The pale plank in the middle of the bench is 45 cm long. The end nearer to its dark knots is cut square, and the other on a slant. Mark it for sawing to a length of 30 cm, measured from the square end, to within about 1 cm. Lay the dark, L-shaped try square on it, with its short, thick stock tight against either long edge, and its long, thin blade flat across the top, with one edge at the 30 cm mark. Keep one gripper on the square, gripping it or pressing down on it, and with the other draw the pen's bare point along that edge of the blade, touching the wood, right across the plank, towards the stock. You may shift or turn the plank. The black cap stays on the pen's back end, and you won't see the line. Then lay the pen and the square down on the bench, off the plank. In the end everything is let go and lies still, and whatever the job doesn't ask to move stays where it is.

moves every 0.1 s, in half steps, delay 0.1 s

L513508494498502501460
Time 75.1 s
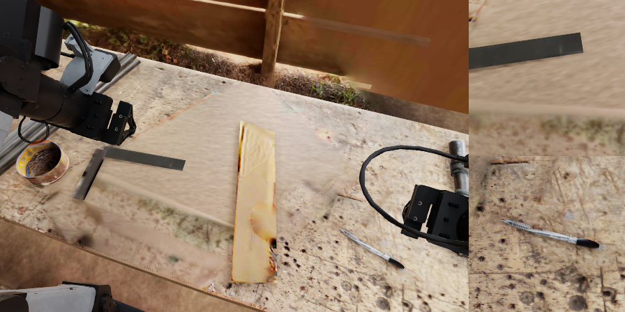C558 R575610295515588545594502465098 L443609341514587546594502467098

L528518488498504501460
L548532477497508503460
L558536472497508503460
L561534473499508502460
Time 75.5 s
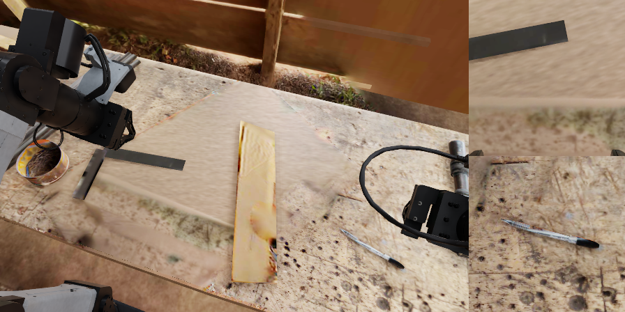C558 R575610295515588545594502465098 L449614338515590541592502461040

L560532476501504502478
L558536478501502502493
L560536478501502502500
L540522488
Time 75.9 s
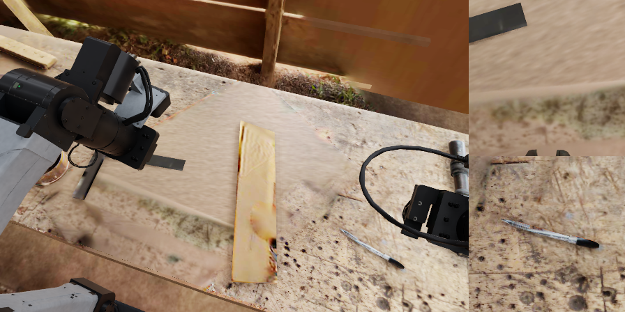C558 R575610295515588545594502465098 L461621332516592536588503453008

L543522489504500501500
L548526486502500501500
L560536478501504502500
L546526486
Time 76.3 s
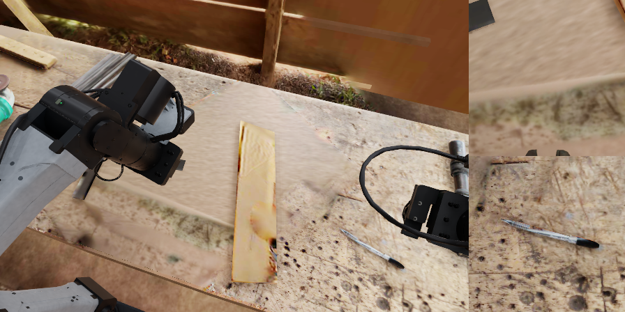C558 R575610295515588545594502465098 L470627328516593534586504449008

L545530491500500500500
L551534489499500502500
L563544481497504503500
L550536485
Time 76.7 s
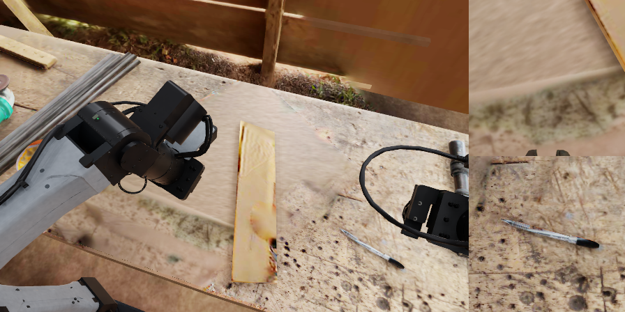C558 R575610295515588545594502465098 L478632324517593531583504444008

L547536488499500502500
L552536486499502502500
L563544481497504505500
L550538485
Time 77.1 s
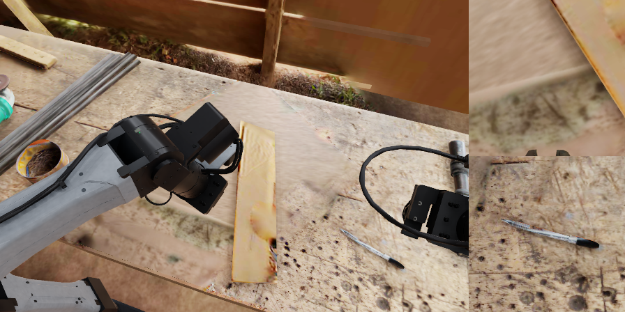C558 R575610295515588545594502465098 L488638320517595528580503440008

L548538486497502503500
L552538485497504503500
L563546479497506503500
L549538483
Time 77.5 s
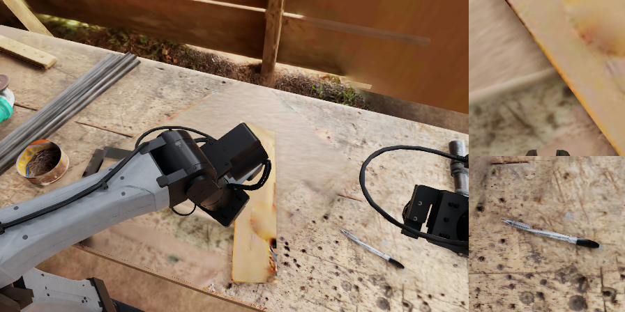C558 R575610295515588545594502465098 L496644316516596524576503435008

L552534485498504501500
L555536481496504501500
L566546476495506504500
L555532481497506503500
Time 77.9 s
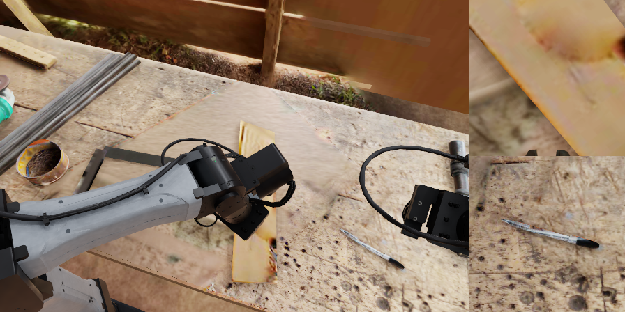C558 R575610295515588545594502465098 L504652312514597520573504431008

L560524484498504499500
L566520484497506497500
L577532477495508497500
L560528478496506499500
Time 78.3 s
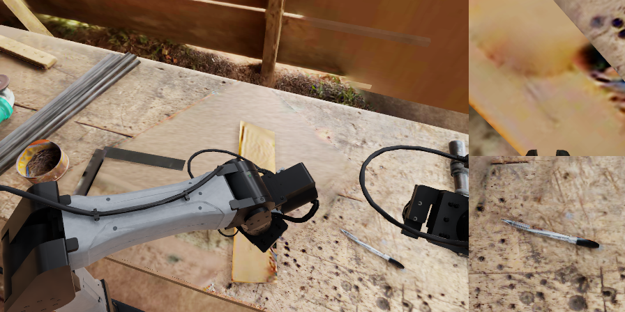C558 R575610295515588545594502465098 L513658308513598518569504428008

L560530476494506500500
L564528477494506500500
L576536475493508498500
L554530480494506500500
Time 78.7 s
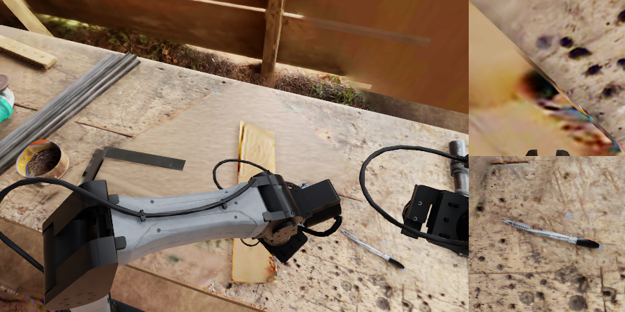C558 R575610295515588545594502465098 L523664304512598515565503424008

L546540480494504500500
L545548482496504499500
L540544488
L529554491
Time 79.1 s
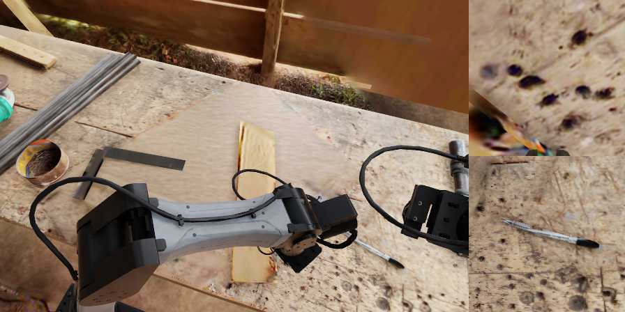C558 R575610295515588545594502465098 L529671301512599512562502421008

L522556496
L510556499
L495558497
L482544497
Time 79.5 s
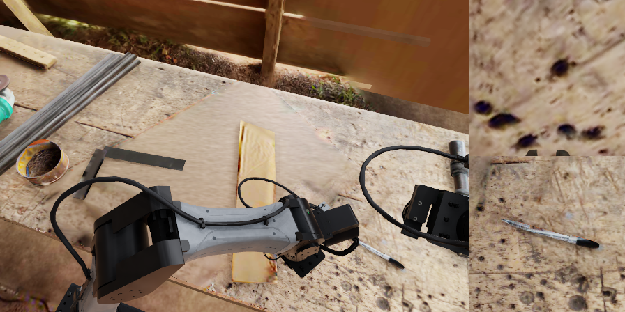C558 R575610295515588545594502465098 L532679301513598512561501421008

L475530499
L465516500
L458502500
L500500500500500500500
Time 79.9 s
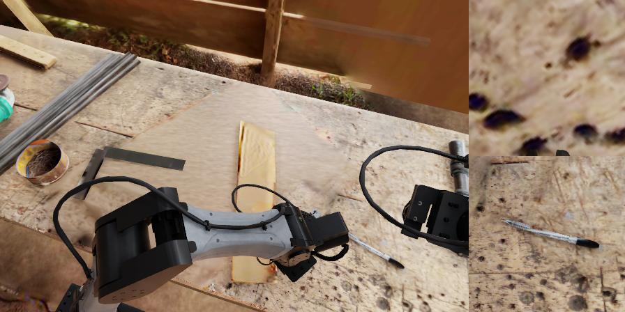C558 R575610295515588545594502465098 L529684300512599511561502421008

L500500500
L509500502
hold
L496504499
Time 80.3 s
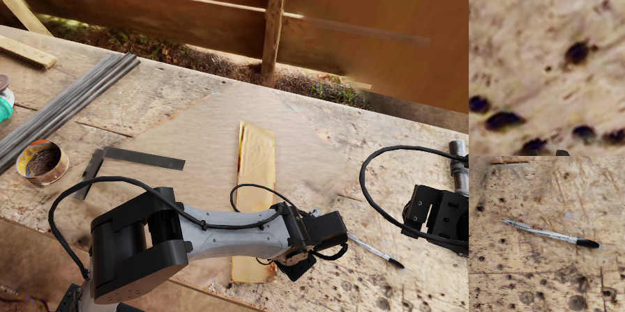C558 R575610295515588545594502465098 L530684300514598512561501421008

L496504499
L498500501499500502500
L500492500500500500500
L500488500
L500488500
L500488500
L500488500
L500488500
L500488500
L500488500
L502488499
L502490499
L502492499
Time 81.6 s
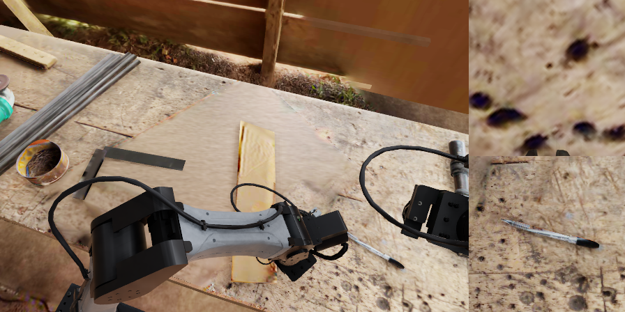C558 R575610295515588545594502465098 L529683300514598512561501421008

L500494500
L501494502
L501494502
L500494500
L502494499
L502494499
L502494499
L502494499
L501494502
L498494501
L494494502
L485494500
L477494501498500501500
L464496498499498502500
L456498501497496503500
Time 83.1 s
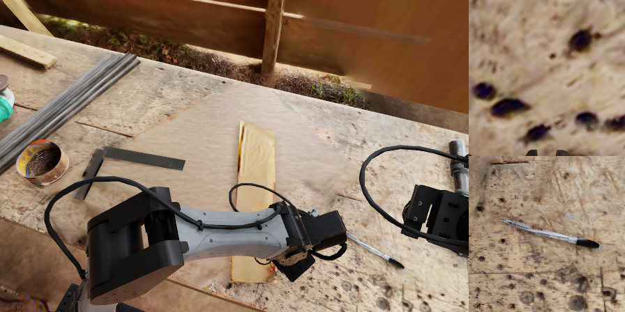C558 R575610295515588545594502465098 L528682300513598512561501421008

L441500499497494503500
L431502500497490503500
L416504500495486506500
L406510499495484510500
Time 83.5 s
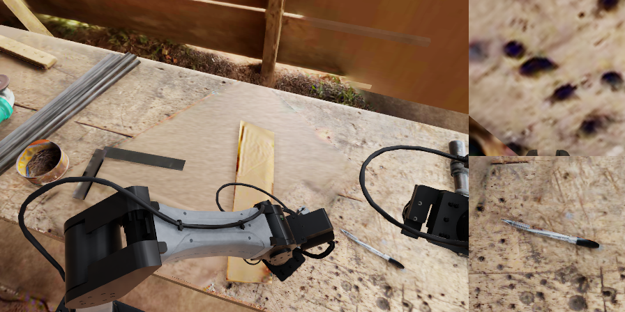C558 R575610295515588545594502465098 L523680300516598511563499422008

L394514502495482512500
L390516504495480512500
L387514507495480510500
L386514511495480510500
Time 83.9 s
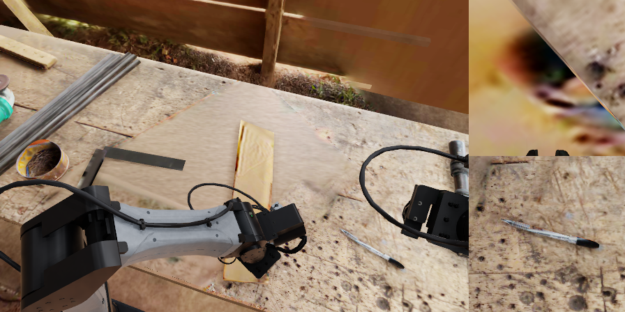C558 R575610295515588545594502465098 L509680301514598511568499427007

L416514506495486510500
L421514507495488510500
L417514510494488508500
L425512508496490507500
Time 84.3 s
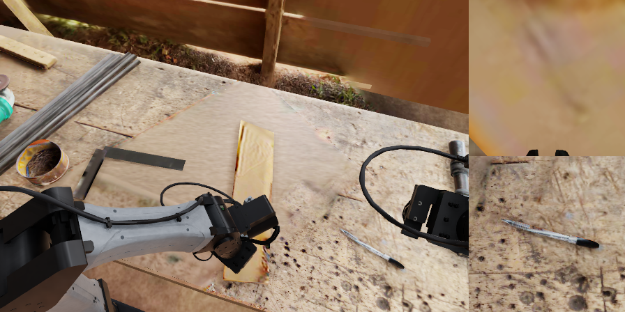C558 R575610295515588545594502465098 L497680303511599511575499433007

L419512510494490508500
L420512511494492508500
L434510509495494506500
L431506512495494506500
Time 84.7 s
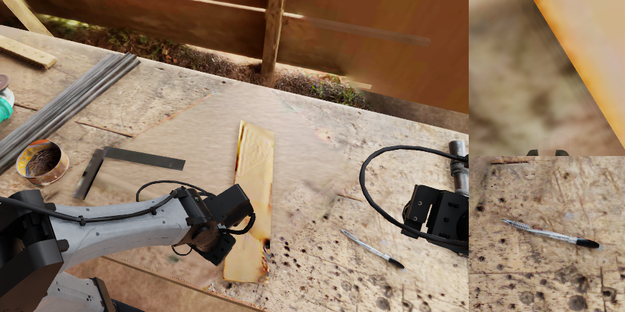C558 R575610295515588545594502465098 L486681307508599510580500440007

L431506514495496504500
R491508513500498500460 L436498509495496504500
R483514526502498499460 L449490503495496504500
R468526547504494499466 L474474491499500502500
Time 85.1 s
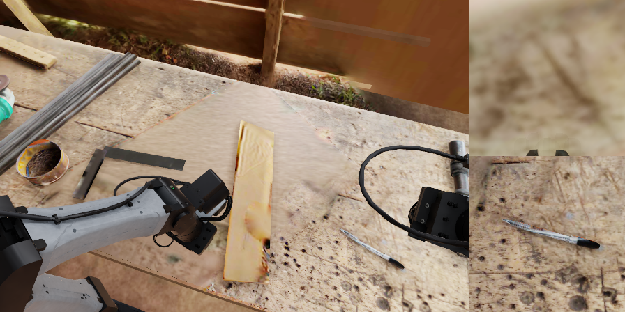C558 R574610295514588545594502466069 L477680311507599511584500445007

R462532561506496498486 L485464486502500499500
R462532568510498497492 L492454488506500498500
R465528573511500497500 L488448502511496495540
R469528576511502497500 L478450511513494494540
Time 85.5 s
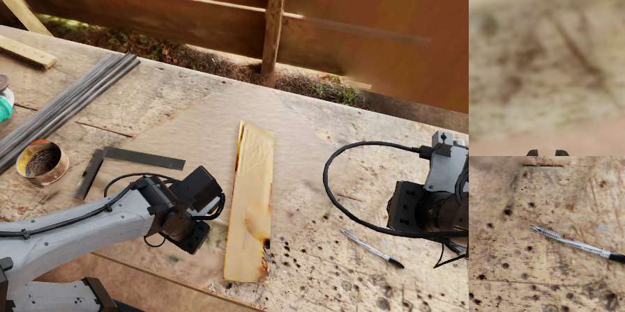C558 R566616303510588546596503473045 L475674310509599513583500444016

R470528580511500497500 L468452518513490494526
R481520562511502497500 L470468517510492499506
R479520561511502497500 L459478529510492499500
R473520564511502495500 L447486539512494498500
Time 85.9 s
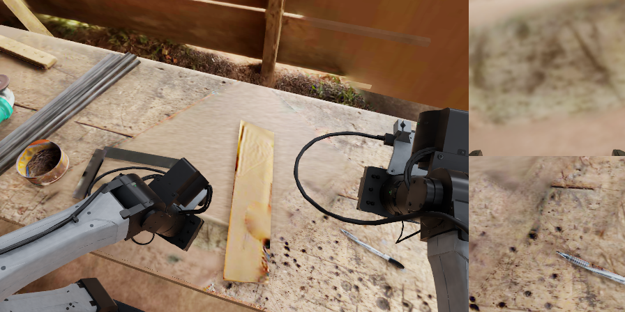C558 R560622313509587548597503476045 L472667312513597519586499448051

R464528575511498497500 L431488550514492498500
R474524560508500498500 L450496534510498499500
R478524559510502497500 L451504531510502499500
R473520564511502497500 L449506538510502497500
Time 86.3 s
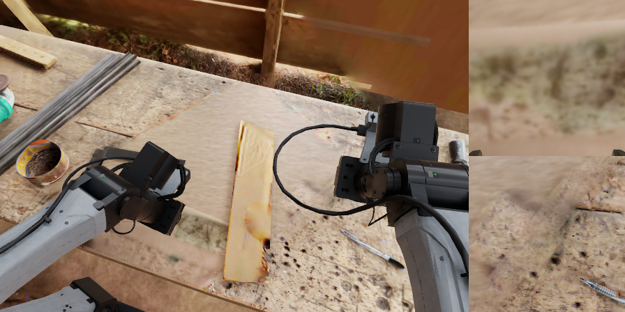C558 R554627322508586550598502480045 L462663319513595527589501455051

R462528574511498497500 L436502551513498494500
R472524561510500497500 L456500540513502494500
R472524561510500497500 L461500539513506494500
R471522563511500497500 L459500544515504493500
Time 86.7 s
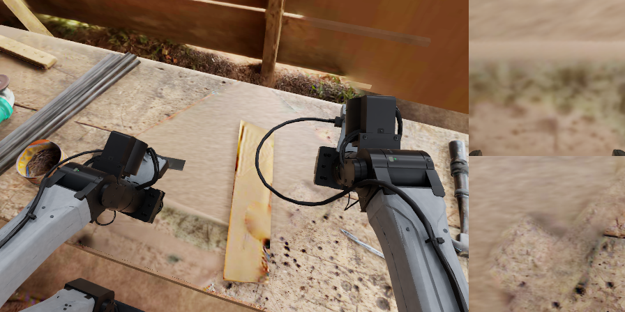C558 R548632331507585553598502483045 L452663326512594532592502461051

R462528574511498497500 L443498555517500493500
R470522561510498497500 L461500543513502494500
R471518563510500499500 L463502544513504494500
R471512569514498498500 L459500552514504492500
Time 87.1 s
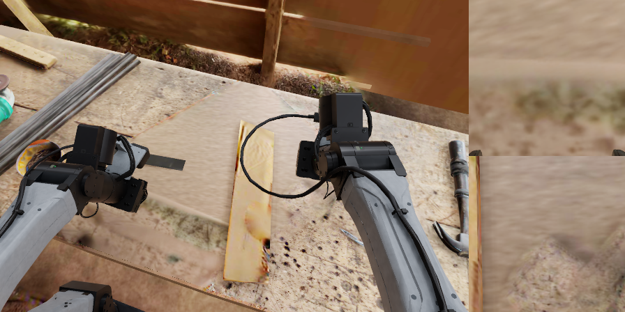C558 R542639339506584553599501486045 L443662332512592538594502465051

R460516581514498498500 L444496563518500490500
R468506568514498498500 L460492556517502493500
R467504570516498497500 L464484561521504494500
R467502572516498497500 L458478569523504493500
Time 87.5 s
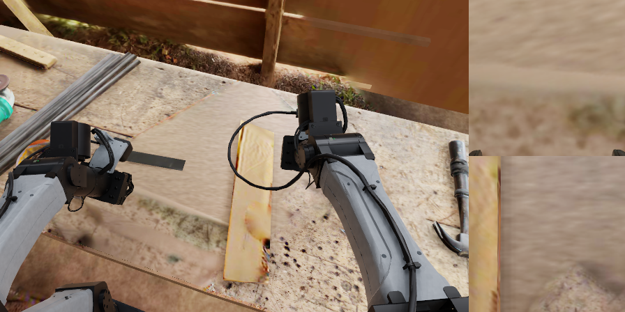C558 R536645347505584554599501489045 L433663338513590541595501469051

R459506585518496499500 L441480576524500491500
R466506569515498500500 L456482563521502494500
R466508567514498498500 L460482562521502494500
R465506571514498498500 L455480566523502493500
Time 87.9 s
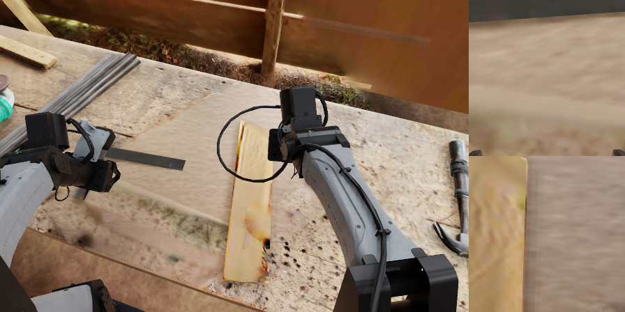C558 R530650356504582557600501493045 L425662345513587547596500473051

R456510584516496499500 L439480575525498493500
R466508567515498500500 L452482562521500494500
R465512565512498498500 L458482561522500496500
R464510569512498498500 L458482561522502496500
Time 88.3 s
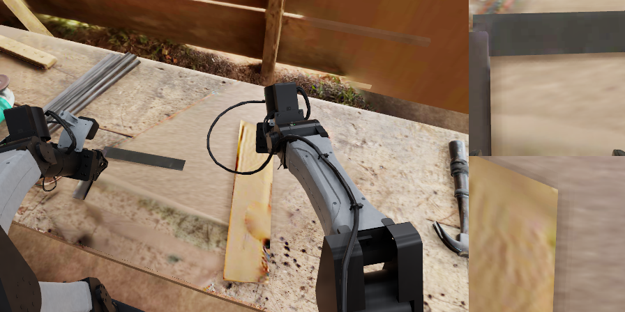C558 R524654365502581559600500496045 L416661352514584553597499477051

R460508577514498498500 L449484561522498496500
R466510560512498498500 L457486552520500496500
R473508548510498499500 L473492543518502497500
R480504544510500499500 L482496537514504498500
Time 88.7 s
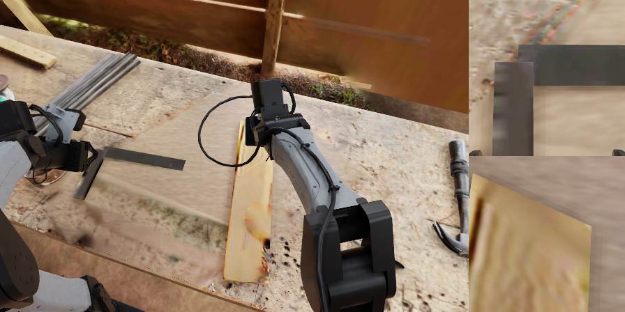C558 R518659373501579561600500499045 L409660358513581558598498480051

R482500545510500499500 L484500532512502498500
R483500541510500499500 L485500527512502498500
R486498529508500498500 L488498524513502500500
R487498525508500498500 L490502522511502501500
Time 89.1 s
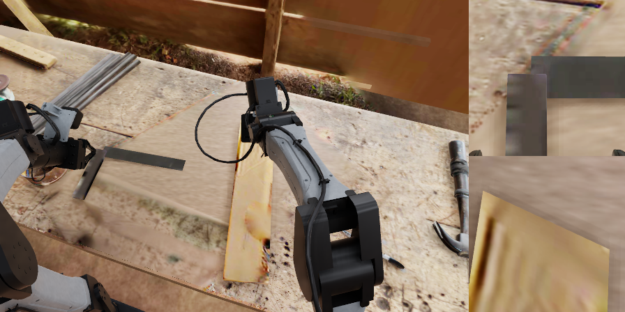C558 R516661377500578563600500500045 L407661361513579559598498481051

R489498526506502498500 L493508517508502500500
R487500527506502498500 L494516514506502500500
R488502524506502498500 L495518510
R491504517 L496520507
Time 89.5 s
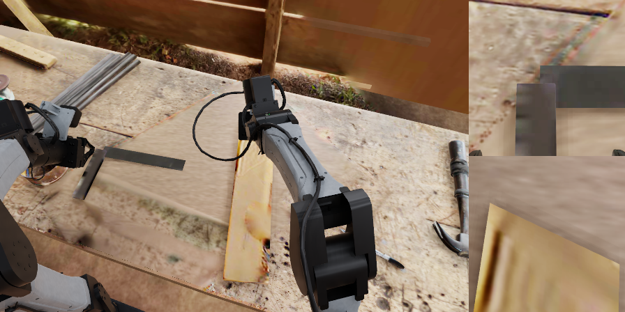C558 R515661380500577564600500500045 L406661362512578561598499481051

R491504517 L495524506
R493500519 L497522503
R494496516 L497520503
R496494514 L499516502
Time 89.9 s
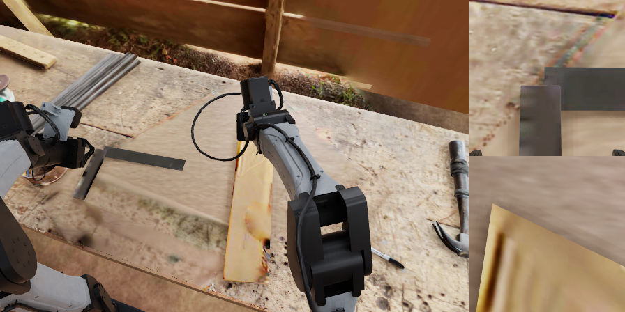C558 R514663381500577563600499500045 L405662363512578562598500481051

R496492514 L501514504
R496494514 L501514504
R497494511 L501516502
R497496511 L501516502
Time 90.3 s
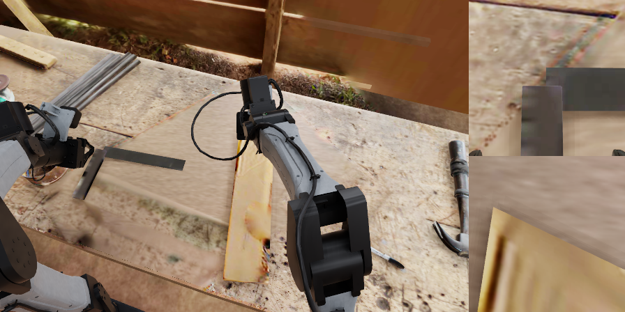C558 R514662381500577564600500500045 L405662363512578562598500481051

R497498509 L501516502
R497498509 L501516502
R497498511 L501516502
R497498511 L502512501
R497498509 L503504503
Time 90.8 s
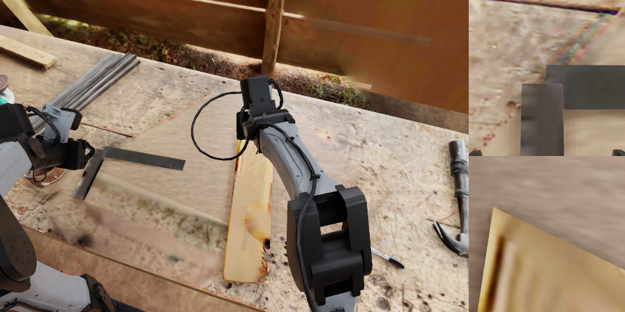C558 R514662381500577564600500500045 L405664362512578562598500481051

R497498509 L501498504
R497498511 L501498504
R497498511
R497498509
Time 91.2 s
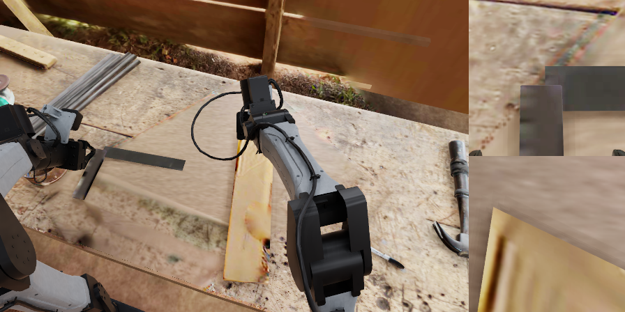C558 R514662381500577564600500500045 L405664363513577562598500480051

R497498511
R498498492501502502540
R499500475497502503540
R499502446493502506534
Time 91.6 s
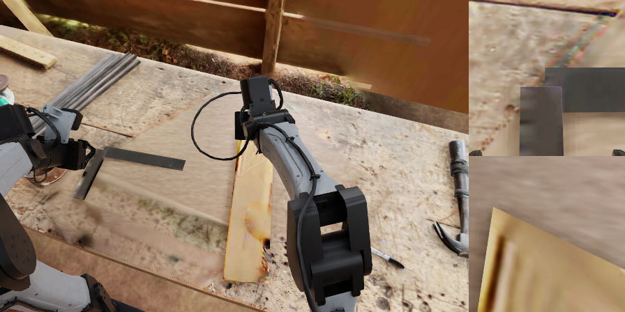C558 R514664380500578563600499500074 L405664363513577562598500480051

R498490423493500511514
R494464418496500514507
R490448426501500516500
R487452429501500516500
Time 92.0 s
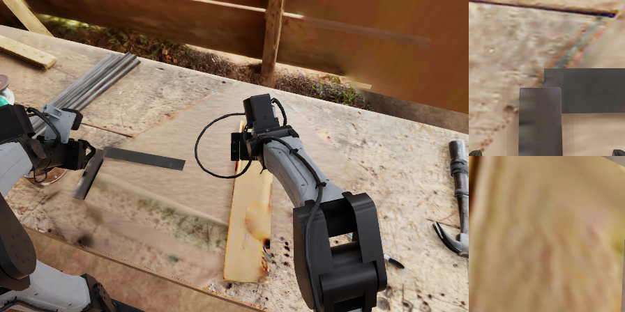C558 R516669367499584554600501500097 L405664363513577563598499480051

R489468420494500516500
R489478441496500514500
R490482438493500512500
R491484429493498512500
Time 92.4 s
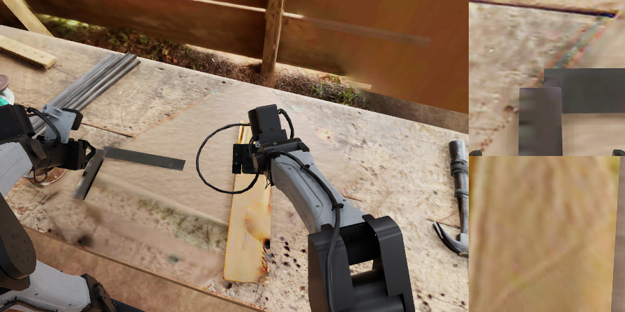C558 R516666355495586551600507499097 L405664363513577563598499480051

R492486411489498514500
R491482429493498511500
R490480432493500512500
R491486428491500511500
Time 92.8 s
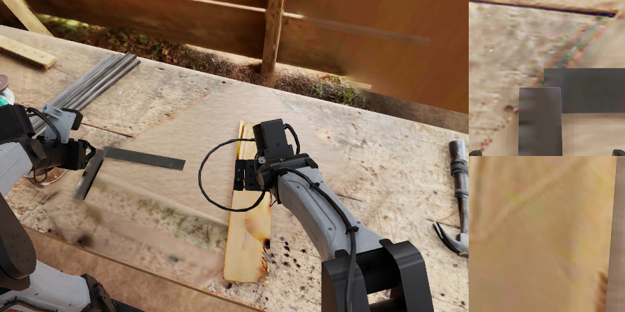C558 R516666343491589546599511499097 L405664363513577563598499480051

R493492408485500513500
R493488429489500512500
R493488427489498512500
R493492421487498512500
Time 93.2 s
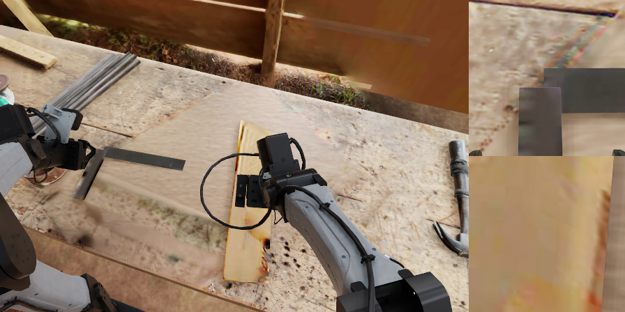C558 R516666332487591540599515498097 L405664363513577563598499480051

R496498403485498513500
R496494424488500510500
R494494425486500510500
R493498421487500512500
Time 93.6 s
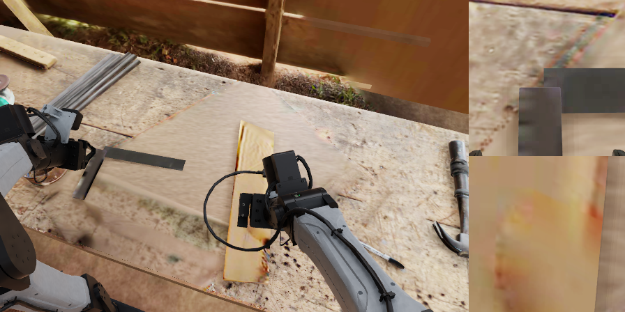C558 R516666320483592534598519497097 L405664363513577563598499480051

R496502403483498513500
R496500424486498510500
R493510435488498510500
R494528437488500510500
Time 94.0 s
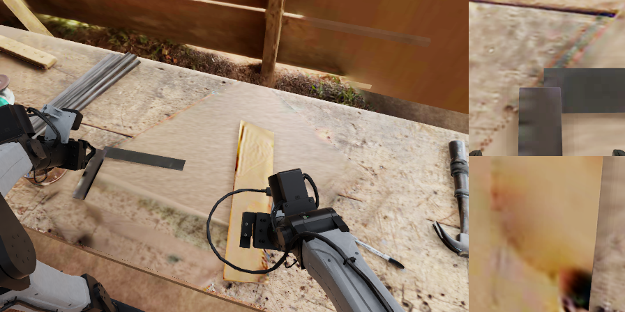C558 R516667308478593529597524496097 L405664363513577563598499480051

R495546447490500507500
R491548471495500506500
R485532498502500506500
R479526508504500505500
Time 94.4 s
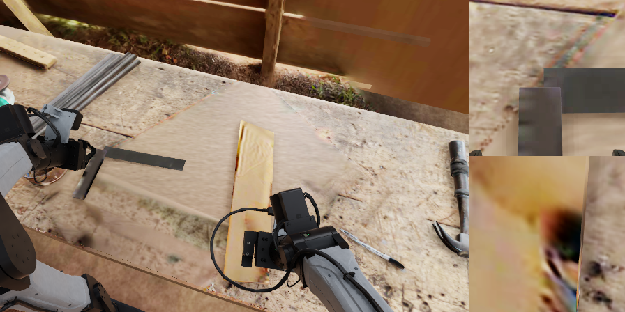C558 R517675300477595522597525495097 L405664363513577563598499480051

R478520509
R476518505
R472512504
R470508503
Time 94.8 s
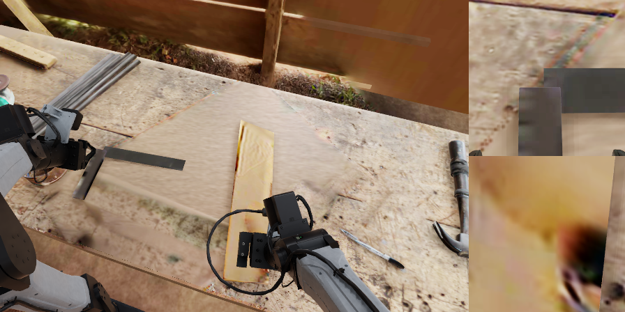C558 R514678301476594524596526496097 L405664363513577562598499480051

R463506503
R462502505
R451500511500510500500
R443494519500516500500
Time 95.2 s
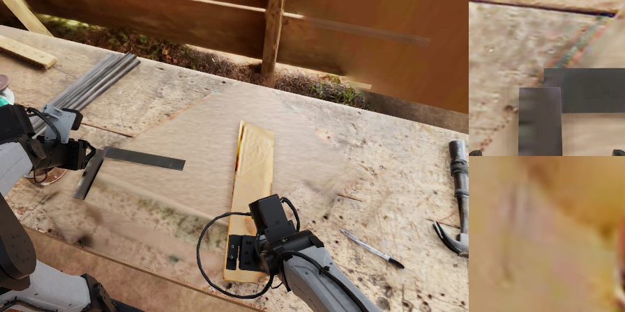C558 R508679300475594522596527496097 L405664363513577562598499480051

R433490526499520502500
R421488528499522504500
R413488530497524505500
R410488533497526505500
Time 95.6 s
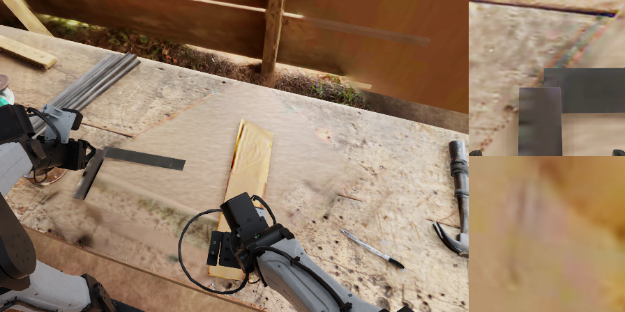C558 R498680302478595521596524489097 L405664363513577562598499480051

R406490536497528505500
R409490538497528505500
R435492528499522504500
R438492531497522505500 L514500504498502501540
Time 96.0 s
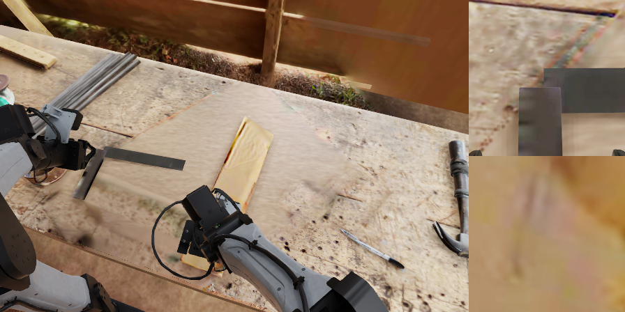C558 R484680306479596521595525479097 L405664363513577562598499480051

R435494534497524503500 L529500508498504499540
R441494532499518502500 L527500507498502499528
R438494531499516504500 L548500513495504497508
R445492531499518502500 L561500517493504496500
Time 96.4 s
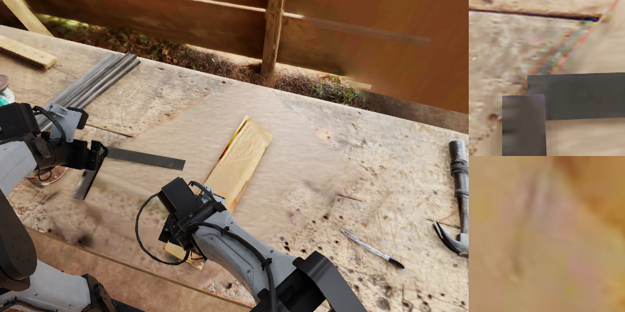C558 R475680310480596520592525471097 L409664364515577562597499477096

R443492534499518502500 L568498519493506496500
R440494537499516502500 L573496522492506494500
R446494535499516502500 L570492525492504494500
R446496537498516501500 L573488528494504495500
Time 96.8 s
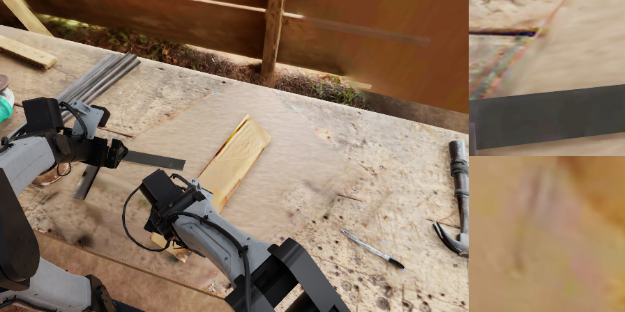C558 R467680315480596520589526463098 L421665366522579558595496470097

R460494527500514500500 L578486531494504495500
R472492517500512500500 L578486529494504493500
R484490509500510500500 L576486530492502494500
R494476502499508498500 L576486530492502494500
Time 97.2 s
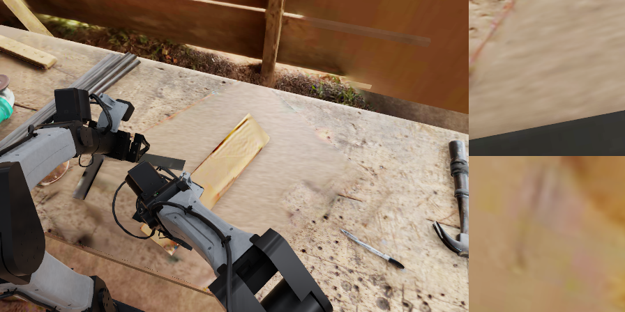C558 R461679319481596520587526458098 L435665370528579554592492463097

R503464495 L578488529493504496500
R510454491 L578488529493504496500
R522442489504500499460 L579490528493504496500
R530424489506496500460 L579490528492504494500
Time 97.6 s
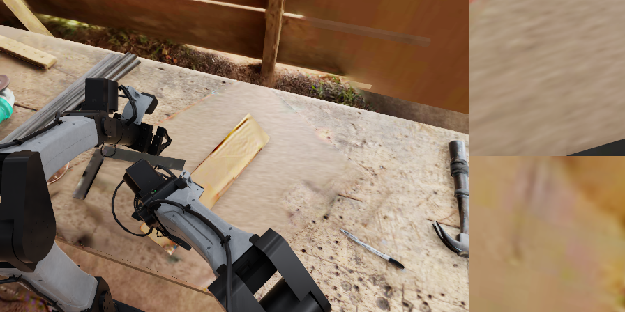C558 R461678318482597519586525455088 L449665374534580549589488457097

R537414491511494501467 L579488528492504494500
R562434485512486498486 L579488526492504494500
R588460486513482496493 L581488526492504494500
R601476489515478493500 L583490525492504494500
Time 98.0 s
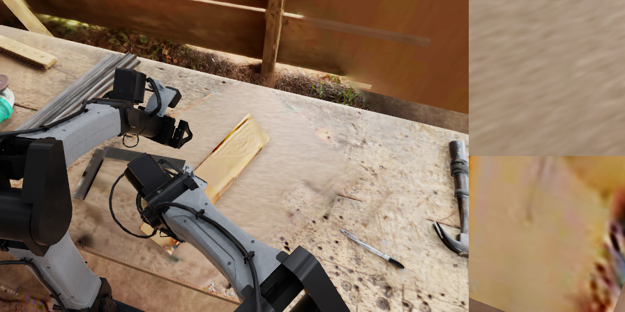C558 R466667316479595522587529460046 L463665378540580544586484452097

R595476497518474497500 L583490525492506494500
R584472500523470501500 L580490524490506495500
R582470501526468503500 L580490522490506495500
R557474504521474502500 L558490514493502496500
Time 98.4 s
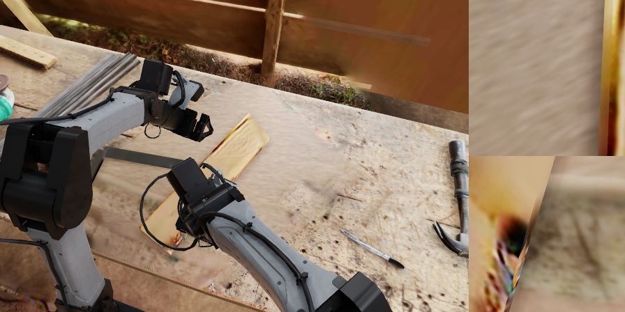C558 R483666313479595525591528469045 L476665383544581540583481447097

R554474505521472502500 L560492511493504496500
R560476505521470502500 L566492512490506495500
R579480497521468502500 L580490522491508492500
R561478501520474503500 L564492512492506494500
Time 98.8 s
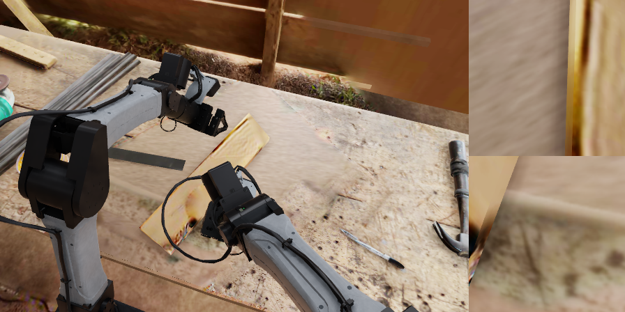C558 R494665313476592530593530482045 L486665386547581536580479444097

R556476500521472502500 L557496504490504495500
R558478499521468502500 L551498503491502497500
R573480493523466501500 L557498510493504496500
R558480497519472501500 L542498508493502496500
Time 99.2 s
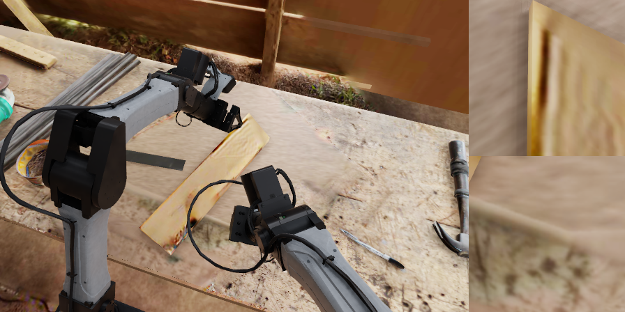C558 R506663312472590534595532493045 L495665388550580532577476441097

R547480496519470501500 L535500500493502498500
R541484496519470501500 L524500497495500497500
R545486491517472501500 L520500498
R541486492515476502500 L519500501
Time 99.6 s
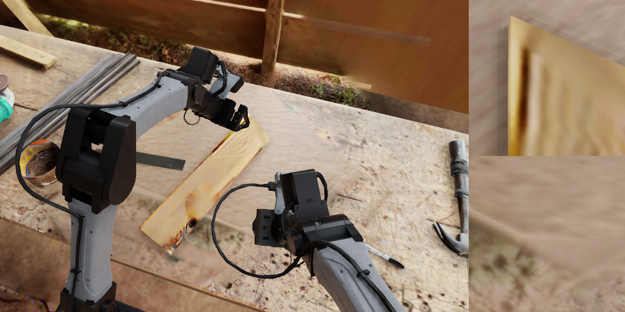C558 R517662312469587537595532504045 L499666389551581530576474440097

R527484494515478502500 L519500501
R517488493511480503500 L518498503
R512490492509482502500 L516496506
R510488493507486502500 L516494506
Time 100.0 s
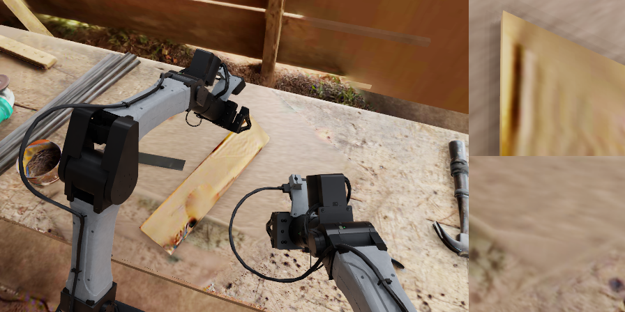C558 R523661311466585540594532513045 L500668388551581529576474441097

R512490492507488502500 L515494508
R514490490507488502500 L517492507
R514490490505488503500 L517492507
R509490489505490503500 L515492508
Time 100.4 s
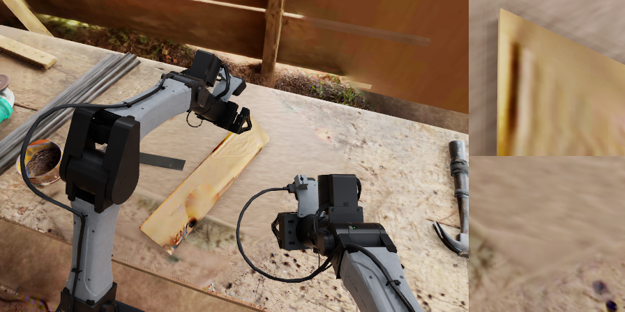C558 R525661312464584541593531517045 L501668388551581528576473441097

R503492491503490503500 L516492510
R498492492503492503500 L513490509
R495492491503494503500 L513490509
R496492493 L513488509
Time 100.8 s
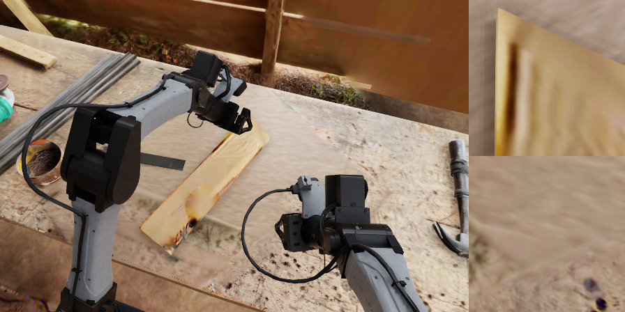C558 R527661311463584541593531520045 L501669388551581528576473441097

R496492493 L513488509
R496492493 L513488509
R498492492 L513488509
R496492493 L511490507
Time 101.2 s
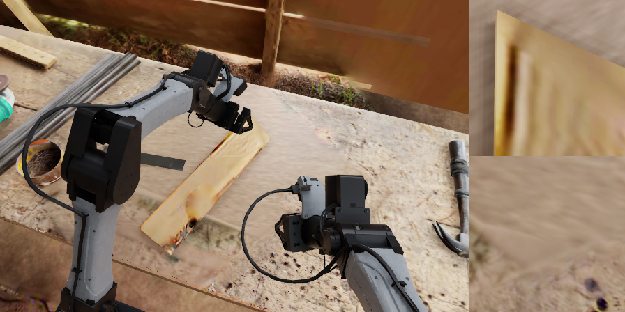C558 R527661311463584541593531521045 L502668388551581529576473441097

R496492493 L508492506
R496494493 L506492507
R496494493 L506492507
R498494492 L506492507
R496492493 L506494507
R496492495 L506492507
R496492495 L506492507
R496492495 L506492507
R496492495 L506494507
R496492495 L506494507
R498494494 L506494507
R498496494 L506494505
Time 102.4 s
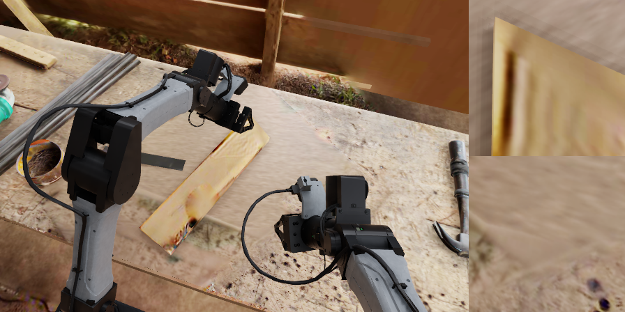C558 R526660311462583541592531522045 L502668388551581529576473441097

R499500496 L506496505
R499502496 L505496503
L505496503
L505496503
L505496503
L505496503
L503496503
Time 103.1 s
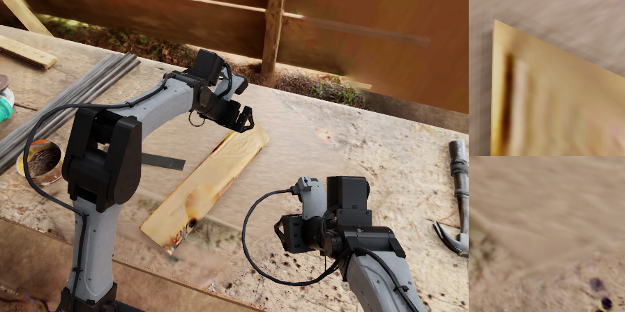C558 R526660311462583541592532522045 L503668389552581529576473441097

L501498504
hold
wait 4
R512498498502498499500 L498508501
R522498498504494499500 L498518501
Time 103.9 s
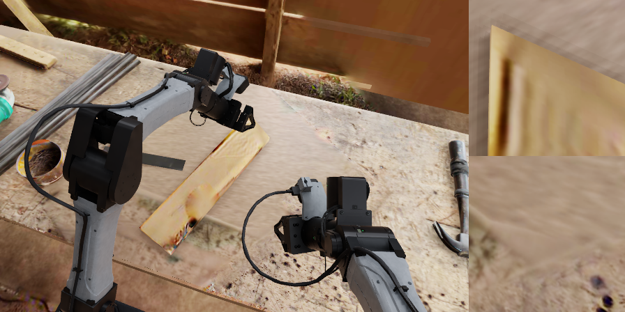C558 R526660310461583541592532522045 L503667389552580529576473441097

R548496494508488498500 L498538499
R564494491512480498500 L496560495
R574492490516474497500 L497566489
R574490490518466497500 L498562486
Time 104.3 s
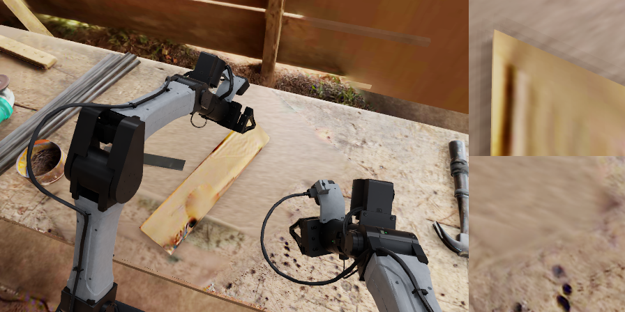C558 R536660309461581543592531525045 L503671390552580530576473441097

R545490497514468498500 L499538490
R546488499516466499500 L503524491
R551488497518466499500 L505522490
R543490498515472500500 L504522486
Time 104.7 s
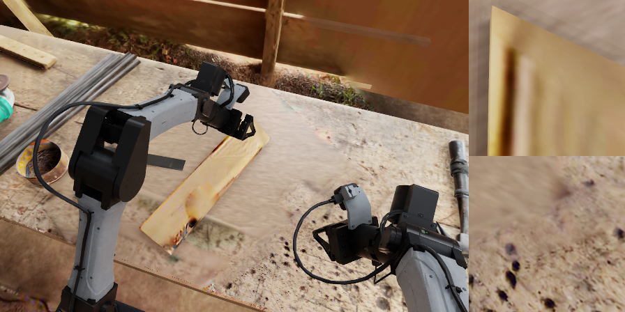C558 R547659308458579544589527537045 L504676389552580530576473441097

R549490498515472500500 L507524481
R553488495516468499500 L510522478
R543490498513474502500 L506522479
R550490493513472502500 L510518476
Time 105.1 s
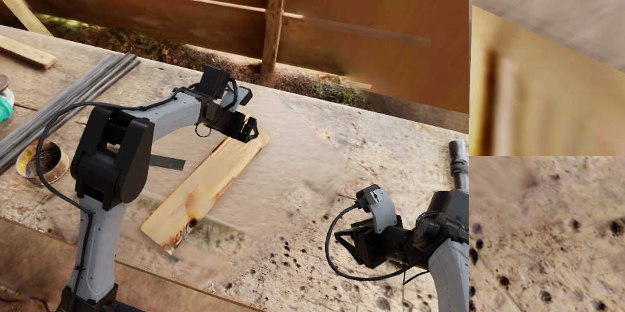C558 R558658308455576546585522547045 L506677388553579530575473440097

R552490491513468502500 L511514474
R540490494511474503500 L508512477
R547492490513474502500 L514508471497502503500
R546492486514470504500 L521502466499506502500
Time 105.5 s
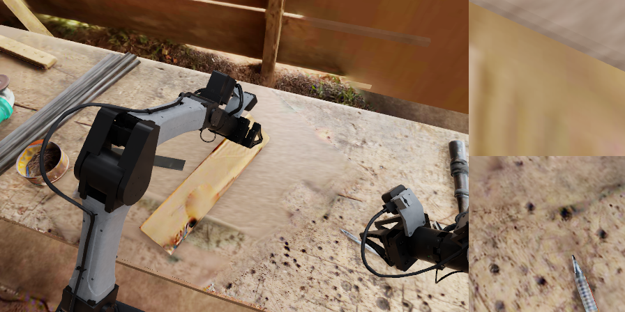C558 R569657307452574547580516557045 L509679385552580529576473440098

R537494491510474505500 L519500465498506501500
R547494488511476507500 L533500450496512501500
R545492484511472507500 L540496438496518499500
R534492490509476508500 L534496440494518500500
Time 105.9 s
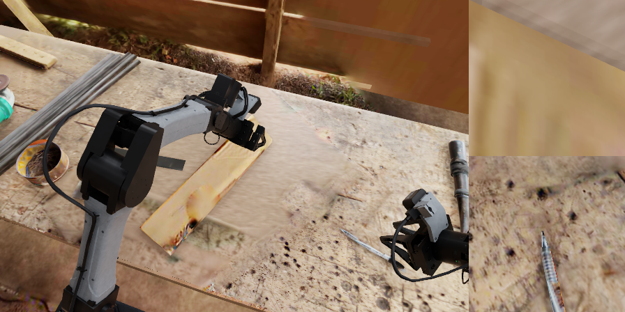C558 R579656306448572547574510567045 L512680383551581530575475439098

R540496486509476510500 L538494430494520500500
R535496483508474512500 L542490423494524500500
R532502488507478515500 L546490409494528500500
R519512486501484516500 L552488395492532500500
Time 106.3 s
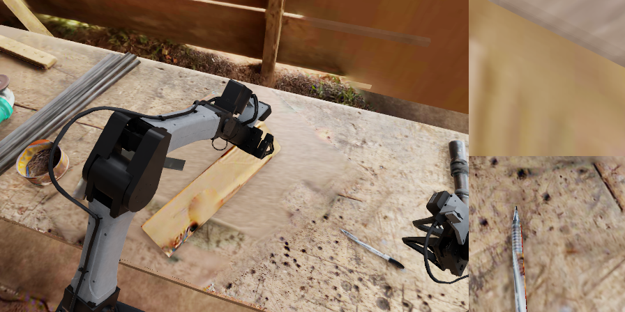C558 R590655306445570546566503575045 L517681377552581526571475434098

R492518486496490520500 L552488386492534500500
R483522491492492521500 L549488383492534500500
R481516493493496519500 L529488408492526500500
R484514496493498519500 L524486407492524500500
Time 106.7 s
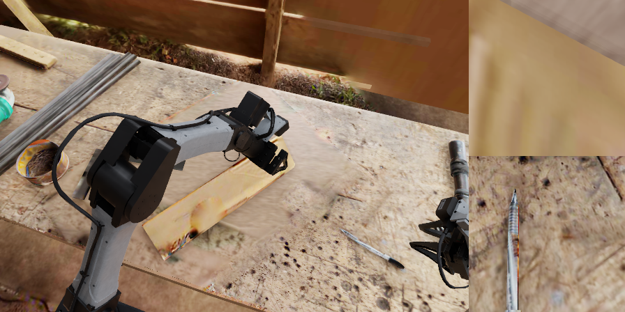C558 R592658305440568544562504579045 L526681365554582519562476425098

R486510496493500517500 L523488403492526500500
R486508496493500517500 L515488416492522500500
R487506498493500517500 L518488407492526500500
R487504498492502515500 L518488399490526503500
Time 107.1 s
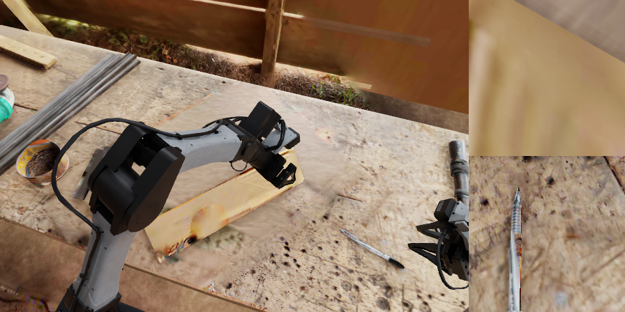C558 R592659304439567543561505579045 L531681356555582513556475421098

R487504498492502515500 L510486414492522502500
R489502497492502515500 L513488402490526503500
R487502498494502514500 L511488397492528502500
R487502498494502514500 L501486414492522502500
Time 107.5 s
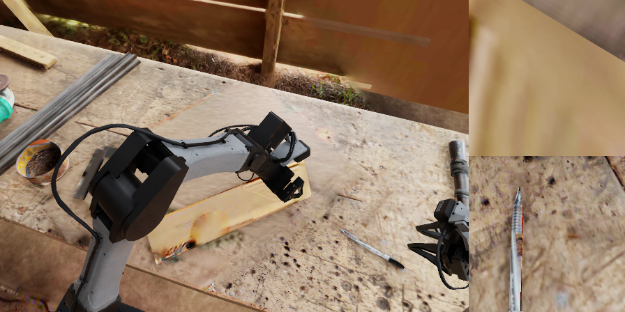C558 R592659304439567543561505579045 L535681347555583508548476416098

R487502498492502515500 L502486403492524502500
R489502497492502515500 L501488398490526503500
R489502497492502515500 L495488414492522502500
R489502497492502515500 L496486411492524502500
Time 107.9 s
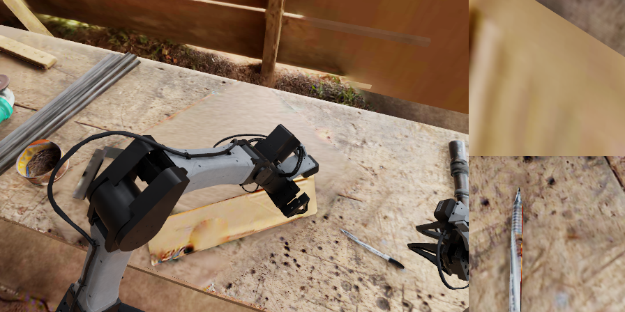C558 R592659305439567543561505579045 L537681336555584502541476412098

R487502498492502515500 L494486412492524502500
R489502497492502515500 L490476432492522502500
R489502497493502512500 L488468452492518502500
R489500497495500510500 L481442479492514500500
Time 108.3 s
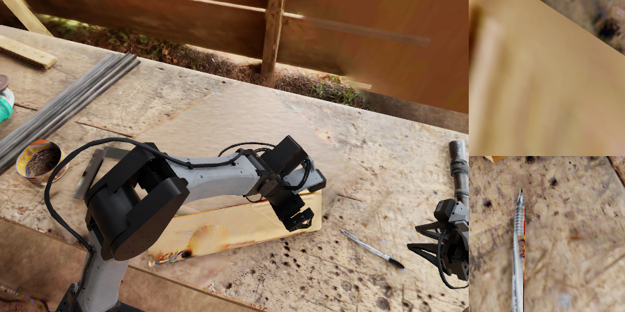C558 R592660304438566542561506579045 L539680328554584497534475409098

R489500497495500510500 L480414496494510500500
R491500497495502510500 L461402503498502499460
R491500498495502510500 L439400512501494498460
R491500498495502510500 L437426504500494500473
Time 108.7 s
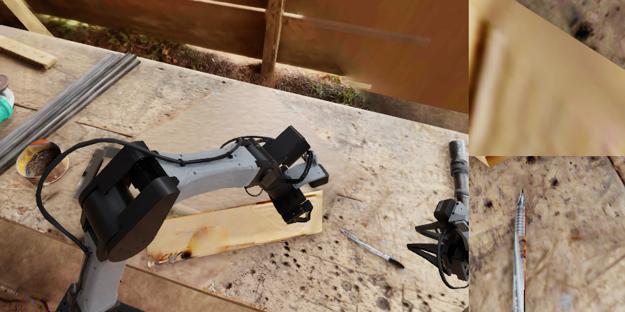C558 R592660304438566542561507579045 L537672329554584495532474409069

R491500498495500510500 L421458503501492502493
R491500498495500510500 L408488498500490506500
R491500498495502510500 L392500501500486508500
R489502497495502510500 L421490507503488503500
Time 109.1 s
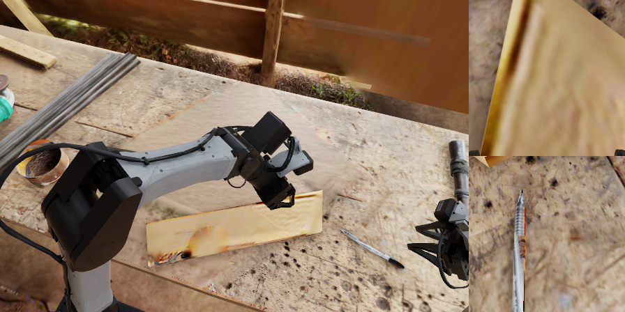C558 R592659304438566542561507579045 L527666331554584499538475411053

R489502497495502510500 L424480512509488502500
R489502497495500510500 L422480513511486501500
R489502497495500510500 L405484516511482501500
R489502497495500510500 L425484516511486501500
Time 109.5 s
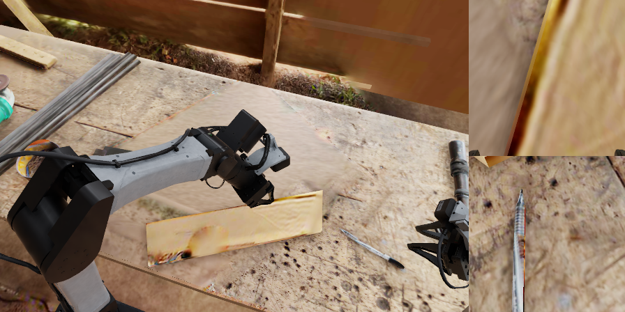C558 R592659304438566542561507579045 L515665333552585504546476415053

R489502497495502510500 L428484517511488501500
R489502497495502510500 L424486517511488501500
R491502498495502510500 L407488515511484503500
R491502498497500509500 L422488513511486503500
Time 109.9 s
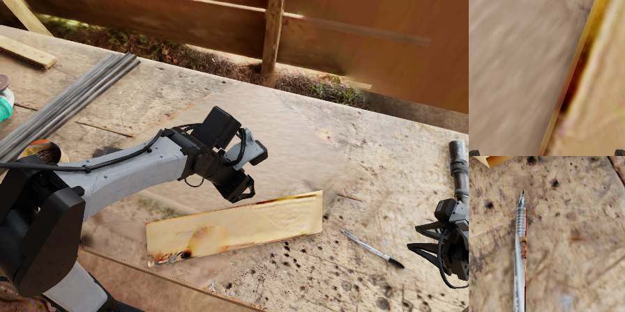C558 R592659304438566542561507579045 L504664337551585512554479419053

R491502498497500509500 L428486511511488503500
R493502498496500507500 L424490512511488501500
R493500498496500507500 L406492514509484503500
R494500500497500505500 L424492510509488503500
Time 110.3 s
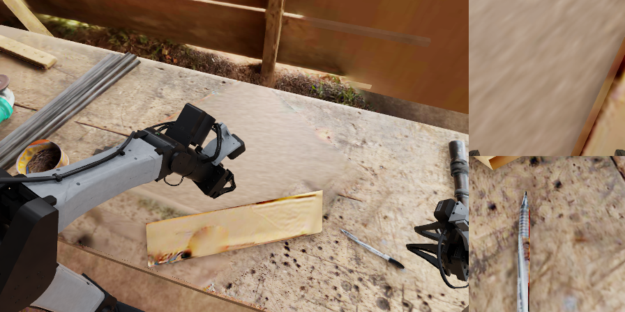C558 R591660304437565542561509579045 L493663341549585519562482424053

R494500500497500505500 L429490507509490503500
R494500500497500505500 L424494504509490503500
R494500500497502505500 L408498507509486503500
R494500500497502505500 L426496503507488504500
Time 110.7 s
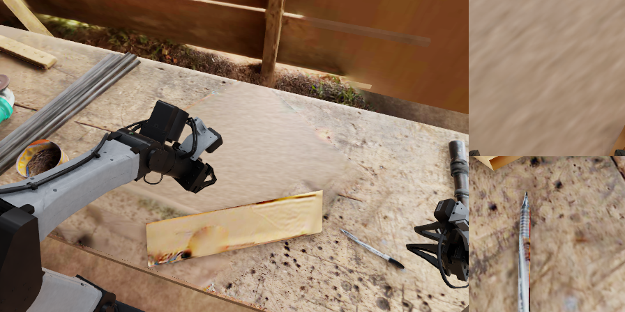C558 R591660304437565542561509579045 L481662344546585527569485430053

R494500500497500505500 L432494504507490504500
R494500500497500505500 L428494505507490504500
R494500500497500505500 L412496506507486504500
R494500500497500505500 L429496498507490502500
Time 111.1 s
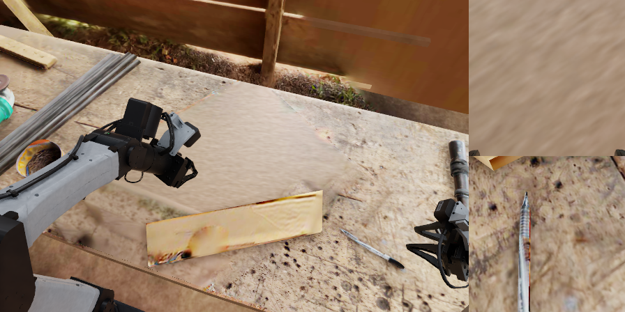C558 R591660304437565542561509579045 L469661348542584534576488436053

R494500500497502505500 L434498495507492502500
R494500500497500505500 L432498497507492502500
R494500500497500505500 L418496504507488502500
R494500500 L439494499506492500500
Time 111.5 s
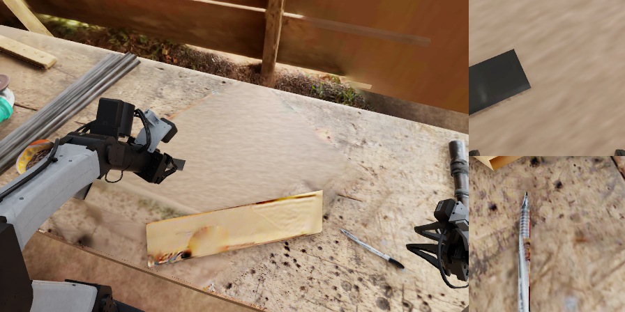C558 R591660304437565542561509579045 L457661351537584541582491444053

R494500500497502505500 L443494498506492500500
R494500500497500505500 L439492499508492500500
R496500499497500505500 L424492504508488500500
R496500499 L441494499508492500500
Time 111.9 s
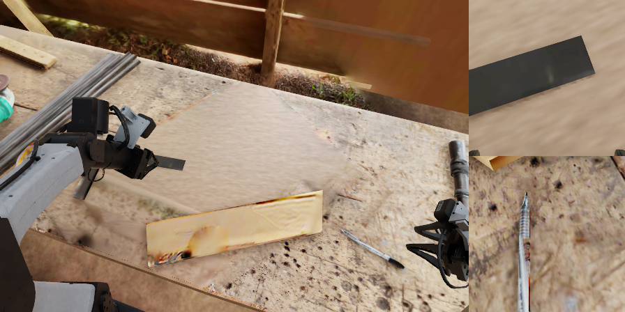C558 R591660304436565542561509579045 L445661354532583546587493452053

R496500499 L446492501508494500500
R496500499 L441492505509494502500
R496502499 L426492512509488502500
R496502499 L445492510509492502500
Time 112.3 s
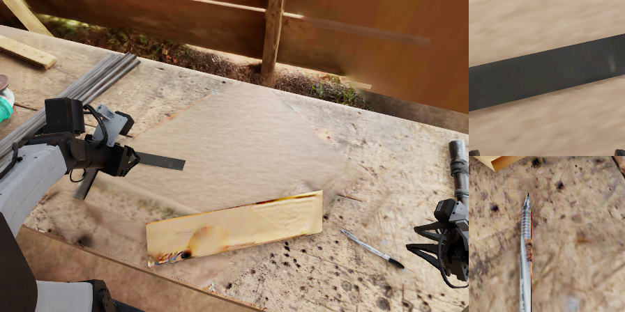C558 R591660304436565541561510579045 L434660356527582550591495460053

L446490514509494502500
L439486518511492501500
L421484524513486500500
L443486517511492501500
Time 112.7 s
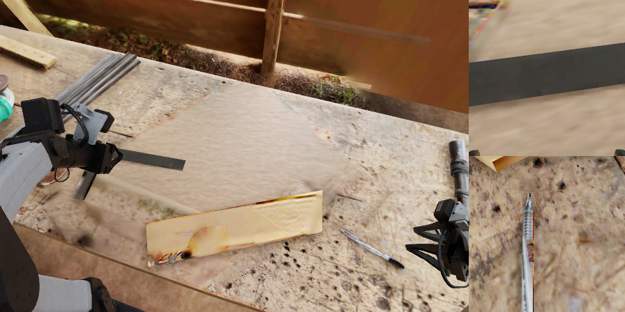C558 R591660304436565541561510579045 L422660358522581554595496468053

L447486518511494501500
L449486517511494501500
L443488517511492501500
L450488515509492502500
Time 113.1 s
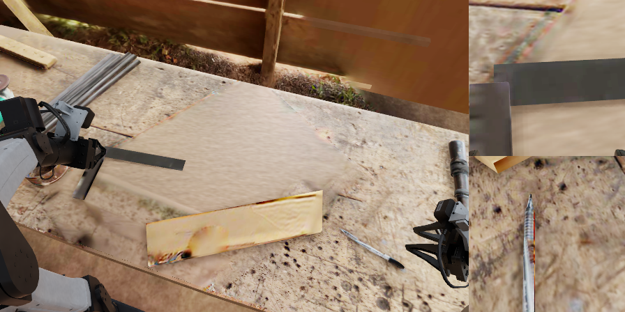C558 R591660304435564541561511579045 L412660361517580558597497476053

L474488510509498502500
L480492510509500502500
L481498508507500502500
L479504506506500500500
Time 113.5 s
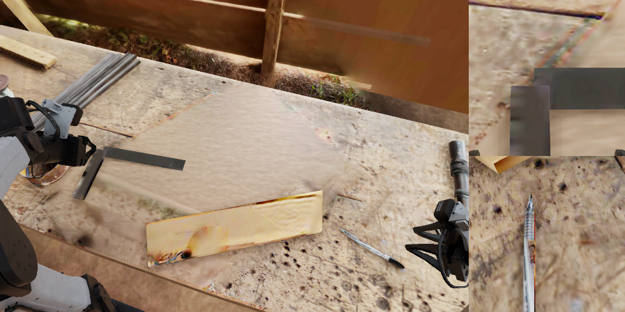C558 R591660304435564541561511579045 L407660362513579560598499480053

L485502505
L490500503506502500500
L499502502507504502500
L500508500504504501500
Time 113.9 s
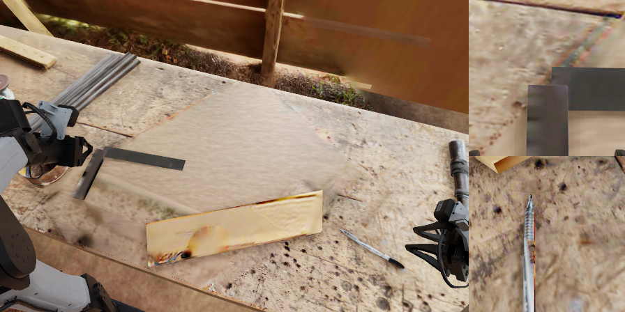C558 R591660304435564541561511579045 L404662363512578561598499482053

L503512497
L504516493
L505518490
L507516488
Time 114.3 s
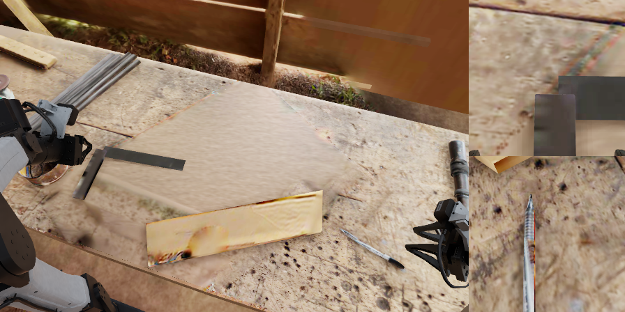C558 R591660304435564541561511579045 L403662365511577562598500482053

L507514488
L507512488
L507510488
L507510488
L507510488
L507510488
L507510488
L507510488
L507510488
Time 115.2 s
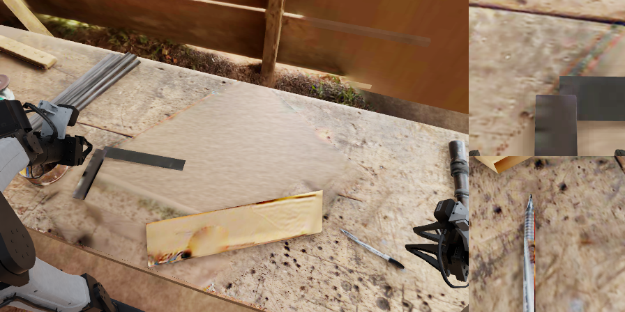C558 R591660304435564541561511579045 L403663365511577562598500482053

L507508488
L504502493
L503498497
L502496499
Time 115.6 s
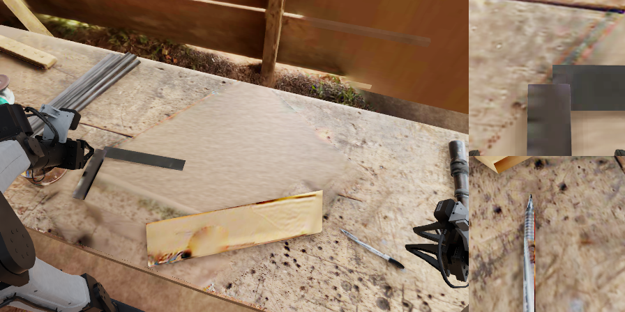C558 R591660304435564541561511579045 L404664363513578561598499481053

L502494499
L501496498
L501496498
L501496498
L500494500
L499494498
L500494500
L500494500
R490510503502500499488 L502502508
R481518508504500499488 L505510515
R464538513505500496494 L507528529
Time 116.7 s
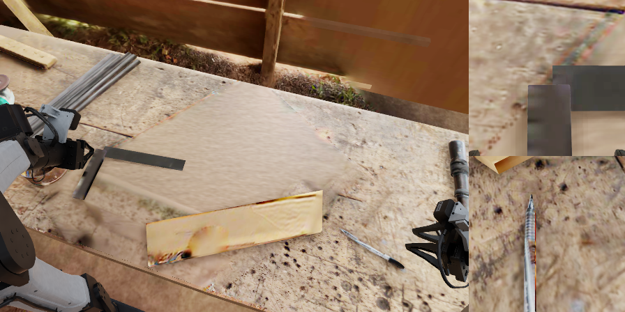C558 R590661304435564541561512579037 L404665364513578562598499481053

R452548523510500491500 L511542543
R458538527512500486500 L511538543
R468530533517502480500 L506530540
R481524535520504477500 L499518538506494505500
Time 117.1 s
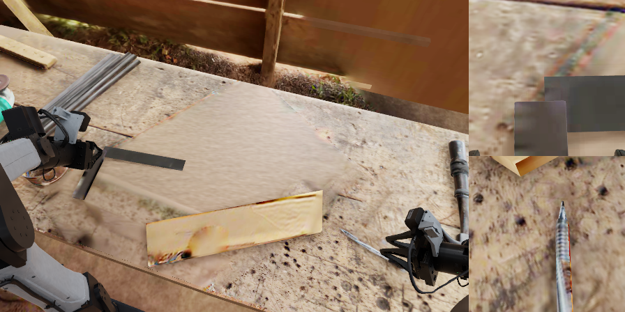C558 R580670304432562539559516579034 L406672368516578560598497478053

R483526532519504480500 L496516537506492505500
R493518531518502482500 L497512530504494505500
R500514529516502485500 L494512523503494503500
R506510525514502485500 L493510517503494503500
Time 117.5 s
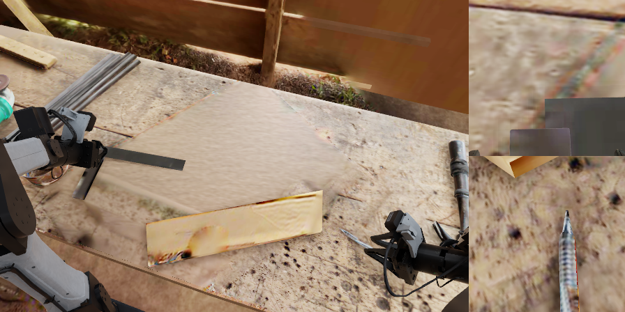C558 R575676306435563541560510579034 L407676371515578561598498479053

R502510520513502488500 L494510514503494503500
R501504518511502488500 L495508510501494502500
R503504516510502491500 L498510507
R507502515510500491500 L499514502
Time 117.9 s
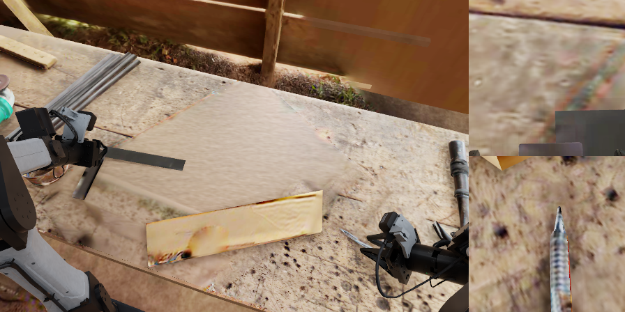C558 R574680307436564543561507579034 L406677373514577562598499479053

R507504515508500491500 L499518502
R505504511508500493500 L500518500
R503506510507500494500 L500516500
R502510508505500496500 L500514500
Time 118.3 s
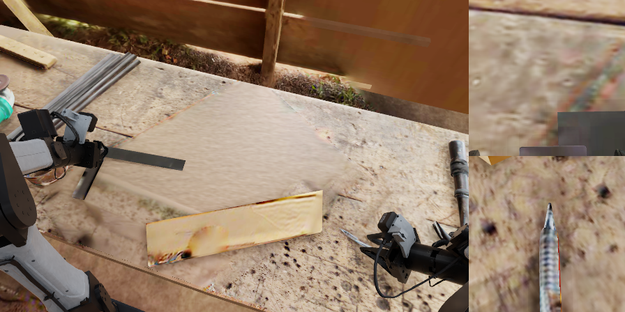C558 R575680308438564545561504579034 L406679373514577562598499479053

R502508508505500496500 L500510500
R502506508 L500510500
R500504506 L500508500
R500502506 L500508500
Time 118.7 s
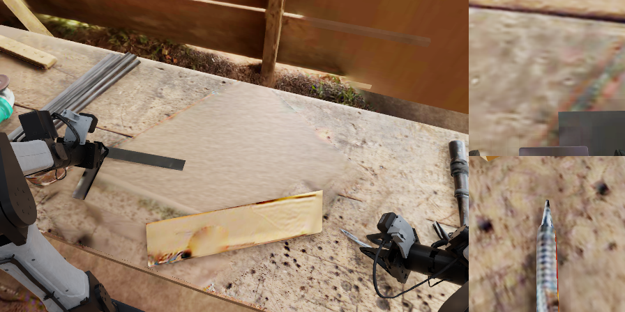C558 R575681308438564545561503579034 L406680373514577563598499479053

R500502506 L500506500
R500502506 L500506500
R500502506 L500506500
R500502506 L500506500
R500502506 L500506500
R499500504 L500506500
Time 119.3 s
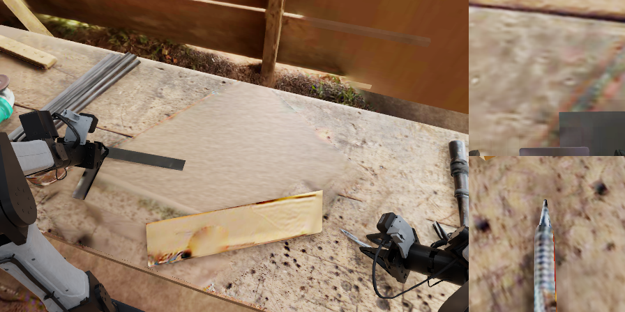C558 R575682308439564546561502579034 L406680373513577562598499480053

hold
hold
hold
hold
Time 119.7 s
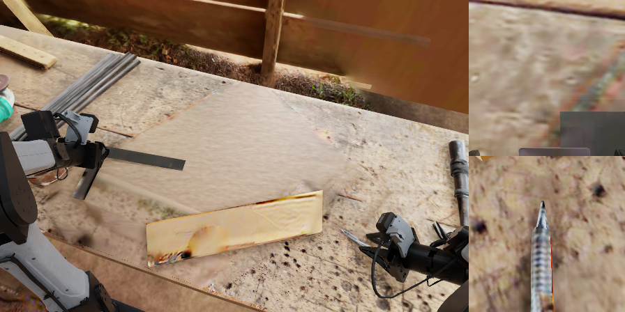C558 R575682309439564546561502579034 L406681373512577562598499481053

hold
R501508498 L503512495
R501518496498500499500 L505526490496500499500
R500522494 L506532484491500498500
R502524493496500499500 L506530484491500497500
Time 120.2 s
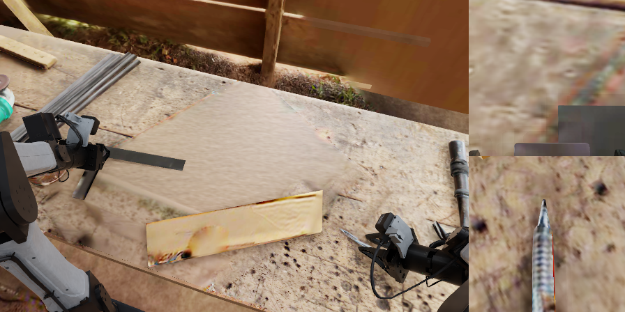C558 R575682308439564546561501579034 L406682373512578562598499481053

R502518493496500499466 L505526482489500499460
R503514495495498497466 L505526482489500499460
R502514493495498497487 L503526480489498499466
R504514493495498497490 L500526479489498499472
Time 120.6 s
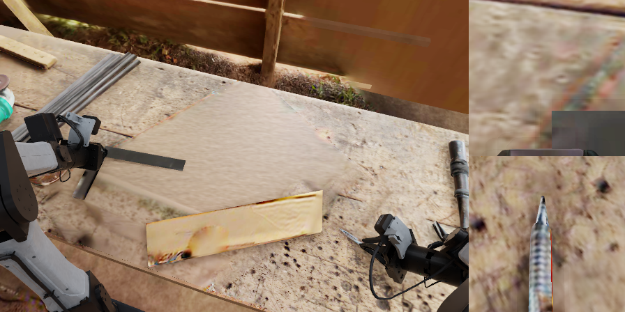C558 R575683309439564547561501579011 L407682373514577562598498481029

R503508495495500497490 L498516486492498500472
R504504499498500499490 L496506493496500501472
R504492499 L496494495
R504478499 L494482495
R504446499 L494454495497498503490
R504416501 L497424497499498502490
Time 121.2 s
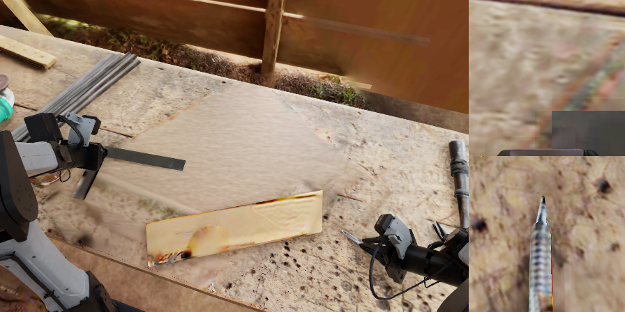C558 R574683308438563546561503579011 L407682373514577562598498481029

R505400503495504497490 L515402495
R501400502490508501490 L534382500507500504490
R491430497478514509490 L559390501511502503490
R484456494469520514490 L571408493509502502490
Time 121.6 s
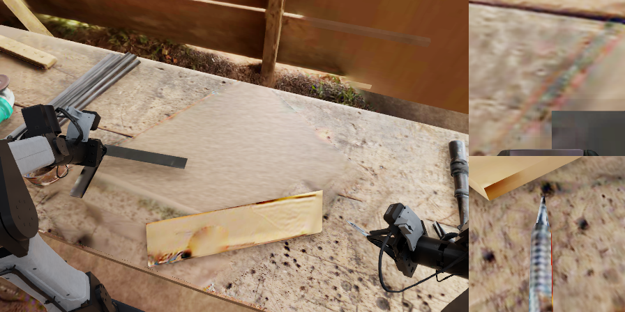C558 R575671310439564547563503577011 L410674371513579559598499481029

R485472492470520511490 L562432490506500500490
R489474493467524510490 L563454481504504499490
R492472494463526509490 L568466476502510499490
R494478493469522507490 L553468482504508499490
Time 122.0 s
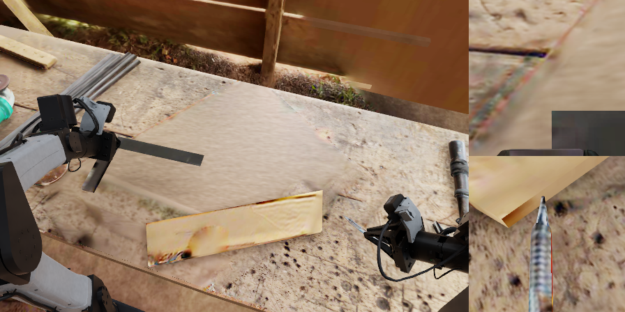C558 R572668310438565544569520569011 L422667370515579560597499476029

R493478496467522508490 L560466484506516500490
R495474497465526508490 L565466487508522500490
R499474498472520504490 L549468489508518500490
R498470499470522503490 L559468489510524497490
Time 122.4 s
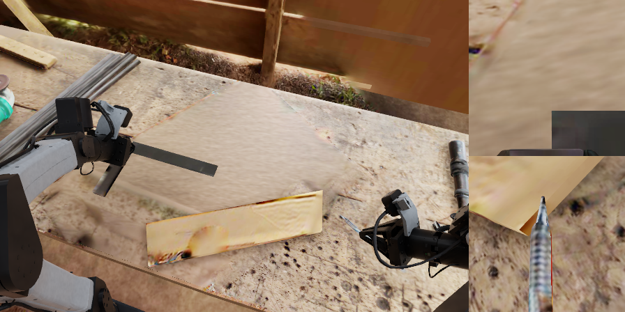C558 R569667309437567540574536557011 L433667366520580557595499468029

R495470497466526506490 L569468486510528497490
R499474498473520502490 L557466489511526497490
R498472499472522504490 L569466488511530497490
R498472499468526505490 L575466486511532497490
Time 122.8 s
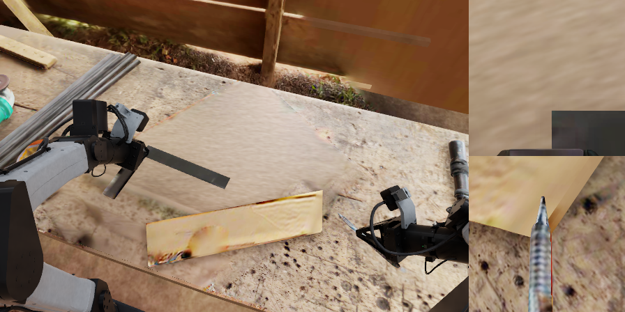C558 R567665309436568536576549543011 L442667364527580554591498458029

R499474498475520501490 L559466489511526497490
R498472499471522502490 L571466487511530495490
R498470499468524505490 L575466486511534495490
R500472500475520501490 L560466490511528495490
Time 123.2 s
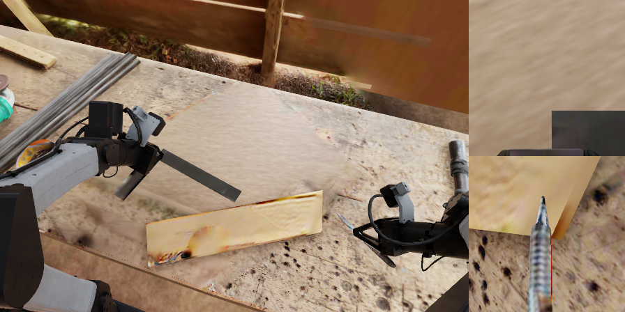C558 R565664310436569533577559526011 L451667362533579551585498447029

R498472499472522504490 L571466487511530495490
R495472497468524505490 L577468485510532493490
R498474499475518501490 L560468490511526495490
R496472499472520504490 L569468488510530493490
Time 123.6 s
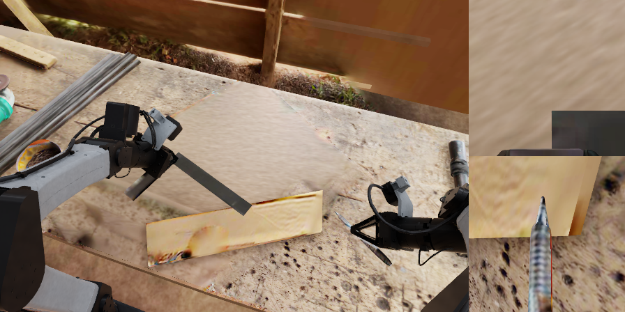C558 R563662310435570530575566508011 L462667359540579546577498436029

R495474497468524505490 L576468490508534493490
R499476498474520504490 L561470494508528493490
R498476499472522504490 L574470495508532493490
R493476498466524506490 L580468495510532493490
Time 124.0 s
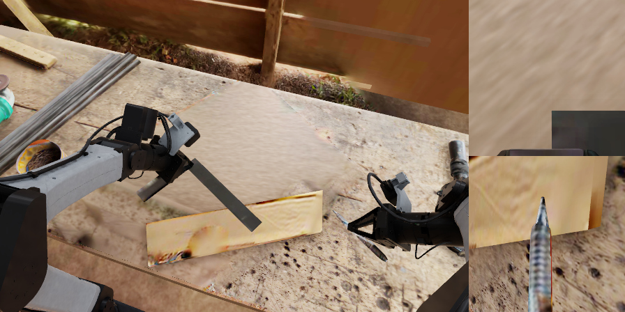C558 R561660310434570527570570491011 L471667355547579540568497427029

R498480499474518504490 L565464501510526493490
R495480497470520505490 L575462499510530491490
R494480495467524508490 L581462499510532491490
R497484497472518504490 L566464503510526491490
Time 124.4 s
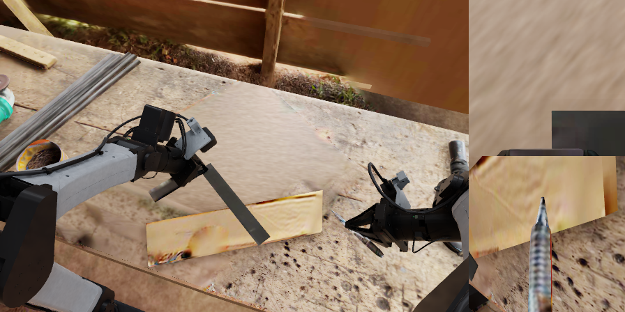C558 R559657310432569524564572474011 L481668353551579535558497419029

R494482500471520507490 L575466494510532491490
R492482500467522508490 L581466490509534489490
R496486499473518506490 L566464499510528491490
R494486500469520509490 L576462496507532489490
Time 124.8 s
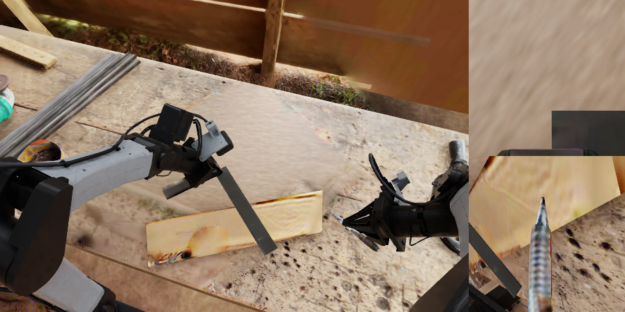C558 R557655310431569522557570458011 L491668351556578528547498412029

R491486498466524510490 L583462492507534489490
R494488500473520508490 L568464496507528489490
R490484501470522511490 L572468489507530489490
R488482502467526514490 L577472485505532490490
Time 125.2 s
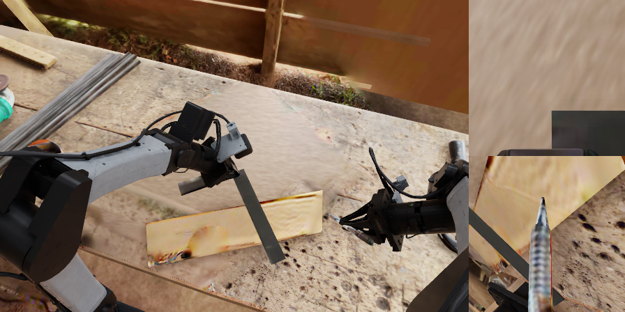C558 R555654310430568519548566442011 L501668349560577521535498406029

R485478505461530516490 L574484490505530490490
R482478503459530516490 L564496491505528490490
R484480503461528516490 L540508494505520490490
R486484502463526515490 L528512502507512488490
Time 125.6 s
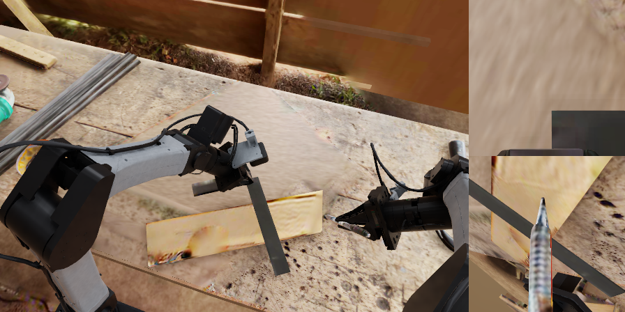C558 R552652310427566516534557425011 L509672346561578513524497403029

R490496501472520512490 L521506508509508487490
R492504500479512508490 L518506503509508487490
R491512498485506505490 L517502501505508490490
R491518497487502504490 L515498500505506490490
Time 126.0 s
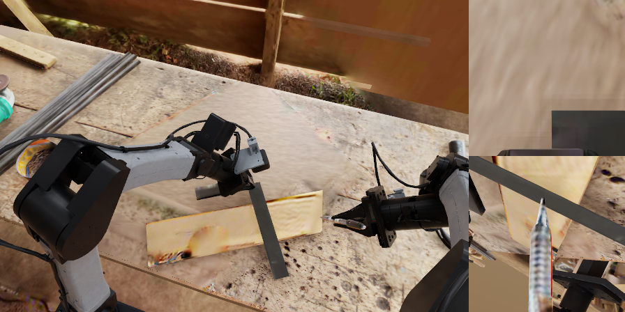C558 R550652311424564515523548415011 L510677346562578512523497403029

R493522496489500503490 L513492500503506491490
R495524497492500502490 L510488499504506493490
R498520499494500500490 L510486499502506493490
R498518499 L510486499502506493490
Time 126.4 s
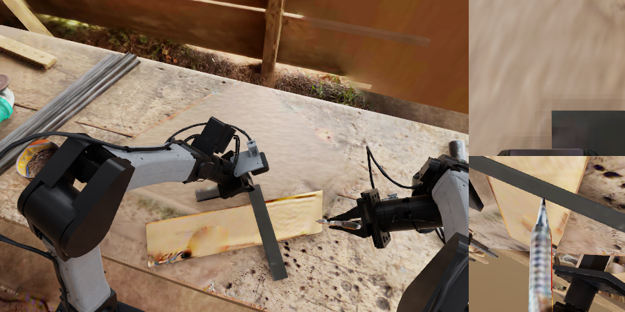C558 R548654310423562512521543413011 L510679346562577513523498403029

R498518499496498499490 L510486497502506493490
R499518498 L508486498502506493490
R499516498 L508486498502506493490
R499514498496498499490 L508486498502506493490
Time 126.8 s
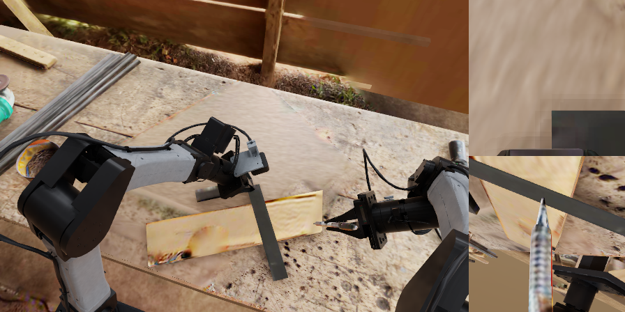C558 R547656310422562511521542412011 L510679346562577513523498403029

R500510500 L508486498503506495490
R502508499 L508486498503506495490
R504506499 L508486500503506495490
R504504499 L508486498503504495490
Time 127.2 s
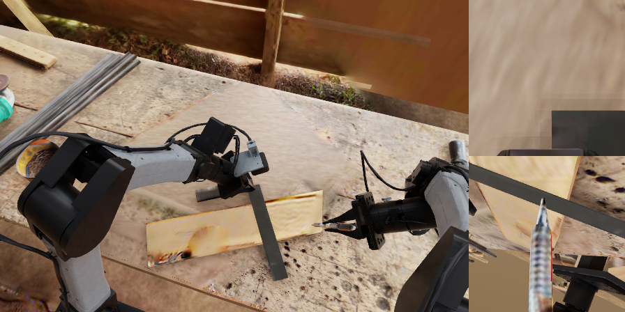C558 R547657310422562510521541411011 L510679346562577513523498403029

R504504499 L508486498503506495490
R504504499 L508486500503506495490
R504504499 L508486500503506495490
R504504499 L508486498503504495490
R504504499 L508486498503506495490
R504504499 L508486498503506495490
R504504499 L508486500503504495490
R504502499 L508486500503504495490
R504502499 L508486500503506495490
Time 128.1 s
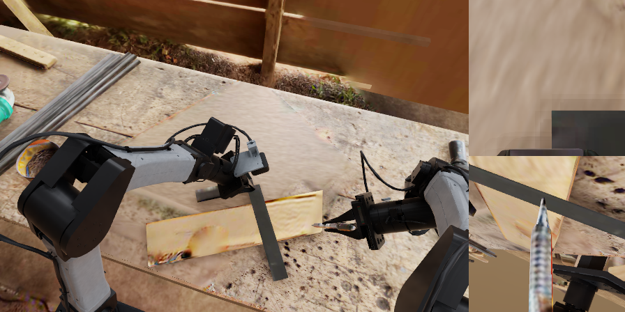C558 R547658310422562510521540411011 L510679345562577512523498403029

L508486500503504495490
L506486500503504495490
R500502500 L508486498500504494490
R496504499 L507486496500506494490
R485508498498498499490 L507488489500506494490
R474512497494498502490 L507490483500506494490
R467514495492500502490 L508492477498506494490
R464512498493502504490 L508492472498506494490
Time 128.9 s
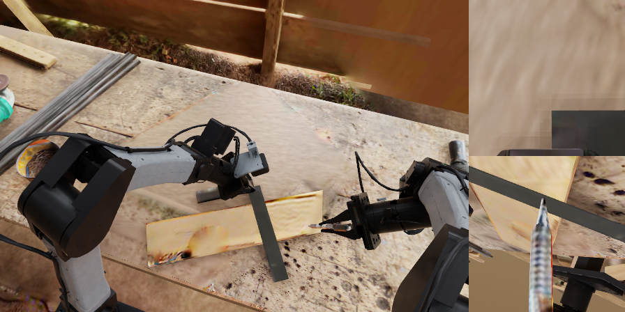C558 R545659310422562508522539411011 L511679345563577512522497403029

R465510500493502504490 L507492469499506496490
R463506503495504506490 L506496465497508497490
R464504505497504505490 L504496463495508497490
R466504504497504505490 L502498464496506499490
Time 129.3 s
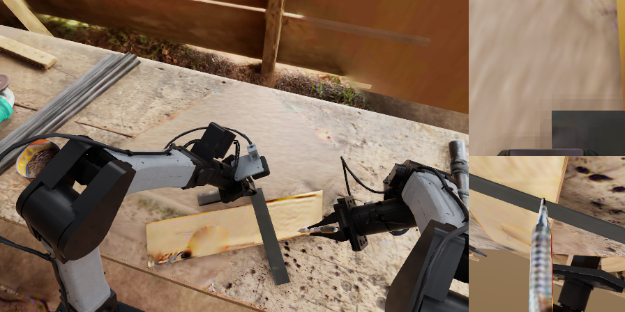C558 R539662309421561503523535409011 L512679343565575512522497402029

R475496506499504504490 L500498465494506500490
R479494506501504504490 L501498462494506500490
R480494504501504504490 L500498465492506502490
R484494503 L498498465492506502490
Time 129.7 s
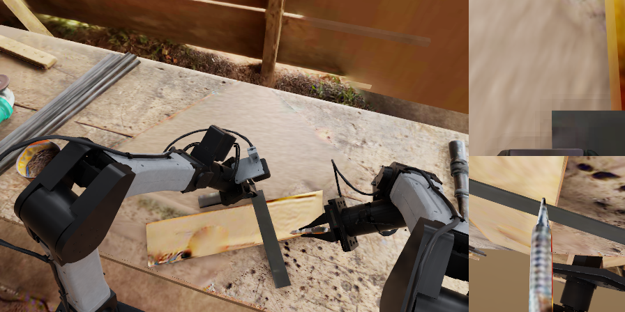C558 R535664309420561502522532408011 L512679342566574512521497402029

R484492503 L498498465492506502490
R485492505505504503490 L496498466492506502490
R482494503505504503490 L497500468493506504490
R482492503505504503490 L495500470493504506490
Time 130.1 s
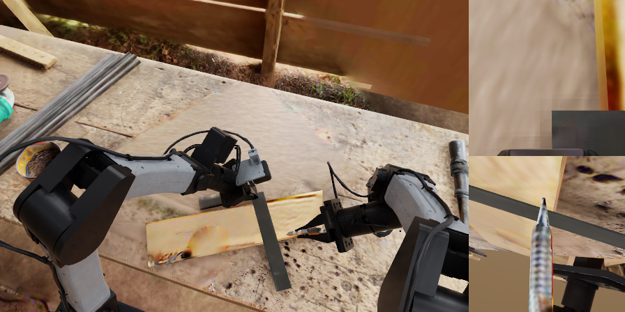C558 R533666309420560501522531408011 L513679340566574511521497402029

R485488505507504502490 L494500473495504506490
R489486505506502500490 L494502475496504507490
R491486505506502500490 L493502477496504507490
R495486504506502500490 L493502477496504507490
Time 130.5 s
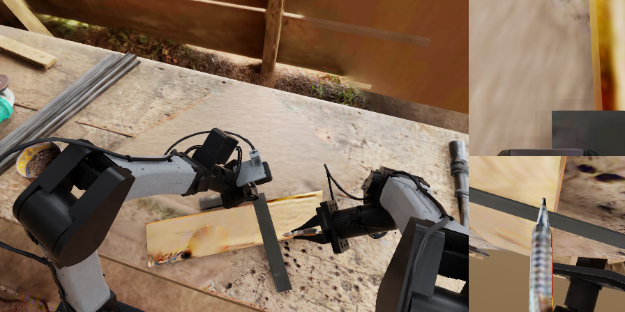C558 R532667309420559502521531407011 L513679340565575512520497402029

R497486503506502500490 L491502478496504507490
R497486503506500500490 L491502478496504507490
R497486503506500500490 L491502478496504507490
R497486503506500500490 L492502479496504507490
R497486503506500500490 L492502479496504507490
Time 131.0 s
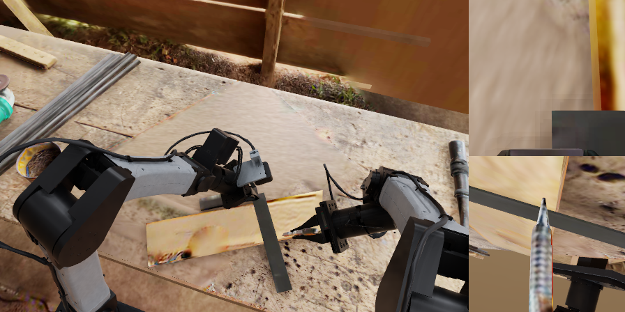C558 R531667309419559502520531407011 L513679340565575512521497402029

R497486503506502500490 L492502481495504506490
R497486503506502500490 L493502483495504506490
R496486501506500500490 L493502483495504506490
R496486501 L493502483495504506490
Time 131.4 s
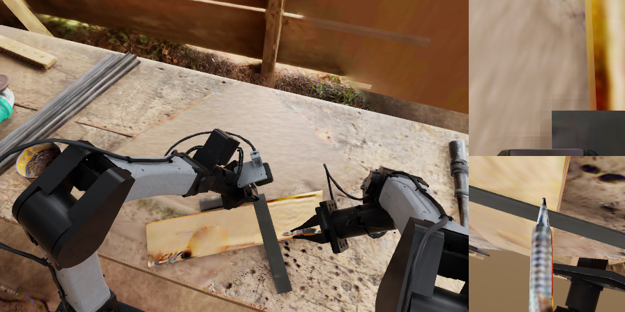C558 R532667309420559502520531407011 L513679339565575512521497402029

R496486501 L491502484495504506490
R496486501 L493502483495504506490
R496486501 L493502483495504506490
R496486501 L493502485495502504490
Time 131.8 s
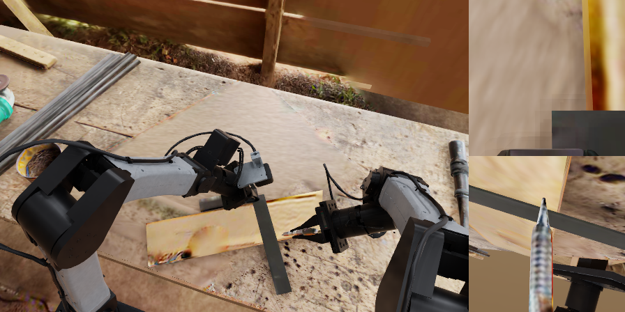C558 R531667309420559502521532407011 L513679339564576511520498402029

R498486501 L492502488495502504490
R498486501 L492502488
R498486501 L492502488
R498486501 L492502488
R498486501 L492502488
R498488501 L492502488
R498490501 L493502490
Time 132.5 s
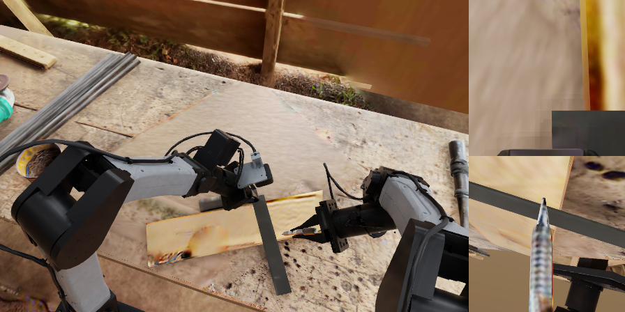C558 R531666309420560503521533408011 L513679338564576511520497402029

R498494499 L495502491
L496502495
L497500497
L499500496
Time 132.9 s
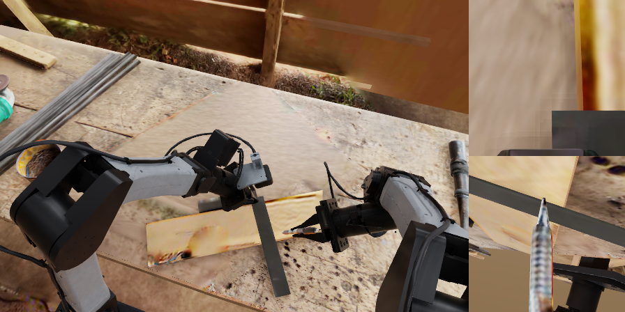C558 R531665309420560504521534408011 L512680338563577510520496402029

L499500496
L499500496
L499500496
L499500496
L499500496
hold
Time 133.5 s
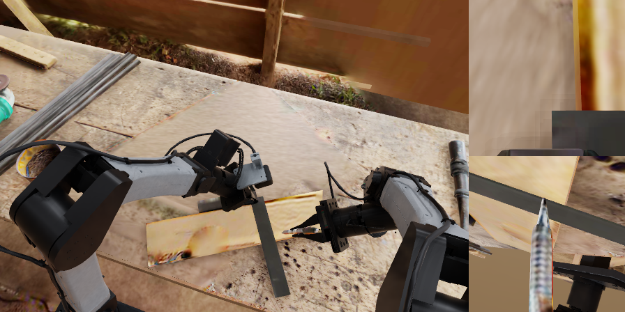C558 R531665309420559504520534408011 L512679337563577510520496402029

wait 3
R498502499 L501502496
R498504499 L501504489499502502490
R495506497 L491520484496500507490
R493508498 L481536479491500513490
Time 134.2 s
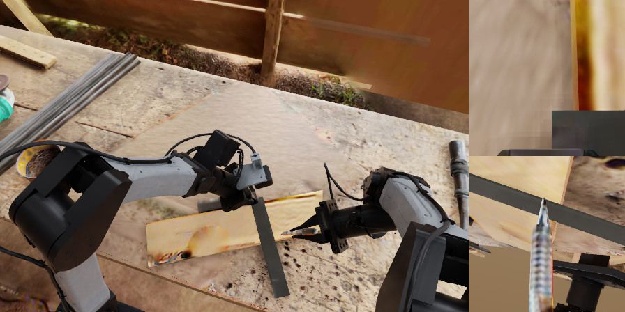C558 R531665308419559503520533408011 L512679337563577509520496402029

R491510498 L484534480493500512490
R492512502 L484534480493500511490
R495512506 L484534480493500511490
R497512509 L484534480493500511490
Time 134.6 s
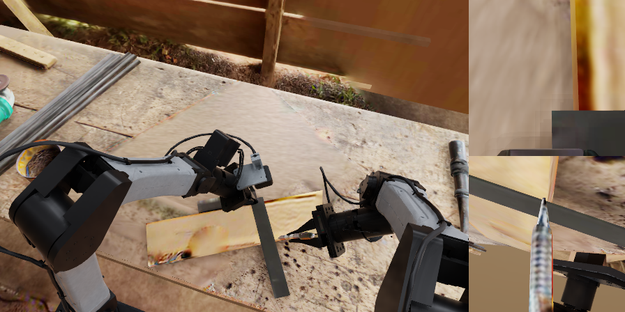C558 R529666307419559502521533408011 L512679337563577510520496402029

R495510510 L484534480493500511490
R492510509 L484534480493500511490
R490510507 L484534480493500511490
R490510507 L484532480493500511490
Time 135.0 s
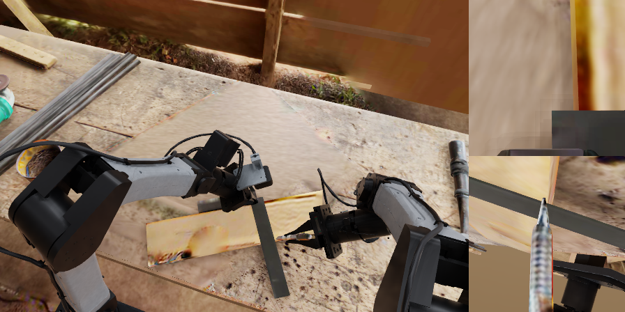C558 R528667307419558503521533408011 L512679337563577510519497402029

R493510511 L484532480491500513490
R493512512 L484532480491500513490
R493512517 L484532480491500513490
R494512523 L484532480491498511490
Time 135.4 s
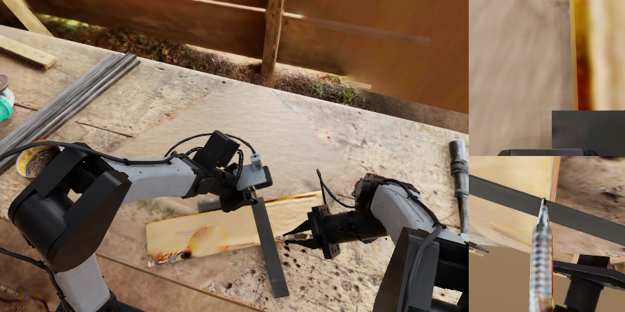C558 R527667307419558503520533408011 L512679337563577510519497402029

R492514529 L484532480491498511490
R492514536 L484532480491498511490
R492514544 L484532480489498512490
R493514546 L484532480489498512490
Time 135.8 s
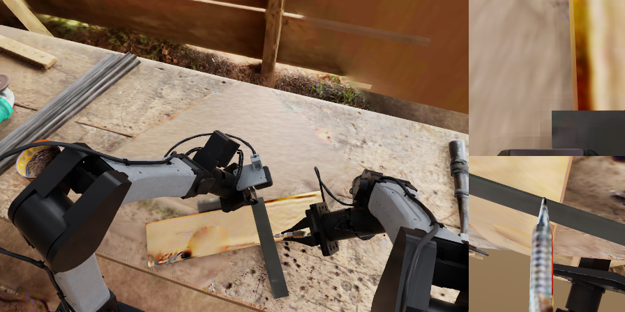C558 R526667308420560503521533408011 L512679337563577510519498402029

R493514546 L484532480489498512490
R493514546 L484532480489498512490
R495514545 L484534480489498512490
R495514545 L484534480489498512490
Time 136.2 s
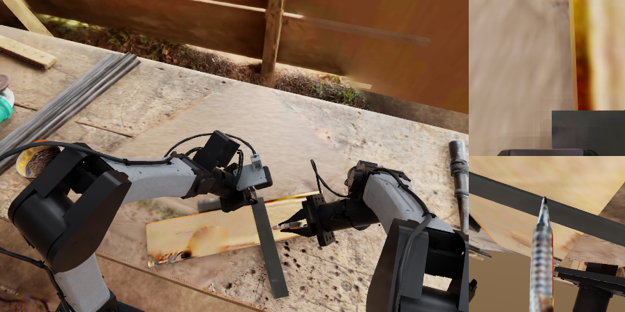C558 R525667313420560503522534408011 L512679337563577510519498402029

R495514545 L484532480491498511490
R495514545 L484532482491498511490
R495516545 L484532480489498512490
R495516545 L484532482489498512490
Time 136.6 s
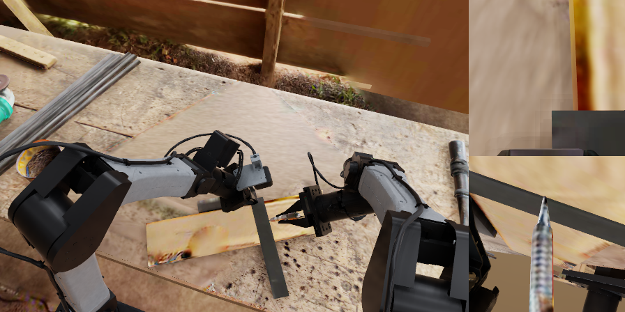C558 R524667318420560503522534409011 L512679337563577510519498402029

R497516545 L484532480489498512490
R497516545 L484532482491498511490
R496516543 L484532482491498511490
R496516543 L484532480489498512490
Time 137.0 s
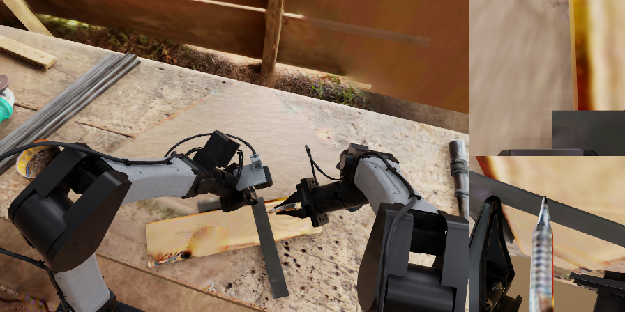C558 R523667323420559504522535409011 L512679337563577510519498402029

R496516543 L484532482491498511490
R496516543 L484532482491498511490
R497516539496504499490 L484532482489498512490
R496516537494504500490 L484532480489498512490
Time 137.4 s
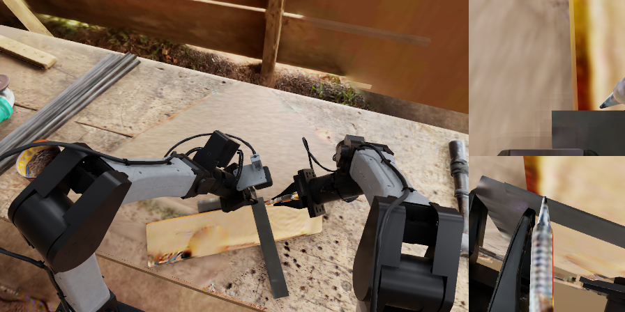C558 R522667328420560504522536409011 L512679337563577510519498402029

R496516537494504500490 L484532482491498511490
R497516539494504502490 L484532482491498511490
R498516530494504502490 L484532482489498512490
R499516525494502502490 L484532480489498512490
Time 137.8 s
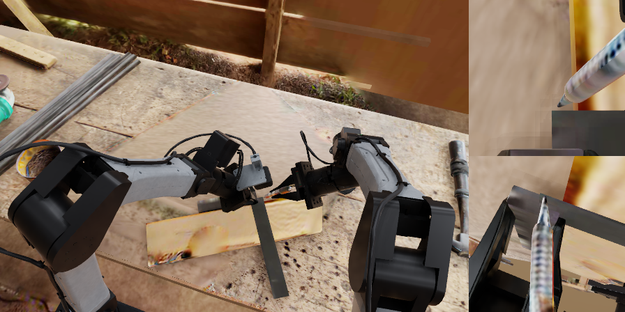C558 R522666333420560505521536409011 L512679337563577510519498402029

R501516516 L484532480489498512490
R500518515 L484532482491498511490
R501520510 L487526485492498509490
R501520510 L490520488494498508490
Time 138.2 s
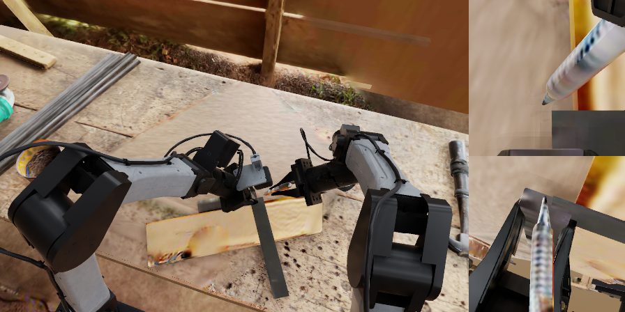C558 R522666334420559504521535409011 L512679337563577510519498402029

R501520510 L493516492493498506490
R500518513 L496510495495498506490
R502520512 L499506498497498503490
R502520512 L502502501
R502520512 L503498503498498501490
R502520512 L503498503
R502520512 L503498503
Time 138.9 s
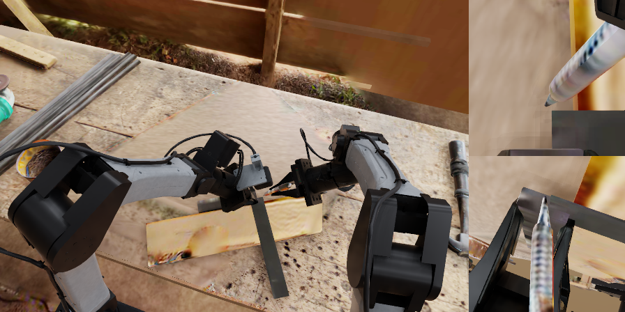C558 R522666334420559504521535409011 L512679337563577510519498402029

R501516510 L503498503
R500508508 L503498503
R500500506 L503498503
R500498506 L503498503
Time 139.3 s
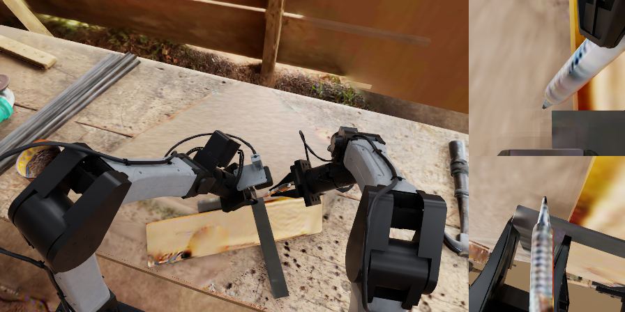C558 R522669335419559503521532408011 L512679337563577510519498402029

R500500506 L503500503
R500500506 L503500503
R500500506 L503498503
R500500506 L503498503
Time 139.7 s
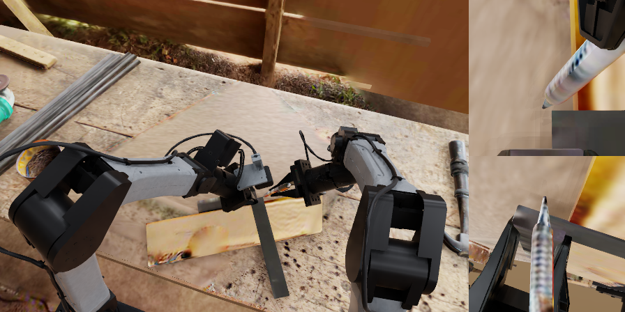C558 R522669335419559503520532408011 L512679337562578510519497402029

R500500506 L503498503
R502500506 L503498503
R501498504 L503500503
L502498501
L502498501
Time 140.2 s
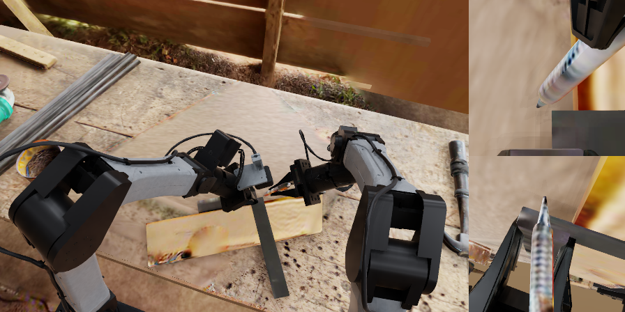C558 R522669335420559503521533408011 L512679337562578510519497402029

L502500501
R503496503 L503498503
R505492503 L503498503
R509482502 L502500501
R516476497 L502500501
R531458493 L503498503
R542446487 L503498503
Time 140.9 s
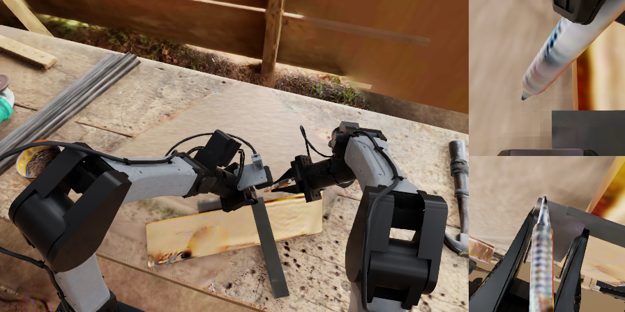C558 R522666337420559504521535409011 L512679337562578510519497402029

R555446481503496497490 L503498503
R558456472507492494490 L503498503
R551478462516482489490 L503498503
R545490462525474484490 L503498503
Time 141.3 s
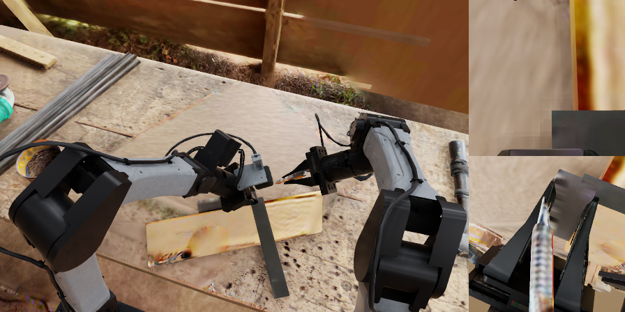C558 R529658337420559507521539410011 L512679337562578510519497402029

R543498462534468480490 L502494508
R543498462539466478490 L502490514
R545496462541466477490 L501474518
R547494461543466477490 L498460521
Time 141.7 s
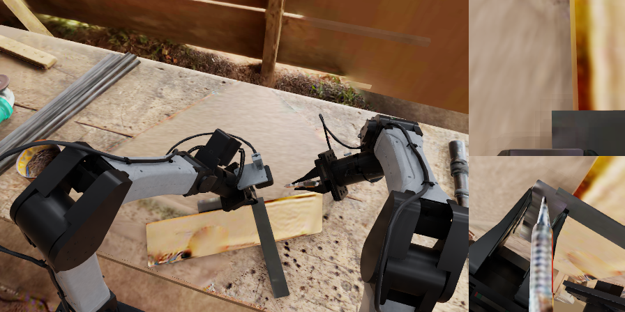C558 R534659334422563505534549420011 L512679337562578509519496402029

R548494465547464476490 L497438520
R548496467548464473490 L499416519508500493490
R548498471548464473490 L488398529514502490490
R548498473548464473490 L474384537517502487490
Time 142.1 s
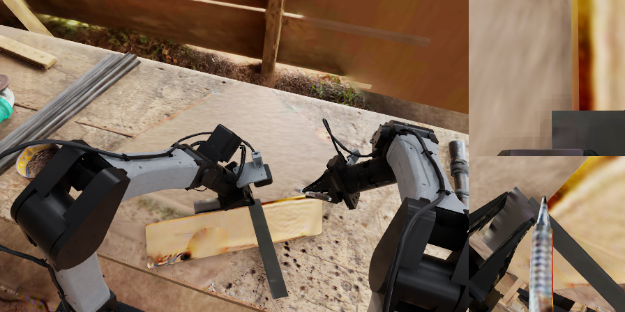C558 R540659330427568507549560437011 L510679336557582504521490403029

R548498473549466475490 L457382551520502484490
R546500474547466476490 L449388559525504480490
R537498478537472478490 L460402554527506479490
R537496483535474479490 L459414552528500481490
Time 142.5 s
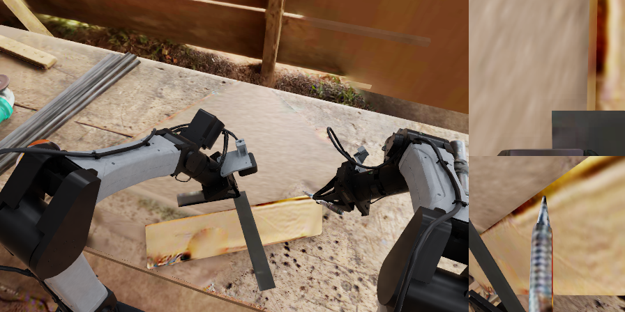C558 R545660327431571511562567458011 L499672338555584503524487404029

R534496481535474479490 L455418553528496481490
R533496478534476480490 L452420556530492481490
R535496479534476480490 L440428558530484483490
R536496481534476480490 L437440554530480487490
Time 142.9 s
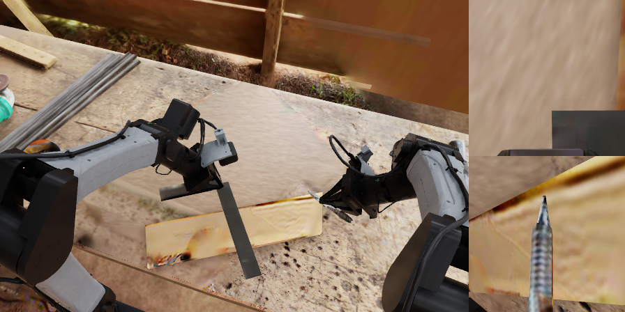C558 R549661325434573514569568475011 L489668343555583507531487406029

R536496481534476480490 L433446554528476489490
R535496479534476480490 L428446559530474489490
R535496477534476480490 L423446563531472491490
R534496480534476480490 L421446565533470492490
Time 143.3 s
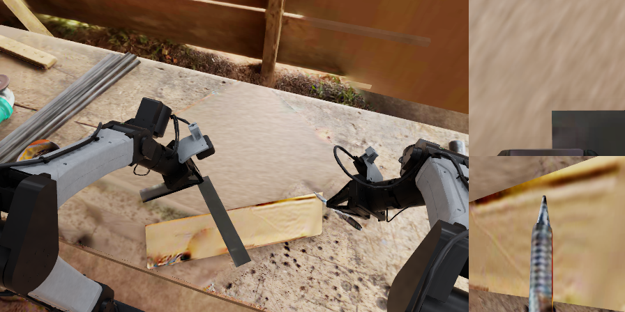C558 R553661324436575519575566492011 L476668346554583514544487411029

R534496480534476480490 L422446567534470494490
R534496480534476480490 L420448568534468496490
R534496480534476480490 L417448573535466498490
R534496480534476480490 L412448576535466500490
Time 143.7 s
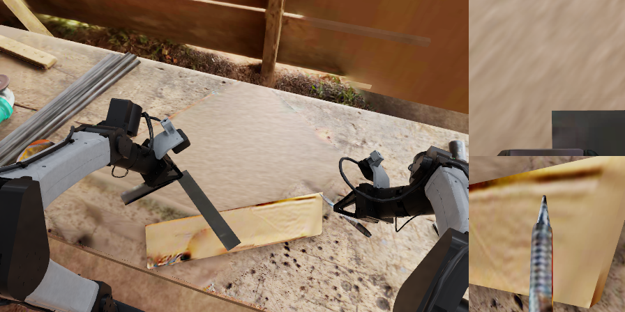C558 R557662322438575523578562509011 L463668349551583523559486420029

R534496480534476480490 L410448577536466502490
R534496480534474481490 L408448576537466504490
R531496478534474481490 L405448574537466504490
R529494479534476481490 L403448575535466506490
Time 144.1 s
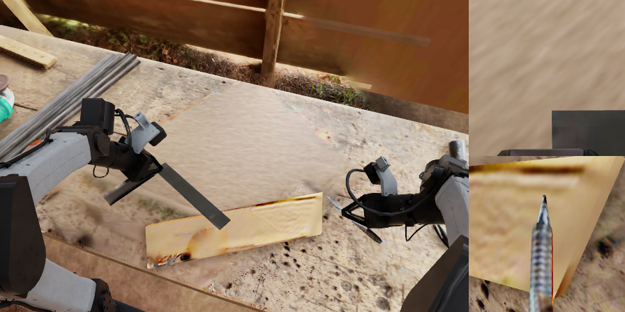C558 R561663320440575528580555525011 L450668354545583532572487432029

R525494480534476481490 L401450575535466506490
R526490482537476483490 L400450576534464509490
R526490482537476483490 L398452578534464511490
R526490482535476485490 L395452582533464511490
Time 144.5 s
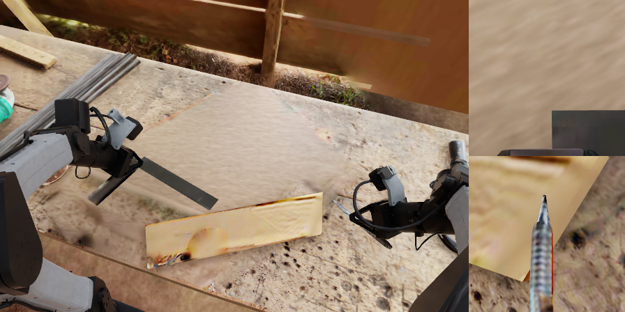C558 R565664317442575532580544541011 L437668357537583541584489446029

R524490482535476485490 L392448585533464513490
R522490483535476485490 L387442590535464512490
R520492482535476485490 L385438591536464514490
R521490479539472484490 L383444589536464516490
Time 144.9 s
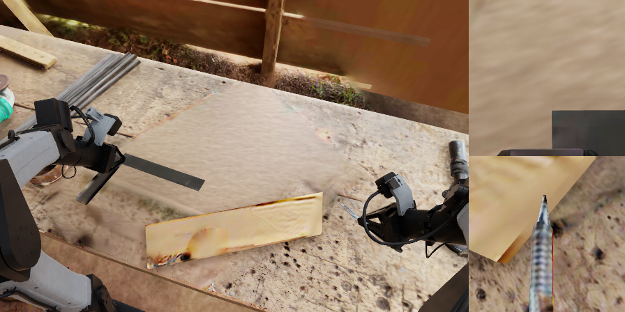C558 R569664316443573537577533554011 L424670361528584545592489463029

R525490478543470483490 L382452586534464517490
R520488482535476485490 L404452577534472517490
R519492480535476485490 L425468570534480517490
R519496480537472485490 L442480565534488517490
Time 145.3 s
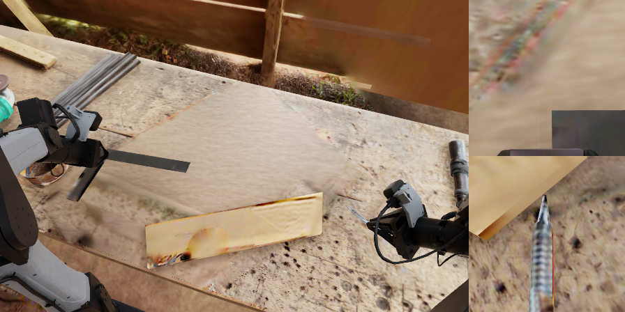C558 R574664314443571542572518567011 L412673365519585549597490478029

R518510478536474487490 L452494562534492517490
R516526478532476488490 L457508552532494516490
R505550482521482494490 L462500547532496516490
R498562486512488498490 L461484551532496517490
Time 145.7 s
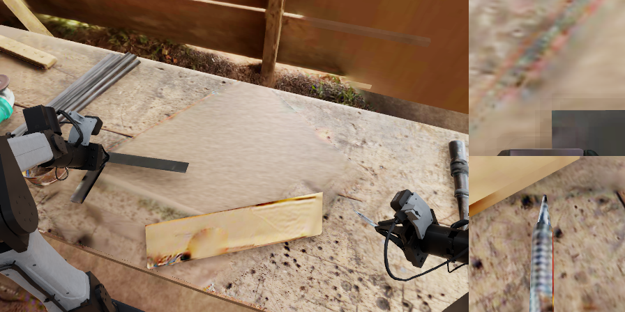C558 R578666312443568547564501577011 L411681367518585550598491480029

R497558490508494500490 L460468556534496517490
R498548492504496501490 L462472549530496516490
R498538492 L465478544527496515490
R497532490 L467482537525496513490
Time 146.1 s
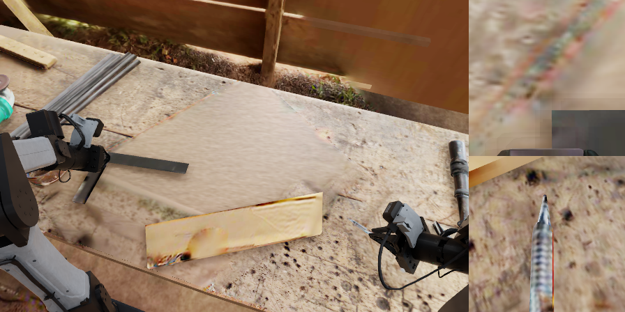C558 R577674311442567547561497579011 L410682369517583554598493480029

R494528487 L469484534523496514490
R492524488500502506490 L469486530520496513490
R492524486498502507490 L470488526518496511490
R491524484496502507490 L471490523516496512490
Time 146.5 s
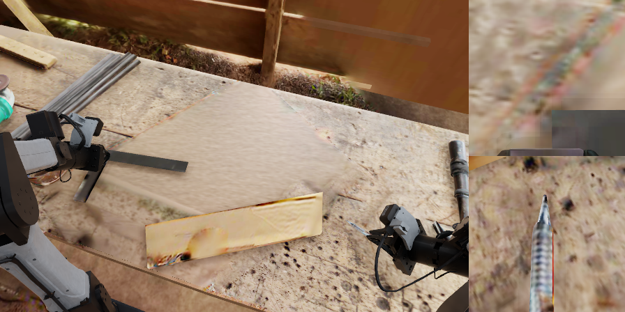C558 R577677311442567547560496580011 L409682371516581557598495480029

R491520484496502507490 L473490521514496512490
R491518484498502507490 L474490518514496511490
R491516484498502507490 L474490518514496511490
R491514484498502507490 L474490518512496511490
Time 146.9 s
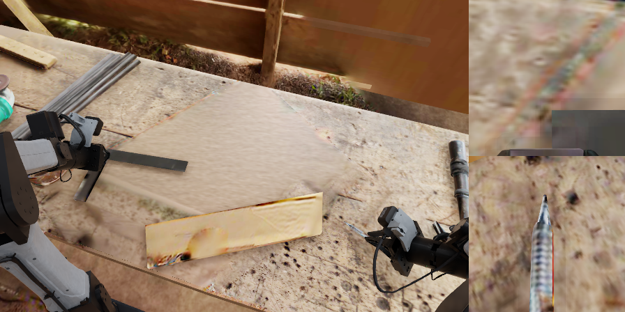C558 R577680311442567547560497580011 L409682371516580558598495480029

R493510485498502507490 L474490518512496511490
R493508485498502507490 L474490516512496511490
R493506485497502505490 L474490518512496511490
R492506486497502505490 L474490516512496511490
R492506486497502505490 L474490516512496511490
R492506486497502505490 L474490516512496511490
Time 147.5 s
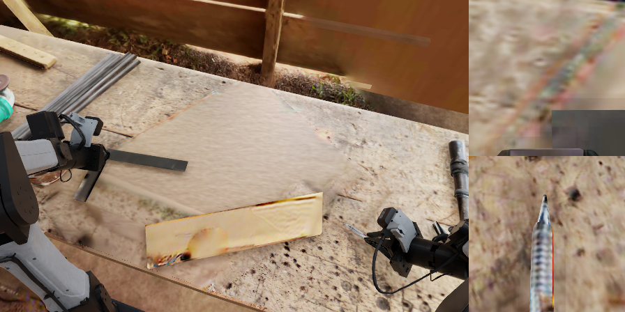C558 R577680311442566547561497579011 L409682371516580558598495480029

R492506486497502505490 L474490516512496511490
R492504486497502505490 L474490518512496511490
R492504486496502507490 L475490516512496511490
R492504486496502507490 L475490516511496509490
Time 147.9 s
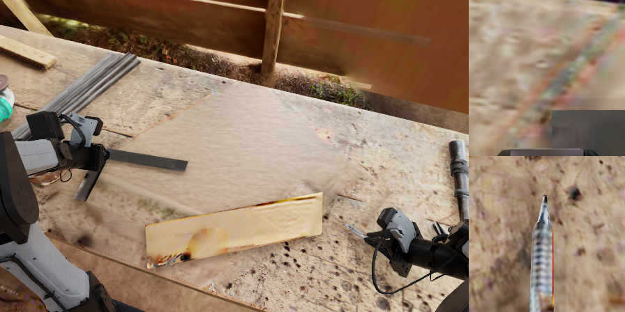C558 R577681311442566547561497579011 L409682371515580558598496480029

R492504486496502507490 L477490515511498509490
R492504486495502506490 L477490513509498510490
R492504486496502507490 L477490513509498510490
R492504486495502506490 L477490513509498510490
R492504486497502505490 L477490513509496510490
R492504486495502506490 L477490513509496510490
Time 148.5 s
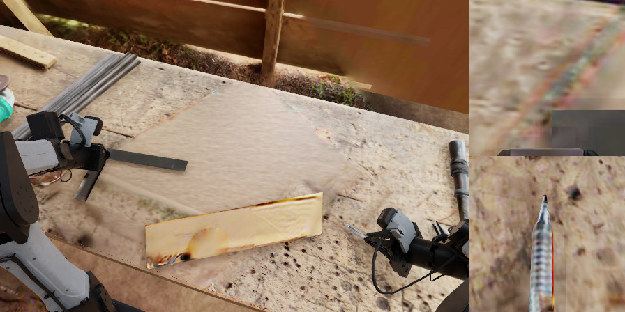C558 R577681311442566547561497579011 L409682372515580559598496480029

R492504486497500505490 L479490513509498508490
R495502489 L481490512509498508490
R495502489497502505490 L481490512509498508490
R495502489497502505490 L479490513509498508490
R495502489497502505490 L479490513509498508490
R495502489497502505490 L479490513509498508490
R495502489497502505490 L481490512509498508490
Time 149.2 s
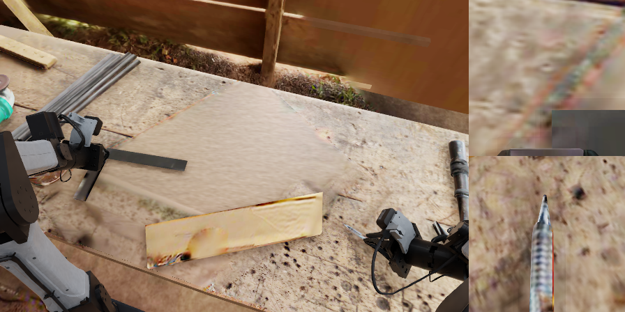C558 R577681311441566547561498580011 L408682372515579559598496480029

R495502489497502505490 L480490510509496508490
R495502489497502505490 L482490510507498508490
R493502492 L484490509507498508490
R494500495 L484490509507498508490
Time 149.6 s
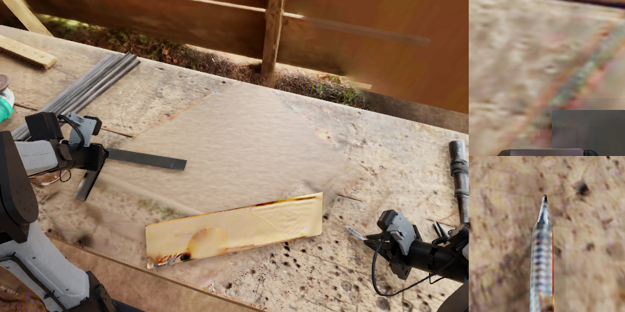C558 R577681310441566547561499579011 L408682372515579560598496480029

R495500497 L484490509507498508490
R497498497 L484490509507498508490
R497500497 L484490509507498508490
R497500497 L484490509507498508490
R497500497 L486490508506498507490
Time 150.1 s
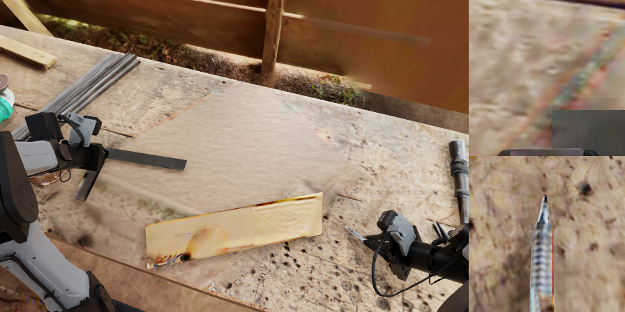C558 R576681310441566547561499579011 L408682372514579560598497481029

R497500497 L490490507504498507490
R497500497 L492490507
L495490506
R497498497 L497490505
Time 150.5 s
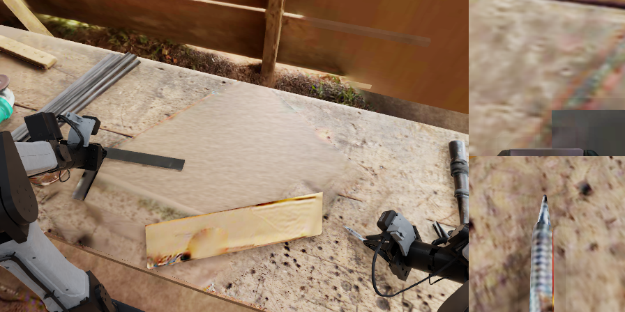C558 R576681310441566547562499579011 L406682373512578561598499482029

L497490505
L497490505
L499490504
L499490504
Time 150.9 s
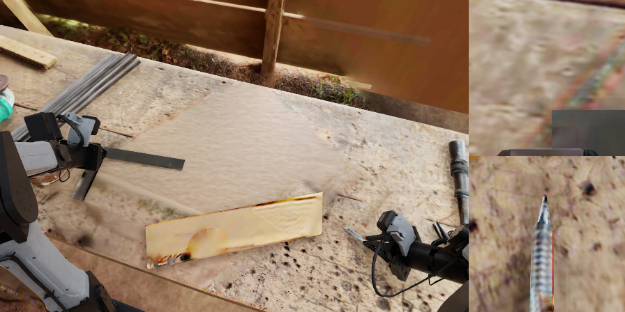C558 R576681309440565546562500579011 L406682373512578561598499482029

R500498500500498500526 L497490505502502501526
R500498500500498500526 L499490504502502501526
R501500502500500500520 L499490504502502501523
L507492504
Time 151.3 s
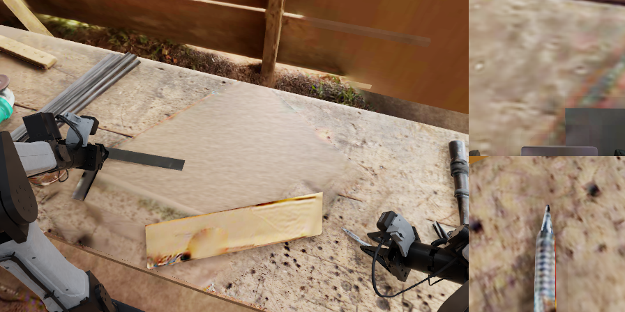C558 R576681309440565546561501579035 L405682373510578561599501483053

R503500503 L507492504
R503500503 L507492504
R503490503 L507482504
R503482503 L507472504
R505460503499500496500 L507450502
R509438502498500492500 L506426500
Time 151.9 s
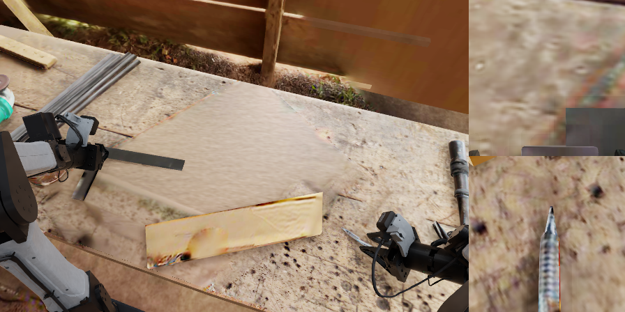C558 R575681308439565545561502579035 L405682372510579561599501483053

R519426501492500481500 L504406493
R525424494487500470500 L500388494510502499500
R527438486476500463500 L500392485510502499500
R529452479469500459500 L503402480508504498500
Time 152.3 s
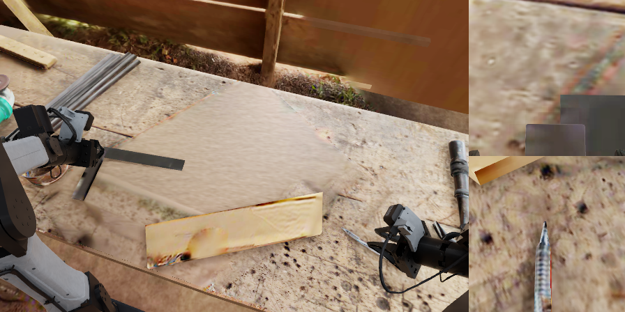C558 R577672308443569544562500579035 L404674370509580560599501483053

R529460479465500458500 L507418483506506498500
R531462478464500456500 L509426489505506496500
R529464479470502461500 L512434498507506496500
R526464482476502468500 L512438505509506495500
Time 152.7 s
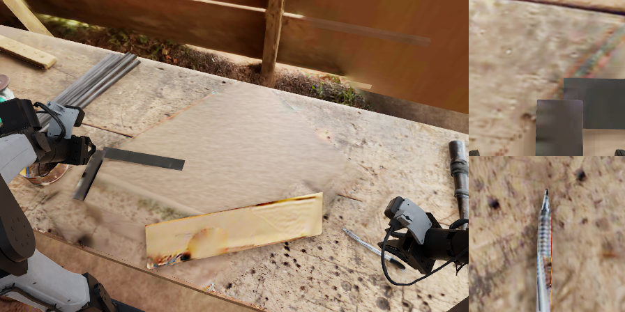C558 R580666306455583533561501579035 L403666366508580559599501484053

R521468487484502475500 L513444509511506497500
R517468495490502482500 L512446511511506497500
R514472498495502485500 L512448511512506498500
R511472503498500486500 L510448514514506498500
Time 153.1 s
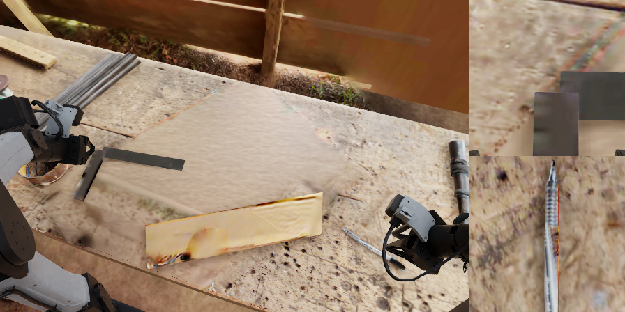C558 R582664304461588526561504579035 L403665365509581557599501484053

R512474505500500487500 L510448514514506498500
R512476507500500487500 L511448516514506498500
R512478507500500487500 L511448516514506498500
R512480507500500487500 L509448516514506498500
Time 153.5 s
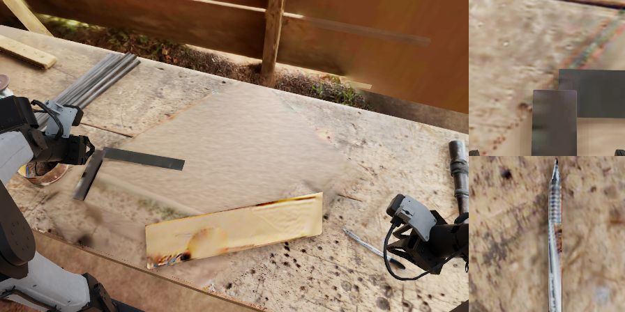C558 R582663303461588525561505579035 L403665365509582557599500484053

R512480507502500487500 L509448516514506498500
R512482507502500487500 L509450516514506498500
R512482507502500487500 L509450516514506498500
R512482507502500487500 L511450516514506498500
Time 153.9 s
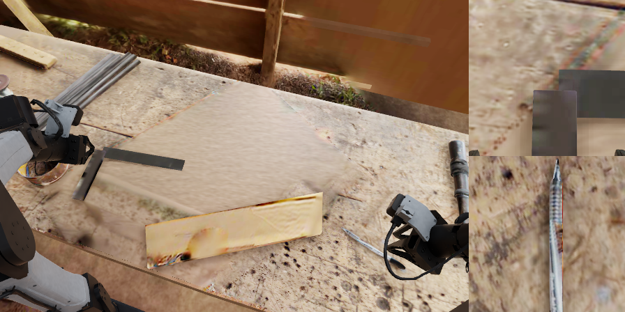C558 R582663303461588525561505579035 L403665365509582557599500484053

R512482507502500487500 L509450516516506497500
R512482507502500487500 L509450516516504497500
R511482507502500487500 L509450516516504497500
R509488508502500491500 L511450516514506498500
R508494506 L511450516514506498500
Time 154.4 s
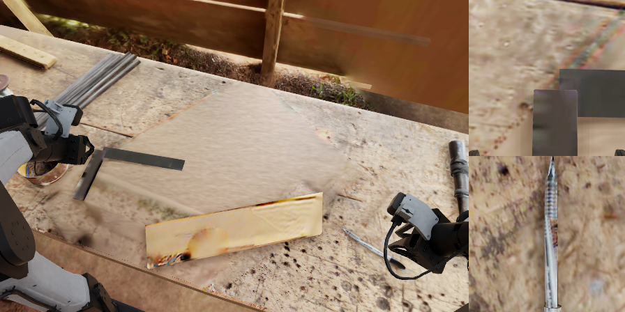C558 R582661303464590526562502579035 L403665365509582557599500484053

R507500504 L511450517516506497500
R506502505 L511450517516506497500
R505502503 L511450517516506497500
R503502503 L511450517516506497500
R504502505 L511450517516506497500
R504502505 L510450518516504497500
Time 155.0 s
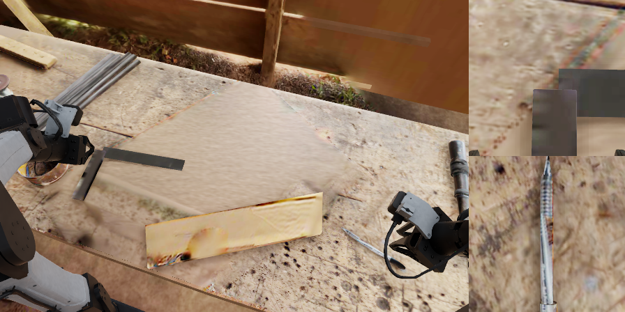C558 R583660303465590526562501579035 L403665365509582557599500484053

R503502503 L509456516515504500500
R504502505 L505470511508502500500
R503502503 L504484507
R503502503 L504488507
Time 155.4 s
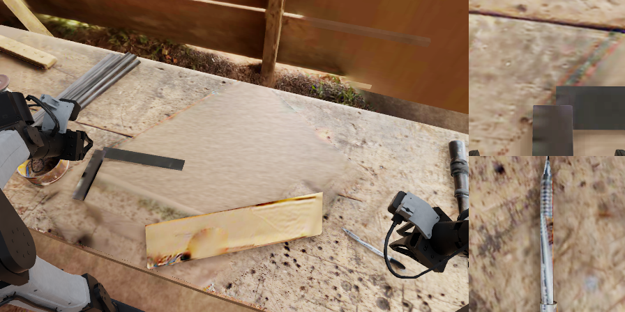C558 R583660303465590526562501579035 L404660366510579561598501483053

R504502505 L506488507
R503502503 L506490507
R503502503 L506490507
R503502503 L506490507
R504502505 L506488507
R503502503 L506490507
R503502503 L504490505
R504502505 L505492503
R504502505 L505492503
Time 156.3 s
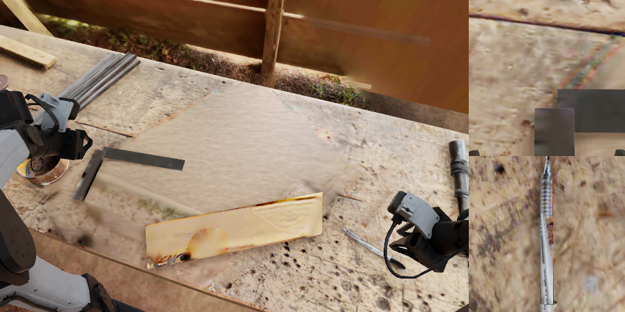C558 R583660303465590526562501579035 L404660367510578561598501482053

R503502503 L505492503
R503502503 L505492503
R504502505 L505492503
R504502505 L505494503
R503502503 L502494501
R503502503 L502496501
R504502505
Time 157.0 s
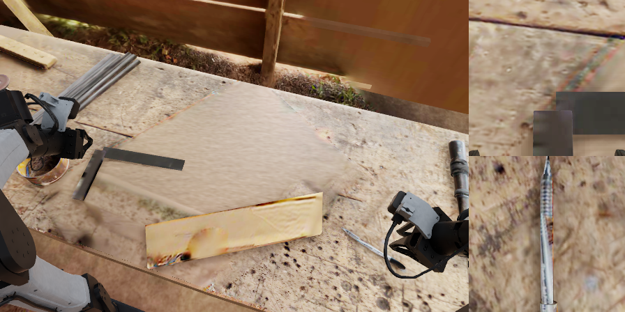C558 R583660303465590526562501579035 L404659367510578562598501482053

R503502503
R503502503
R503502503
R504502505
R503502503
R503502503
R503502503
R503502503
R503502503
R503502503
R503502503
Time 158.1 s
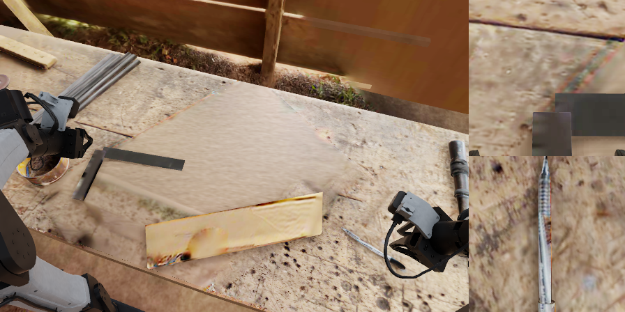C558 R583660304466590526562501579035 L404659367510578562598501482053

done
